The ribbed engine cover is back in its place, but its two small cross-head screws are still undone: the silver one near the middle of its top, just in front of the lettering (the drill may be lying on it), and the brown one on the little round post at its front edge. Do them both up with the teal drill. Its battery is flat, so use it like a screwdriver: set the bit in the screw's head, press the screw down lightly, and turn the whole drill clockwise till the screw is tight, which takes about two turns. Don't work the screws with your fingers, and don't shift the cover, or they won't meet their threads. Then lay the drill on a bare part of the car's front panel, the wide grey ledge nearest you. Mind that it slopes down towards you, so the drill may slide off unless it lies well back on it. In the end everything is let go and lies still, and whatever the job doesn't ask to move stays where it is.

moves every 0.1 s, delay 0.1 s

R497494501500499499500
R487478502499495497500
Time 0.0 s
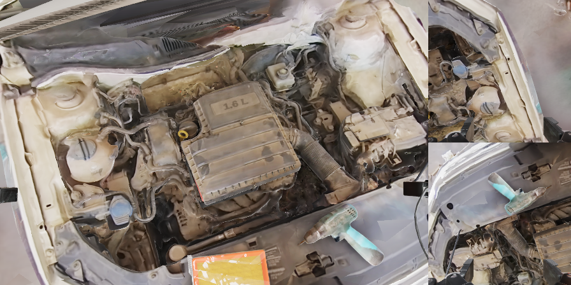C557 R615688343499590544400498501088 L389688339496589545400497497087

R473454504498489494500
R456429504497483491500
R440407501497477488500
R429392496498473486500
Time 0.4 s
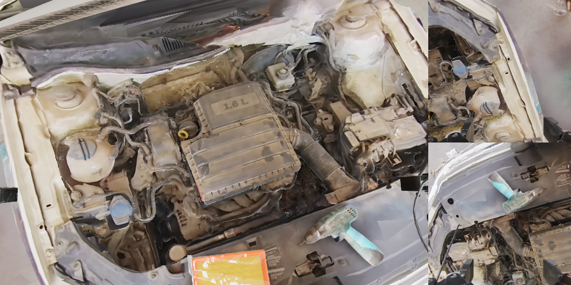C557 R610679344499590543400502494088 L389688339496589545400497497087

R442413495498479488500
R440413490499478488500
R442417485500479488500
R445422482501480489500
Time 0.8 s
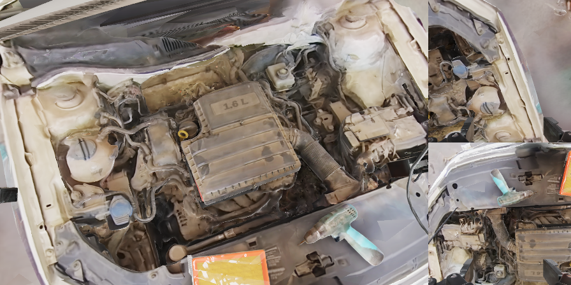C557 R595656343500591542404512474088 L389688339496589545400497497087

R454436483501484491500
R468456487501489494500
R481474492501493496500
R490487495500496498500
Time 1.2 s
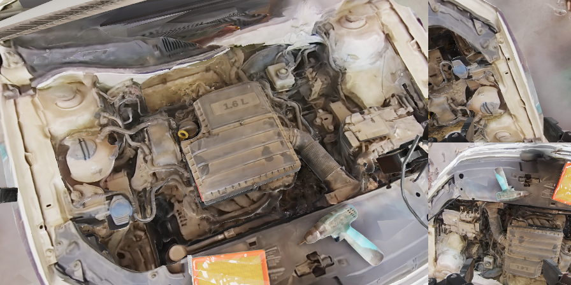C557 R584640339502590543410520461088 L389688339496589545400497497087

R495494498
R498497499
hold
hold
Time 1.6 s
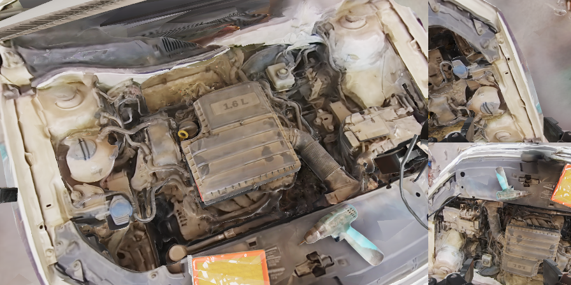C557 R582638338502590543411521459088 L389688339496589545400497497087

hold
L503499503500501500500
L510496510499504502500
L522492523498510503500
L539488538497517506500
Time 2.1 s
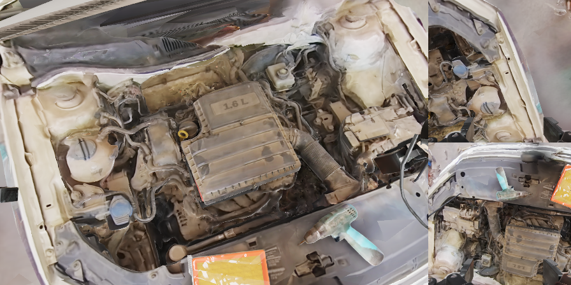C557 R582638338502590543411521459088 L389688340496589545400497498087

L558485553496524508500
L580483567496530510500
L603485578495537512500
L586489562496530510500
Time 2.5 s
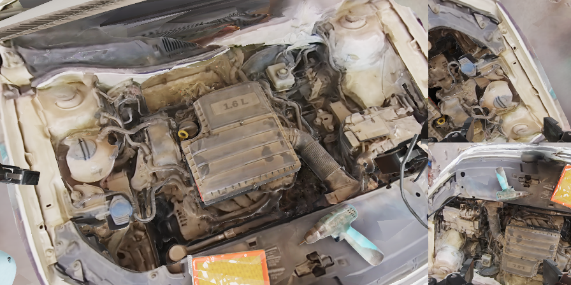C557 R582638338502590543411521459088 L399685349498590543401492513087

L605494567496534512500
L627500569496539513500
L606502554497532511500
L633509557496538513500
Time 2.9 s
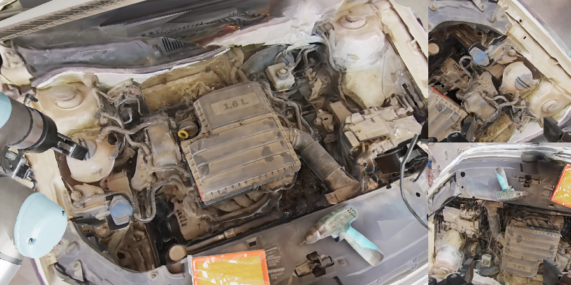C557 R582638338502590543411521459088 L422682367501592540410484540087

L602509540497528509500
L632518541497535512500
L603516529498527509500
L638528529497535512500
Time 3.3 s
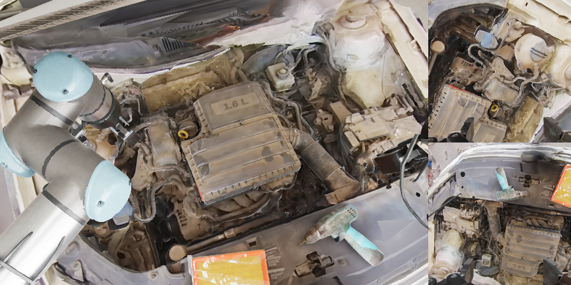C557 R582638338502590543411521459088 L454684381504593536429477567087

L608524520498527509500
L644537516498536512500
L613531509498528509500
L648546501498536511500
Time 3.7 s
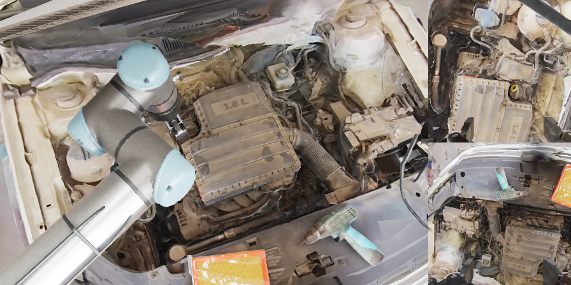C557 R582638338502590543411521459088 L483690387504594533451474583087

L614538497499528509500
L647555485498536511500
L613544486499528509500
L642561471499535511500
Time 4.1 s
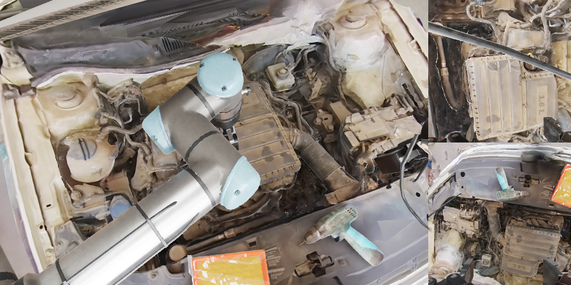C557 R582638338502590543411521459088 L514700388505595530477472593087

L609549475499527508500
L634567458499534510500
L602553465499526508500
L623570448500532510500
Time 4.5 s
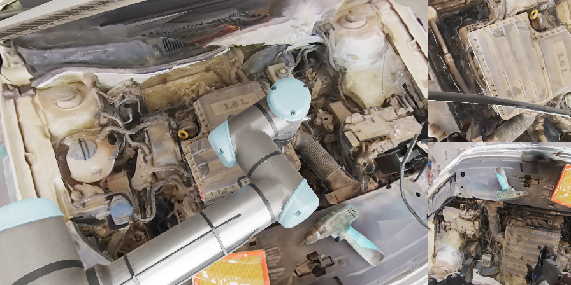C557 R582638338502590543411521459088 L544713382505596527504472596087

L592555458500524508500
L609570441500530509500
L581554453500523507500
L594568438500528509500
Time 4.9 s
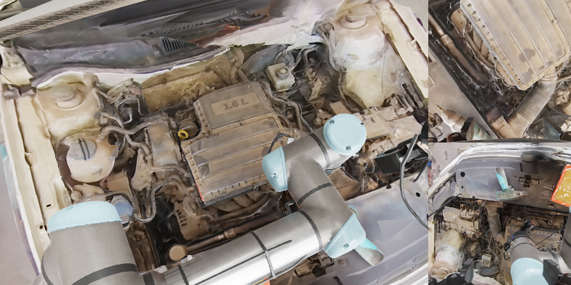C557 R582638338502590543411521459088 L570728371504596526527474593087

L570552451500521507500
L578563438500524508500
L579569431500526508500
L562557443500521506500
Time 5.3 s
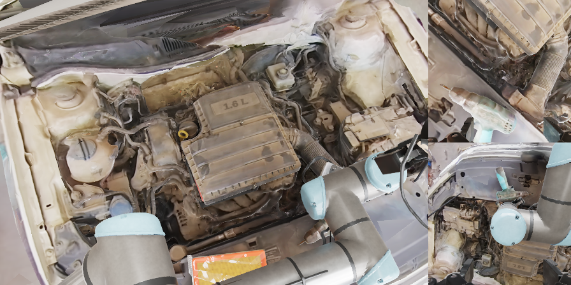C557 R582638338502590543411521459088 L590742358503597525547476585087

L559557441500521506500
L549551447500518505500
L539541457501514504500
L527529470501510503500
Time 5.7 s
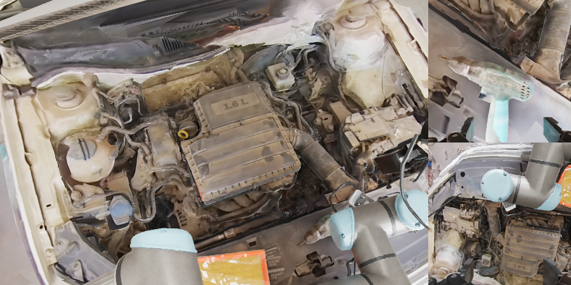C557 R582638338502590543411521459088 L605755345503597524562479575087

L516518482501506502500
L509510490500503501500
L504506495
L502503497
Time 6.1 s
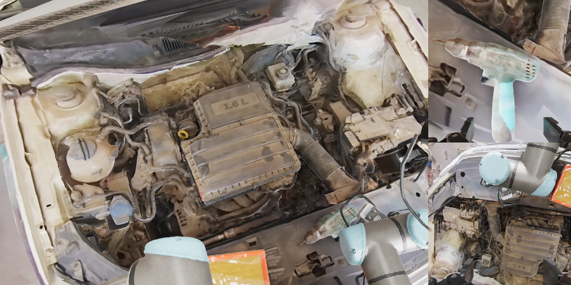C557 R582638338502590543411521459088 L610760339503597525567480571087

L501502499
hold
hold
hold
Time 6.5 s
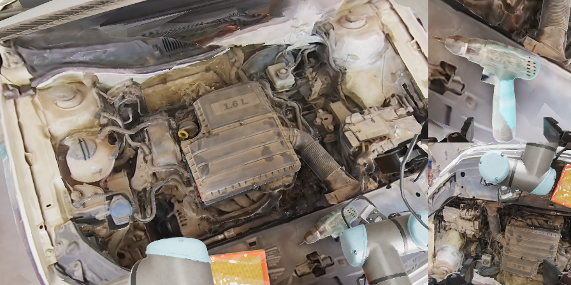C557 R582638338502590543411521459088 L610761339503597524568480571087

hold
L499515505499500500500
L497543513496500499500
L496558518495500499500
L496552516496500499500
L497538511
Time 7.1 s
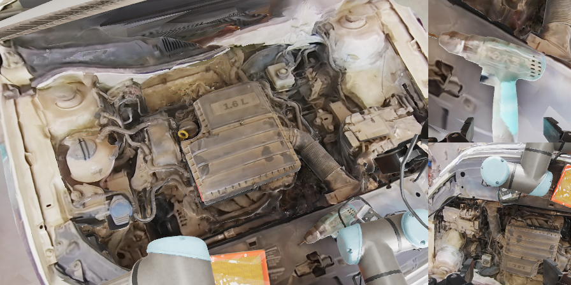C557 R582638338502590543411521459088 L610769341503597522568482571087

L498522507
L499512503
L499506502
L499503501
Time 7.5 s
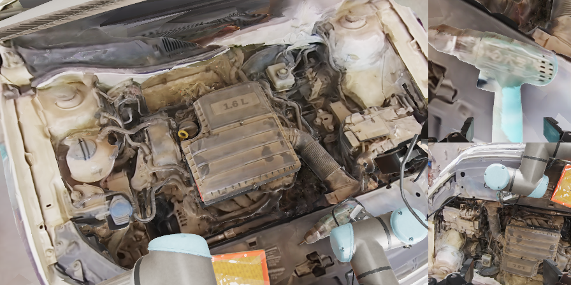C557 R582638338502590543411521459088 L609776343504598520568483571087

hold
hold
L500498500
L500497500
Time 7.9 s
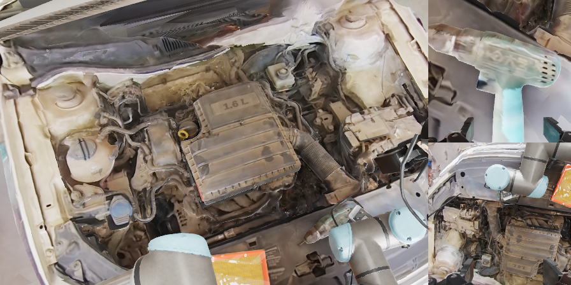C557 R582638338502590543411521459088 L609777343503598520568483572087

L500497500
L500497500
L501497500
L501497500
L501498500
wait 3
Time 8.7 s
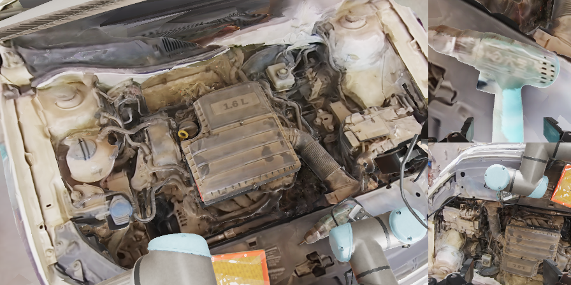C557 R582638338502590543411521459088 L609776343503598520568483572087

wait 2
L500505500500500500491
L500509501500500500491
L500510501500500501491
L500513502
L499515502500500501489
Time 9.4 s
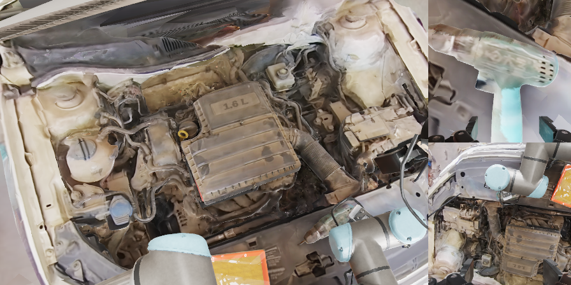C557 R582638338502590543411521459088 L610776343504598521568482571079

L500515503500500501490
L500515503500500500490
L499513503
L499512503499500501493
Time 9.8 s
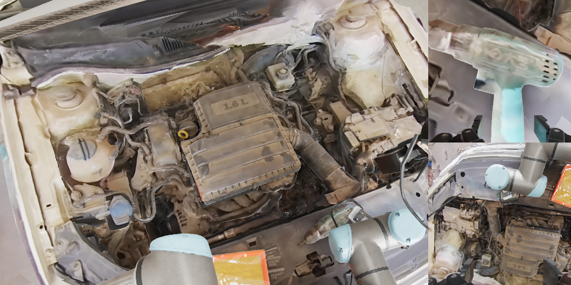C557 R582638338502590543411521459088 L610779343504598521568482571068

L498512502499500501493
L498512502499500501493
L499511502
L499511502
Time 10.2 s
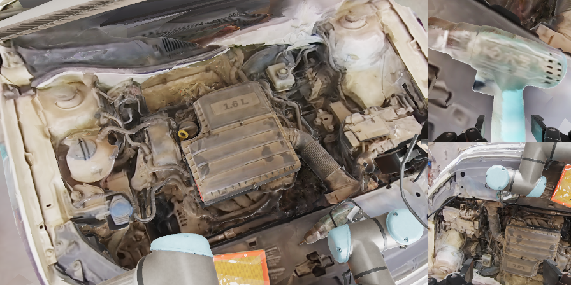C557 R582638338502590543411521459088 L610781344504598520568483572062

L499510502
L499509502
L499508501
L499508501
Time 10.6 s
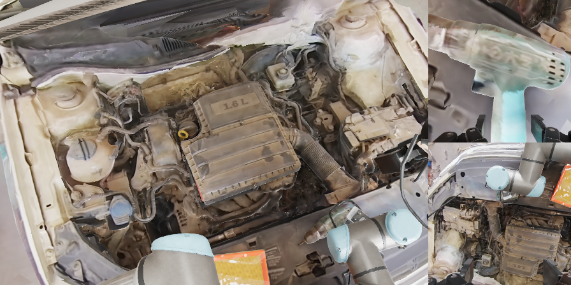C557 R582638338502590543411521459088 L610782344504598520568483572061

L499508501
L499509501
L498509501
L499509502
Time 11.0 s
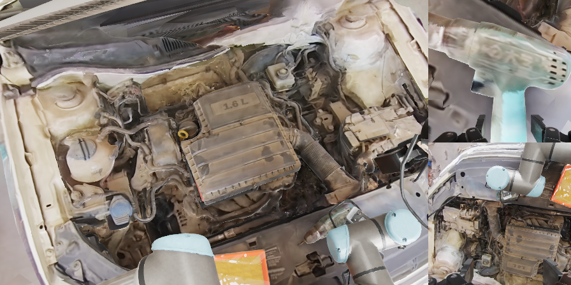C557 R582638338502590543411521459088 L610783344504598520568483572061

L498509502
L498509502
L498509501
L498509501
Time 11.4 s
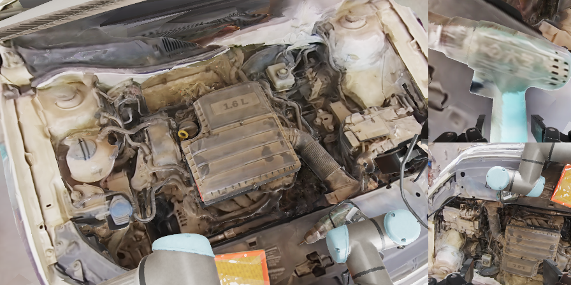C557 R582638338502590543411521459088 L610784345504598520568483572061

L499509501
L499508501
L499507501
L499505501
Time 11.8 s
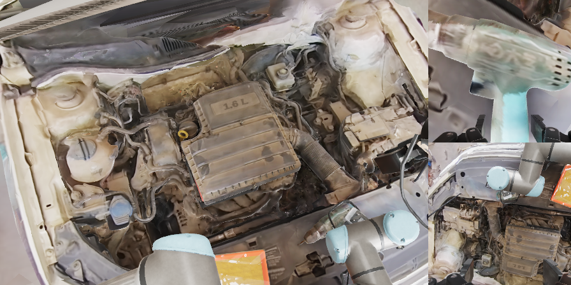C557 R582638338502590543411521459088 L610785345504598520568483572061

L499504501
L499504501
L499503500
hold
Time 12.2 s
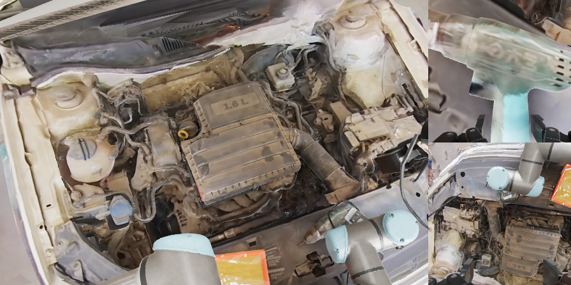C557 R582638338502590543411521459088 L610786345503598520568483572061

hold
hold
hold
L500499500500500500460
L500499500500500500460
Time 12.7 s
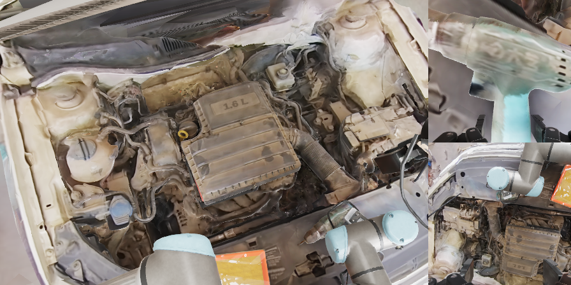C557 R582638338502590543411521459088 L610787345503598520568483572061

L500499500500500500460
hold
L500499500500500500460
L500499500500500500460
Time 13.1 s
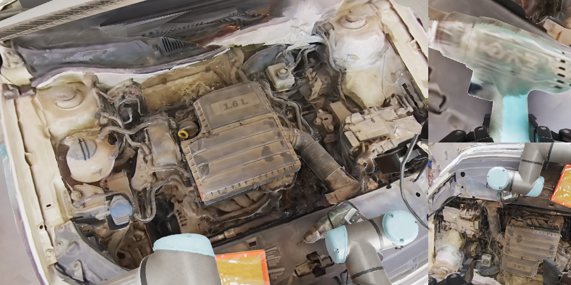C557 R582638338502590543411521459088 L610787345503598520568483572047

L500499500500500500460
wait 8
R500500500500496498491 L500496499
R500500500500493496491 L500492498
R500500500500489494491 L501487497
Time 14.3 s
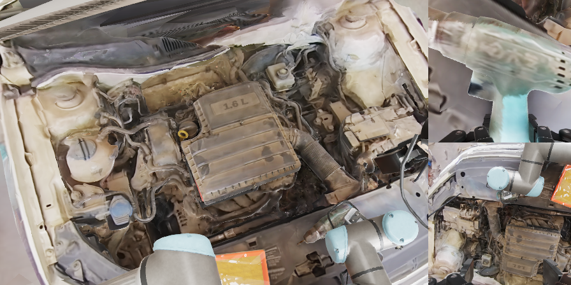C557 R582638338502590543412521458088 L609787345503598520568484572047

R500500500500486493490 L501481495
R500500500500485493500 L503476494
R500500500500484492500 L503474494
R500500500500484492500 L503472494
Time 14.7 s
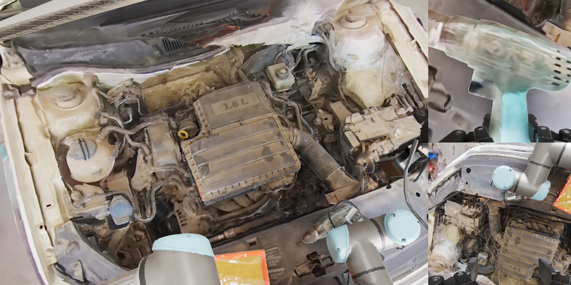C557 R582638338502590543418526449079 L609784344502598519568484572047

R500500500500484492500 L502472495
R500500500500487494500 L501477496
R500500499499487494500 L500476497499500497490
R500500499499487494500 L499476498499500497490
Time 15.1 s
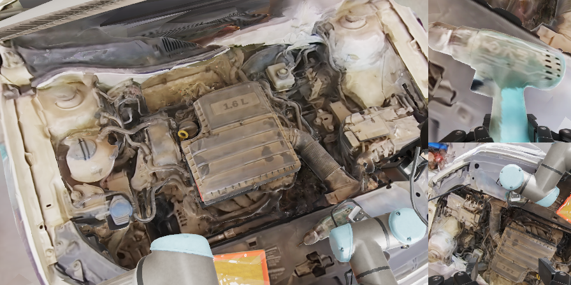C557 R582638338502590543427531439078 L609779343502598519568484572047

R500500499499490495500 L499479498498500497490
R500500500500489495500 L498478499498500497490
R500500500500488495500 L497477500498501497490
R500500500500490495500 L498479500498501497490
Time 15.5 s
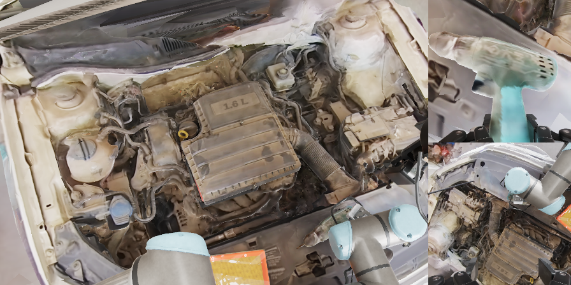C557 R582638338502590543434534432078 L609774342504598518568484572047

R500500500500489495500 L497478501498501496490
R500500500500488494500 L496477501497501496490
R500500500500490495500 L497480501498500496490
R500500500500489495500 L495479502497501495490
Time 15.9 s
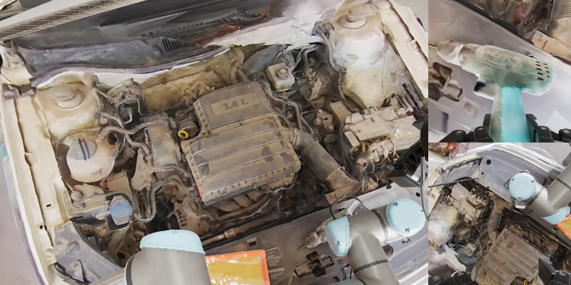C557 R582638338502590543443536427078 L608770342507598516568484572047

R500500500500488494500 L494479503495501494490
R500500500500490495500 L495481503496501494490
R500500500500489495500 L494480504495501494490
R500500500499488494500 L493479505494501493490
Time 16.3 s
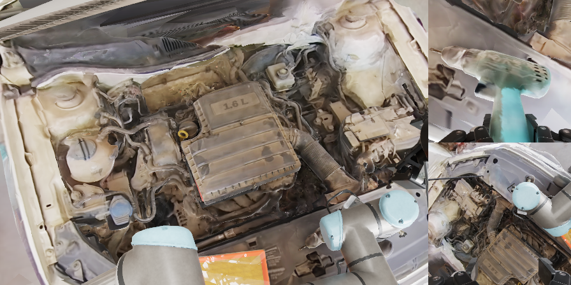C557 R582638338502590543451539422078 L606766342510599513568484572047

R500500500499489495500 L494481504495501494490
R500500500499488495500 L493479505494502493490
R500500500499488494500 L492478505494502492490
R500500500500490495500 L494481505495502493490
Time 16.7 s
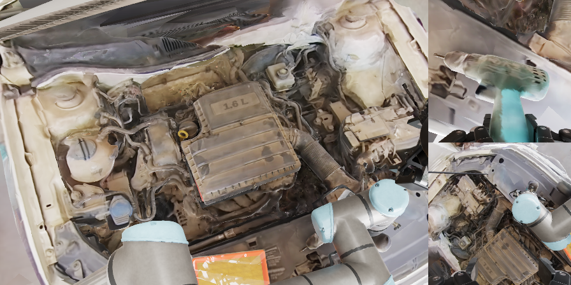C557 R582638338502590543461540417078 L604762343515599508568484572047

R500500500500489495500 L492481506494502493490
R500499500500487494500 L491482507494501493490
R501500500500486493500 L490482509493501492490
R500500500500484493500 L489482510493502492490
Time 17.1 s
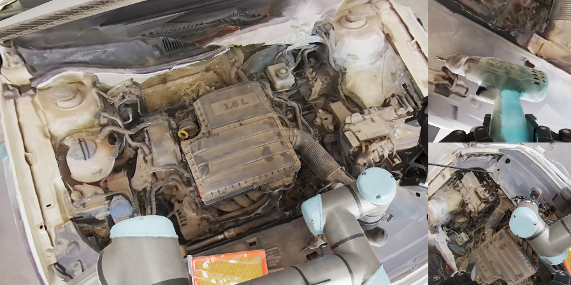C557 R582638338502590543469541414078 L603759344520598503568484572047

R501500500500484492500 L488482510493502491490
R500500500500484492500 L488481510493502491490
R500500500500484492500 L488481510493502491490
R500500500499484492500 L488480510493502491490
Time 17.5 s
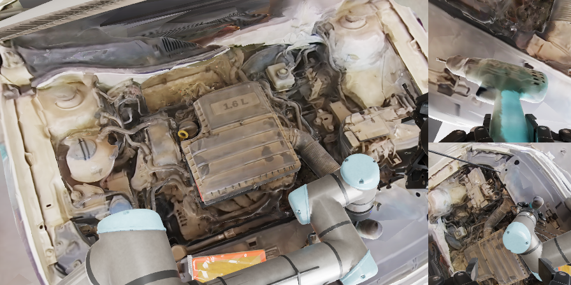C557 R582638338502590543485543411078 L599755347527596496568484572047

R500500499499483492500 L491478508495501493490
R500500499499483492500 L494476506496501495490
R500500500499483492500 L497474504498501496490
R500499500500483492500 L499473502
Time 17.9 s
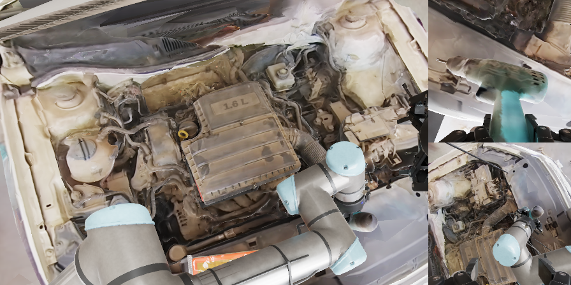C557 R582638338502590543498543410078 L597752348531595492568484572047

R500499500500484492500 L497472502
R500499500500484492500 L494472503501500497490
R500499500500487494500 L495478502
R500500500500488495500 L491480503502499497490
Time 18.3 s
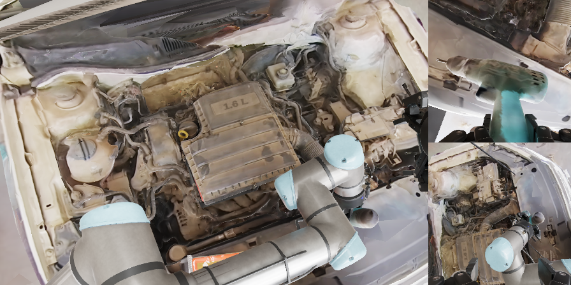C557 R582638338502590543515542411078 L596746349533594491568483572047

R500500500500489495500 L488483504502499496490
R500500500500490495500 L485484505503499496490
R501500500500489495500 L483484506503499495490
R501500500500489495500 L482484506504499495490
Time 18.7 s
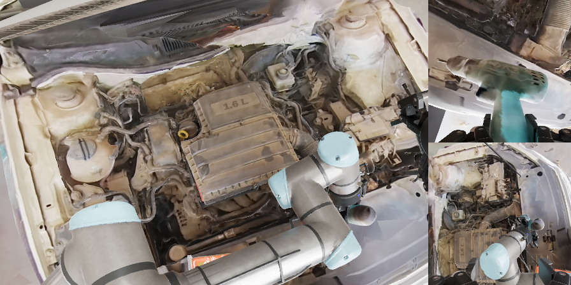C557 R582638338502590543526541413078 L593742350535593492567481572047

R501500500500489495500 L482485506504499495490
R500500500499489495500 L481485506504499495490
R500500500499489495500 L481484506504499495490
R500500499499489495500 L482485506503499495490
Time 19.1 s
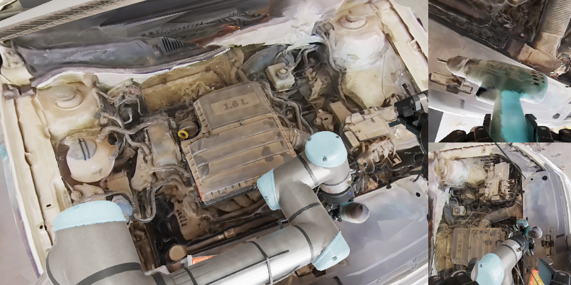C557 R582638338502590543535540415078 L588740351538592495565477572047

R500500500500489495500 L481485506503499495490
R500500500500489494500 L481485506503499495490
R500500500500489495500 L481485505504500495490
R500500500500489495500 L481484506504499494490
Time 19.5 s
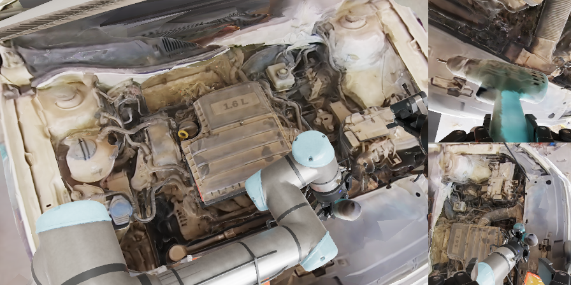C557 R582638338502590543545538419078 L584737352541591498564473572047

R500500499500489494500 L481484506505499494490
R500500499500489495500 L481484506505499494490
R500500500500489495500 L481484506505499493490
R500500500500489494500 L481484506506499493490
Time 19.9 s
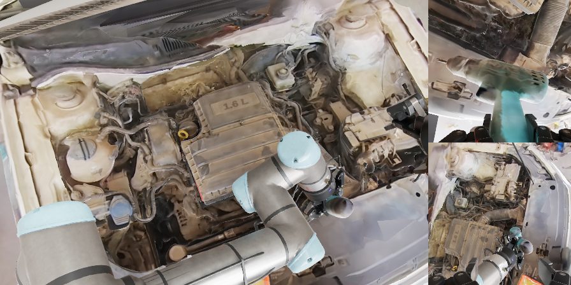C557 R582638338502590543553536423078 L579734353545589501562468571047

R500500500500489495500 L481484506506499493490
R500500500500489495500 L481484506506499492490
R500500500499489494500 L481484506506499492490
R500500500499489495500 L481484506506499492490
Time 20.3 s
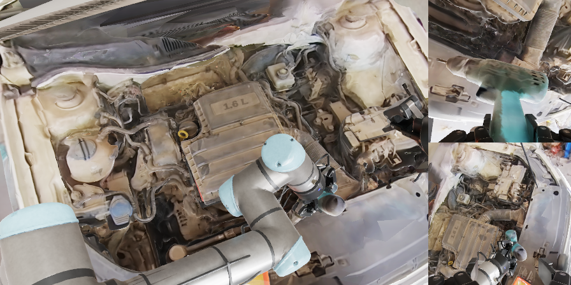C557 R582638338502590543562533429078 L574732354549587505560461570047

R500500500499489494500 L481484506506499493490
R500500500500488494500 L480484506506498493490
R500500500500489495500 L482485506505499493490
R500500500500489495500 L481485506505498493490
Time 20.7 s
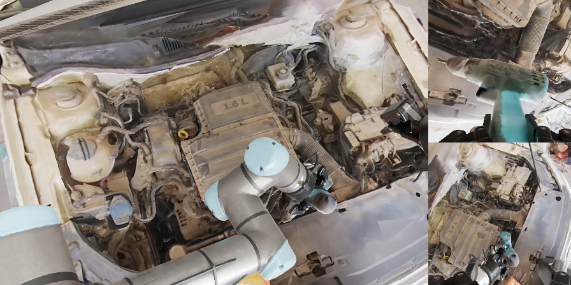C557 R582638338502590543570530435078 L569729355554584510557455569047

R500500500500489495500 L481485506506499492490
R500500500500489495500 L482485506506499492490
R500500500500489495500 L481484506507499492490
R501500500500489495500 L481484506507498492490
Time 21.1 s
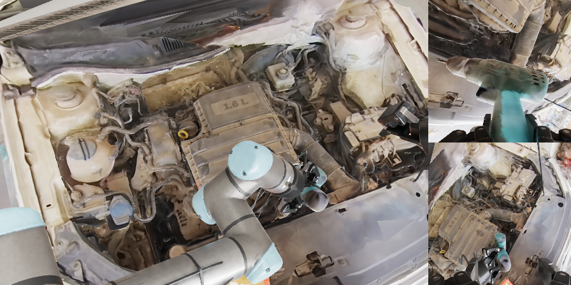C557 R582638338502590543577527442078 L565726356558580514554449567047

R501500500500489495500 L481484506507498492490
R501500500500489495500 L481484506507498491490
R500500500499489494500 L480484506507498491490
R500500500499489495500 L481484506507499491490
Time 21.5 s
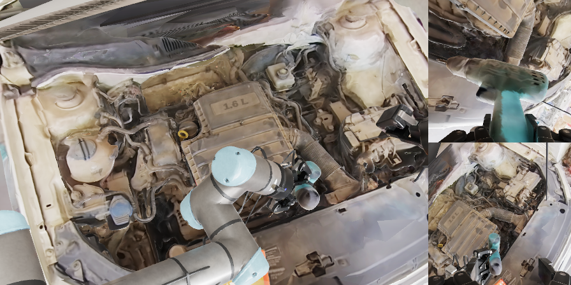C557 R582638338501590543583523449078 L560723358563576519550443565047

R500500499499489494500 L480484506508499491490
R500499499500488494500 L480483506508498491490
R500499499500489495500 L481484506507498492490
R500499500500489495500 L481484506507498492490
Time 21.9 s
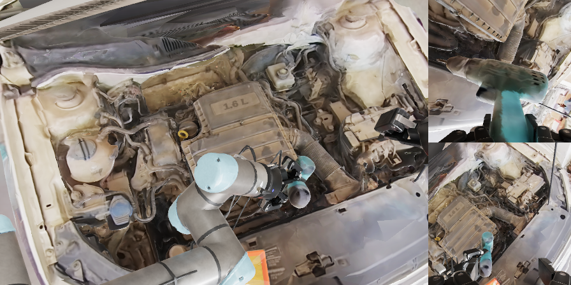C557 R582638338502590543588519457078 L555721359567570524545436562047

R500499500500489495500 L481484506507498492490
R500500500500489495500 L481484506507499491490
R500500500500489495500 L481484506508499491490
R500500500500489494500 L480483506509498490490
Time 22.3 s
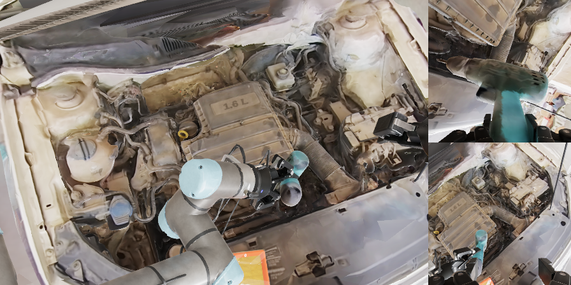C557 R582638338501590543593515465078 L551718360571564529540430559047

R500500500500489495500 L480484506509498491490
R500500500500489494500 L480483506509498490490
R500500500500489494500 L480483506509498490490
R500500500500489495500 L480483506509498490490
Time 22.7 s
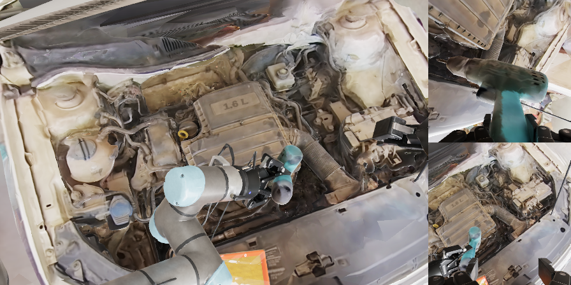C557 R582638338502590543596511474078 L546715361575557534534423555047

R500500500499489495500 L481484505509498490490
R500500499499489495500 L482485505509498490490
R500500499499490495500 L483485505509498491490
R500500500500491496500 L485487504508498492490
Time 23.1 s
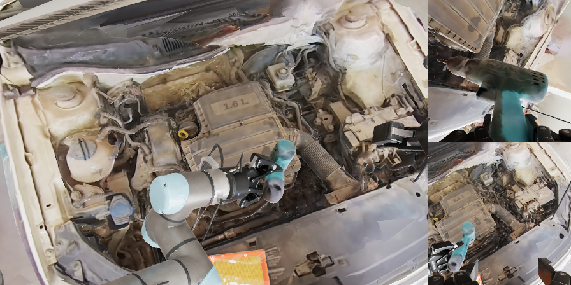C557 R582638338502590543598507483078 L542712363578549539527417549047

R500499500500492496500 L486487504507499493490
R501500500500493497500 L487488503507499493490
R501499500500494497500 L488489503506499493490
R500500500500494497500 L489489503506499494490
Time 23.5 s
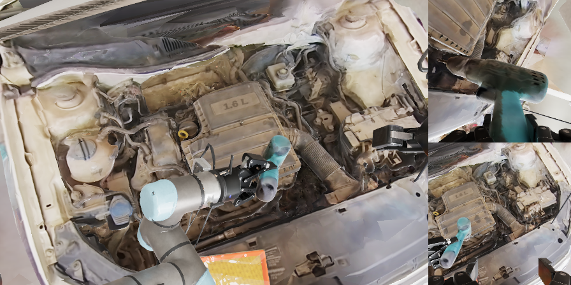C557 R582638338502590543599503490078 L538710363580542542522413545047

R500500500500495497500 L490490503505499494490
R500500500500495498500 L491492503505499495490
R500500500500496498500 L494493502504499496490
R500500500500496498500 L494494502504499496490
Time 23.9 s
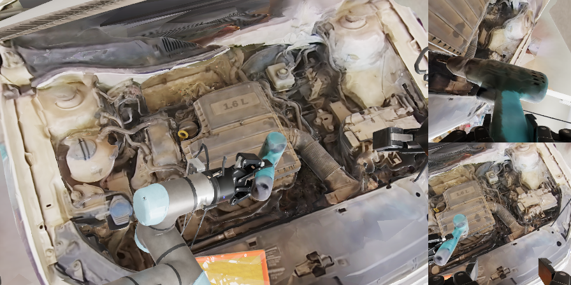C557 R582638338502590543600501494078 L536708364582537544518411541047

R500500500500496498500 L495494502504499496490
R500500500500496498500 L495495502505499495490
R500500500500496498500 L495495502505499495490
R500500500500496498500 L495495502505499495490
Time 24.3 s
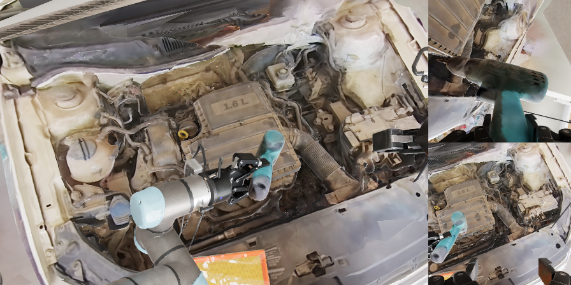C557 R582638338502590543600499497078 L535707364582533546515409539047

R500500500500496498500 L495495502504499496490
R500500500500497498500 L495495502504499496490
R500500500500497499500 L496495501504499496490
R500500500500497499500 L496495501504499496490
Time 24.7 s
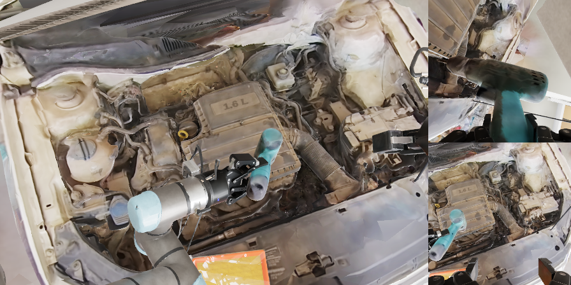C557 R582638338502590543600498500078 L534706365583529548512407536047

L497496501503499497490
R500500500500497499500 L497496501503499497490
R500500499500497498500 L497496501503499497490
R500500499500496498500 L497496501503499497490
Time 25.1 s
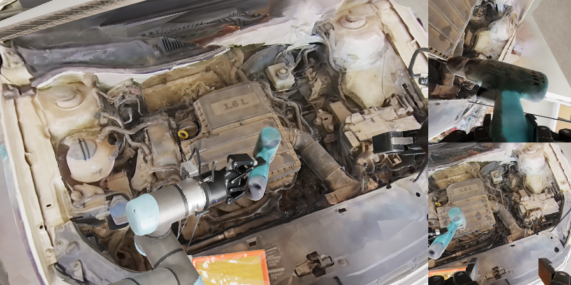C557 R582638338501590543600497503078 L533706365583526549509406533047

R500500499500496498500 L497496501503500497490
R500500500500496498500 L497496501503500497490
R500500500500496498500 L496496501504500497490
R501500500500496498500 L496496501503500497490
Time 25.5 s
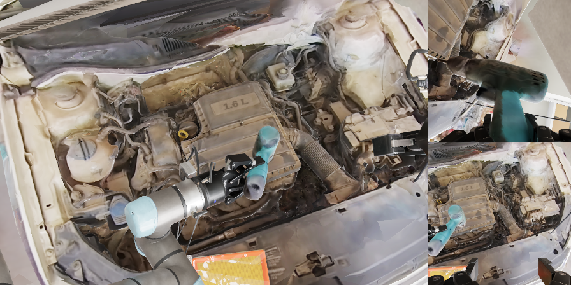C557 R582638338501590543600495507078 L532705365584523550507405531047

R500500500500497498500 L497496500503499497490
L498497500
L499497500
L500497500
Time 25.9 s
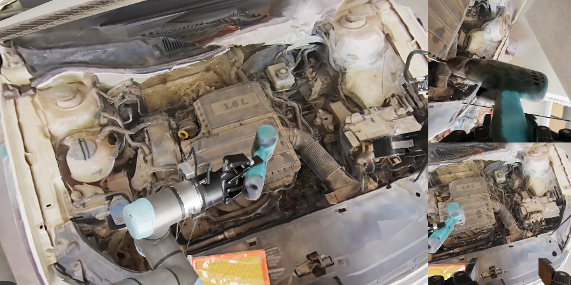C557 R582638338501590543599494510078 L531705365584520551505405529047

L500498500
L500498500
hold
hold
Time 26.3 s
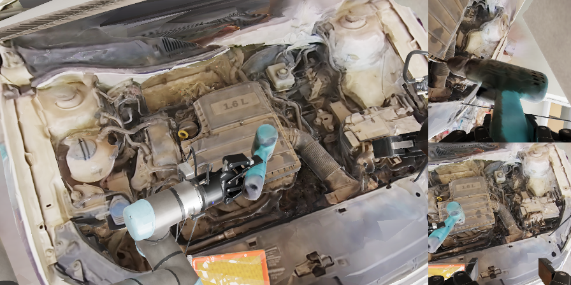C557 R582638338502590543599493510078 L531705365584519551504404529047

hold
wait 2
R499502505499498500500
R494509518496491498500
R486519536492480496500
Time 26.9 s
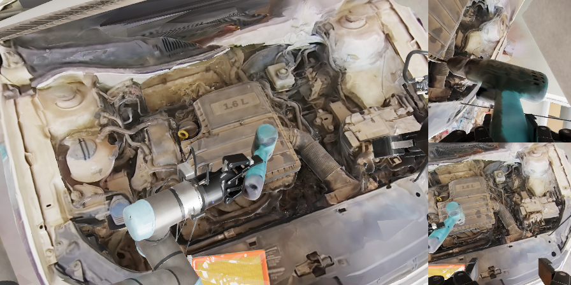C557 R582638338502590543599493510078 L531704365584519551504404529047

R473532557488468494500
R459548575484456491500
R442565588482446490500
R450555571486456492500
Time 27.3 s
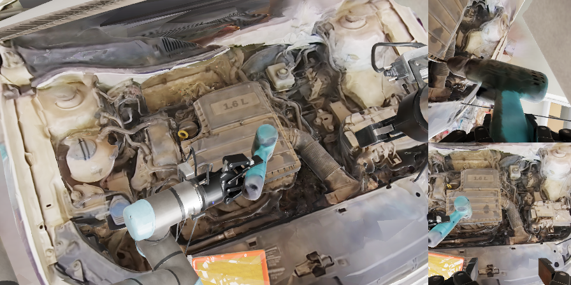C557 R576645350497594535594491533078 L531705365584519551504404529047

R437566572485451492500
R426576569484449492500
R438562553487459494500
R429572551487456494500
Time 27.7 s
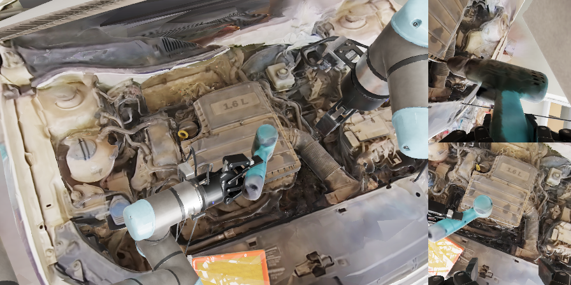C557 R561661368493598520572491569078 L531705365584519551504404529047

R427574544487457495500
R428573538488459495500
R439562529490466496500
R457543518494477497500
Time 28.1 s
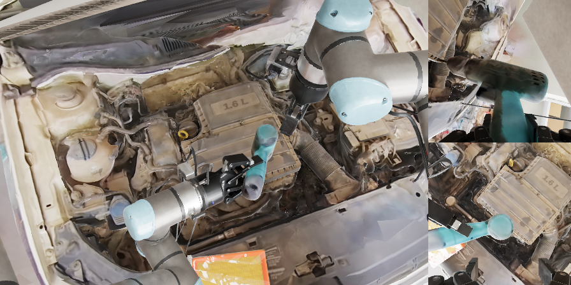C557 R544678379493600506543497590078 L531705365584519551504404529047

R474526510496486498500
R486513505498493499500
R493506503499497500500
R497502501
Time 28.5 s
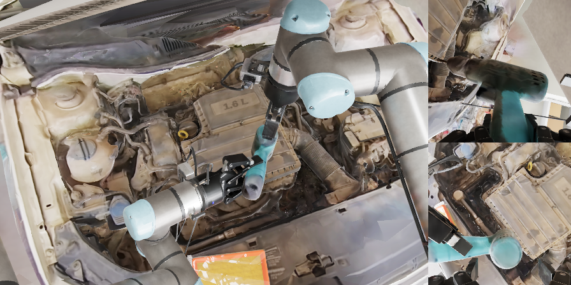C557 R536686382495600501529501596078 L531704365584519551504404529047

hold
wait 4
R500504500501499500500
R500509500
R500514500501498500500
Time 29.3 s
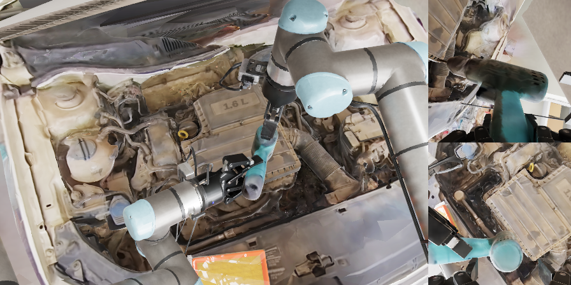C557 R535687383494600500528501596078 L531704365584519551504404529047

R500517500502498500500
R500515499
R500515500
R500514499
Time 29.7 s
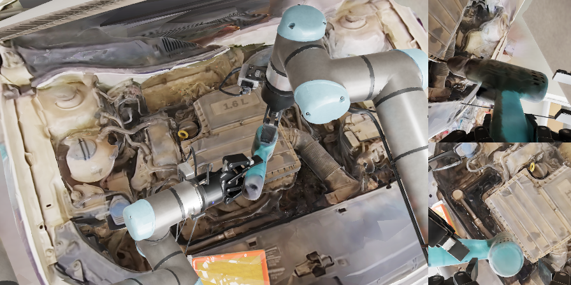C557 R535691383494600501527500596078 L531704365584519551504404529047

R500514500
R500514500500499499495
R500513500500499499495
R500512500500499499495
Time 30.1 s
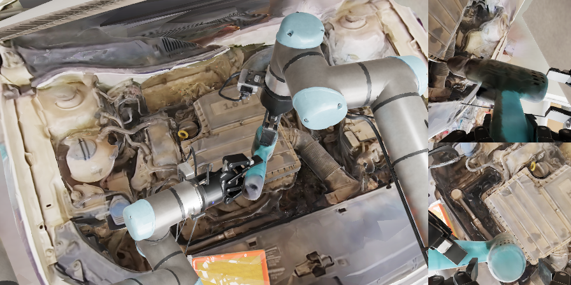C557 R535694383494600502526500597078 L531704365584519551504404529047

R500512500
R500509500
R500508499
R500507499
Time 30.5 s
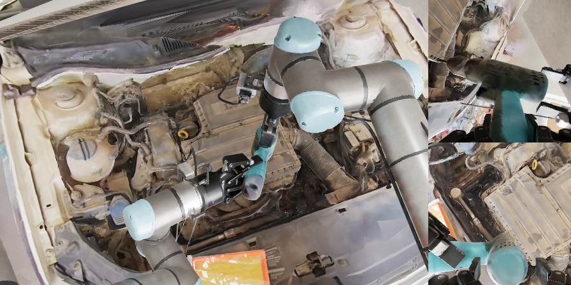C557 R535697383494600502526500597073 L531704365584519551504404529047

R500507499
R500507500
R500506500
R500506500
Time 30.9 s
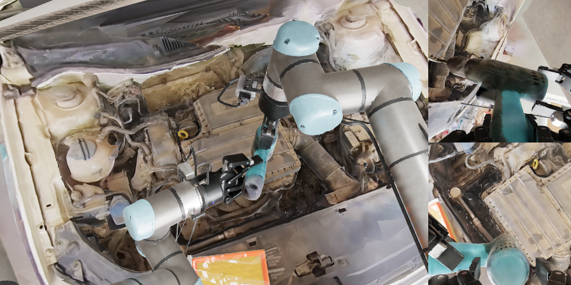C557 R535698383495600502525500597073 L531704365584519551504404529047

R500505500
R500505499
R500504499
R501504499
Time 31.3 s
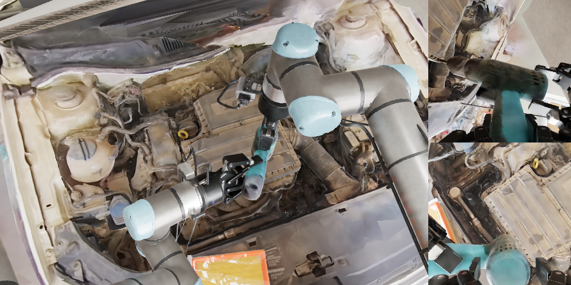C557 R535700383495600502525500597073 L531704365584519551504404529047

R501503500
R501503500
R501504500
R500504500
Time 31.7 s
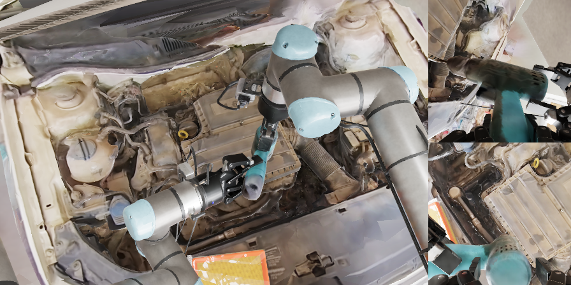C557 R535701383495600502525500597073 L531704365584519551504404529047

R500504500
R500504500
R500504500
R500504499
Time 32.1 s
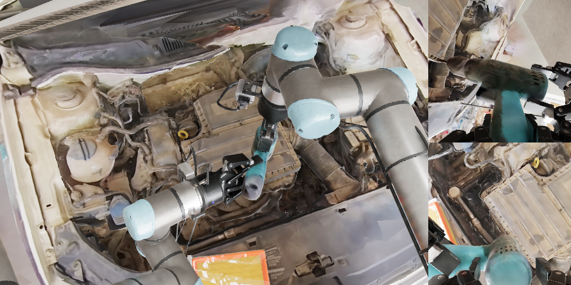C557 R535701383494600502525500597073 L531704365584519551504404529047

R501503499
R501502499
hold
hold
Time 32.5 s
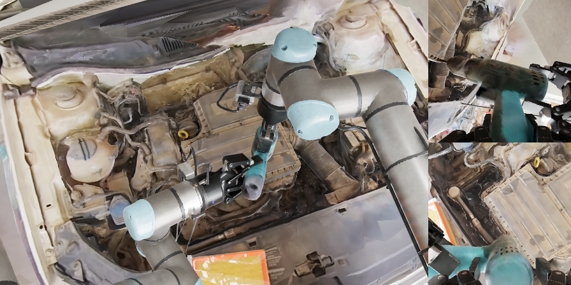C557 R535702383495600502525500597073 L531704365584519551504404529047

hold
R501500500500501500460
R501500500500501500460
R500500500500500500460
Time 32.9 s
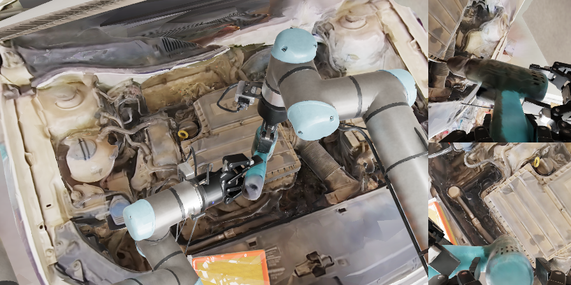C557 R535702383495600502525500597073 L531704365584519551504404529047

hold
R501500502500500500460
R501500502500500500460
R501500502500500500460
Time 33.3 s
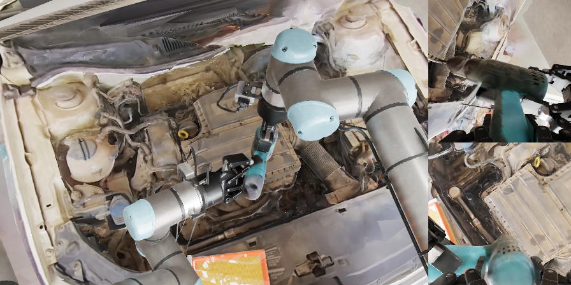C557 R535702382494600502526500597061 L531705366583519552504404529047

hold
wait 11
L501499499500501500529
L501499499500501500529
L501499499500501500529
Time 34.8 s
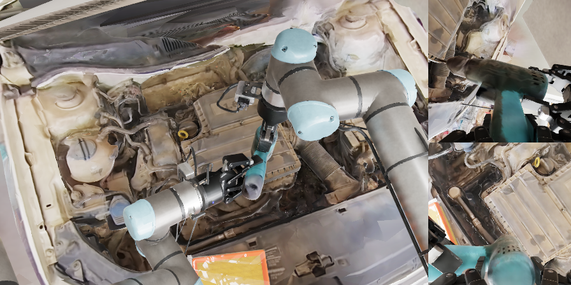C557 R535702382494600502526500597061 L531705366583519552504404529047

L501499499500501500529
L500501500500500500522
L500502500500500500508
L500502500
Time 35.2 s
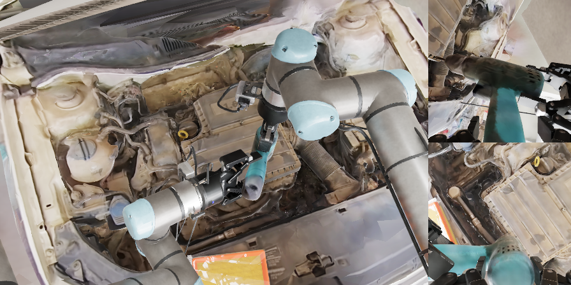C557 R535703383495600501526500597060 L531704365584519551504404529076

L500502500
L500503500
L500503500
L500502500
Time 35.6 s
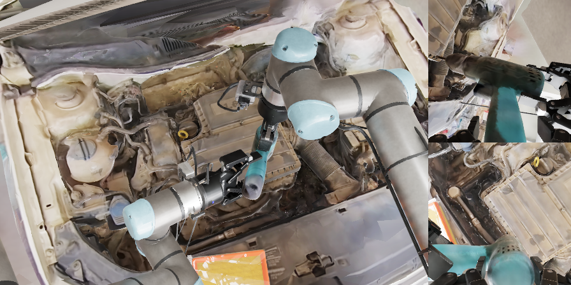C557 R535702383495600502526500597060 L531704365584519551504404528076

hold
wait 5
L481494489
L446486469
L428483459
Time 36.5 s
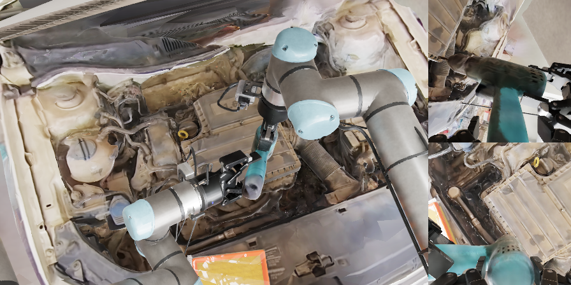C557 R535702383494600502526500597060 L531704365584519551504404529076

L436485463
L454490474
L474495485
L487498492
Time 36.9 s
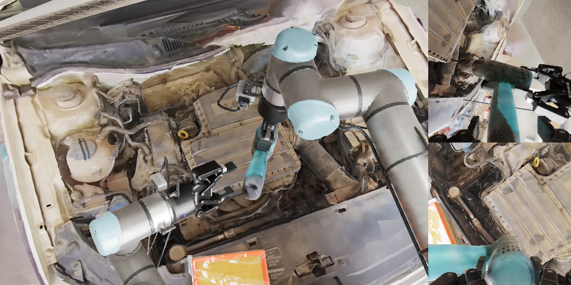C557 R535702383494600502526500597060 L516701356584519551504404529076

L494499496
L497499498
hold
hold
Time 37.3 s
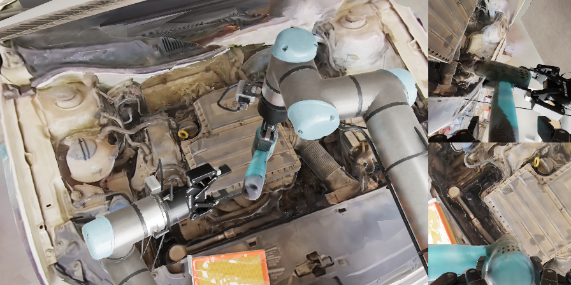C557 R535702383494600501526500597060 L513700354584519551504404529076

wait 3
R499500504501499500490
R498498517501495500490
R496497536502489500490
R493497558502482499490
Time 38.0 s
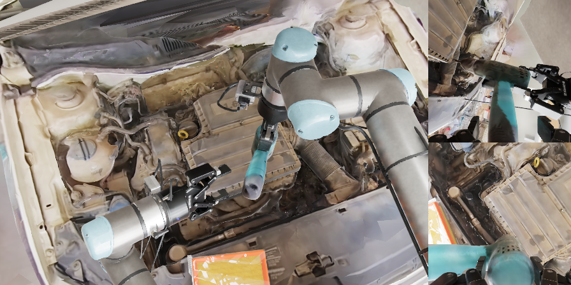C557 R535702384494600502525500597060 L513700354584519551504404528076

R491500577502476499490
R490504591503471499490
R490510599503468499490
R490517601503467498490
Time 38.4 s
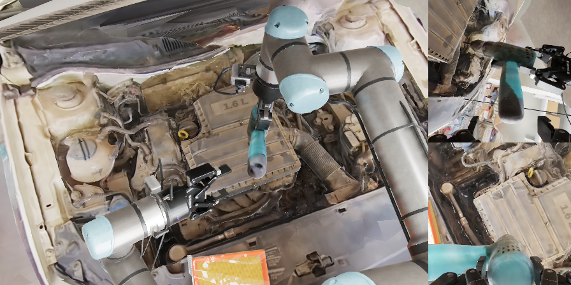C557 R533701397494600503510498599060 L513700354584519551504404529076

R492523597503467498490
R493526587503469498490
R495526572503474499490
R497522553502480499490
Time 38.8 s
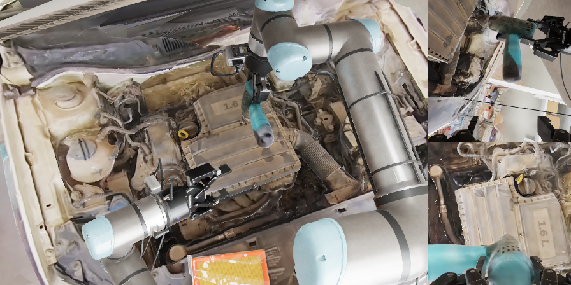C557 R530706423495600504480495598060 L513700354584519551504404529076

R498516534501487499490
R499511520501492500490
R500506510500496500490
R500504505
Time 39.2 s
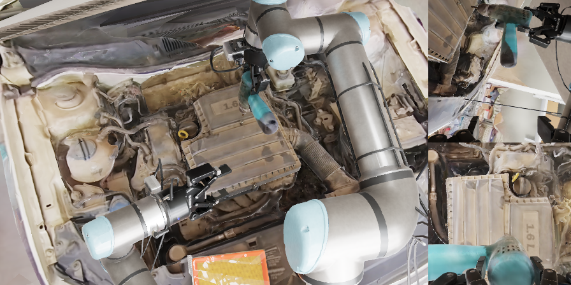C557 R529710433495600505467494594060 L513700354584519551504404529076

R500502503
R500502502
R500501502
hold
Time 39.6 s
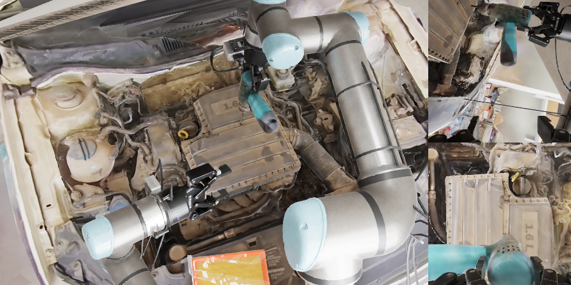C557 R529710434495600505466494594060 L513700354584519551504404529076

hold
hold
L500500501
L501502503501500502500
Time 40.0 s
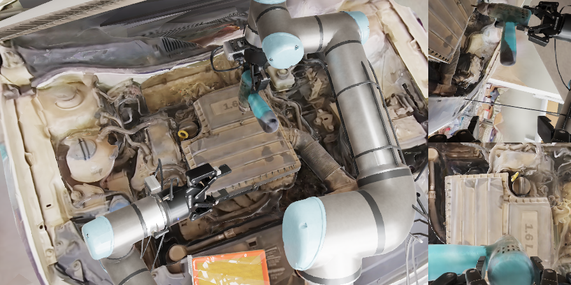C557 R529710434495600504466494594060 L513700354584519551504404529076

L502503507504501504500
L504505511507502507500
L506508516510503509500
L507510521512504512500
L508513525515505514500
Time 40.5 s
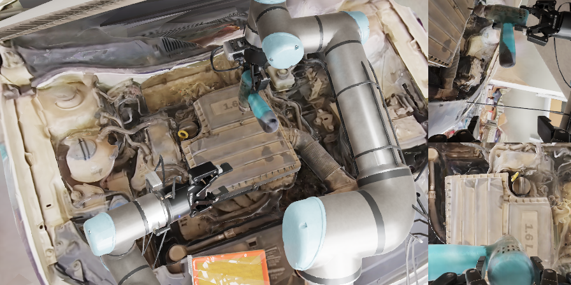C557 R529710434495600504466494594060 L514701357584520551509403524076

L508515530517506516500
L509518534520507518500
L508520538522508520500
L508523542523509521500
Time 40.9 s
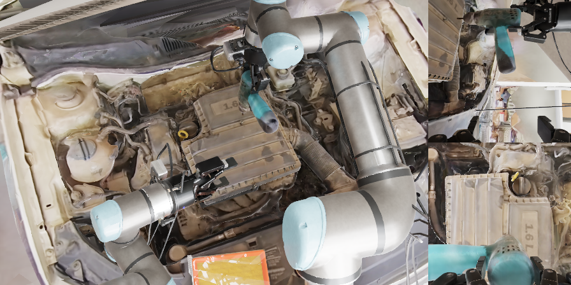C557 R529711434495600504466494594060 L516704363583524550523403510076

L507525546525510522500
L505527549526511523500
L503529551527512524500
L501531553527513524500
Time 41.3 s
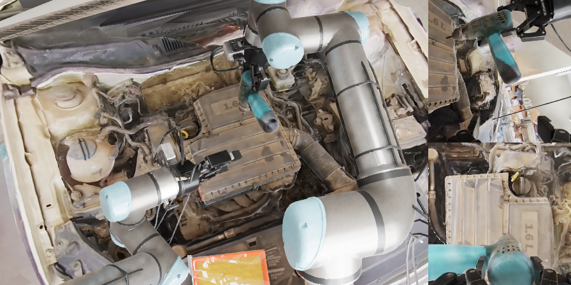C557 R529711434495600504466494594060 L517709372582529549538408491076

L499532555527514525500
L496534556528515524500
L494535557528515524500
L491536557527516524500
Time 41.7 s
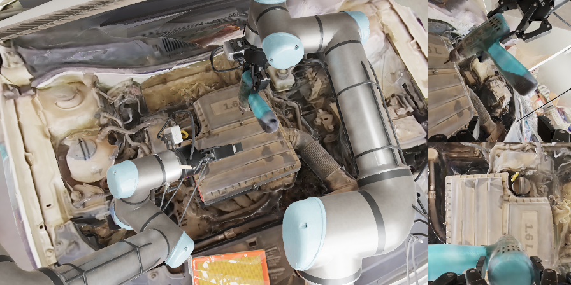C557 R529710434495600505466494594060 L517717387580536547555425464076

L489537556527516523500
L486537555526517522500
L484537554525517521500
L482536552524517520500
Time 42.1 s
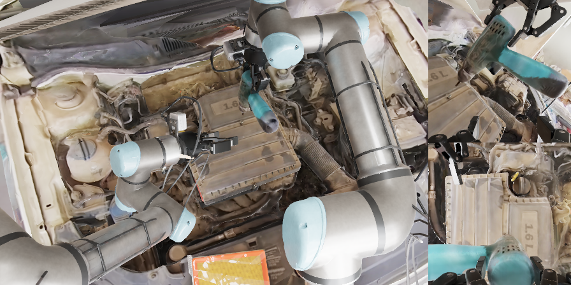C557 R529710434495600505466494594060 L514725400579541545561447441076

L481536549523517519500
L480534547522516518500
L480533543521516516500
L480531540519515514500
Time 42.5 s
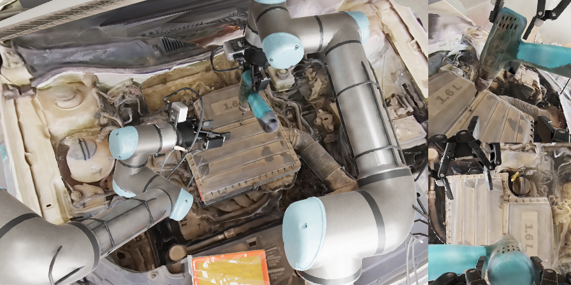C557 R529710434495600505466494594060 L510734412578546543559470425076

L480529536517514513500
L481526532515512511500
L483523528513511510500
L485520523511509508500
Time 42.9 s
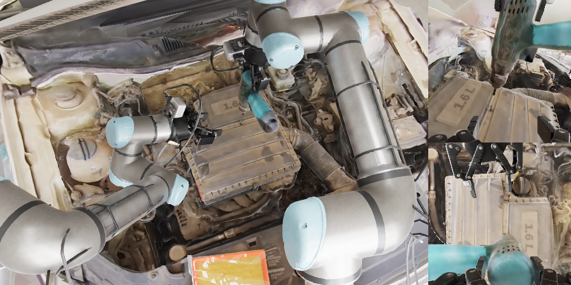C557 R529710434495600505466494594060 L505740421578548541552488415076

L488516518509507506500
L492512513507505504500
L495508508504503503500
L497505505502502502500
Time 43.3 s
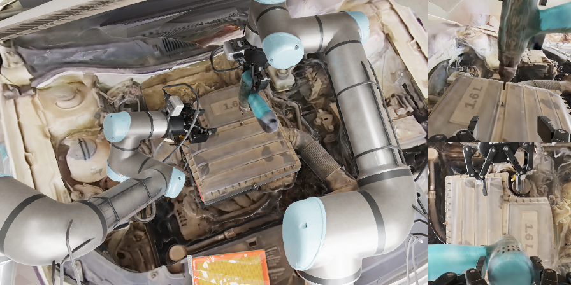C557 R529710434495600505466494594060 L501744426577550540547498412076

L499504503
L499503502
L500502501
hold
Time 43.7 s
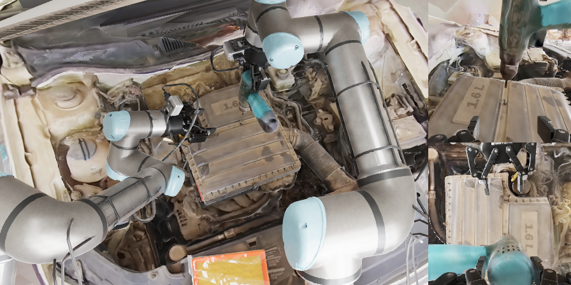C557 R529710434495600505466494594060 L501745426577550539546500411076

hold
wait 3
R500501500501489499490
R500501500502478498490
R500501500502462496490
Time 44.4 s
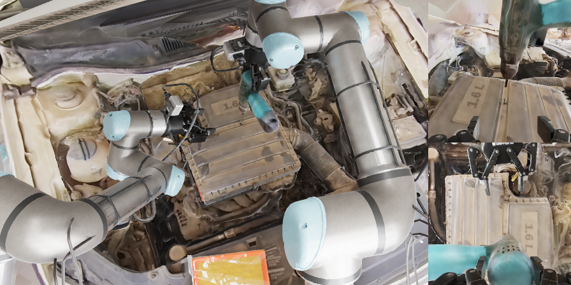C557 R529710434495600505464494593060 L501745427577550539545500411076

R500500499503450495490
R500499499503441494490
R500499500504436493490
R500499500504434493490
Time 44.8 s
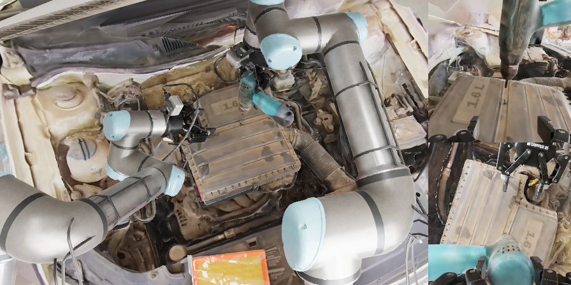C557 R529711434496600505432494573060 L501745427577550539546500411076

R500499500504433493490
R500499500503441494490
R500499500503449495490
R500499500502464496490
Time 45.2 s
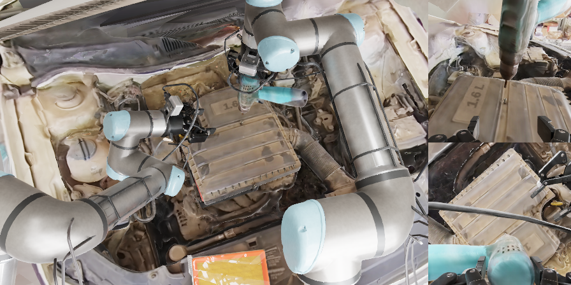C557 R529711434499600507404497528060 L501745427577550539546500411076

R500499500502477498490
R500499499501488499490
R500499499501494499490
hold
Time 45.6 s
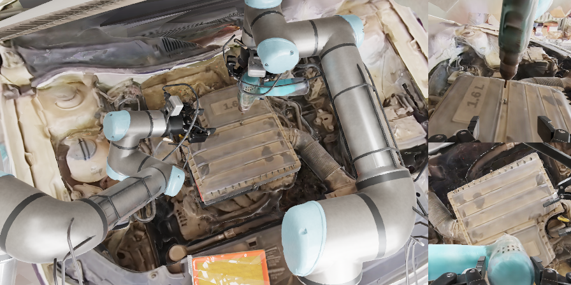C557 R529711434499600508400499504060 L501745427577550539546500411076

hold
hold
hold
hold
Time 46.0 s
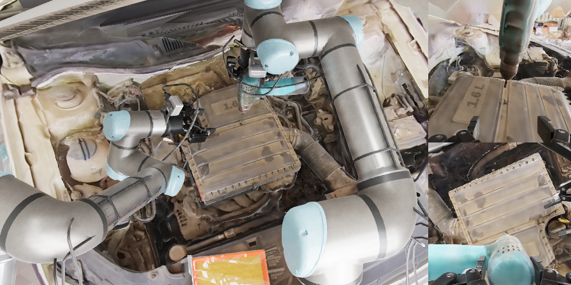C557 R529711434499600508400499502060 L501745427577550539546500411076

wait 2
R500508501
R501522501499500501490
R501530500
R501527500
R501519500
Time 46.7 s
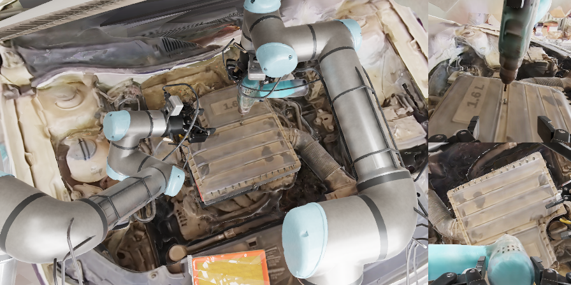C557 R529714434499600508400499502060 L501745427577550539546500411076

R501511500
R501505500
R501503500
hold
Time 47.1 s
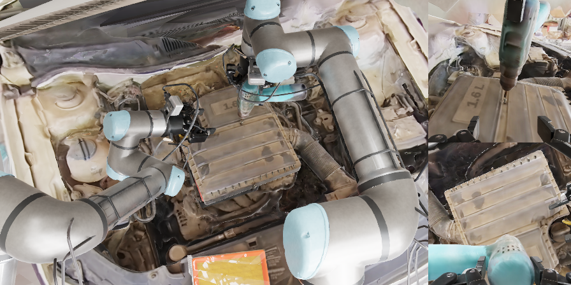C557 R529718434499600508400499502060 L501745426577550539546500411076

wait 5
R500501500
R500502500
R500503499
R500503499
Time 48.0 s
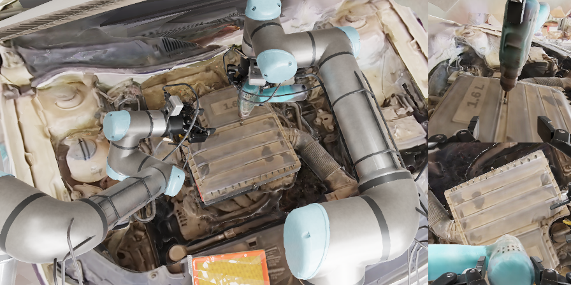C557 R529718434499600508400499502060 L501745427577550539546500411076

R500504500
R500504500
R500504500
R499504500
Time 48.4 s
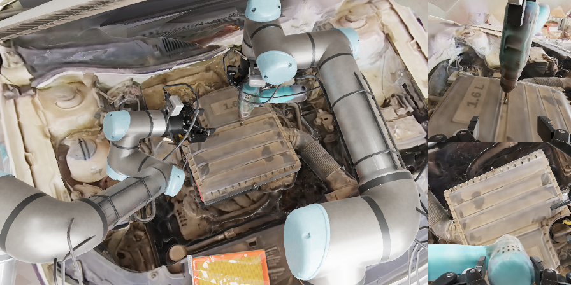C557 R529719434499600508400499502060 L501745427577550539546500411076

R499503500
R499503500
R500502500
hold
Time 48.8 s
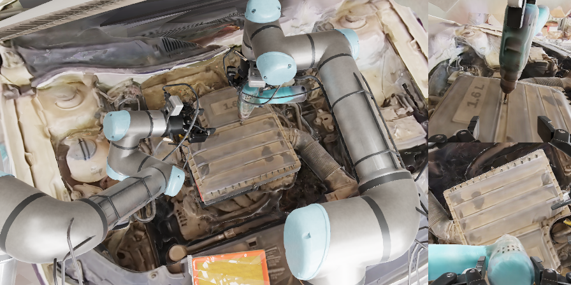C557 R529720434499600508400499502060 L501745427577550539546500411076

hold
hold
R499500500499511501490
R499501500498522502490
R499501500498533503490
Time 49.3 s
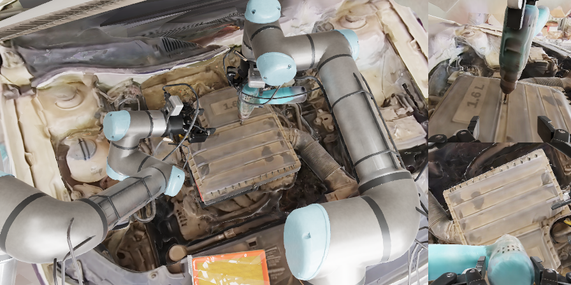C557 R529720434499600508400498503060 L501745427577550539546500411076

R499503501498539504490
R499505501497543504490
R499505501497544504490
R499505501497545504490
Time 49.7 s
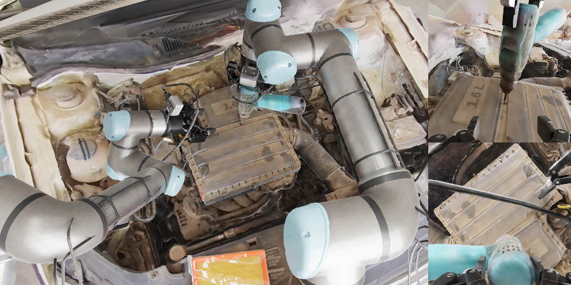C557 R529720434498600507406496534060 L501745427577550539546500411076

R500505501497545505490
R500505501497546505490
R500505501497546505490
R500505501497546505490
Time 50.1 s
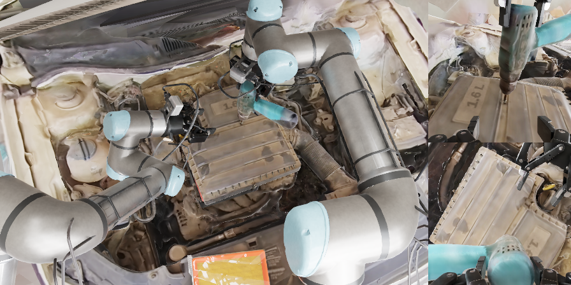C557 R529721434496600506425494566060 L501745427577550539546500411076

R500506501497546504490
R500506501497549505490
R499506501497553505490
R499506500497557506490
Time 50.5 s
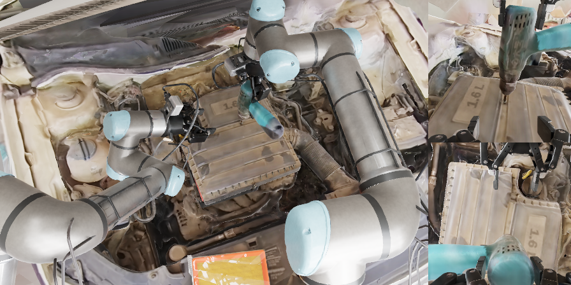C557 R529721434495600505452493587060 L501745427577550539546500411076

R499505500496560506490
R499505500496561506490
R500505500495573508490
R500506500495582509490
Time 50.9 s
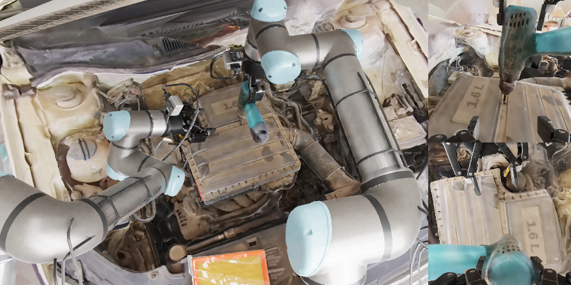C557 R529721434494600506480493598060 L501745427577550539546500411076

R500506500495582509490
R500506500495583509490
R500507500494599510490
R500507501493610511490
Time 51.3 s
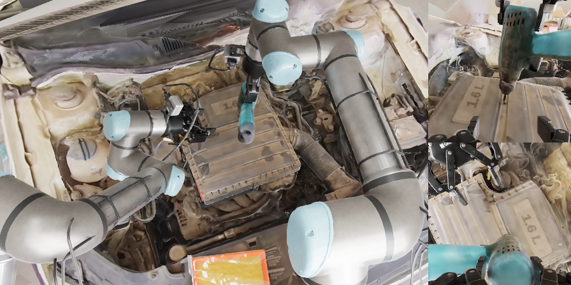C557 R529721434492599506514495599060 L501745427577550539546500411076

R500508501493610512490
R500508501493606511490
R500508501493601511490
R500508500493596510490
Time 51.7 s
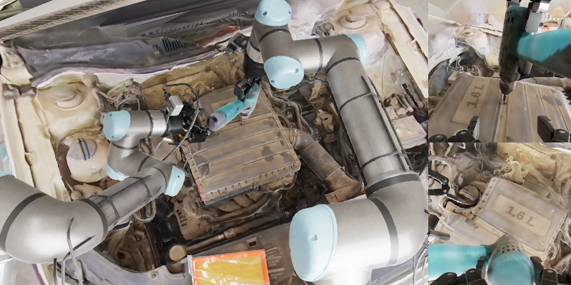C557 R528721435490599509573501569060 L501745427577550539546500411076

R500508500494590510490
R500508499494585509490
R501507499494581509490
R501507499493596510490
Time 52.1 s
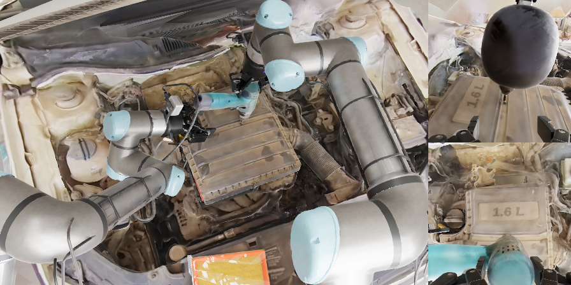C557 R528721435490599511595506532060 L501745427577550539546500411076

R501507499493607511490
R500508499493608512490
R500508499493604511490
R500507499493600511490
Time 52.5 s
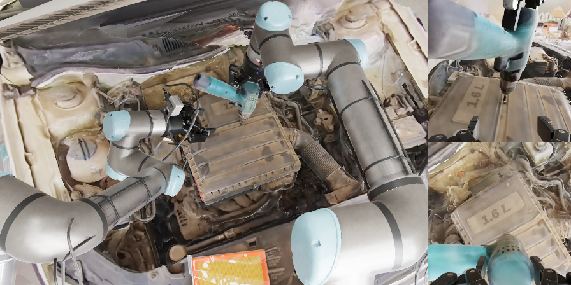C557 R529721435491599513598511484060 L501745427577550539546500411076

R500507499494595510490
R500507499494590510490
R500507499494585509490
R501505499495580509490
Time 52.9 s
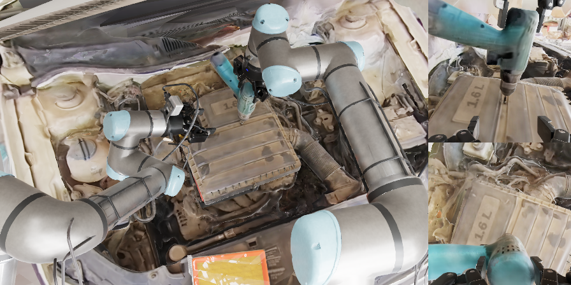C557 R529722435493599515557516420060 L501745427577550539546500411076

R500505499495575508490
R500506499495570507490
R500507500495567507490
R499507500496564507490
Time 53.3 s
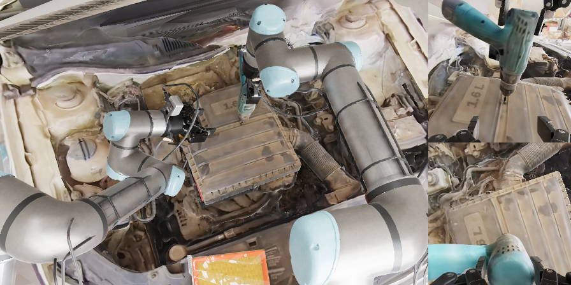C557 R529722435495599515497515401060 L501745427577550539546500411076

R499507499496563507490
R499508499496562507490
R499507499496562506490
R499507499495562506490
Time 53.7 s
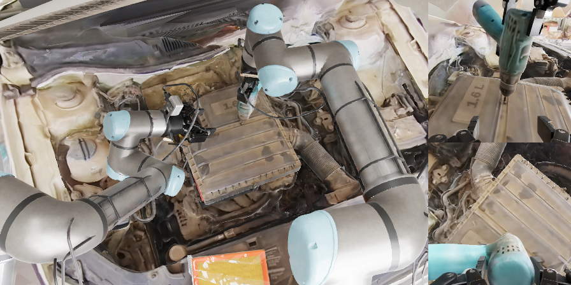C557 R529722435497599515450511414060 L501745427577550539546500411076

R499508499495574508490
R498508499494583509490
R498509499495584509490
R498509499495579508490
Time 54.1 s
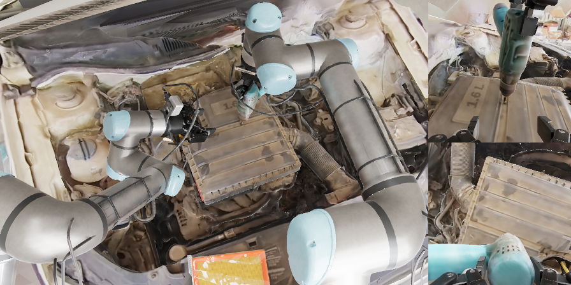C557 R529722435498599513423507436060 L501745427577550539546500411076

R498510499495574508490
R498510499495569507490
R498509499495566507490
R498509499494572508490
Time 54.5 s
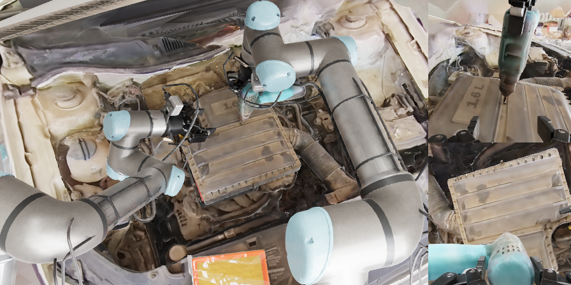C557 R529722435499599512401500489060 L501745427577550539546500411076

R497509499494587509490
R497510500493595510490
R497510500493594510490
R497509499494589510490
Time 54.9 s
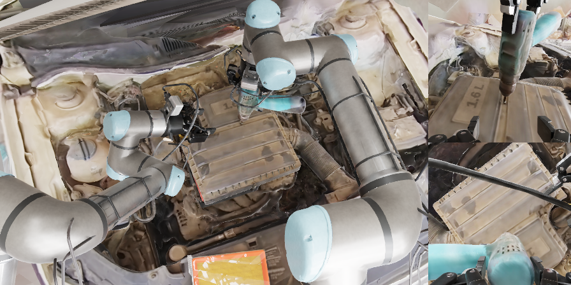C557 R530722435499600510406496534060 L501745427577550539546500411076

R497509499494584509490
R497509499494580509490
R497509500494591510490
R497509500493599511490
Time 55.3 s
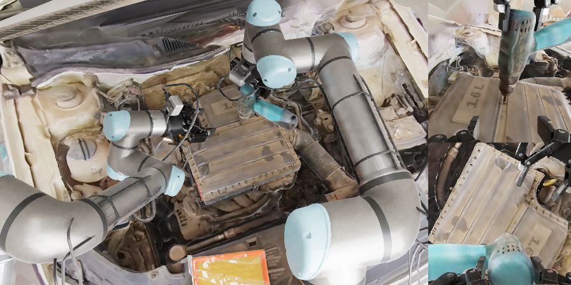C557 R529722435498600508428493569060 L501745427577550539546500411076

R497509500493599511490
R497509500493594510490
R498509501494589510490
R498509501493597510490
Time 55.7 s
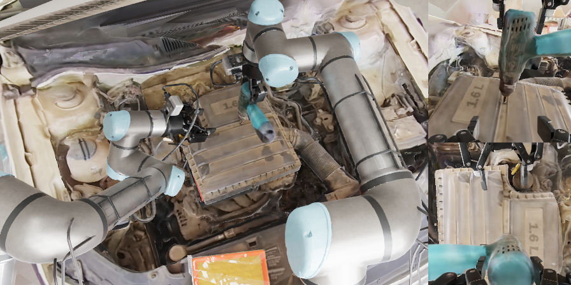C557 R529722434496600507470492595060 L501745427577550539546500411076

R498509501493606511490
R498509501493607512490
R499508501493603511490
R499508501493612512490
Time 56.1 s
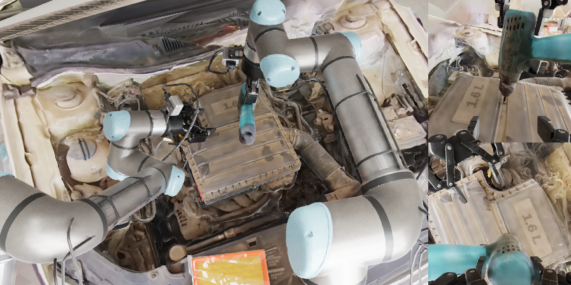C557 R529723434494600507506493600060 L501745427577550539546500411076

R499508501492622513490
R499509501492623513490
R500509501492618513490
R500508501492613513490
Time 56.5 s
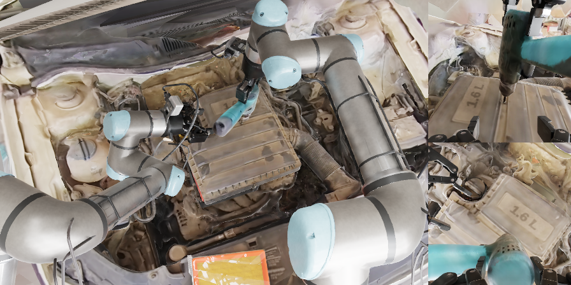C557 R528723435492599508561498579060 L501745427577550539546500411076

R500508500493608512490
R500508500492616513490
R500508500492625514490
R500508500492619514490
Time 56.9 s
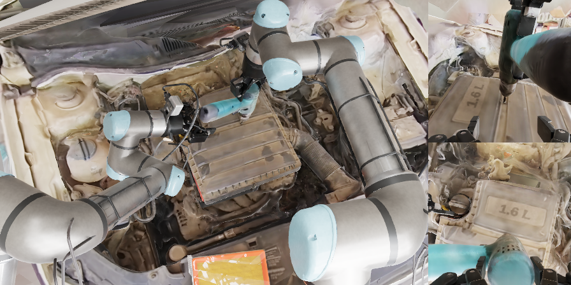C557 R528723435491599509587503549060 L501745427577550539546500411076

R501508500493608512490
R501508500494588510490
R500508500495568508490
R500508499496548506490
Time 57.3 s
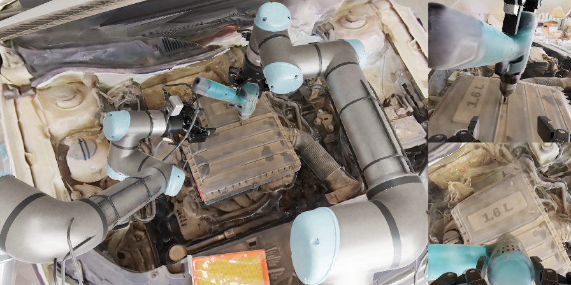C557 R528723435491599512599511489060 L501745427577550539546500411076

R500509499496545505490
R500500500500500500490
R500500500500500500490
R500499500501489499490
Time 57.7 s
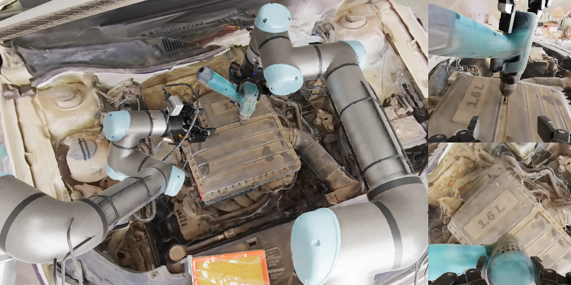C557 R529723435491599513592513464060 L501745427577550539546500411076

R500498499500489499490
R500498500500493499490
R500498500500497499490
hold
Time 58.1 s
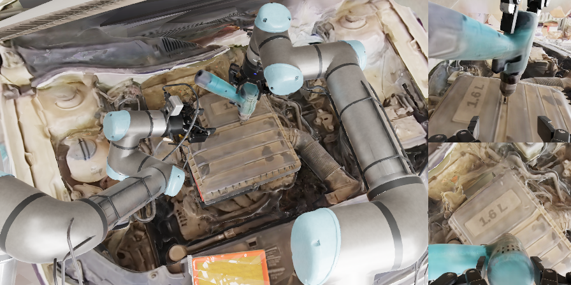C557 R528723435491599512595513472060 L501745427577550539546500411076

hold
hold
hold
hold
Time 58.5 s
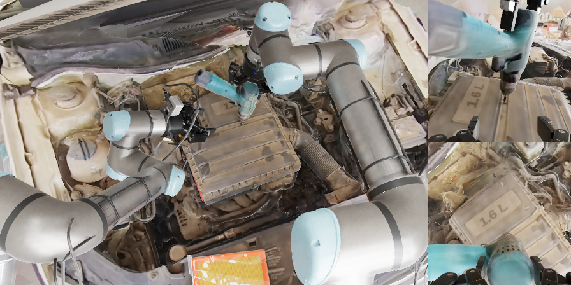C557 R529722435491599513596512473060 L501745427577550539546500411076

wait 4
R500499499
R500497499
R500494499
R501492499
R500490499
R500490500
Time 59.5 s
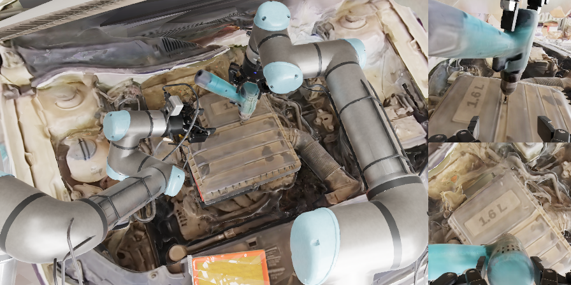C557 R529722435491599512596512473060 L501745427577550539546500411076

R500492500501489500490
R500494500501478498490
R500495500502459496490
R499497500503444495490
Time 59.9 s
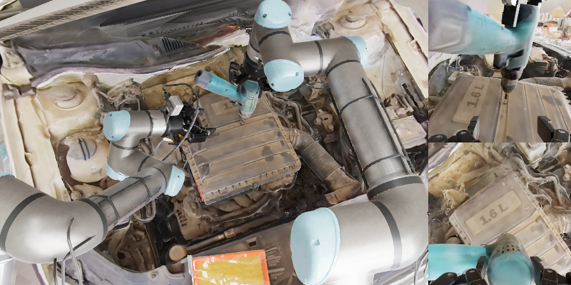C557 R529720435491599512597511481060 L501745427577550539546500411076

R499498500504432493490
R499498500504425493490
R499498500504422492490
R500498500504420492490
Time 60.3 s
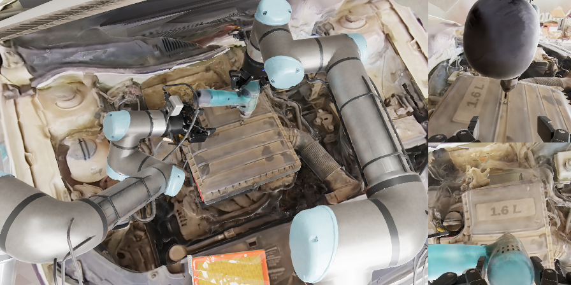C557 R529720435491599510595505532060 L501745427577550539546500411076

R500498500504420492490
R500498500504420491490
R499498500504419491490
R499498500504419491490
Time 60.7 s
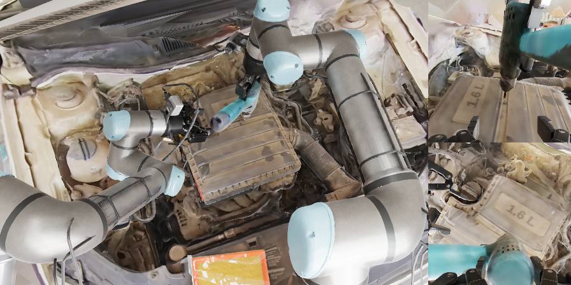C557 R529720435492599507561499579060 L501745427577550539546500411076

R499498500504419491490
R499498500504419492490
R499498500504419492490
R499498500504419492490
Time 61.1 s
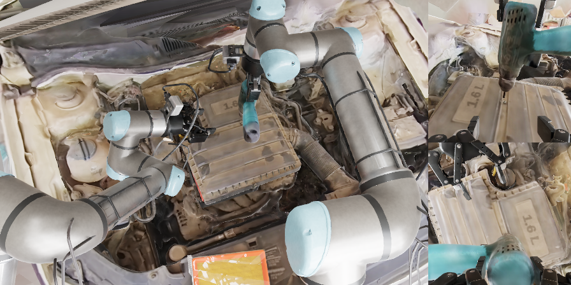C557 R529720435496600506490493599060 L501745427577550539546500411076

R499498500504419491490
R499498500504419491490
R499498500505419491490
R499499500504419491490
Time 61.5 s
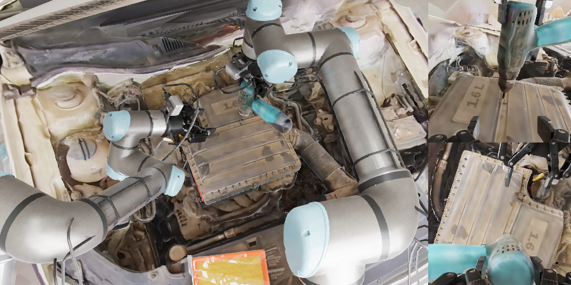C557 R529720435498600507429493570060 L501745427577550539546500411076

R499497499505419491490
R499496499505419491490
R499496500505419491490
R499496500505419491490
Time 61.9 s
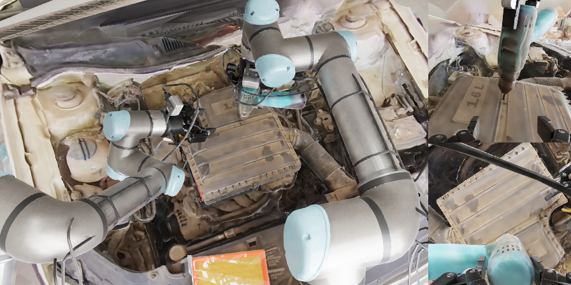C557 R529720435499600510402498519060 L501745427577550539546500411076

R499496500504419491490
R499496500504419491490
R499496500504419491490
R499496499504419492490
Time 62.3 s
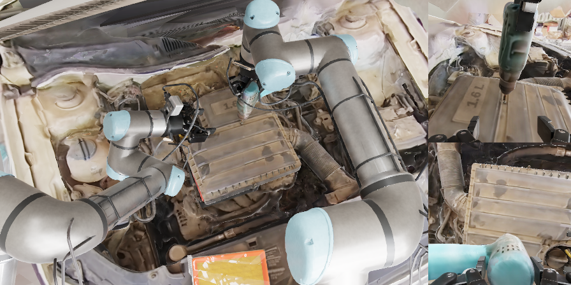C557 R529721435499599513416506446060 L501745427577550539546500411076

R499495500504431493490
R500495500504442495490
R499495500503461496490
R499496500502476498490
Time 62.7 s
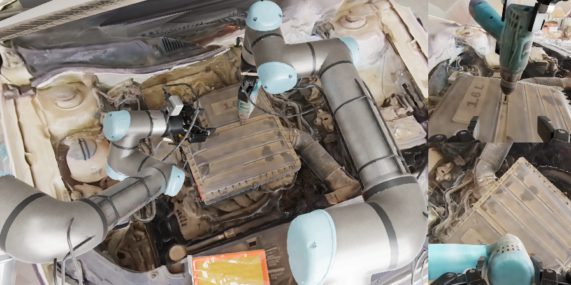C557 R529720435497599514462512408060 L501745427577550539546500411076

R499496500502487499490
R500496500501494500490
R500496500501497500490
R500495500
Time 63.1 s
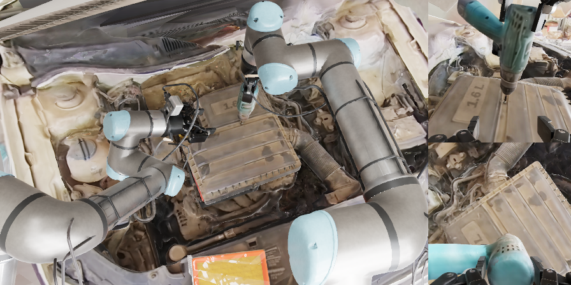C557 R529721435497599515476513404060 L501745427577550539546500411076

R500496500
R500496500
R500498500
hold
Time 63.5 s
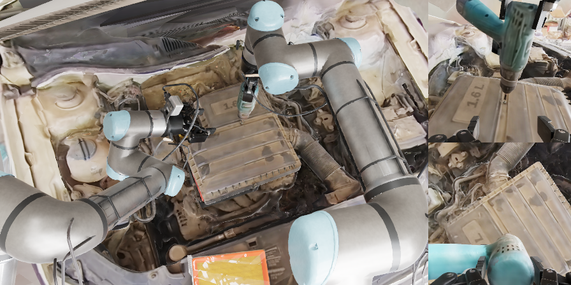C557 R529719435496599515478514404060 L501745427577550539546500411076

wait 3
R501501500
hold
R502502500
R501502500
R501503500
R500503501
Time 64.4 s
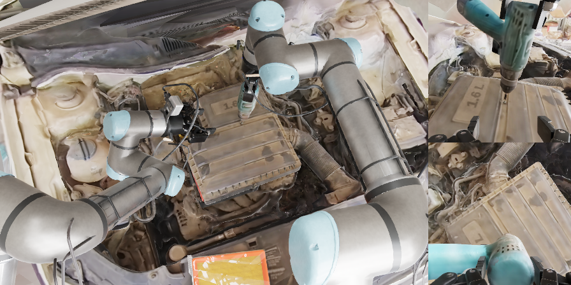C557 R529720435496599515477514404060 L501745427577550539546500411076

R500503501
R500503501
R500504501
R500504500
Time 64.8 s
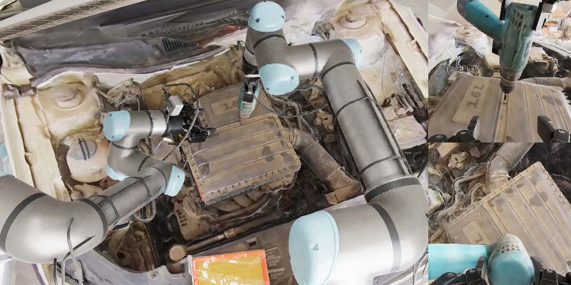C557 R529720435496599515477514404060 L501745427577550539546500411076

R500505500
R500505500
R500505501
R500504501
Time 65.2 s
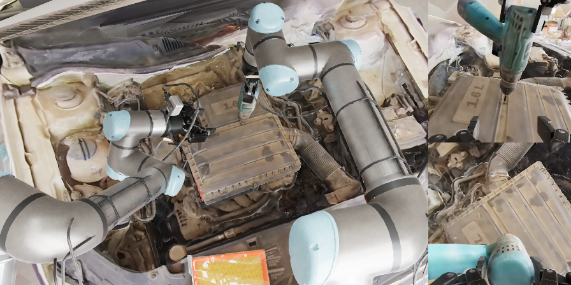C557 R529721435496599515477514404060 L501745427577550539546500411076

R500503501
R500502500
R500502500
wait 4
R500501500500501500490
R500501501500502501490
R500502501500505501490
R500502501500508501490
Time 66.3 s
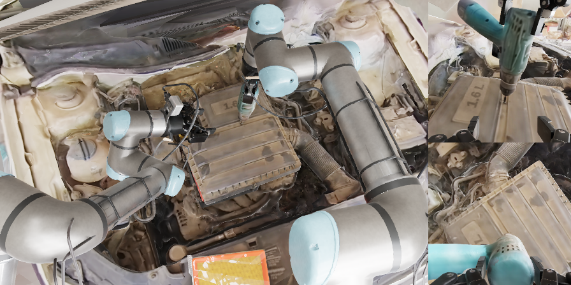C557 R529722435496599515477514404060 L501745427577550539546500411076

R500503501499514502490
R500503501499519502490
R500503501498527503490
R500504500498534503490
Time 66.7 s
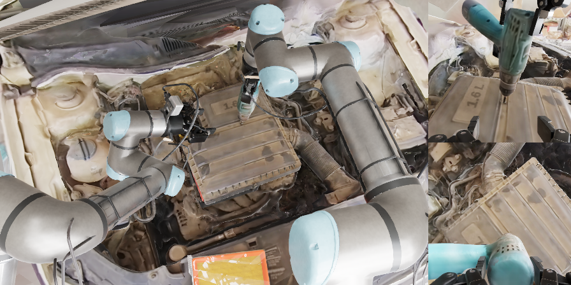C557 R529722435496599516467513407060 L501745427577550539546500411076

R500504500497543504490
R500504499497550505490
R500504499496556505490
R500504498496559506490
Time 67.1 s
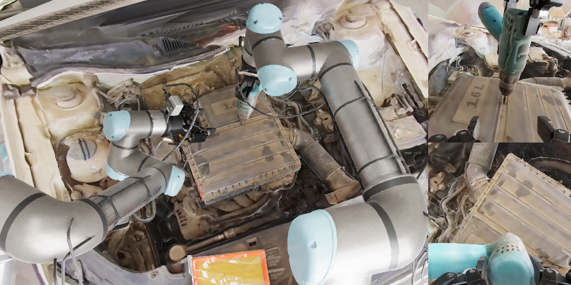C557 R530722436498599515437510423060 L501745427577550539546500411076

R500503498496561506490
R499503498496561506490
R499503498496562506490
R498503498495562506490
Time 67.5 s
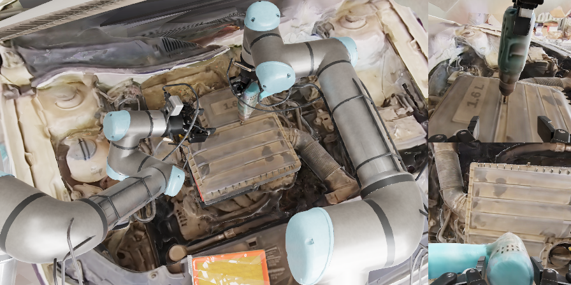C557 R530722436500599513407505463060 L501745427577550539546500411076

R498503498495562506490
R498503498496562506490
R498502498496561506490
R498502498496561507490
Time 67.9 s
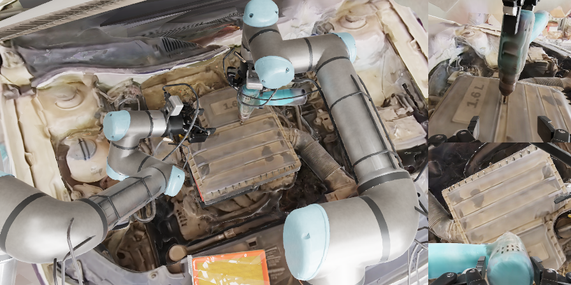C557 R530722436501600510401500514060 L501745427577550539546500411076

R498502498496561507490
R498502499496562507490
R497502499496562507490
R498502499496562507490
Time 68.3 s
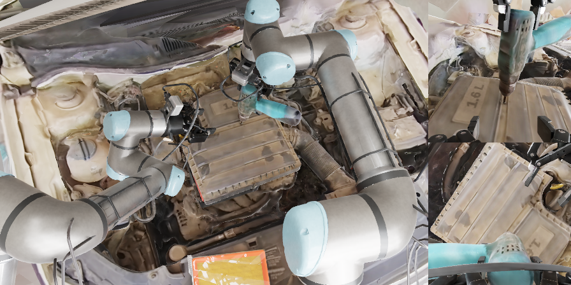C557 R530722435500600507421496561060 L501745427577550539546500411076

R498502499496562507490
R498502499496562507490
R498502500496562506490
R498501500496562506490
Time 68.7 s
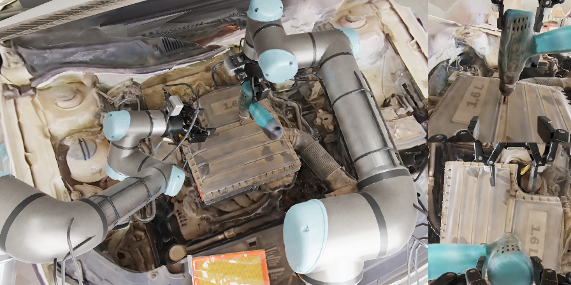C557 R530722435497600505462494592060 L501745427577550539546500411076

R499501500496562506490
R499501500496562506490
R500501500496567507490
R499502500495583508490
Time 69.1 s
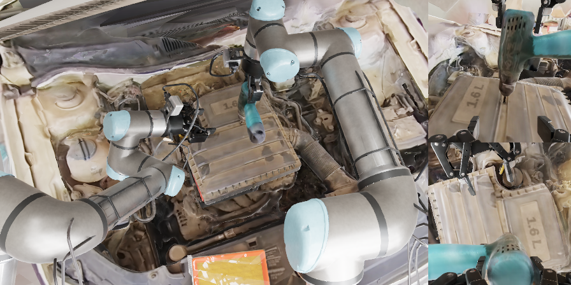C557 R529722435495600504488495599060 L501745427577550539546500411076

R499502500495592509490
R499502500495591509490
R500502501495586509490
R501502500495581508490
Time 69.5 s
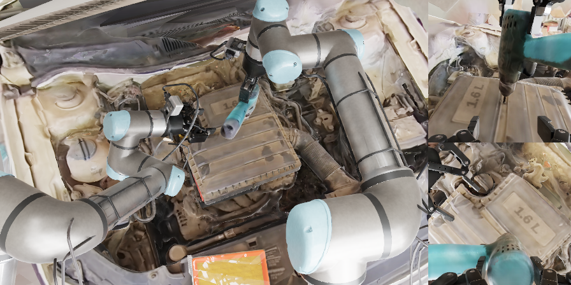C557 R529722435492600505541499591060 L501745427577550539546500411076

R501502500495576508490
R501502500496570507490
R501502499496566507490
R501502499496564507490
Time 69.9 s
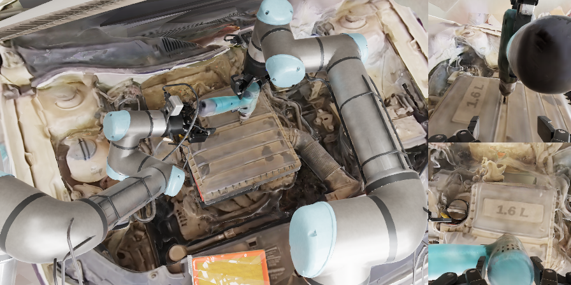C557 R529722435489599508588506546060 L501745427577550539546500411076

R501501499496563507490
R501501499496563507490
R500501499496562506490
R500501499496562506490
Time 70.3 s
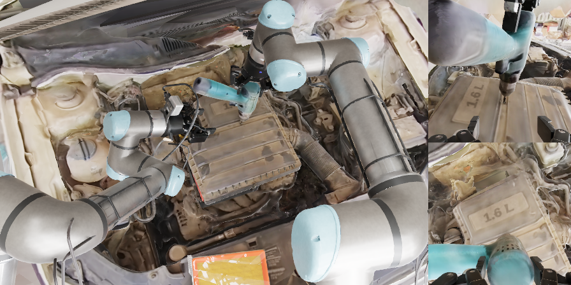C557 R529722436489599511598513488060 L501745427577550539546500411076

R500501499496562506490
R500501498496562506490
R500501498496562506490
R500500499497562506490
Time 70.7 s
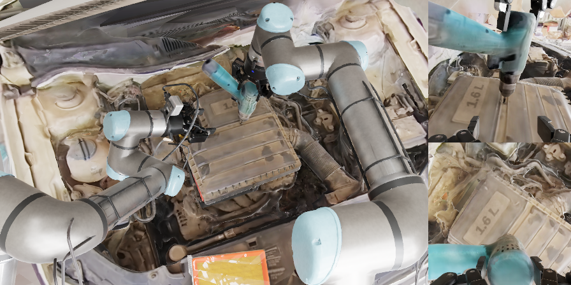C557 R529723436490599513579516440060 L501745427577550539546500411076

R500501499497562506490
R500500500500500500490
R500500500500500500490
R500500500500488499490
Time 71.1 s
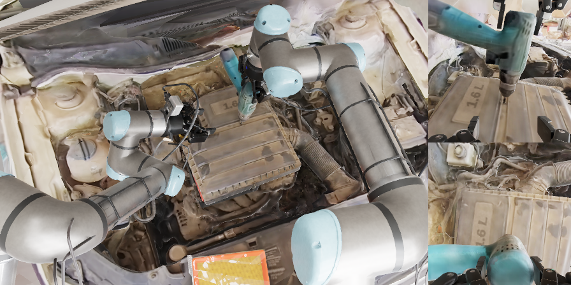C557 R530723436492599515545517412060 L501745427577550539546500411076

R500499499500487499490
R500499499500492499490
R500499499500495500490
R500499499500503500490
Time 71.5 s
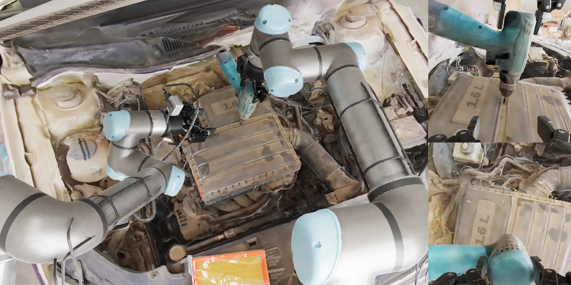C557 R529723436492599515553517417060 L501745427577550539546500411076

R500499499499509501490
R500499499499514501490
R500499499499517502490
R500499499499518502490
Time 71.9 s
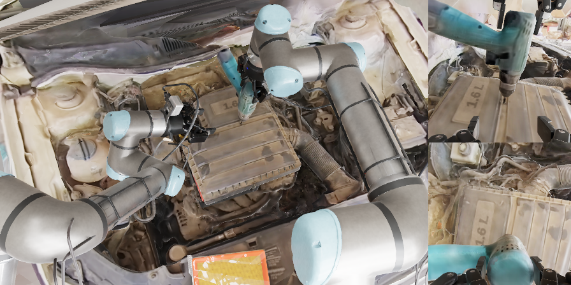C557 R530723436492599515549517414060 L501745427577550539546500411076

R500499499499518502490
R500499499499514501490
R500500500500500500490
R500500500500500500490
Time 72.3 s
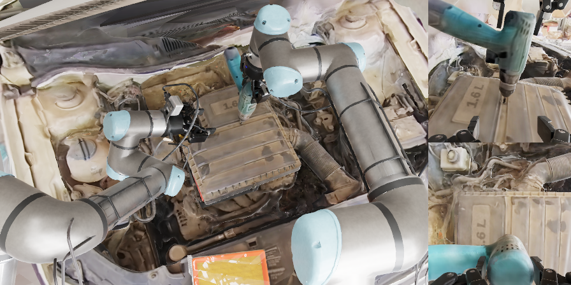C557 R530723436492599515536517408060 L501745427577550539546500411076

hold
hold
hold
hold
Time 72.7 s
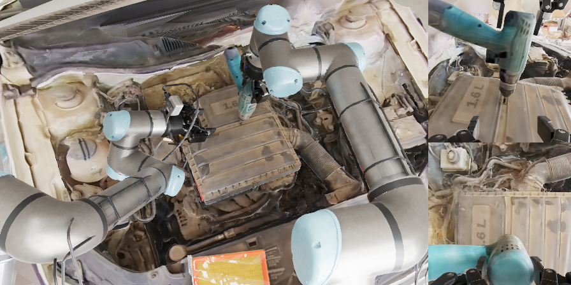C557 R530723436493599515537517409060 L501745427577550539546500411076

R500500500500495500490
R500500500500490499490
R500499500500490499490
R500498499500492499490
R500495499500495499490
R500491498
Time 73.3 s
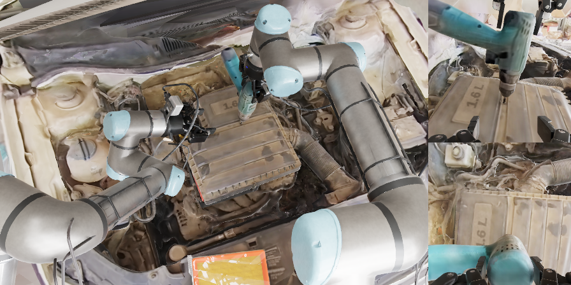C557 R530723436492599515544517412060 L501745427577550539546500411076

R501483498
R501475497
R502470497
R502467497
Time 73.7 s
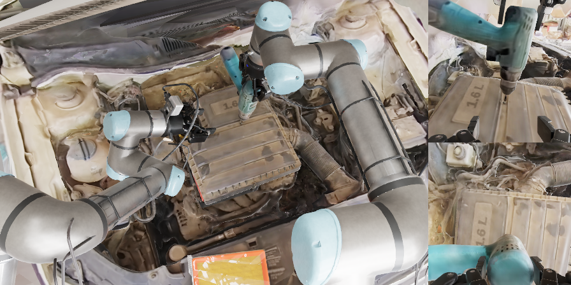C557 R530721436492599514545516412059 L501745427577550539546500411076

R502473497
R501479498
R501486499
R501491499
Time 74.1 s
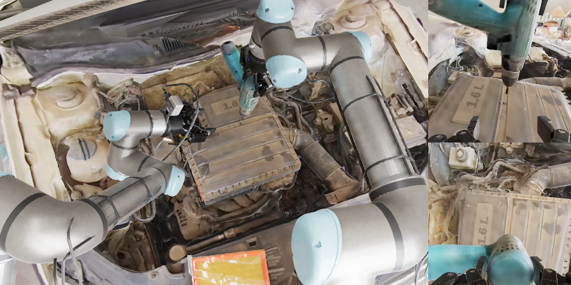C557 R530715435492599514545516412059 L501745427577550539546500411076

R501493500
R501494500
R500495500
R500496500
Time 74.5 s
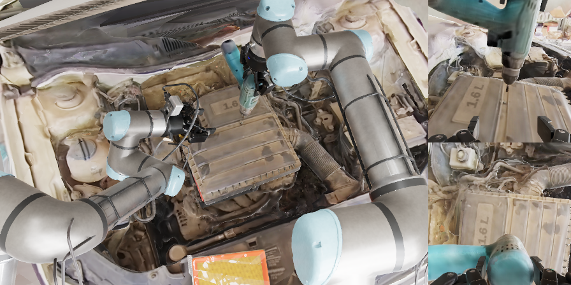C557 R530714435492599514545516412059 L501745427577550539546500411076

R500498500
hold
hold
hold
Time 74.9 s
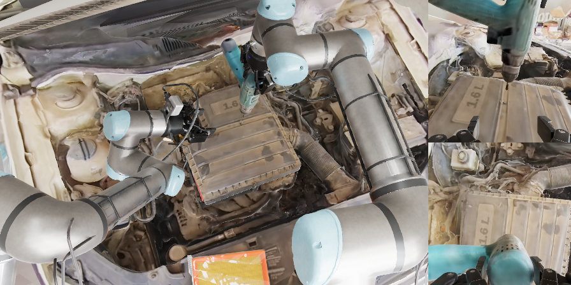C557 R530712435492599515545517412059 L501745427577550539546500411076

hold
R500501497500499500490
R501501489500495500490
R503501476500490499490
R505502461501485499490
R508504445501479498490
R510508430501475498490
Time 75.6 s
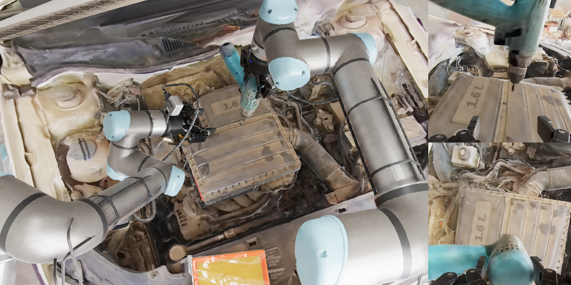C557 R531712430492599515551517416059 L501745427577550539546500411076

R512512417501472497490
R513518408501470497490
R514523403502469497490
R514526404502470497490
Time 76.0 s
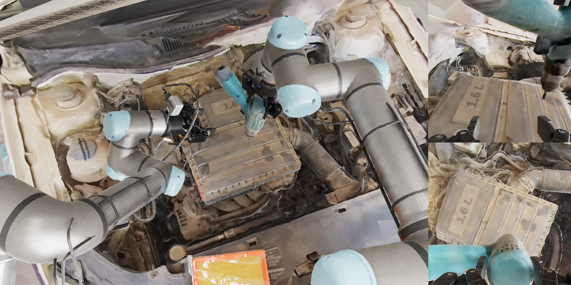C557 R534714412491599514569516430059 L501745427577550539546500411076

R513528410502472498490
R511527422501477498490
R508522441501483499490
R505516461500489499490
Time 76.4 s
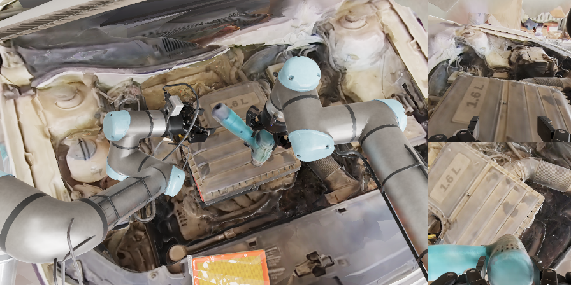C557 R537720390490599513584516448059 L501745427577550539546500411076

R503510477500493500490
R501506488500496500490
R500504494
R500502498
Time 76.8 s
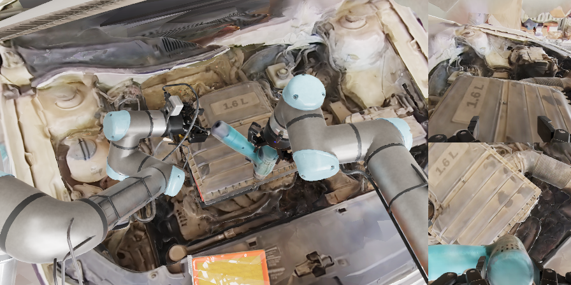C557 R539723383490599513588515454059 L501745427577550539546500411076

R500502499
hold
hold
L503503493
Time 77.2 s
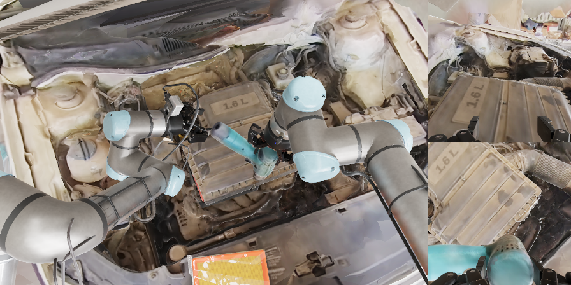C557 R539723383489599513588515455059 L501745427577550539546500411076

L511510475
L521519448
L528526419
L530530393
L525530377
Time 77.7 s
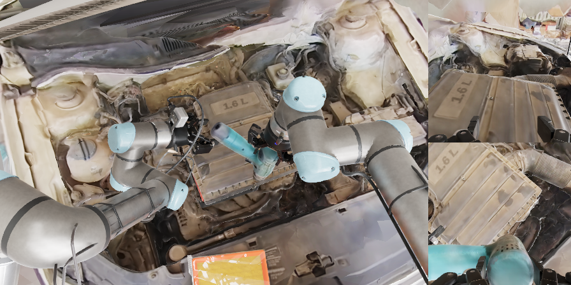C557 R539723383489599513588515455059 L505749416577550539545500411076

L517522401
L509518402
L502514413
L498510427
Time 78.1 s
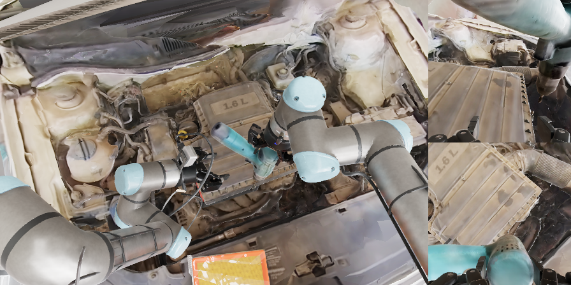C557 R539723383489599513588515455059 L511756390577550539545500411076

L497506448
L497503468
L498501483
L499500492
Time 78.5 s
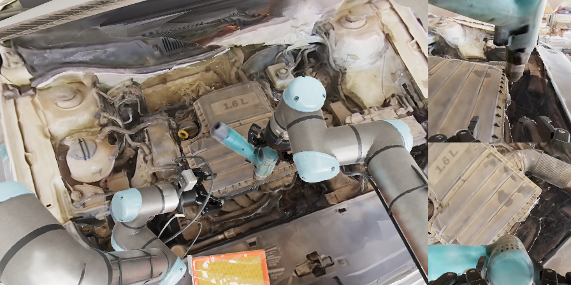C557 R539723383489599513588515455059 L511758377577550539545500411076

L500499497
hold
L501499502
L501500503
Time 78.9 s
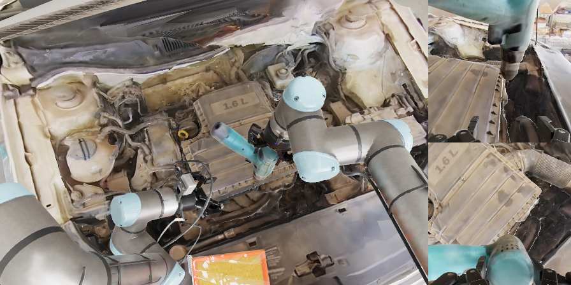C557 R539723383489599513588515455059 L511758374577550539546500411076

L501500503
L501500503
L500501502
L499501501
hold
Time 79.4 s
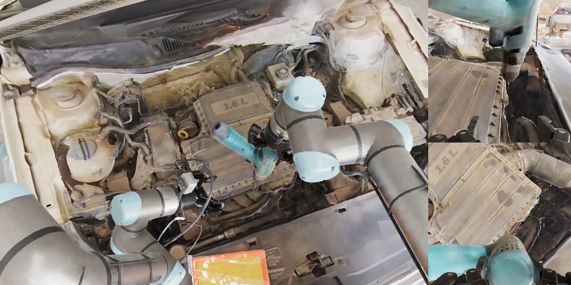C557 R539723383489599513588515455059 L511757375577550539546500411076

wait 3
R500500500501490499490
R500500500501479498490
R500500500502459496490
R500500500503443494490
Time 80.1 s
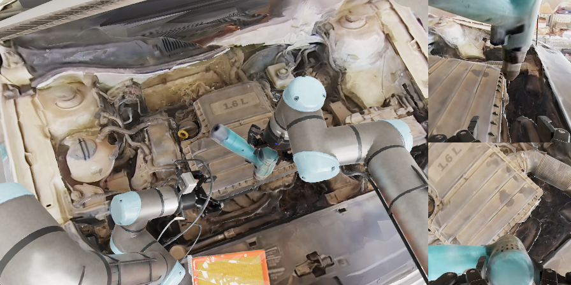C557 R539723383489599512591515462059 L511758375577550539545500411076

R500500500504431493490
R500500500504423492490
R500500500504420492490
R500500500504418492490
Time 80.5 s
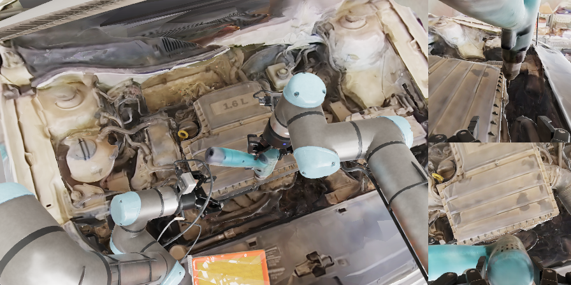C557 R539723383489599509599510514059 L511758375577550539545500411076

R500500500504417492490
R500500500504417492490
R500500499504416492490
R500500500504416492490
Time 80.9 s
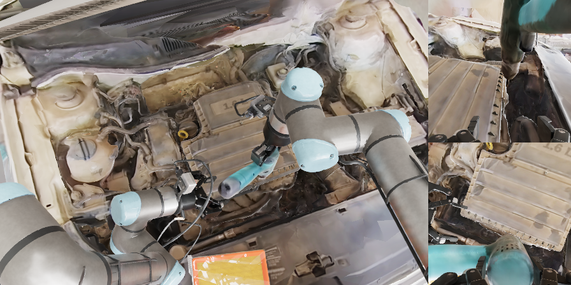C557 R539723383491599506568502574059 L511758375577550539545500411076

R500500500504416492490
R500500500504416491490
R500500500504416491490
R500500500504416491490
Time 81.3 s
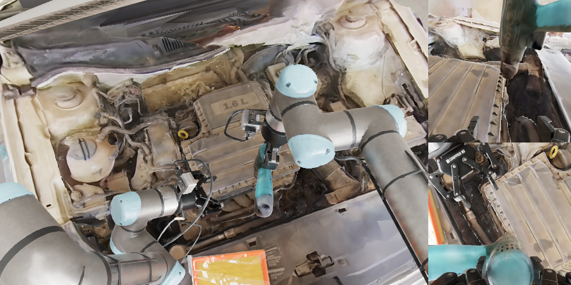C557 R539723383493600504513497599059 L511758375577550539546500411076

R500500500504416492490
R500500500504416492490
R500500500504417492490
R500500500505417492490
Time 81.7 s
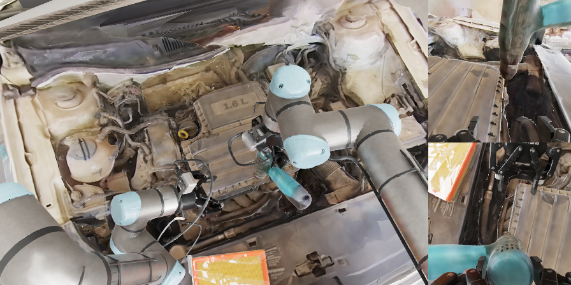C557 R539723383498600505438495578059 L511758375577550539546500411076

R500501500505417491490
R500500500505416491490
R500500500505416491490
R500500500505416491490
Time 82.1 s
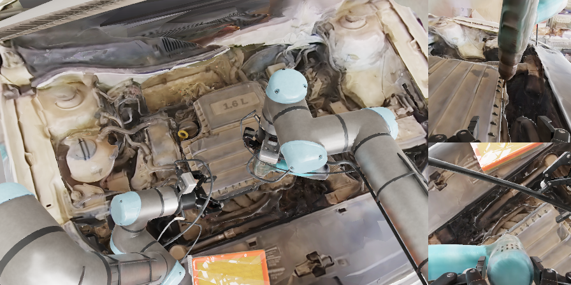C557 R539723383500600508402498520059 L511758375577550539546500411076

R500499500504416491490
R500499499504416491490
R500499499504416491490
R500499499505416492490
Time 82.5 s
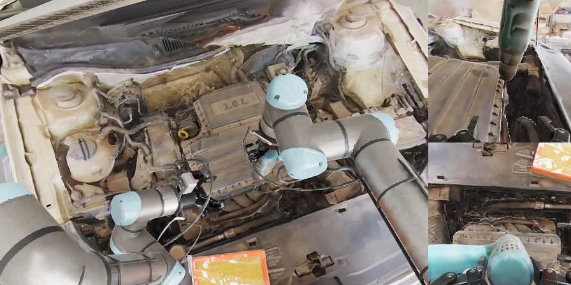C557 R539723383500599512413506452059 L511758375577550539546500411076

R500499500505416492490
R500499500505416492490
R500499500505416492490
R500500500505416492490
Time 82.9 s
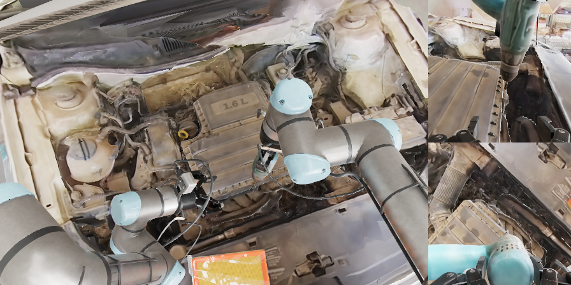C557 R539723383497599515464513408059 L511758375577550539546500411076

R500500500505415492490
R500500500505415492490
R500499500505414492490
R500499500505414492490
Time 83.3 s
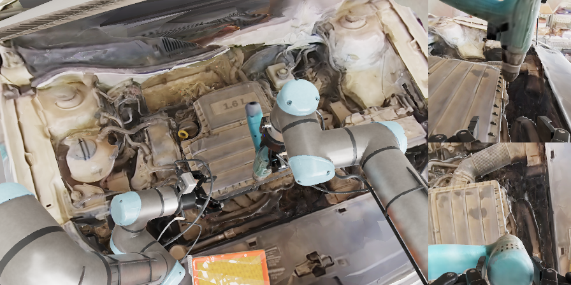C557 R539723383493599515531517406059 L511758375577550539546500411076

R500499499505413491490
R499499499505413491490
R499499500505412491490
R499500500505412491490
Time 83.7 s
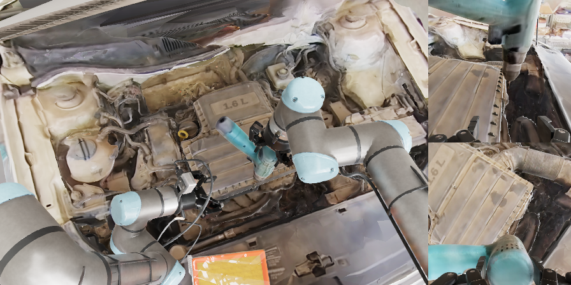C557 R539723383490599513584515448059 L511758375577550539546500411076

R500500500505411492490
R500500500504411492490
R500500500504411492490
R500500500504411492490
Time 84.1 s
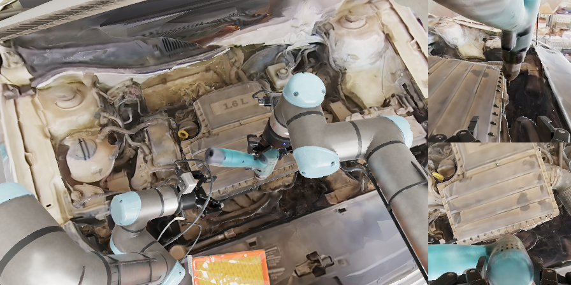C557 R538723382489599509598509515059 L511758375577550539546500411076

R500500500504411491490
R500500500505411491490
R500500500505411491490
R500500500505411491490
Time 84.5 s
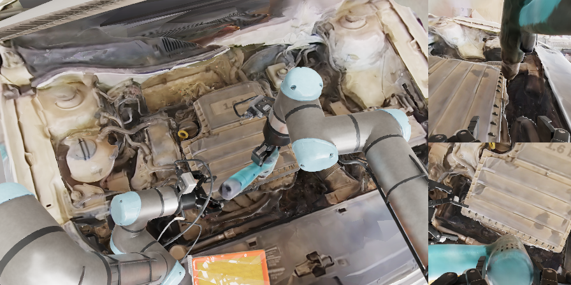C557 R539723383490599506572503569059 L511758375577550539546500411076

R500500500504411491490
R500500500504412491490
R500500500504413491490
R500500500504413491490
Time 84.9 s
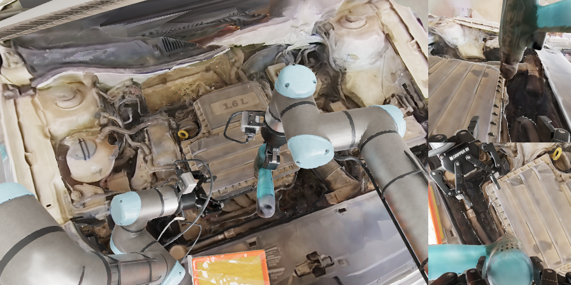C557 R539723383495600504499496600059 L511758375577550539546500411076

R500500500504414491490
R500500500504415491490
R500500500504415492490
R500500500504416492490
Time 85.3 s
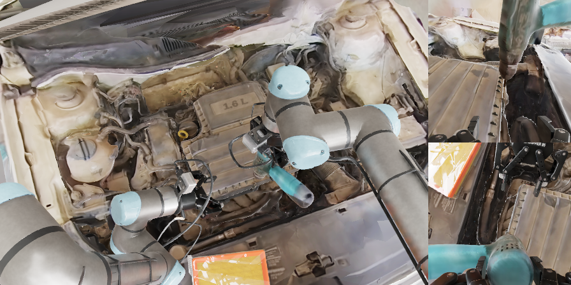C557 R539723383498600505440495580059 L511758375577550539546500411076

R501501499504428493490
R501500500503440494490
R500500500502460496490
R500500500502475497490
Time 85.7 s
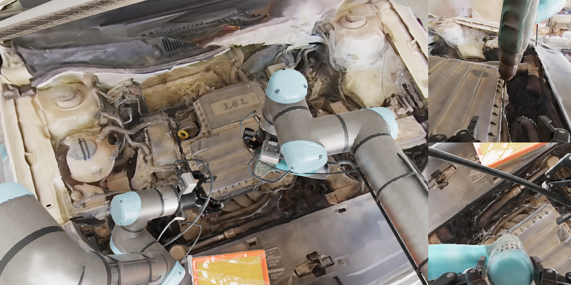C557 R539723383500600508402498521059 L511758375577550539546500411076

R500499499501487498490
R500499499501494499490
hold
hold
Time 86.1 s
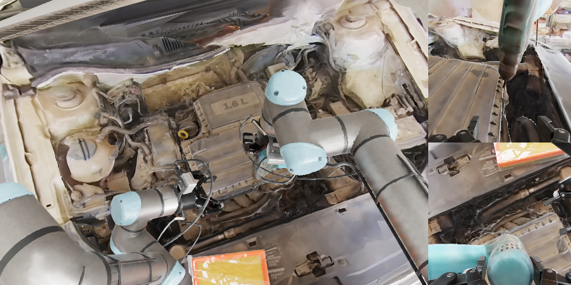C557 R539723383500600509400500506059 L511758375577550539546500411076

hold
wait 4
R500507502
R498519504498500499490
R498525504
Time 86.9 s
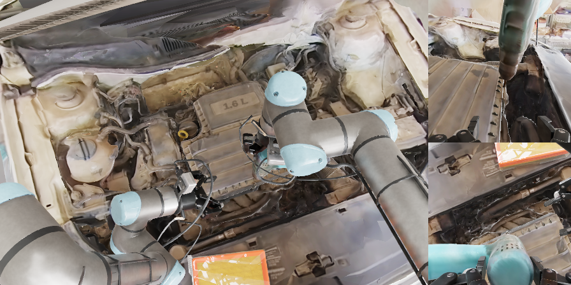C557 R539723383501600510400500505059 L511758375577550539546500411076

R498524504
R499518503
R499511502
R500506501
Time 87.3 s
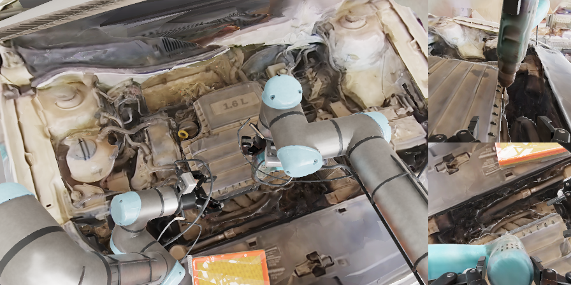C557 R538728383501600508400501505059 L511758375577550539546500411076

R500504500
R500502500
hold
hold
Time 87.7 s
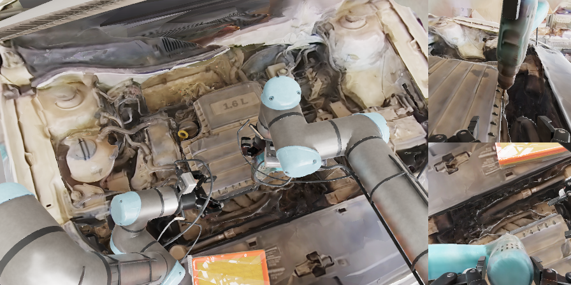C557 R538730384502600508400501505059 L511758375577550539546500411076

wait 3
R500500500
R500501500
R500502500
R500503500
R500503500
R500504500
R499505500
R499505500
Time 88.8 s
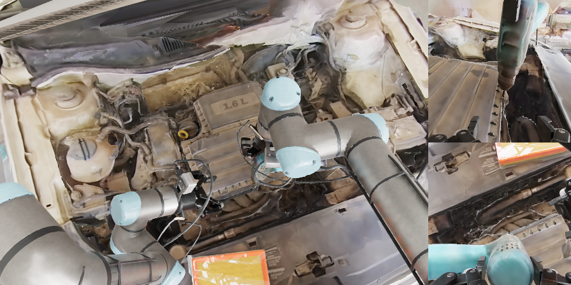C557 R538730384502600508400501505059 L511758375577550539546500411076

R499505500
R500505500
R500504500
R500503500
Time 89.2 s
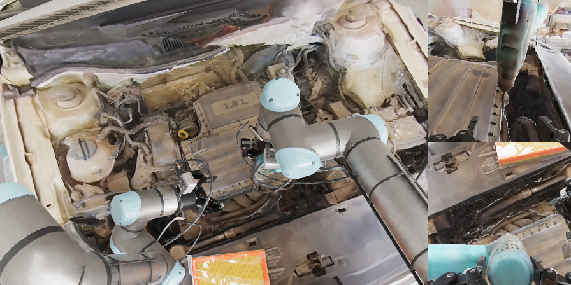C557 R538731384502600508400501505059 L511758375577550539546500411076

R500502500
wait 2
R500501500499511501490
R500501500498522502490
R500501500498532503490
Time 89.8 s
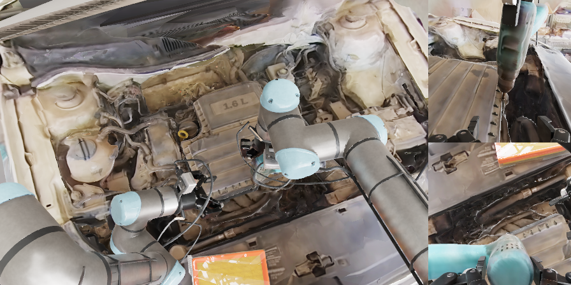C557 R538732383502600508400501507059 L511758375577550539546500411076

R500501501498539504490
R500501501498543504490
R500501501498544505490
R500501501498545505490
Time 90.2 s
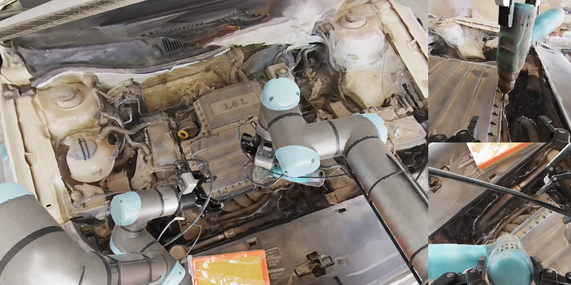C557 R538732383501600506405499532059 L511758375577550539546500411076

R500502501498545505490
R500502500497546505490
R499502500497546505490
R499502500497546505490
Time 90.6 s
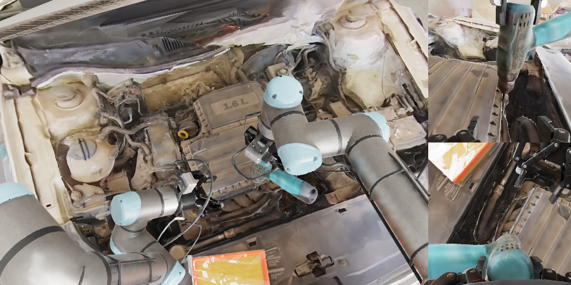C557 R538733384499600504427496568059 L511758375577550539546500411076

R499501500497546505490
R499501500497550505490
R499501500497553506490
R499501500497560506490
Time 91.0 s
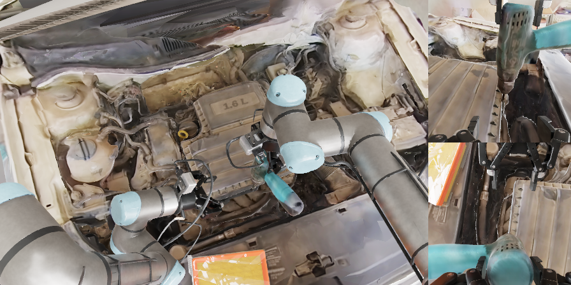C557 R538733384497600503451496587059 L511758375577550539546500411076

R499501500496575508490
R499501500495583509490
R499500501495582509490
R500500501495583509490
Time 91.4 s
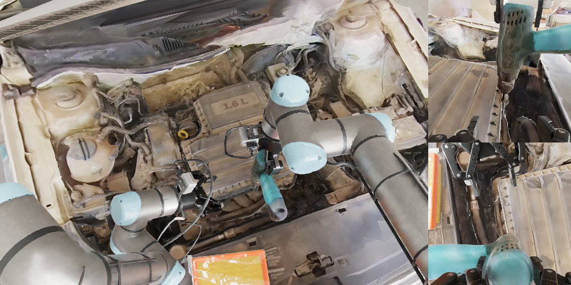C557 R538733383495600503481496598059 L511758375577550539546500411076

R500500501494598510490
R500500501494607511490
R500500501494606511490
R500500501494600511490
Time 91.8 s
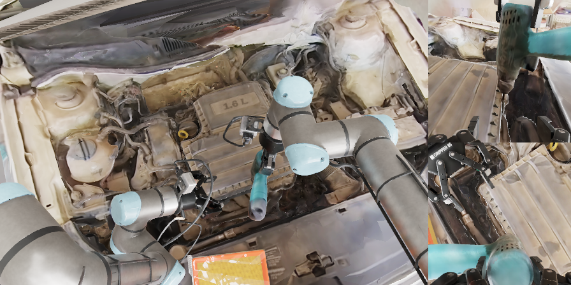C557 R538733383492600504518498598059 L511758375577550539546500411076

R500500501495595510490
R501500501495589509490
R501501501495584509490
R501501500495578508490
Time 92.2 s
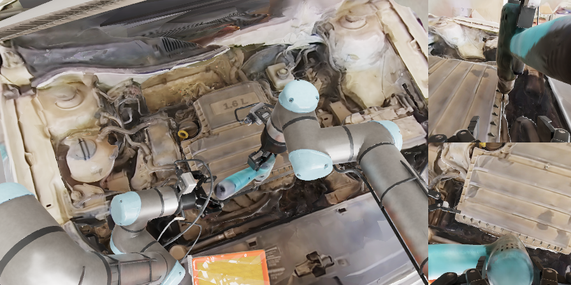C557 R538733384488599508583506555059 L511758375577550539546500411076

R501501500496573508490
R501501500496568507490
R501501499496565507490
R501501499496563507490
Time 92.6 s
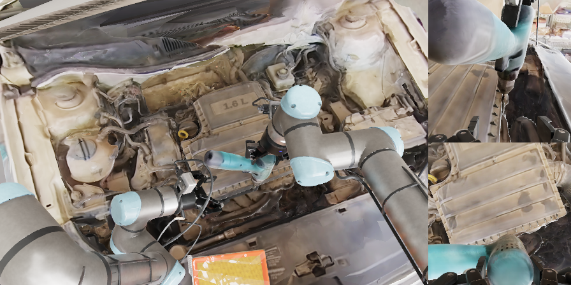C557 R538733384488599511599512502059 L511758375577550539546500411076

R500501499496563507490
R500501499496570507490
R500501499495580508490
R500501499495581509490
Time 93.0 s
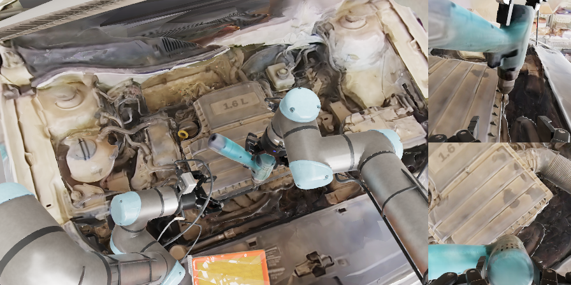C557 R538733384489598514590516459059 L511758375577550539546500411076

R500500499496577508490
R500500499496573508490
R500500499496569507490
R500501499496565507490
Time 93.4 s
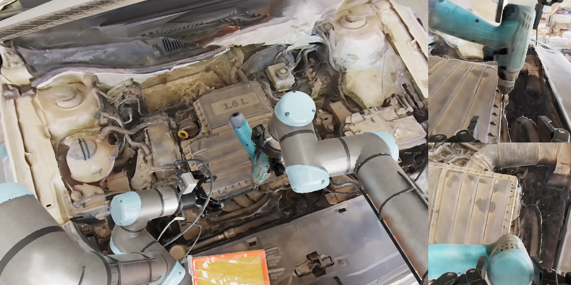C557 R538733384492598517546518413059 L511758375577550539546500411076

R500501499496564507490
R500502499497563507490
R500502499497562507490
R500501499497562507490
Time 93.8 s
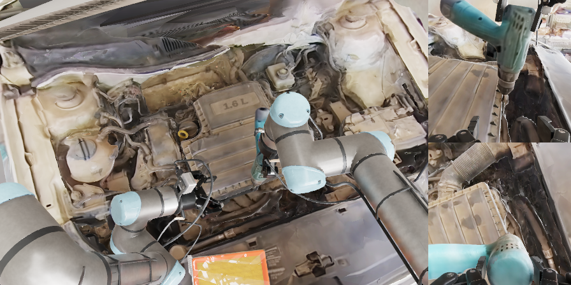C557 R538733384495598517499517401059 L511758375577550539546500411076

R500501500497562506490
R500502500497562506490
R500502500497562506490
R500502500497562506490
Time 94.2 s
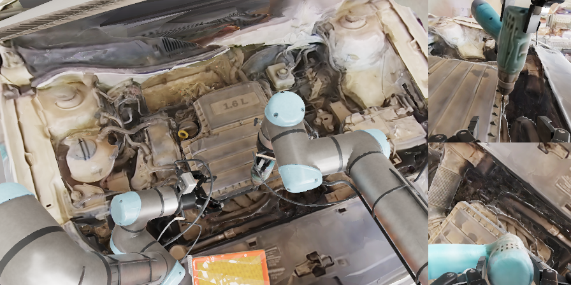C557 R538734384499599516444512418059 L511758375577550539546500411076

R500502500496562507490
R500502500496562507490
R500501499496562507490
R500501499496562506490
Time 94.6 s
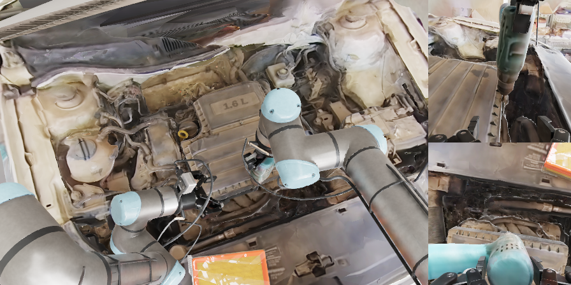C557 R538734384501599514413508451059 L511758375577550539546500411076

R500501498496562506490
R499501499496562506490
R499501499496562506490
R499502499496562507490
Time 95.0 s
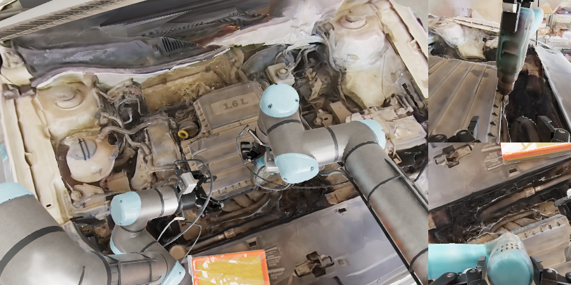C557 R538734384502600510400501507059 L511758375577550539546500411076

R499501499496562507490
R499501499496562507490
R499501499496563507490
R499501499496577508490
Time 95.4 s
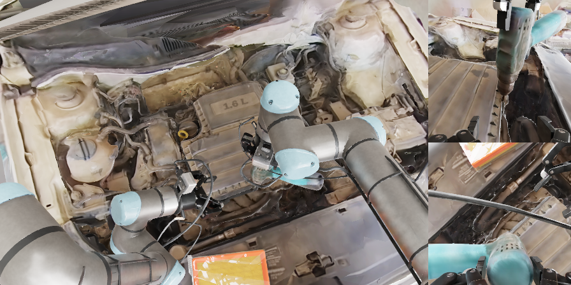C557 R538734384501600507409498541059 L511758375577550539546500411076

R499501499495586509490
R498501500495586509490
R498501500495590509490
R498501500494608511490
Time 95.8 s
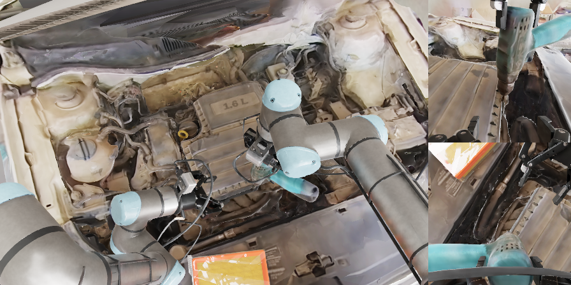C557 R538734384500600506421497562059 L511758375577550539546500411076

R498502500493618512490
R498502501493618512490
R498501501493613512490
R498501501494607511490
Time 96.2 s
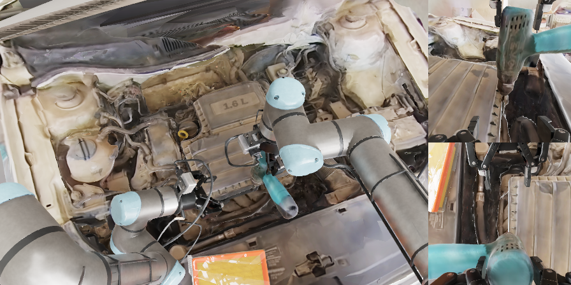C557 R538734384497600504465495594059 L511758375577550539546500411076

R499501501493612512490
R499502501493626513490
R499503501492632514490
R499503502493629514490
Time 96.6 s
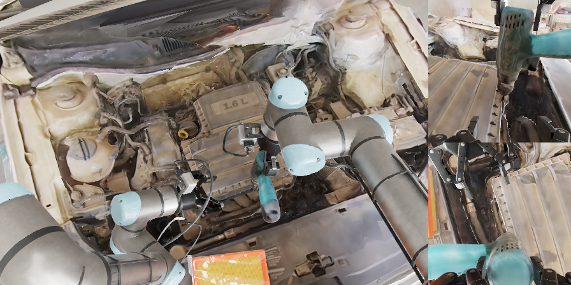C557 R538734384495600504493496600059 L511758375577550539546500411076

R499503502493626514490
R499503502492640515490
R499504502492651516490
R499504503492652516490
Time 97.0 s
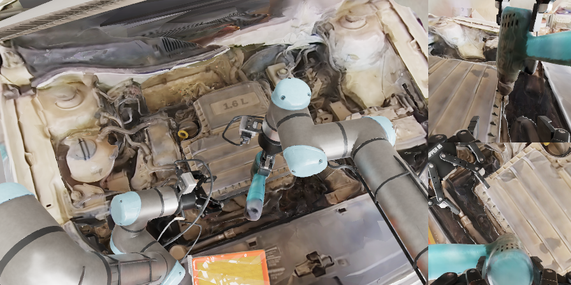C557 R538734383493600504525498597059 L511758375577550539546500411076

R500503503492647516490
R501503502492641516490
R501503502492642516490
R501503502491650517490
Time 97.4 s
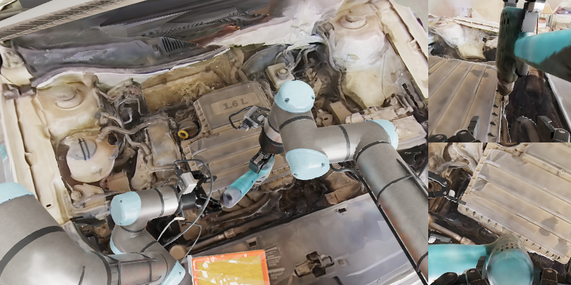C557 R537734384490599506566502575059 L511758375577550539546500411076

R501504502491652517490
R502503502492637516490
R502503501493617514490
R502504501494597512490
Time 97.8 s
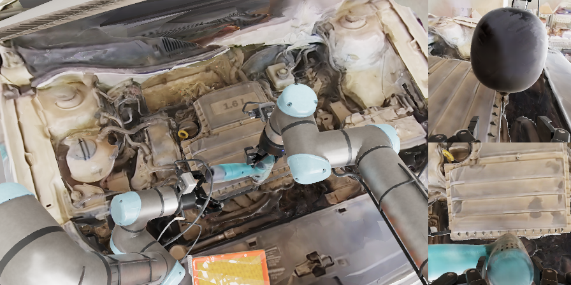C557 R537734384489599510597509522059 L511758375577550539546500411076

R502504500495577509490
R500500500500500500490
R500500500500500500490
R500499499501485498490
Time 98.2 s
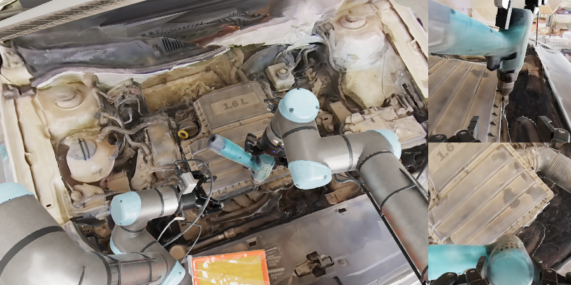C557 R538734385489598513593515466059 L511758375577550539546500411076

R500498499501483498490
R500497499500489499490
R500497500500494499490
R500497500
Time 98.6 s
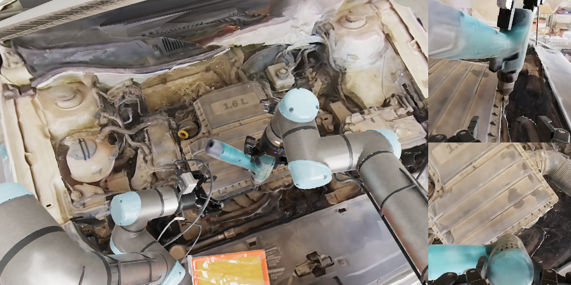C557 R537734384488599513596514477059 L511758375577550539546500411076

R500497501
R500498501
R500498501
hold
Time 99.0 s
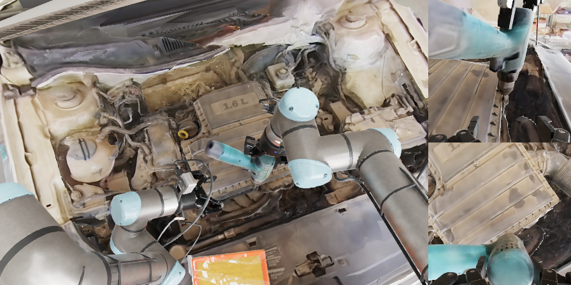C557 R537734384489599512597514479059 L511758375577550539546500411076

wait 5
R500498499
R500496499
R500493499
R501491499
R500490499
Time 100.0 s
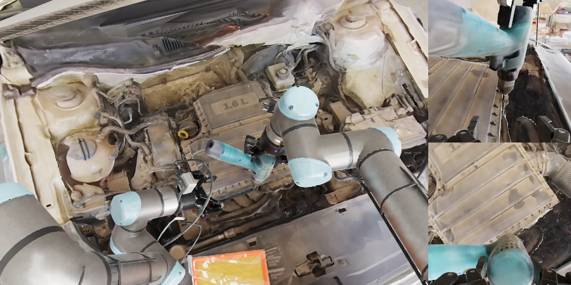C557 R538733384489599512597513479059 L511758375577550539546500411076

R500491499
R500493499501489499490
R500495499501478498490
R500497499502459496490
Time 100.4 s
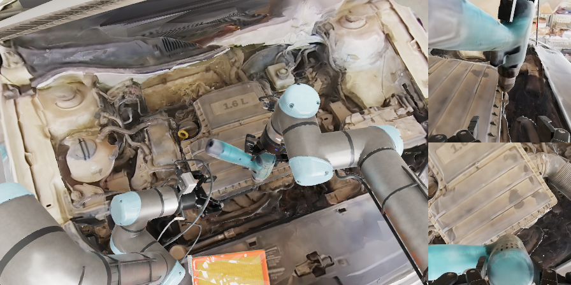C557 R538731384489599512597513480059 L511758375577550539546500411076

R500498500503442494490
R500499500503430493490
R500501500503422492490
R500501500503418492490
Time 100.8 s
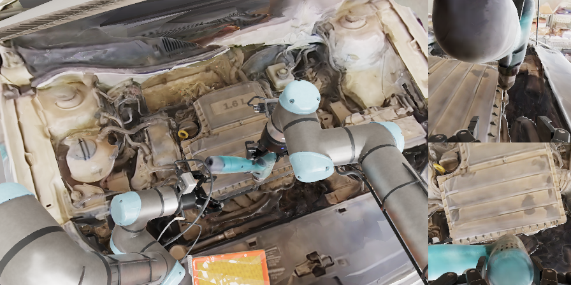C557 R538730384489599510598509516059 L511758375577550539546500411076

R500501499503416491490
R500501499503415491490
R499500499504415491490
R499500499504415491490
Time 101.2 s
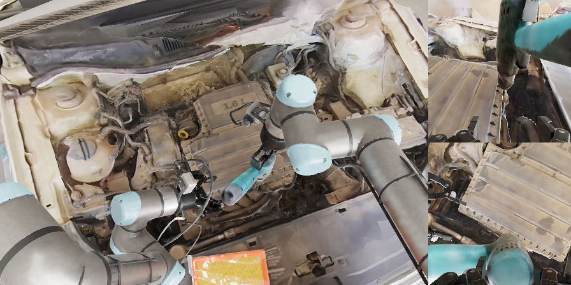C557 R538731384491599506566502575059 L511758375577550539546500411076

R499500499504414491490
R500500500503414491490
R500501500503414491490
R500501500503414490490
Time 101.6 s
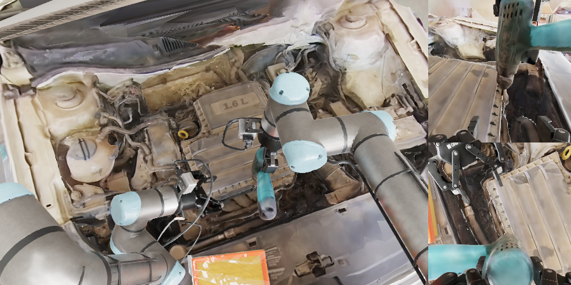C557 R538730384496600504492495600059 L511758375577550539546500411076

R500501500503415490490
R500501500504415490490
R500500500504415491490
R500501500504415491490
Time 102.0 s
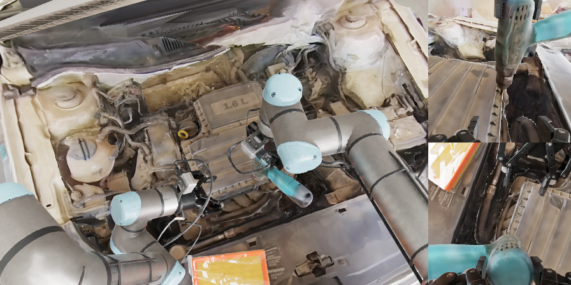C557 R538730384500600506428496570059 L511758375577550539546500411076

R500500499504414491490
R500500499504414490490
R499500499504414490490
R499500499504414490490
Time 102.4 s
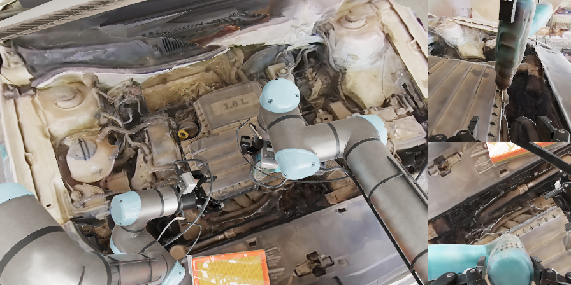C557 R538731384502599510400501506059 L511758375577550539546500411076

R499500500504414490490
R499500500504414490490
R499500500504413490490
R499500500504413491490
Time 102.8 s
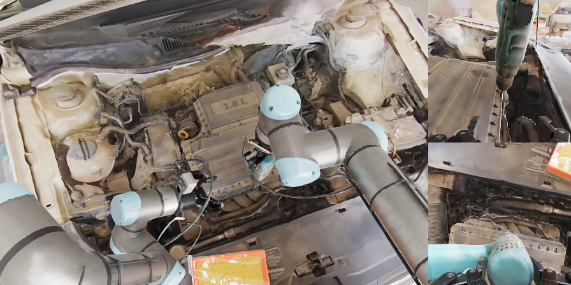C557 R538731384501599515421510440059 L511758375577550539546500411076

R500500500504412491490
R500499499504412491490
R500499499504411491490
R500499499504410490490
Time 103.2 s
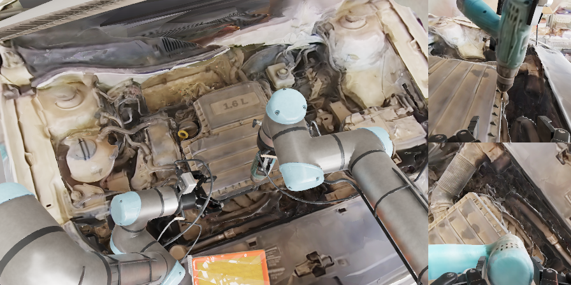C557 R538731384497598517478516404059 L511758375577550539546500411076

R499499499505409490490
R499500499505408490490
R499500499505407490490
R499500499505406490490
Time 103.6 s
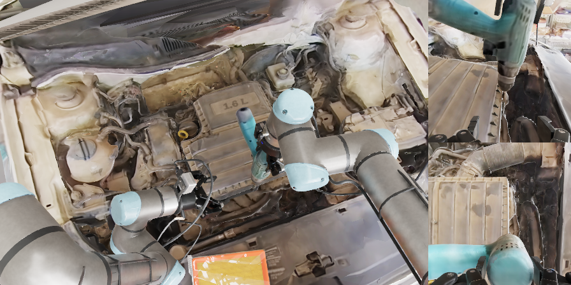C557 R538731384493598517544518412059 L511758375577550539546500411076

R500500499504405490490
R500500499504404490490
R500499500504403490490
R500500500504402490490
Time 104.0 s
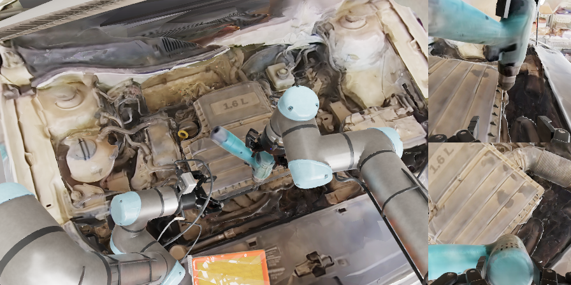C557 R538730384490598514587516453059 L511758375577550539546500411076

R499500500504401490490
R499500500504400490490
R499500499504400490490
R500501499504399490490
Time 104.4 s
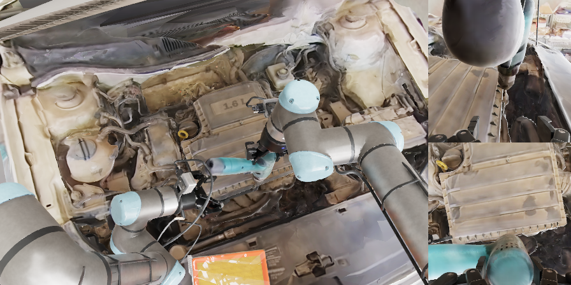C557 R538730384489599510598509520059 L511758375577550539546500411076

R500501499504399490490
R500501499503411491490
R500501499503423492490
R500501499502444494490
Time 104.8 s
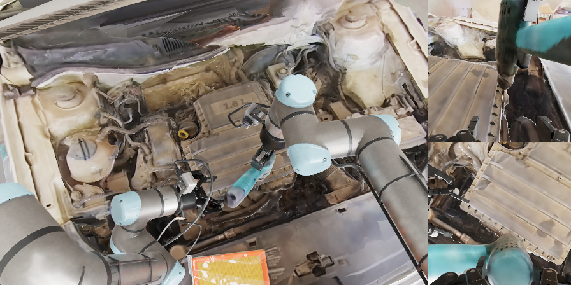C557 R538730384492599505554500584059 L511758375577550539546500411076

R499500500501464496490
R499500500501480498490
R499500500500490499490
R499501500500495500490
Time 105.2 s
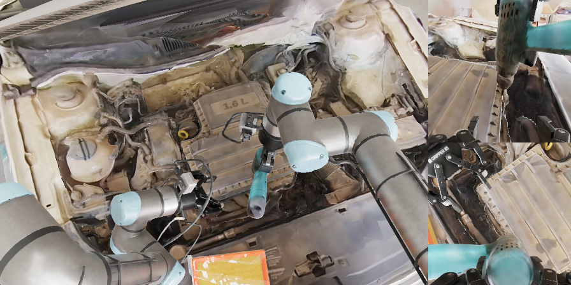C557 R538730384494600504521497598059 L511758375577550539546500411076

hold
hold
hold
hold
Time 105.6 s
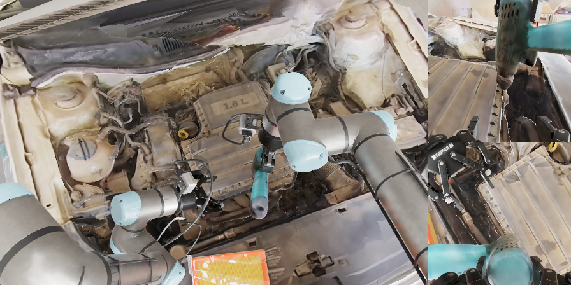C557 R538731384494600504516497599059 L511758375577550539546500411076

hold
hold
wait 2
R501501499
R501503499498500502490
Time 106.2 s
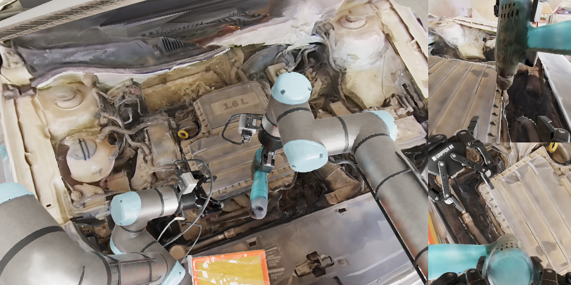C557 R538731384494600504517497599059 L511758375577550539546500411076

R501503499498500502490
R501503499498499502490
R501502499
hold
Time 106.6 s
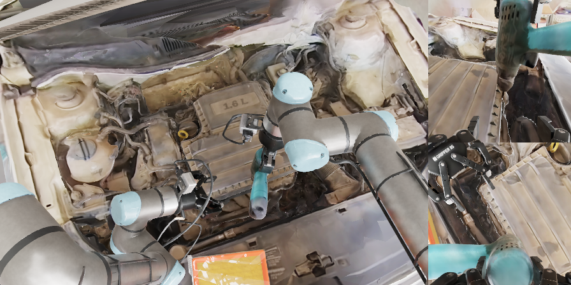C557 R538731384492600503517499599059 L511758375577550539546500411076

hold
hold
hold
hold
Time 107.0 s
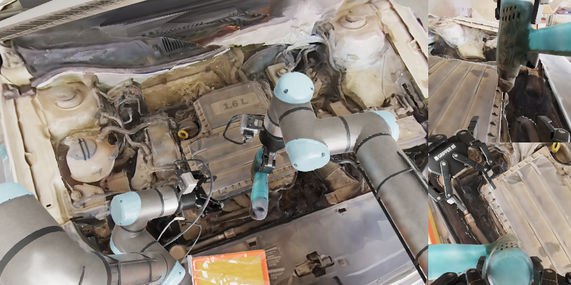C557 R538732384492600502516500599059 L511758375577550539546500411076

hold
R500500501
R500502501
R500503501
R500504501
R500504501
R500505500
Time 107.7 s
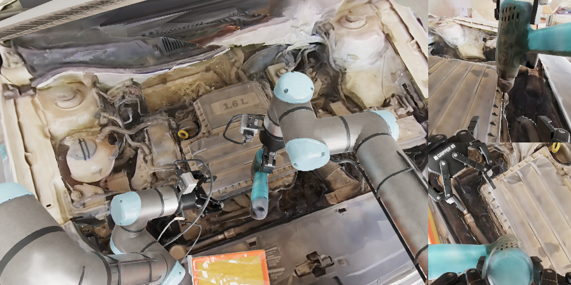C557 R538732384492600502516499599059 L511758375577550539546500411076

R500504499
R500503499
R500502499
R500502499
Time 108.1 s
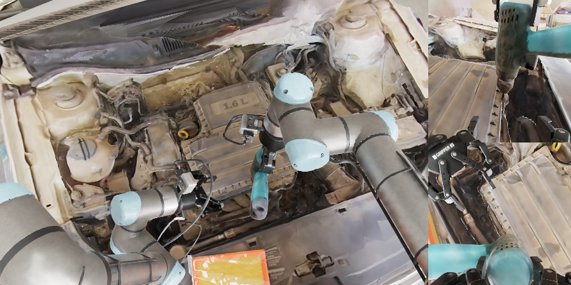C557 R538733384492600502516499599059 L511758375577550539546500411076

hold
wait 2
R500500500500502500490
R500500501
R499501501500505501490
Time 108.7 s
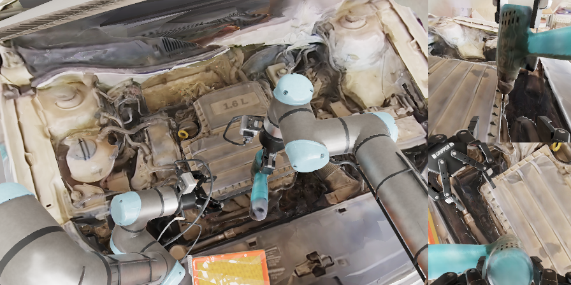C557 R538733384492600502516500599059 L511758375577550539546500411076

R499501501500508501490
R499502501499514502490
R499502501499519502490
R500502501498527503490
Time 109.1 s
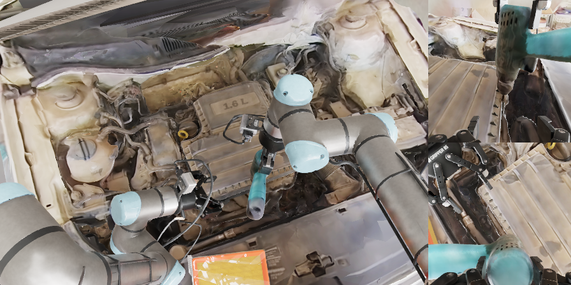C557 R538733384491600502523500597059 L511758375577550539546500411076

R500502501498534504490
R500502500498543505490
R500502500498550505490
R499502500497556506490
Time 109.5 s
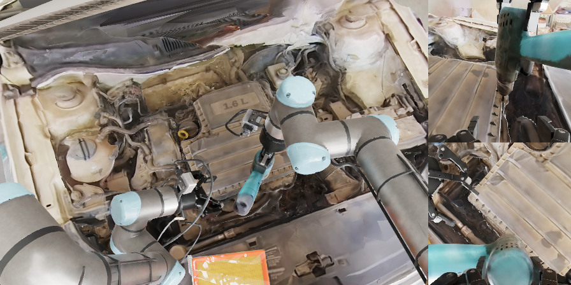C557 R538734384489599503548502588059 L511758375577550539546500411076

R499502500497559506490
R500502500496561506490
R500502500496561506490
R500503500496562506490
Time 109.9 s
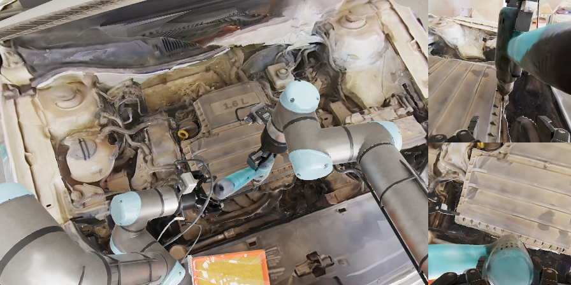C557 R537734384487599507583507556059 L511758375577550539546500411076

R500502500496563507490
R500503500495577508490
R500503500495586509490
R500503500495586509490
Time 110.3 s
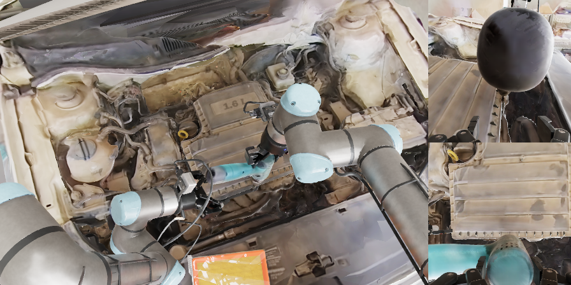C557 R537734385487599510596511526059 L511758375577550539546500411076

R500503499495582509490
R500503499495580509490
R500503499494593510490
R500503499494600511490
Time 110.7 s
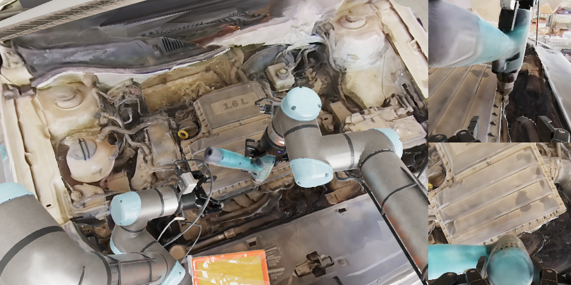C557 R538734385487598513598514488059 L511758375577550539546500411076

R500503499494599511490
R500503498495594511490
R500504499495590510490
R500503499495585509490
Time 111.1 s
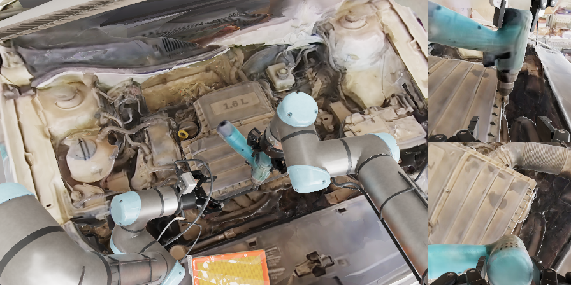C557 R538734385490598516574519435059 L511758375577550539546500411076

R500503499496580509490
R500503498496577508490
R500503498495591510490
R500503498494603511490
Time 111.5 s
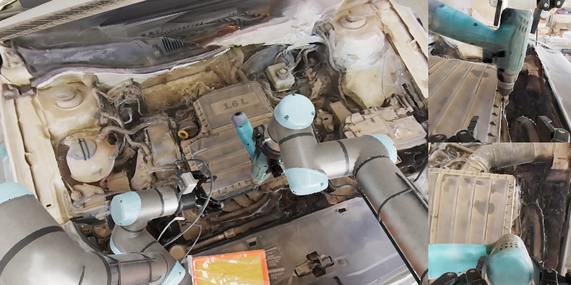C557 R538735385492598518540520411059 L511758375577550539546500411076

R500503499494604511490
R500504499495601511490
R500504499495596510490
R500504499495591509490
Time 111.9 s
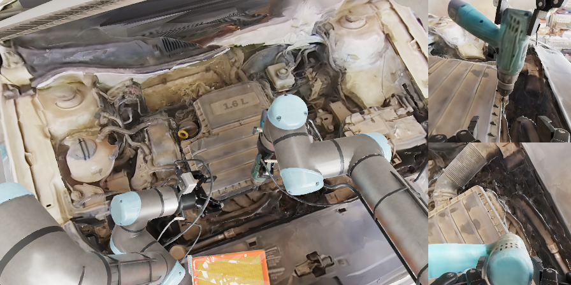C557 R538735385496598518485517403059 L511758375577550539546500411076

R500503499495587509490
R500503498495582508490
R499503498496577508490
R499502498496572507490
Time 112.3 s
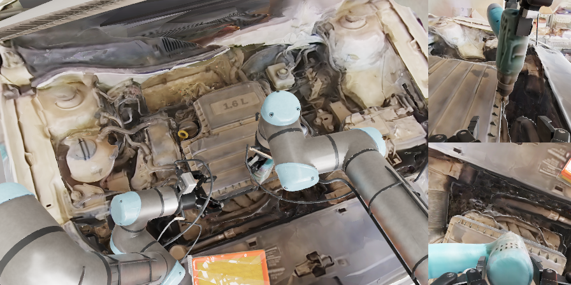C557 R538735385501599515420510441059 L511758375577550539546500411076

R498502498496567507490
R498502498496564507490
R498502498496563507490
R498502498496562507490
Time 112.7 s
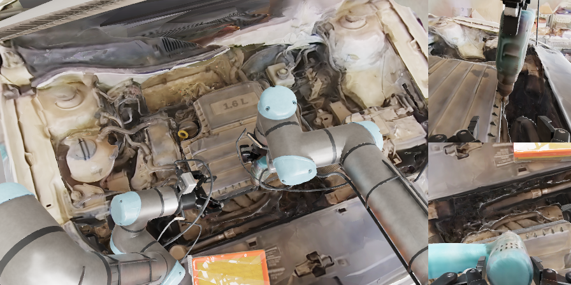C557 R538735385503599512401505488059 L511758375577550539546500411076

R498502498496562507490
R498502499496562507490
R498501499496562507490
R498501499496562507490
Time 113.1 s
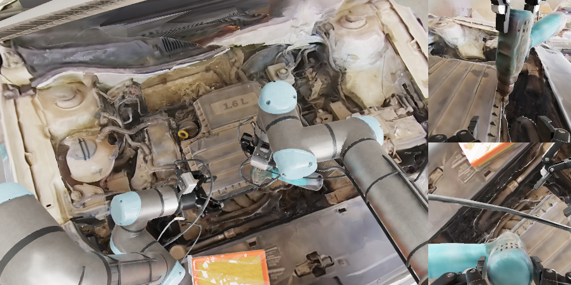C557 R538735384503600507408500539059 L511758375577550539546500411076

R498501499496562507490
R498501500496562507490
R498500500496561507490
R498500500496561507490
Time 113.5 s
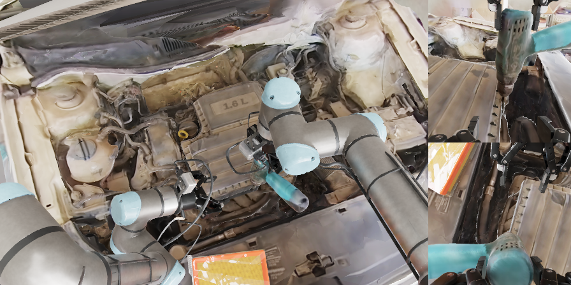C557 R538735384500600504440497580059 L511758375577550539546500411076

R498500501496561507490
R499501501496562507490
R499501501496562506490
R500501501497562506490
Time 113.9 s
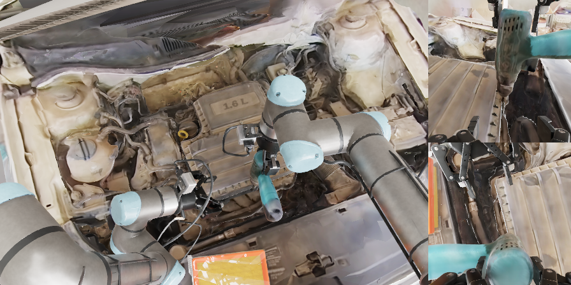C557 R537735384495600502494498600059 L511758375577550539546500411076

R500502500497562506490
R500502500497562506490
R500501500497562506490
R500501500496562507490
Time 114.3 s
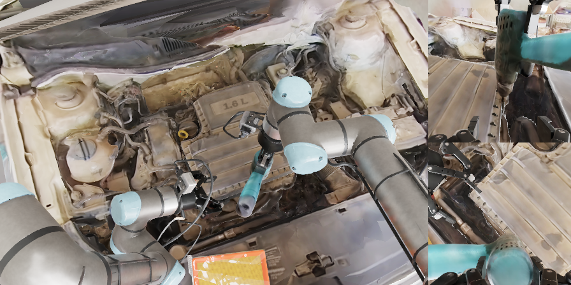C557 R537735384491600503544501590059 L511758375577550539546500411076

R501501500496562507490
R500500500500500500490
R500500500500500500490
R500500500501488499490
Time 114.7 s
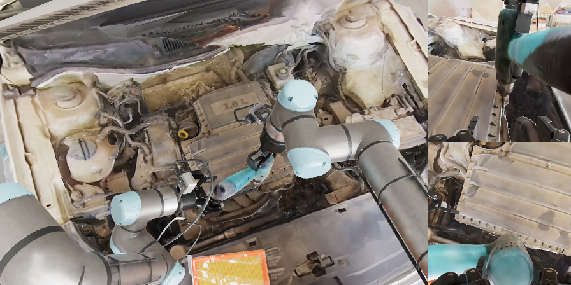C557 R537735385488599505578506562059 L511758375577550539546500411076

R500499499501487498490
R500499500500492499490
R500499500500495499490
R500499500500503500490
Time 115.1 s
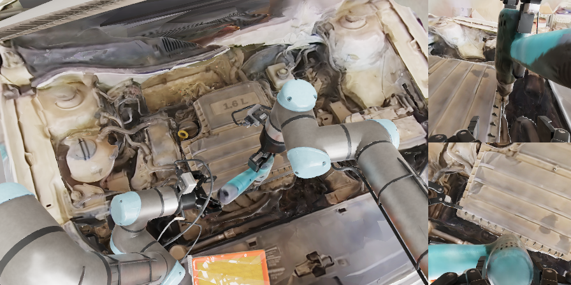C557 R537735384489599505572505569059 L511758375577550539546500411076

R500499500499509501490
R500499500499514502490
R500499501499517502490
R500499500499518502490
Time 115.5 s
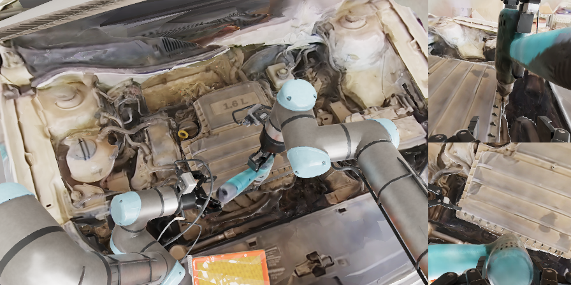C557 R537735384489599505575505566059 L511758375577550539546500411076

R500499500499518502490
R500499500500514502490
R500499500500510501490
R500499500500506501490
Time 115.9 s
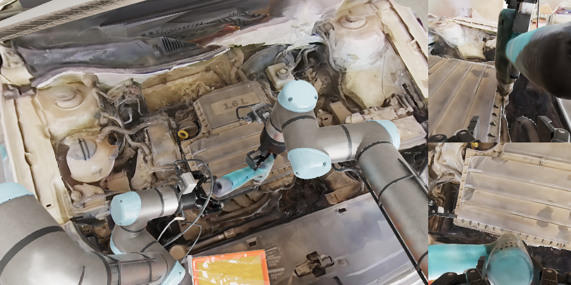C557 R537735384488599506583507555059 L511758375577550539546500411076

R500499500500503501490
hold
hold
hold
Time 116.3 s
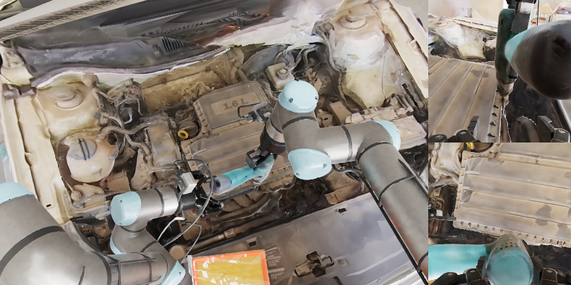C557 R537735384488599506585507552059 L511758375577550539546500411076

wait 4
R500500500500497499490 L497496499
R500500500500495499490 L494491497
R500500500501492499490 L490486495
R500500500501490499490 L488483494
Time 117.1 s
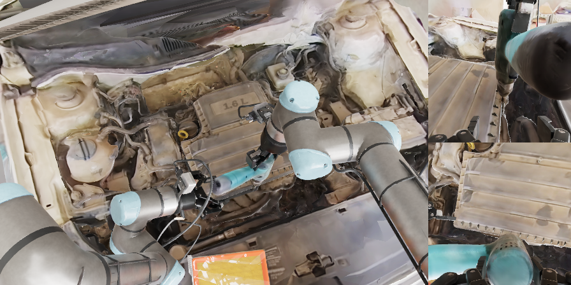C557 R537735384487599506585508553059 L510757374577550539546500411076

R500500501501491499490 L488483494
R500500501501491499490 L488483494
R500500501500492499490 L487482494
R500500501500492499490 L487481494
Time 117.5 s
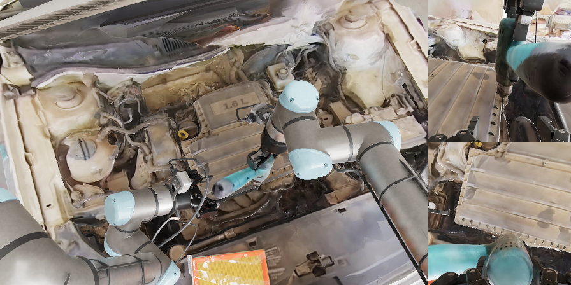C557 R537735384487599506581507559059 L508753373577550539546500411076

R500500501500493499490 L486480494
R500501501500493499490 L486480493
R500501501500493499490 L486480493
R500502501500493499490 L486480493
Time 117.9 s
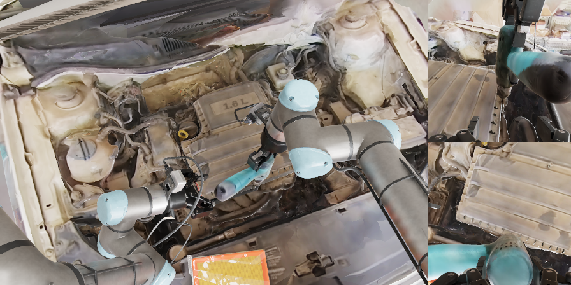C557 R537734384488599505577506564059 L504749372577550539546500411076

R500502501500494499490 L488483494
R500501501500496499490 L488483494
R500501500500497499490 L487483494
L487482494
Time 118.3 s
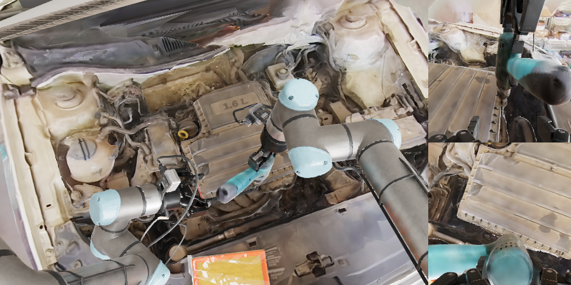C557 R537734384488599505574506567059 L502745370577550539546500411076

L486481493
R500500500 L486480493
L486480493
L486480493
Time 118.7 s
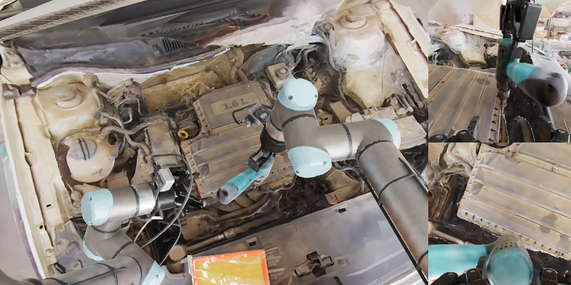C557 R537734384488599505573505568059 L498740368577550539546500411076

R500498500 L486480493
R500497500 L486481493
R500496500 L486481494
R500495500 L487483494
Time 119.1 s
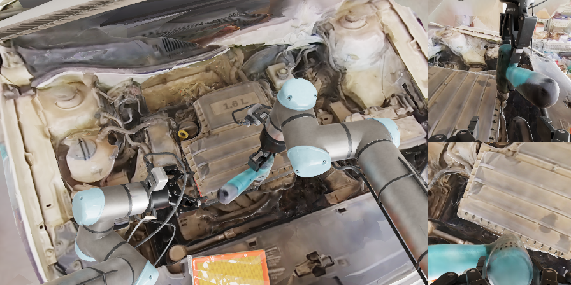C557 R537734384489599504573505568059 L495735367577550539546500411076

R500494500 L488484494
R500495499 L490486495
R500492499 L493490496
R500490499 L495494498
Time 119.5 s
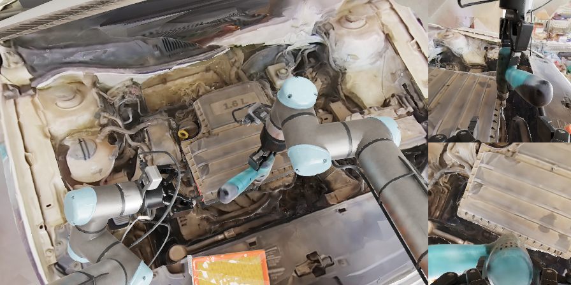C557 R537733384489599504573505568059 L492732365577550539546500411076

R500488499 L497496499
R500487499 L498498499
R500487498
R500488498
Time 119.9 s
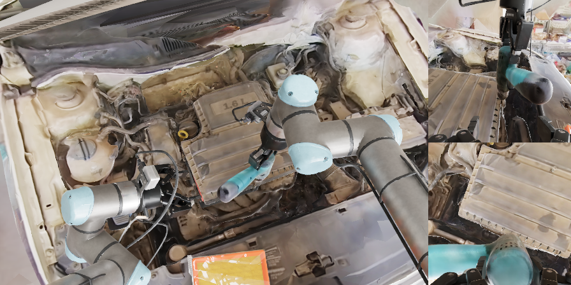C557 R537731384489599504573505568059 L492730365577550539546500411076

R500489498
R500490499
R500491499
R500491499
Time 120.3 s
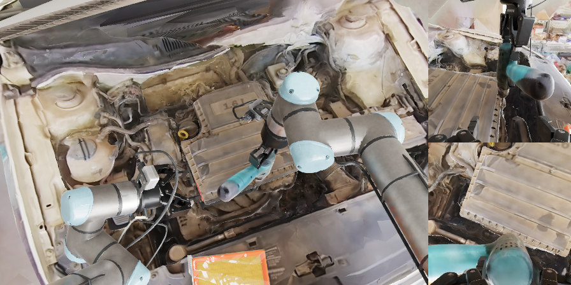C557 R538729384489599504573505568059 L491730365577550539546500411076

R500492499
R500492499
R500493499
R500493499
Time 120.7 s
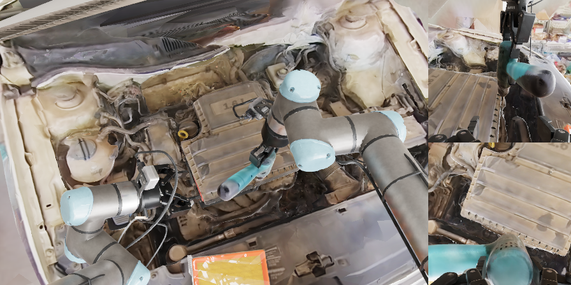C557 R538728384489599504573505568059 L491730365577550539545500411076

R500493499
R500494499
R500494499
R500494499
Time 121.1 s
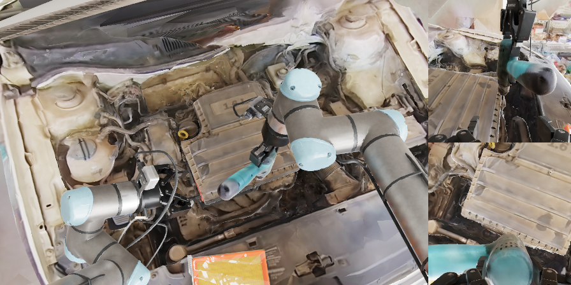C557 R538726384489599504573505568059 L491730365577550539545500411076

R500494499
R500494499
R500494499
R500494499
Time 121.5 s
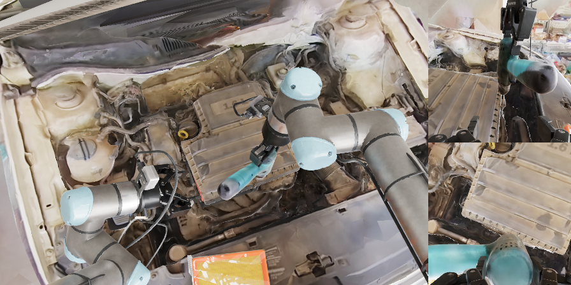C557 R538725383489599504573505568059 L491730365577550539545500411076

R500495500501489499490
R500495500501479498490
R500496500502472498490
R500498499502468497490
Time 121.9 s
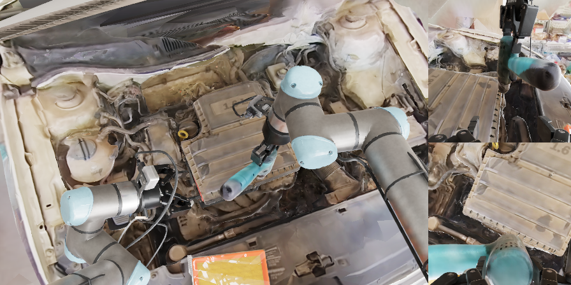C557 R538724383489599504568504573059 L491730365577550539545500411076

R499499499502467497490
R499500499502467497490
R499500499501475498490
R499500499500483499490
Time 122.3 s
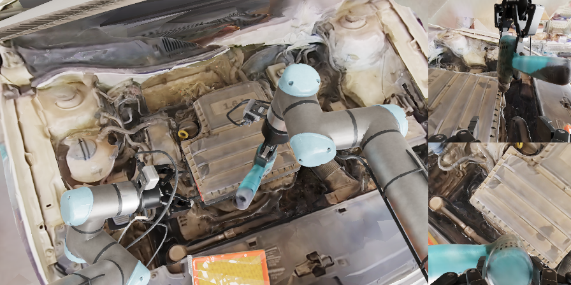C557 R538724383491600503549502587059 L491730365577550539545500411076

R499500499500490500490
R499500500500495500490
hold
R501500498500498500490
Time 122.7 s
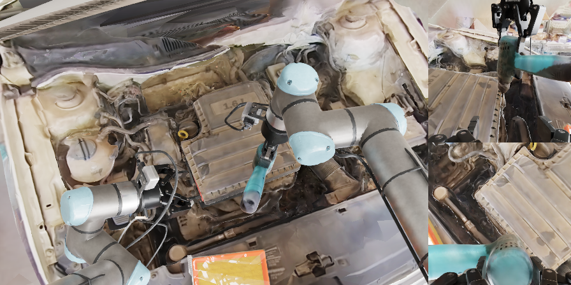C557 R538724383492600502535501593059 L491730365577550539545500411076

R505501492499495500490
R511504484499491501490
R519506473498485501490
R526509462497480502490
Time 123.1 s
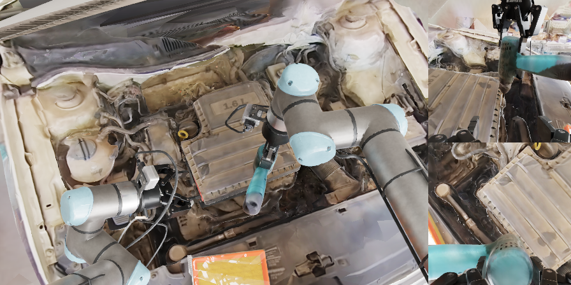C557 R539724383492600502532501595059 L491730365577550539545500411076

R531512453496475502490
R534515445496471503490
R535518439496468504490
R534520434496466505490
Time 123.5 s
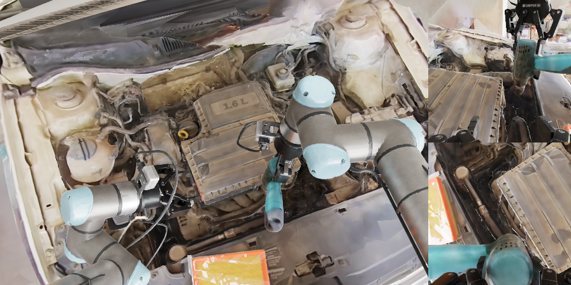C557 R546727372490599497512504599059 L491730365577550539545500411076

R532522433496466506490
R528522434496467506490
R524522438497469507490
R520520444497473507490
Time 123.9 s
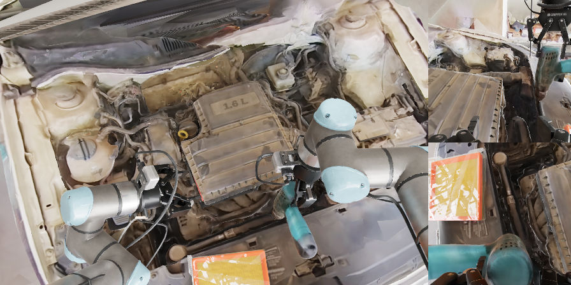C557 R554731359488599491486507599059 L491730365577550539546500411076

R515518453498477506490
R511514464498483505490
R507509476499490503490
R504505486499494502490
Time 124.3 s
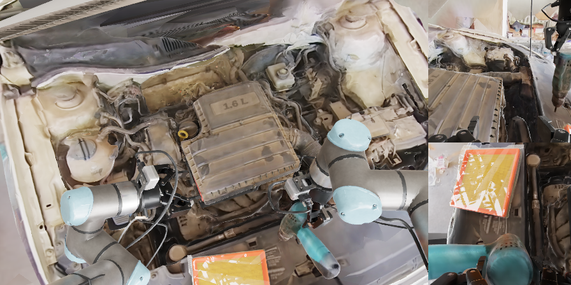C557 R559736345486598486463508592059 L491730365577550539546500411076

R502503492
R501502496
R500501497
R500501498
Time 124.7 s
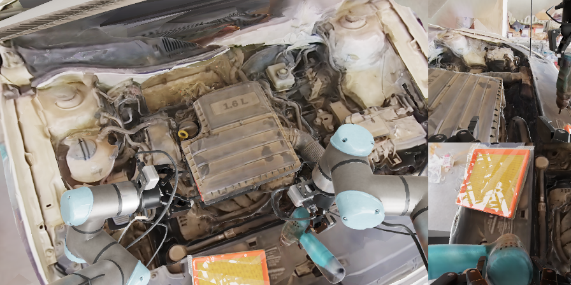C557 R560737343485598485459508591059 L491730365577550539546500411076

hold
hold
R505502501500501501490
R510504503500501503490
R515505505500501504490
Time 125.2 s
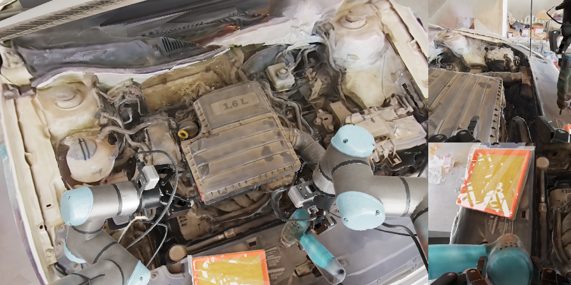C557 R560737343485598484459508591059 L491730365577550539546500411076

R517506506500500504490
R519507507500500505490
R521507507500500505490
R521508508500500505490
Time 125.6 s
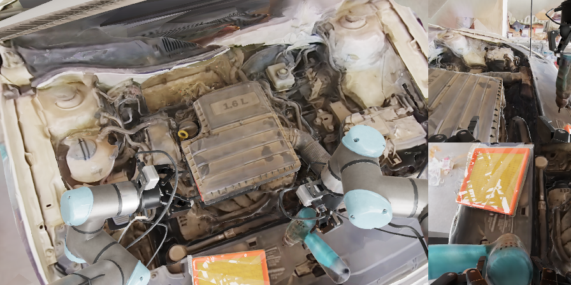C557 R564739344481597484459507591059 L491730365577550539546500411076

R522508508499500505490
R521508507499499505490
R521508507499499506490
R521508506499499506490
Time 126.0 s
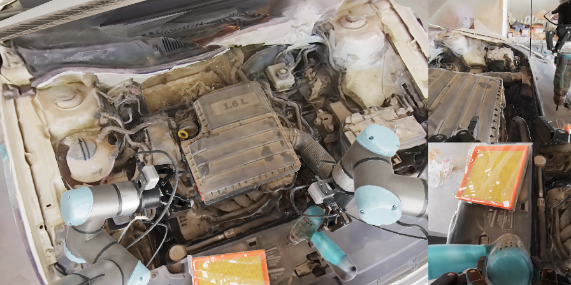C557 R569740345477596484459506591059 L491730365577550539546500411076

R521508506499499507490
R522508506499500507490
R522508506499500508490
R517507505500500506490
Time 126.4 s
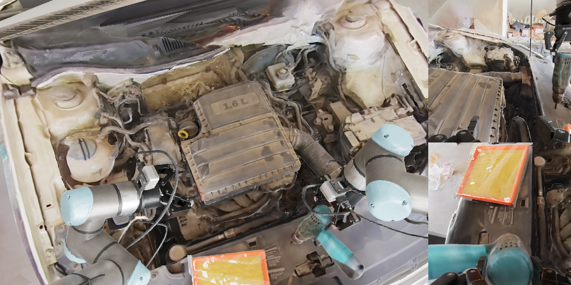C557 R573742347473595483458504591059 L491730365577550539546500411076

R517507505500500507490
R518507504500499508490
R519507505499499509490
R521508505499499510490
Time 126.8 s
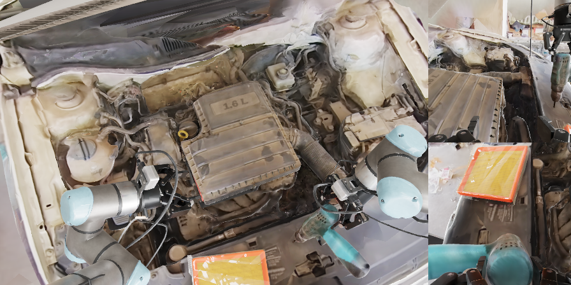C557 R578743348467593483458502591059 L491730365577550539546500411076

R522508505499499510490
R519506505500499509490
R519507505500499509490
R519508505500499509490
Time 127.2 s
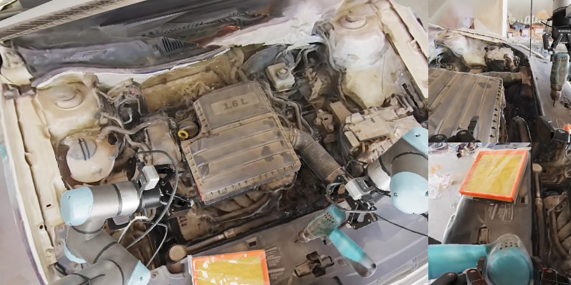C557 R583746349459589481457499590059 L491730365577550539546500411076

R520509506500499509490
R520510506500499509490
R521511506501499510490
R520511505501499509490
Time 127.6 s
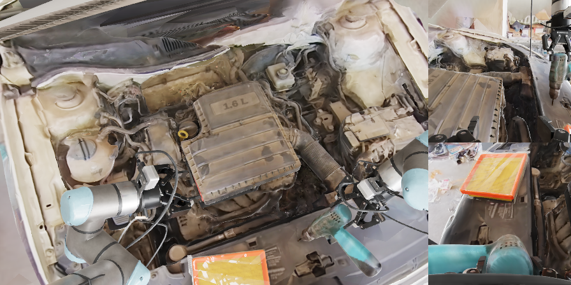C557 R587748350453586481457496590059 L491730365577550539546500411076

R520511505501499509490
R520512506501499509490
R520513506501499509490
R520513506501498509490
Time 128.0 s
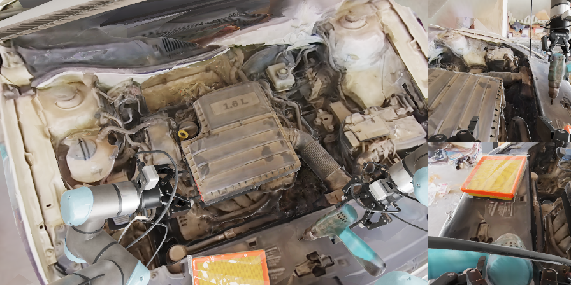C557 R591750351447583481457493590059 L491730365577550539546500411076

R520514506501498509490
R518513506501498509490
R517514506501499508490
R516515507502499507490
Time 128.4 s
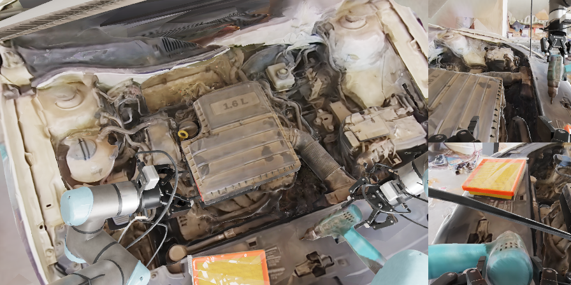C557 R596754352440578481456488589059 L491730365577550539546500411076

R515517507502499507490
R515518508502499507490
R515519508503499507490
R515519509503499507490
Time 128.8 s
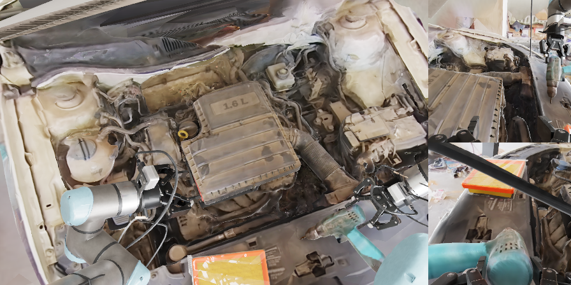C557 R600757354436574481456484589059 L491730365577550539546500411076

R511514507502499505490
R510515508502499504490
R509516509503499503490
R509518510503499503490
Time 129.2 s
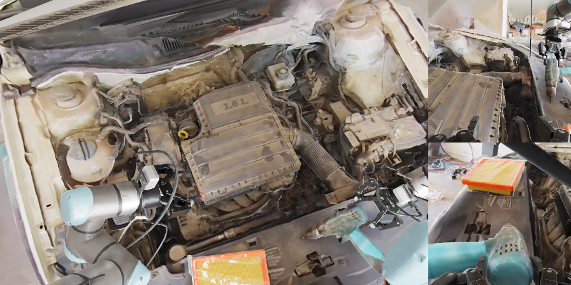C557 R603761355432572482457481588059 L491730365577550539546500411076

R509519510503499503490
R509518510503499503490
R509517510503500503490
R507516509503500502490
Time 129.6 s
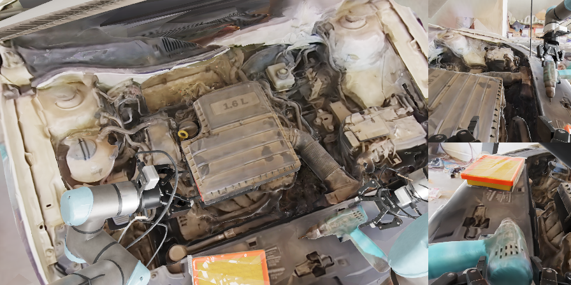C557 R605765357431570483456478587059 L491730365577550539546500411076

R506515509
R505514508
R504513508
R504512507501500501490
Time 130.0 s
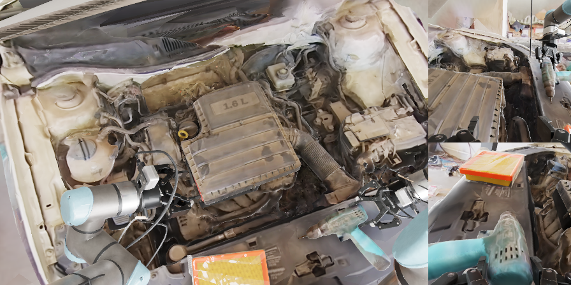C557 R606769359430570485457475587058 L491730365577550539546500411076

R503511507
R503510506
R503509506502500501490
R502508505
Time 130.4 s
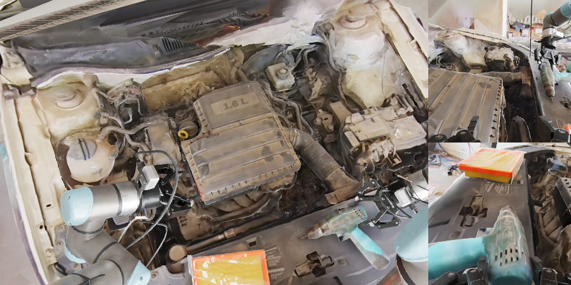C557 R607771361429569485457474587058 L491730365577550539546500411076

R502507505
R502507504
R501506503
R501506503
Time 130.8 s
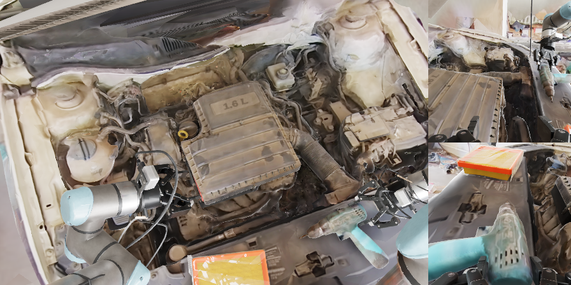C557 R607773362429569486457473586058 L491730365577550539546500411076

R500506503
R500505503
R500505503
R500505503
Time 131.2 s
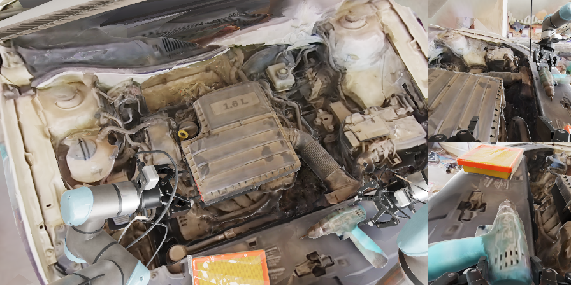C557 R607774362429569487457473586058 L491730365577550539546500411076

R500505503
R500505503
R500505503
R500505503
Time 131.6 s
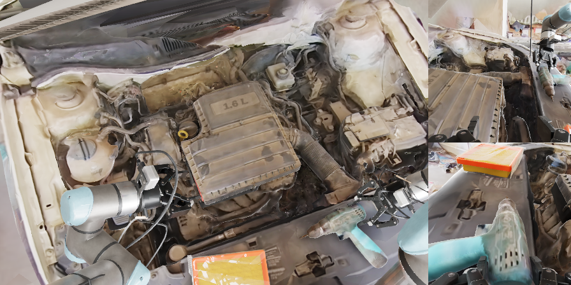C557 R608775363429569487457473586058 L491730365577550539546500411076

R499505502
R499505502
R499504502
R499503502
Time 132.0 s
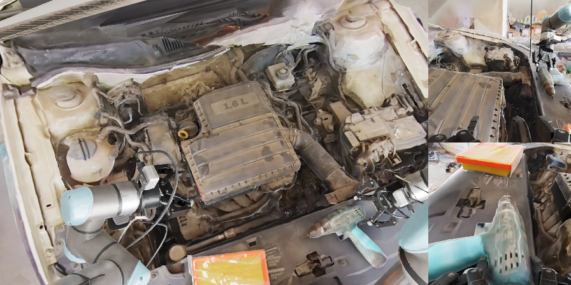C557 R608776363429569487457473586058 L491730365577550539546500411076

R499502501
R499502501
R499502501
R499502501
R499502501
R499502501
R500502501500499500525
R500502501500499500525
R500502501500499500525
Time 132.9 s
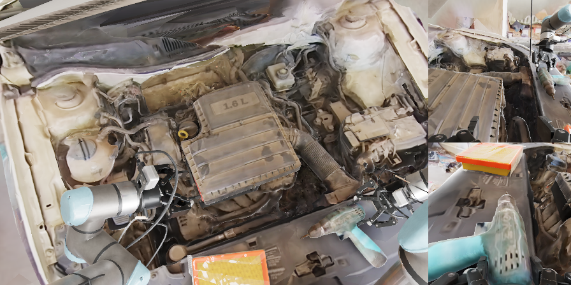C557 R608776363429569487458473586058 L491730365577550539546500411076

R500501501500499500525
R500501501500500500521
hold
hold
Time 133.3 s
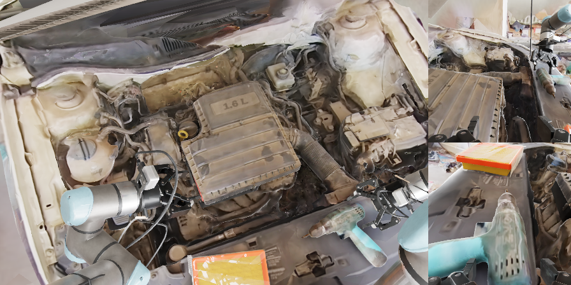C557 R608776363429569487457473586082 L491730365577550539546500411076

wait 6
R505493500
R510485501
R518473503
R526462504
R526449504
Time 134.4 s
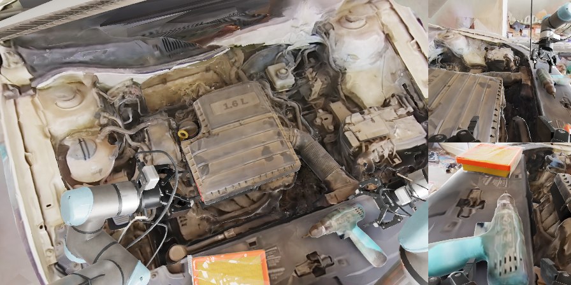C557 R609775364429569487457473586082 L491730365577550539546500411076

R525439503
R520430502
R516424501
R512427501
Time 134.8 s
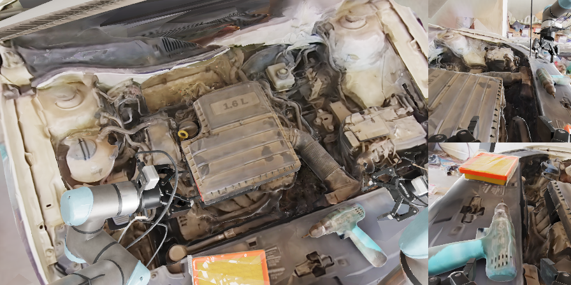C557 R615763365429569487457473586082 L491730365577550539546500411076

R509432500
R506450500
R504467499
R503481499
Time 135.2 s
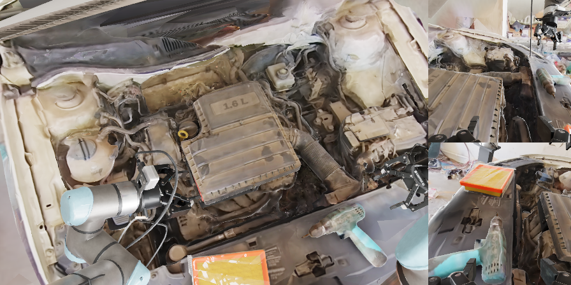C557 R617745366429569487457473586082 L491730365577550539546500411076

R502490499
R501495499
R501497499
hold
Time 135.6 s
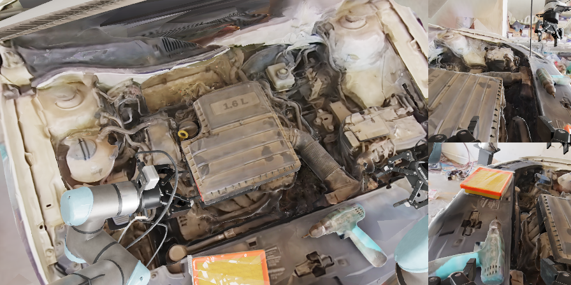C557 R618741366429569487457473586082 L491730365577550539546500411076

hold
hold
hold
hold
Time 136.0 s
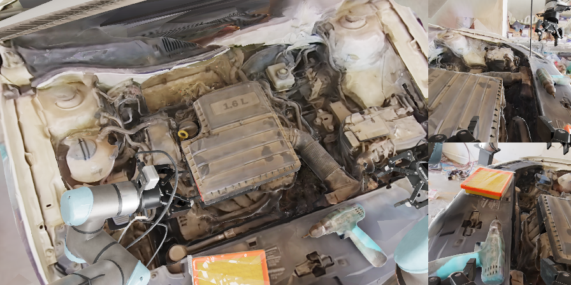C557 R618741365429569487457473586082 L491730365577550539546500411076

hold
hold
hold
hold
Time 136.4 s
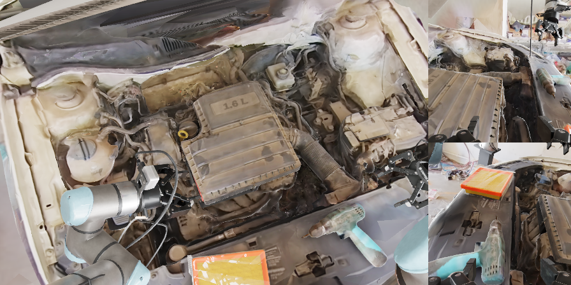C557 R618741365429569487457473586082 L491730365577550539546500411076

hold
hold
hold
hold
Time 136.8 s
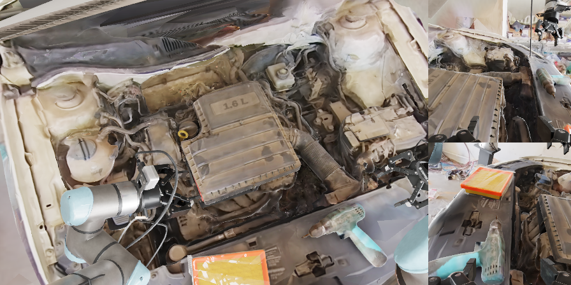C557 R618741365429569487457473586082 L491730365577550539546500411076

hold
hold
hold
hold
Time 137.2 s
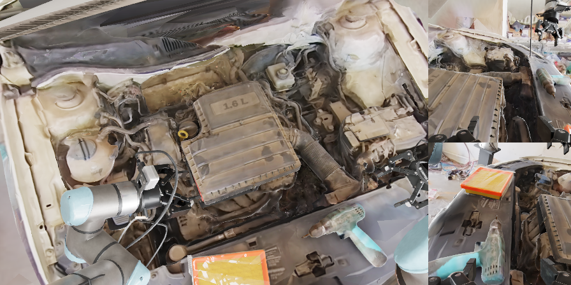C557 R618741365429569487457473586082 L491730365577550539546500411076

done
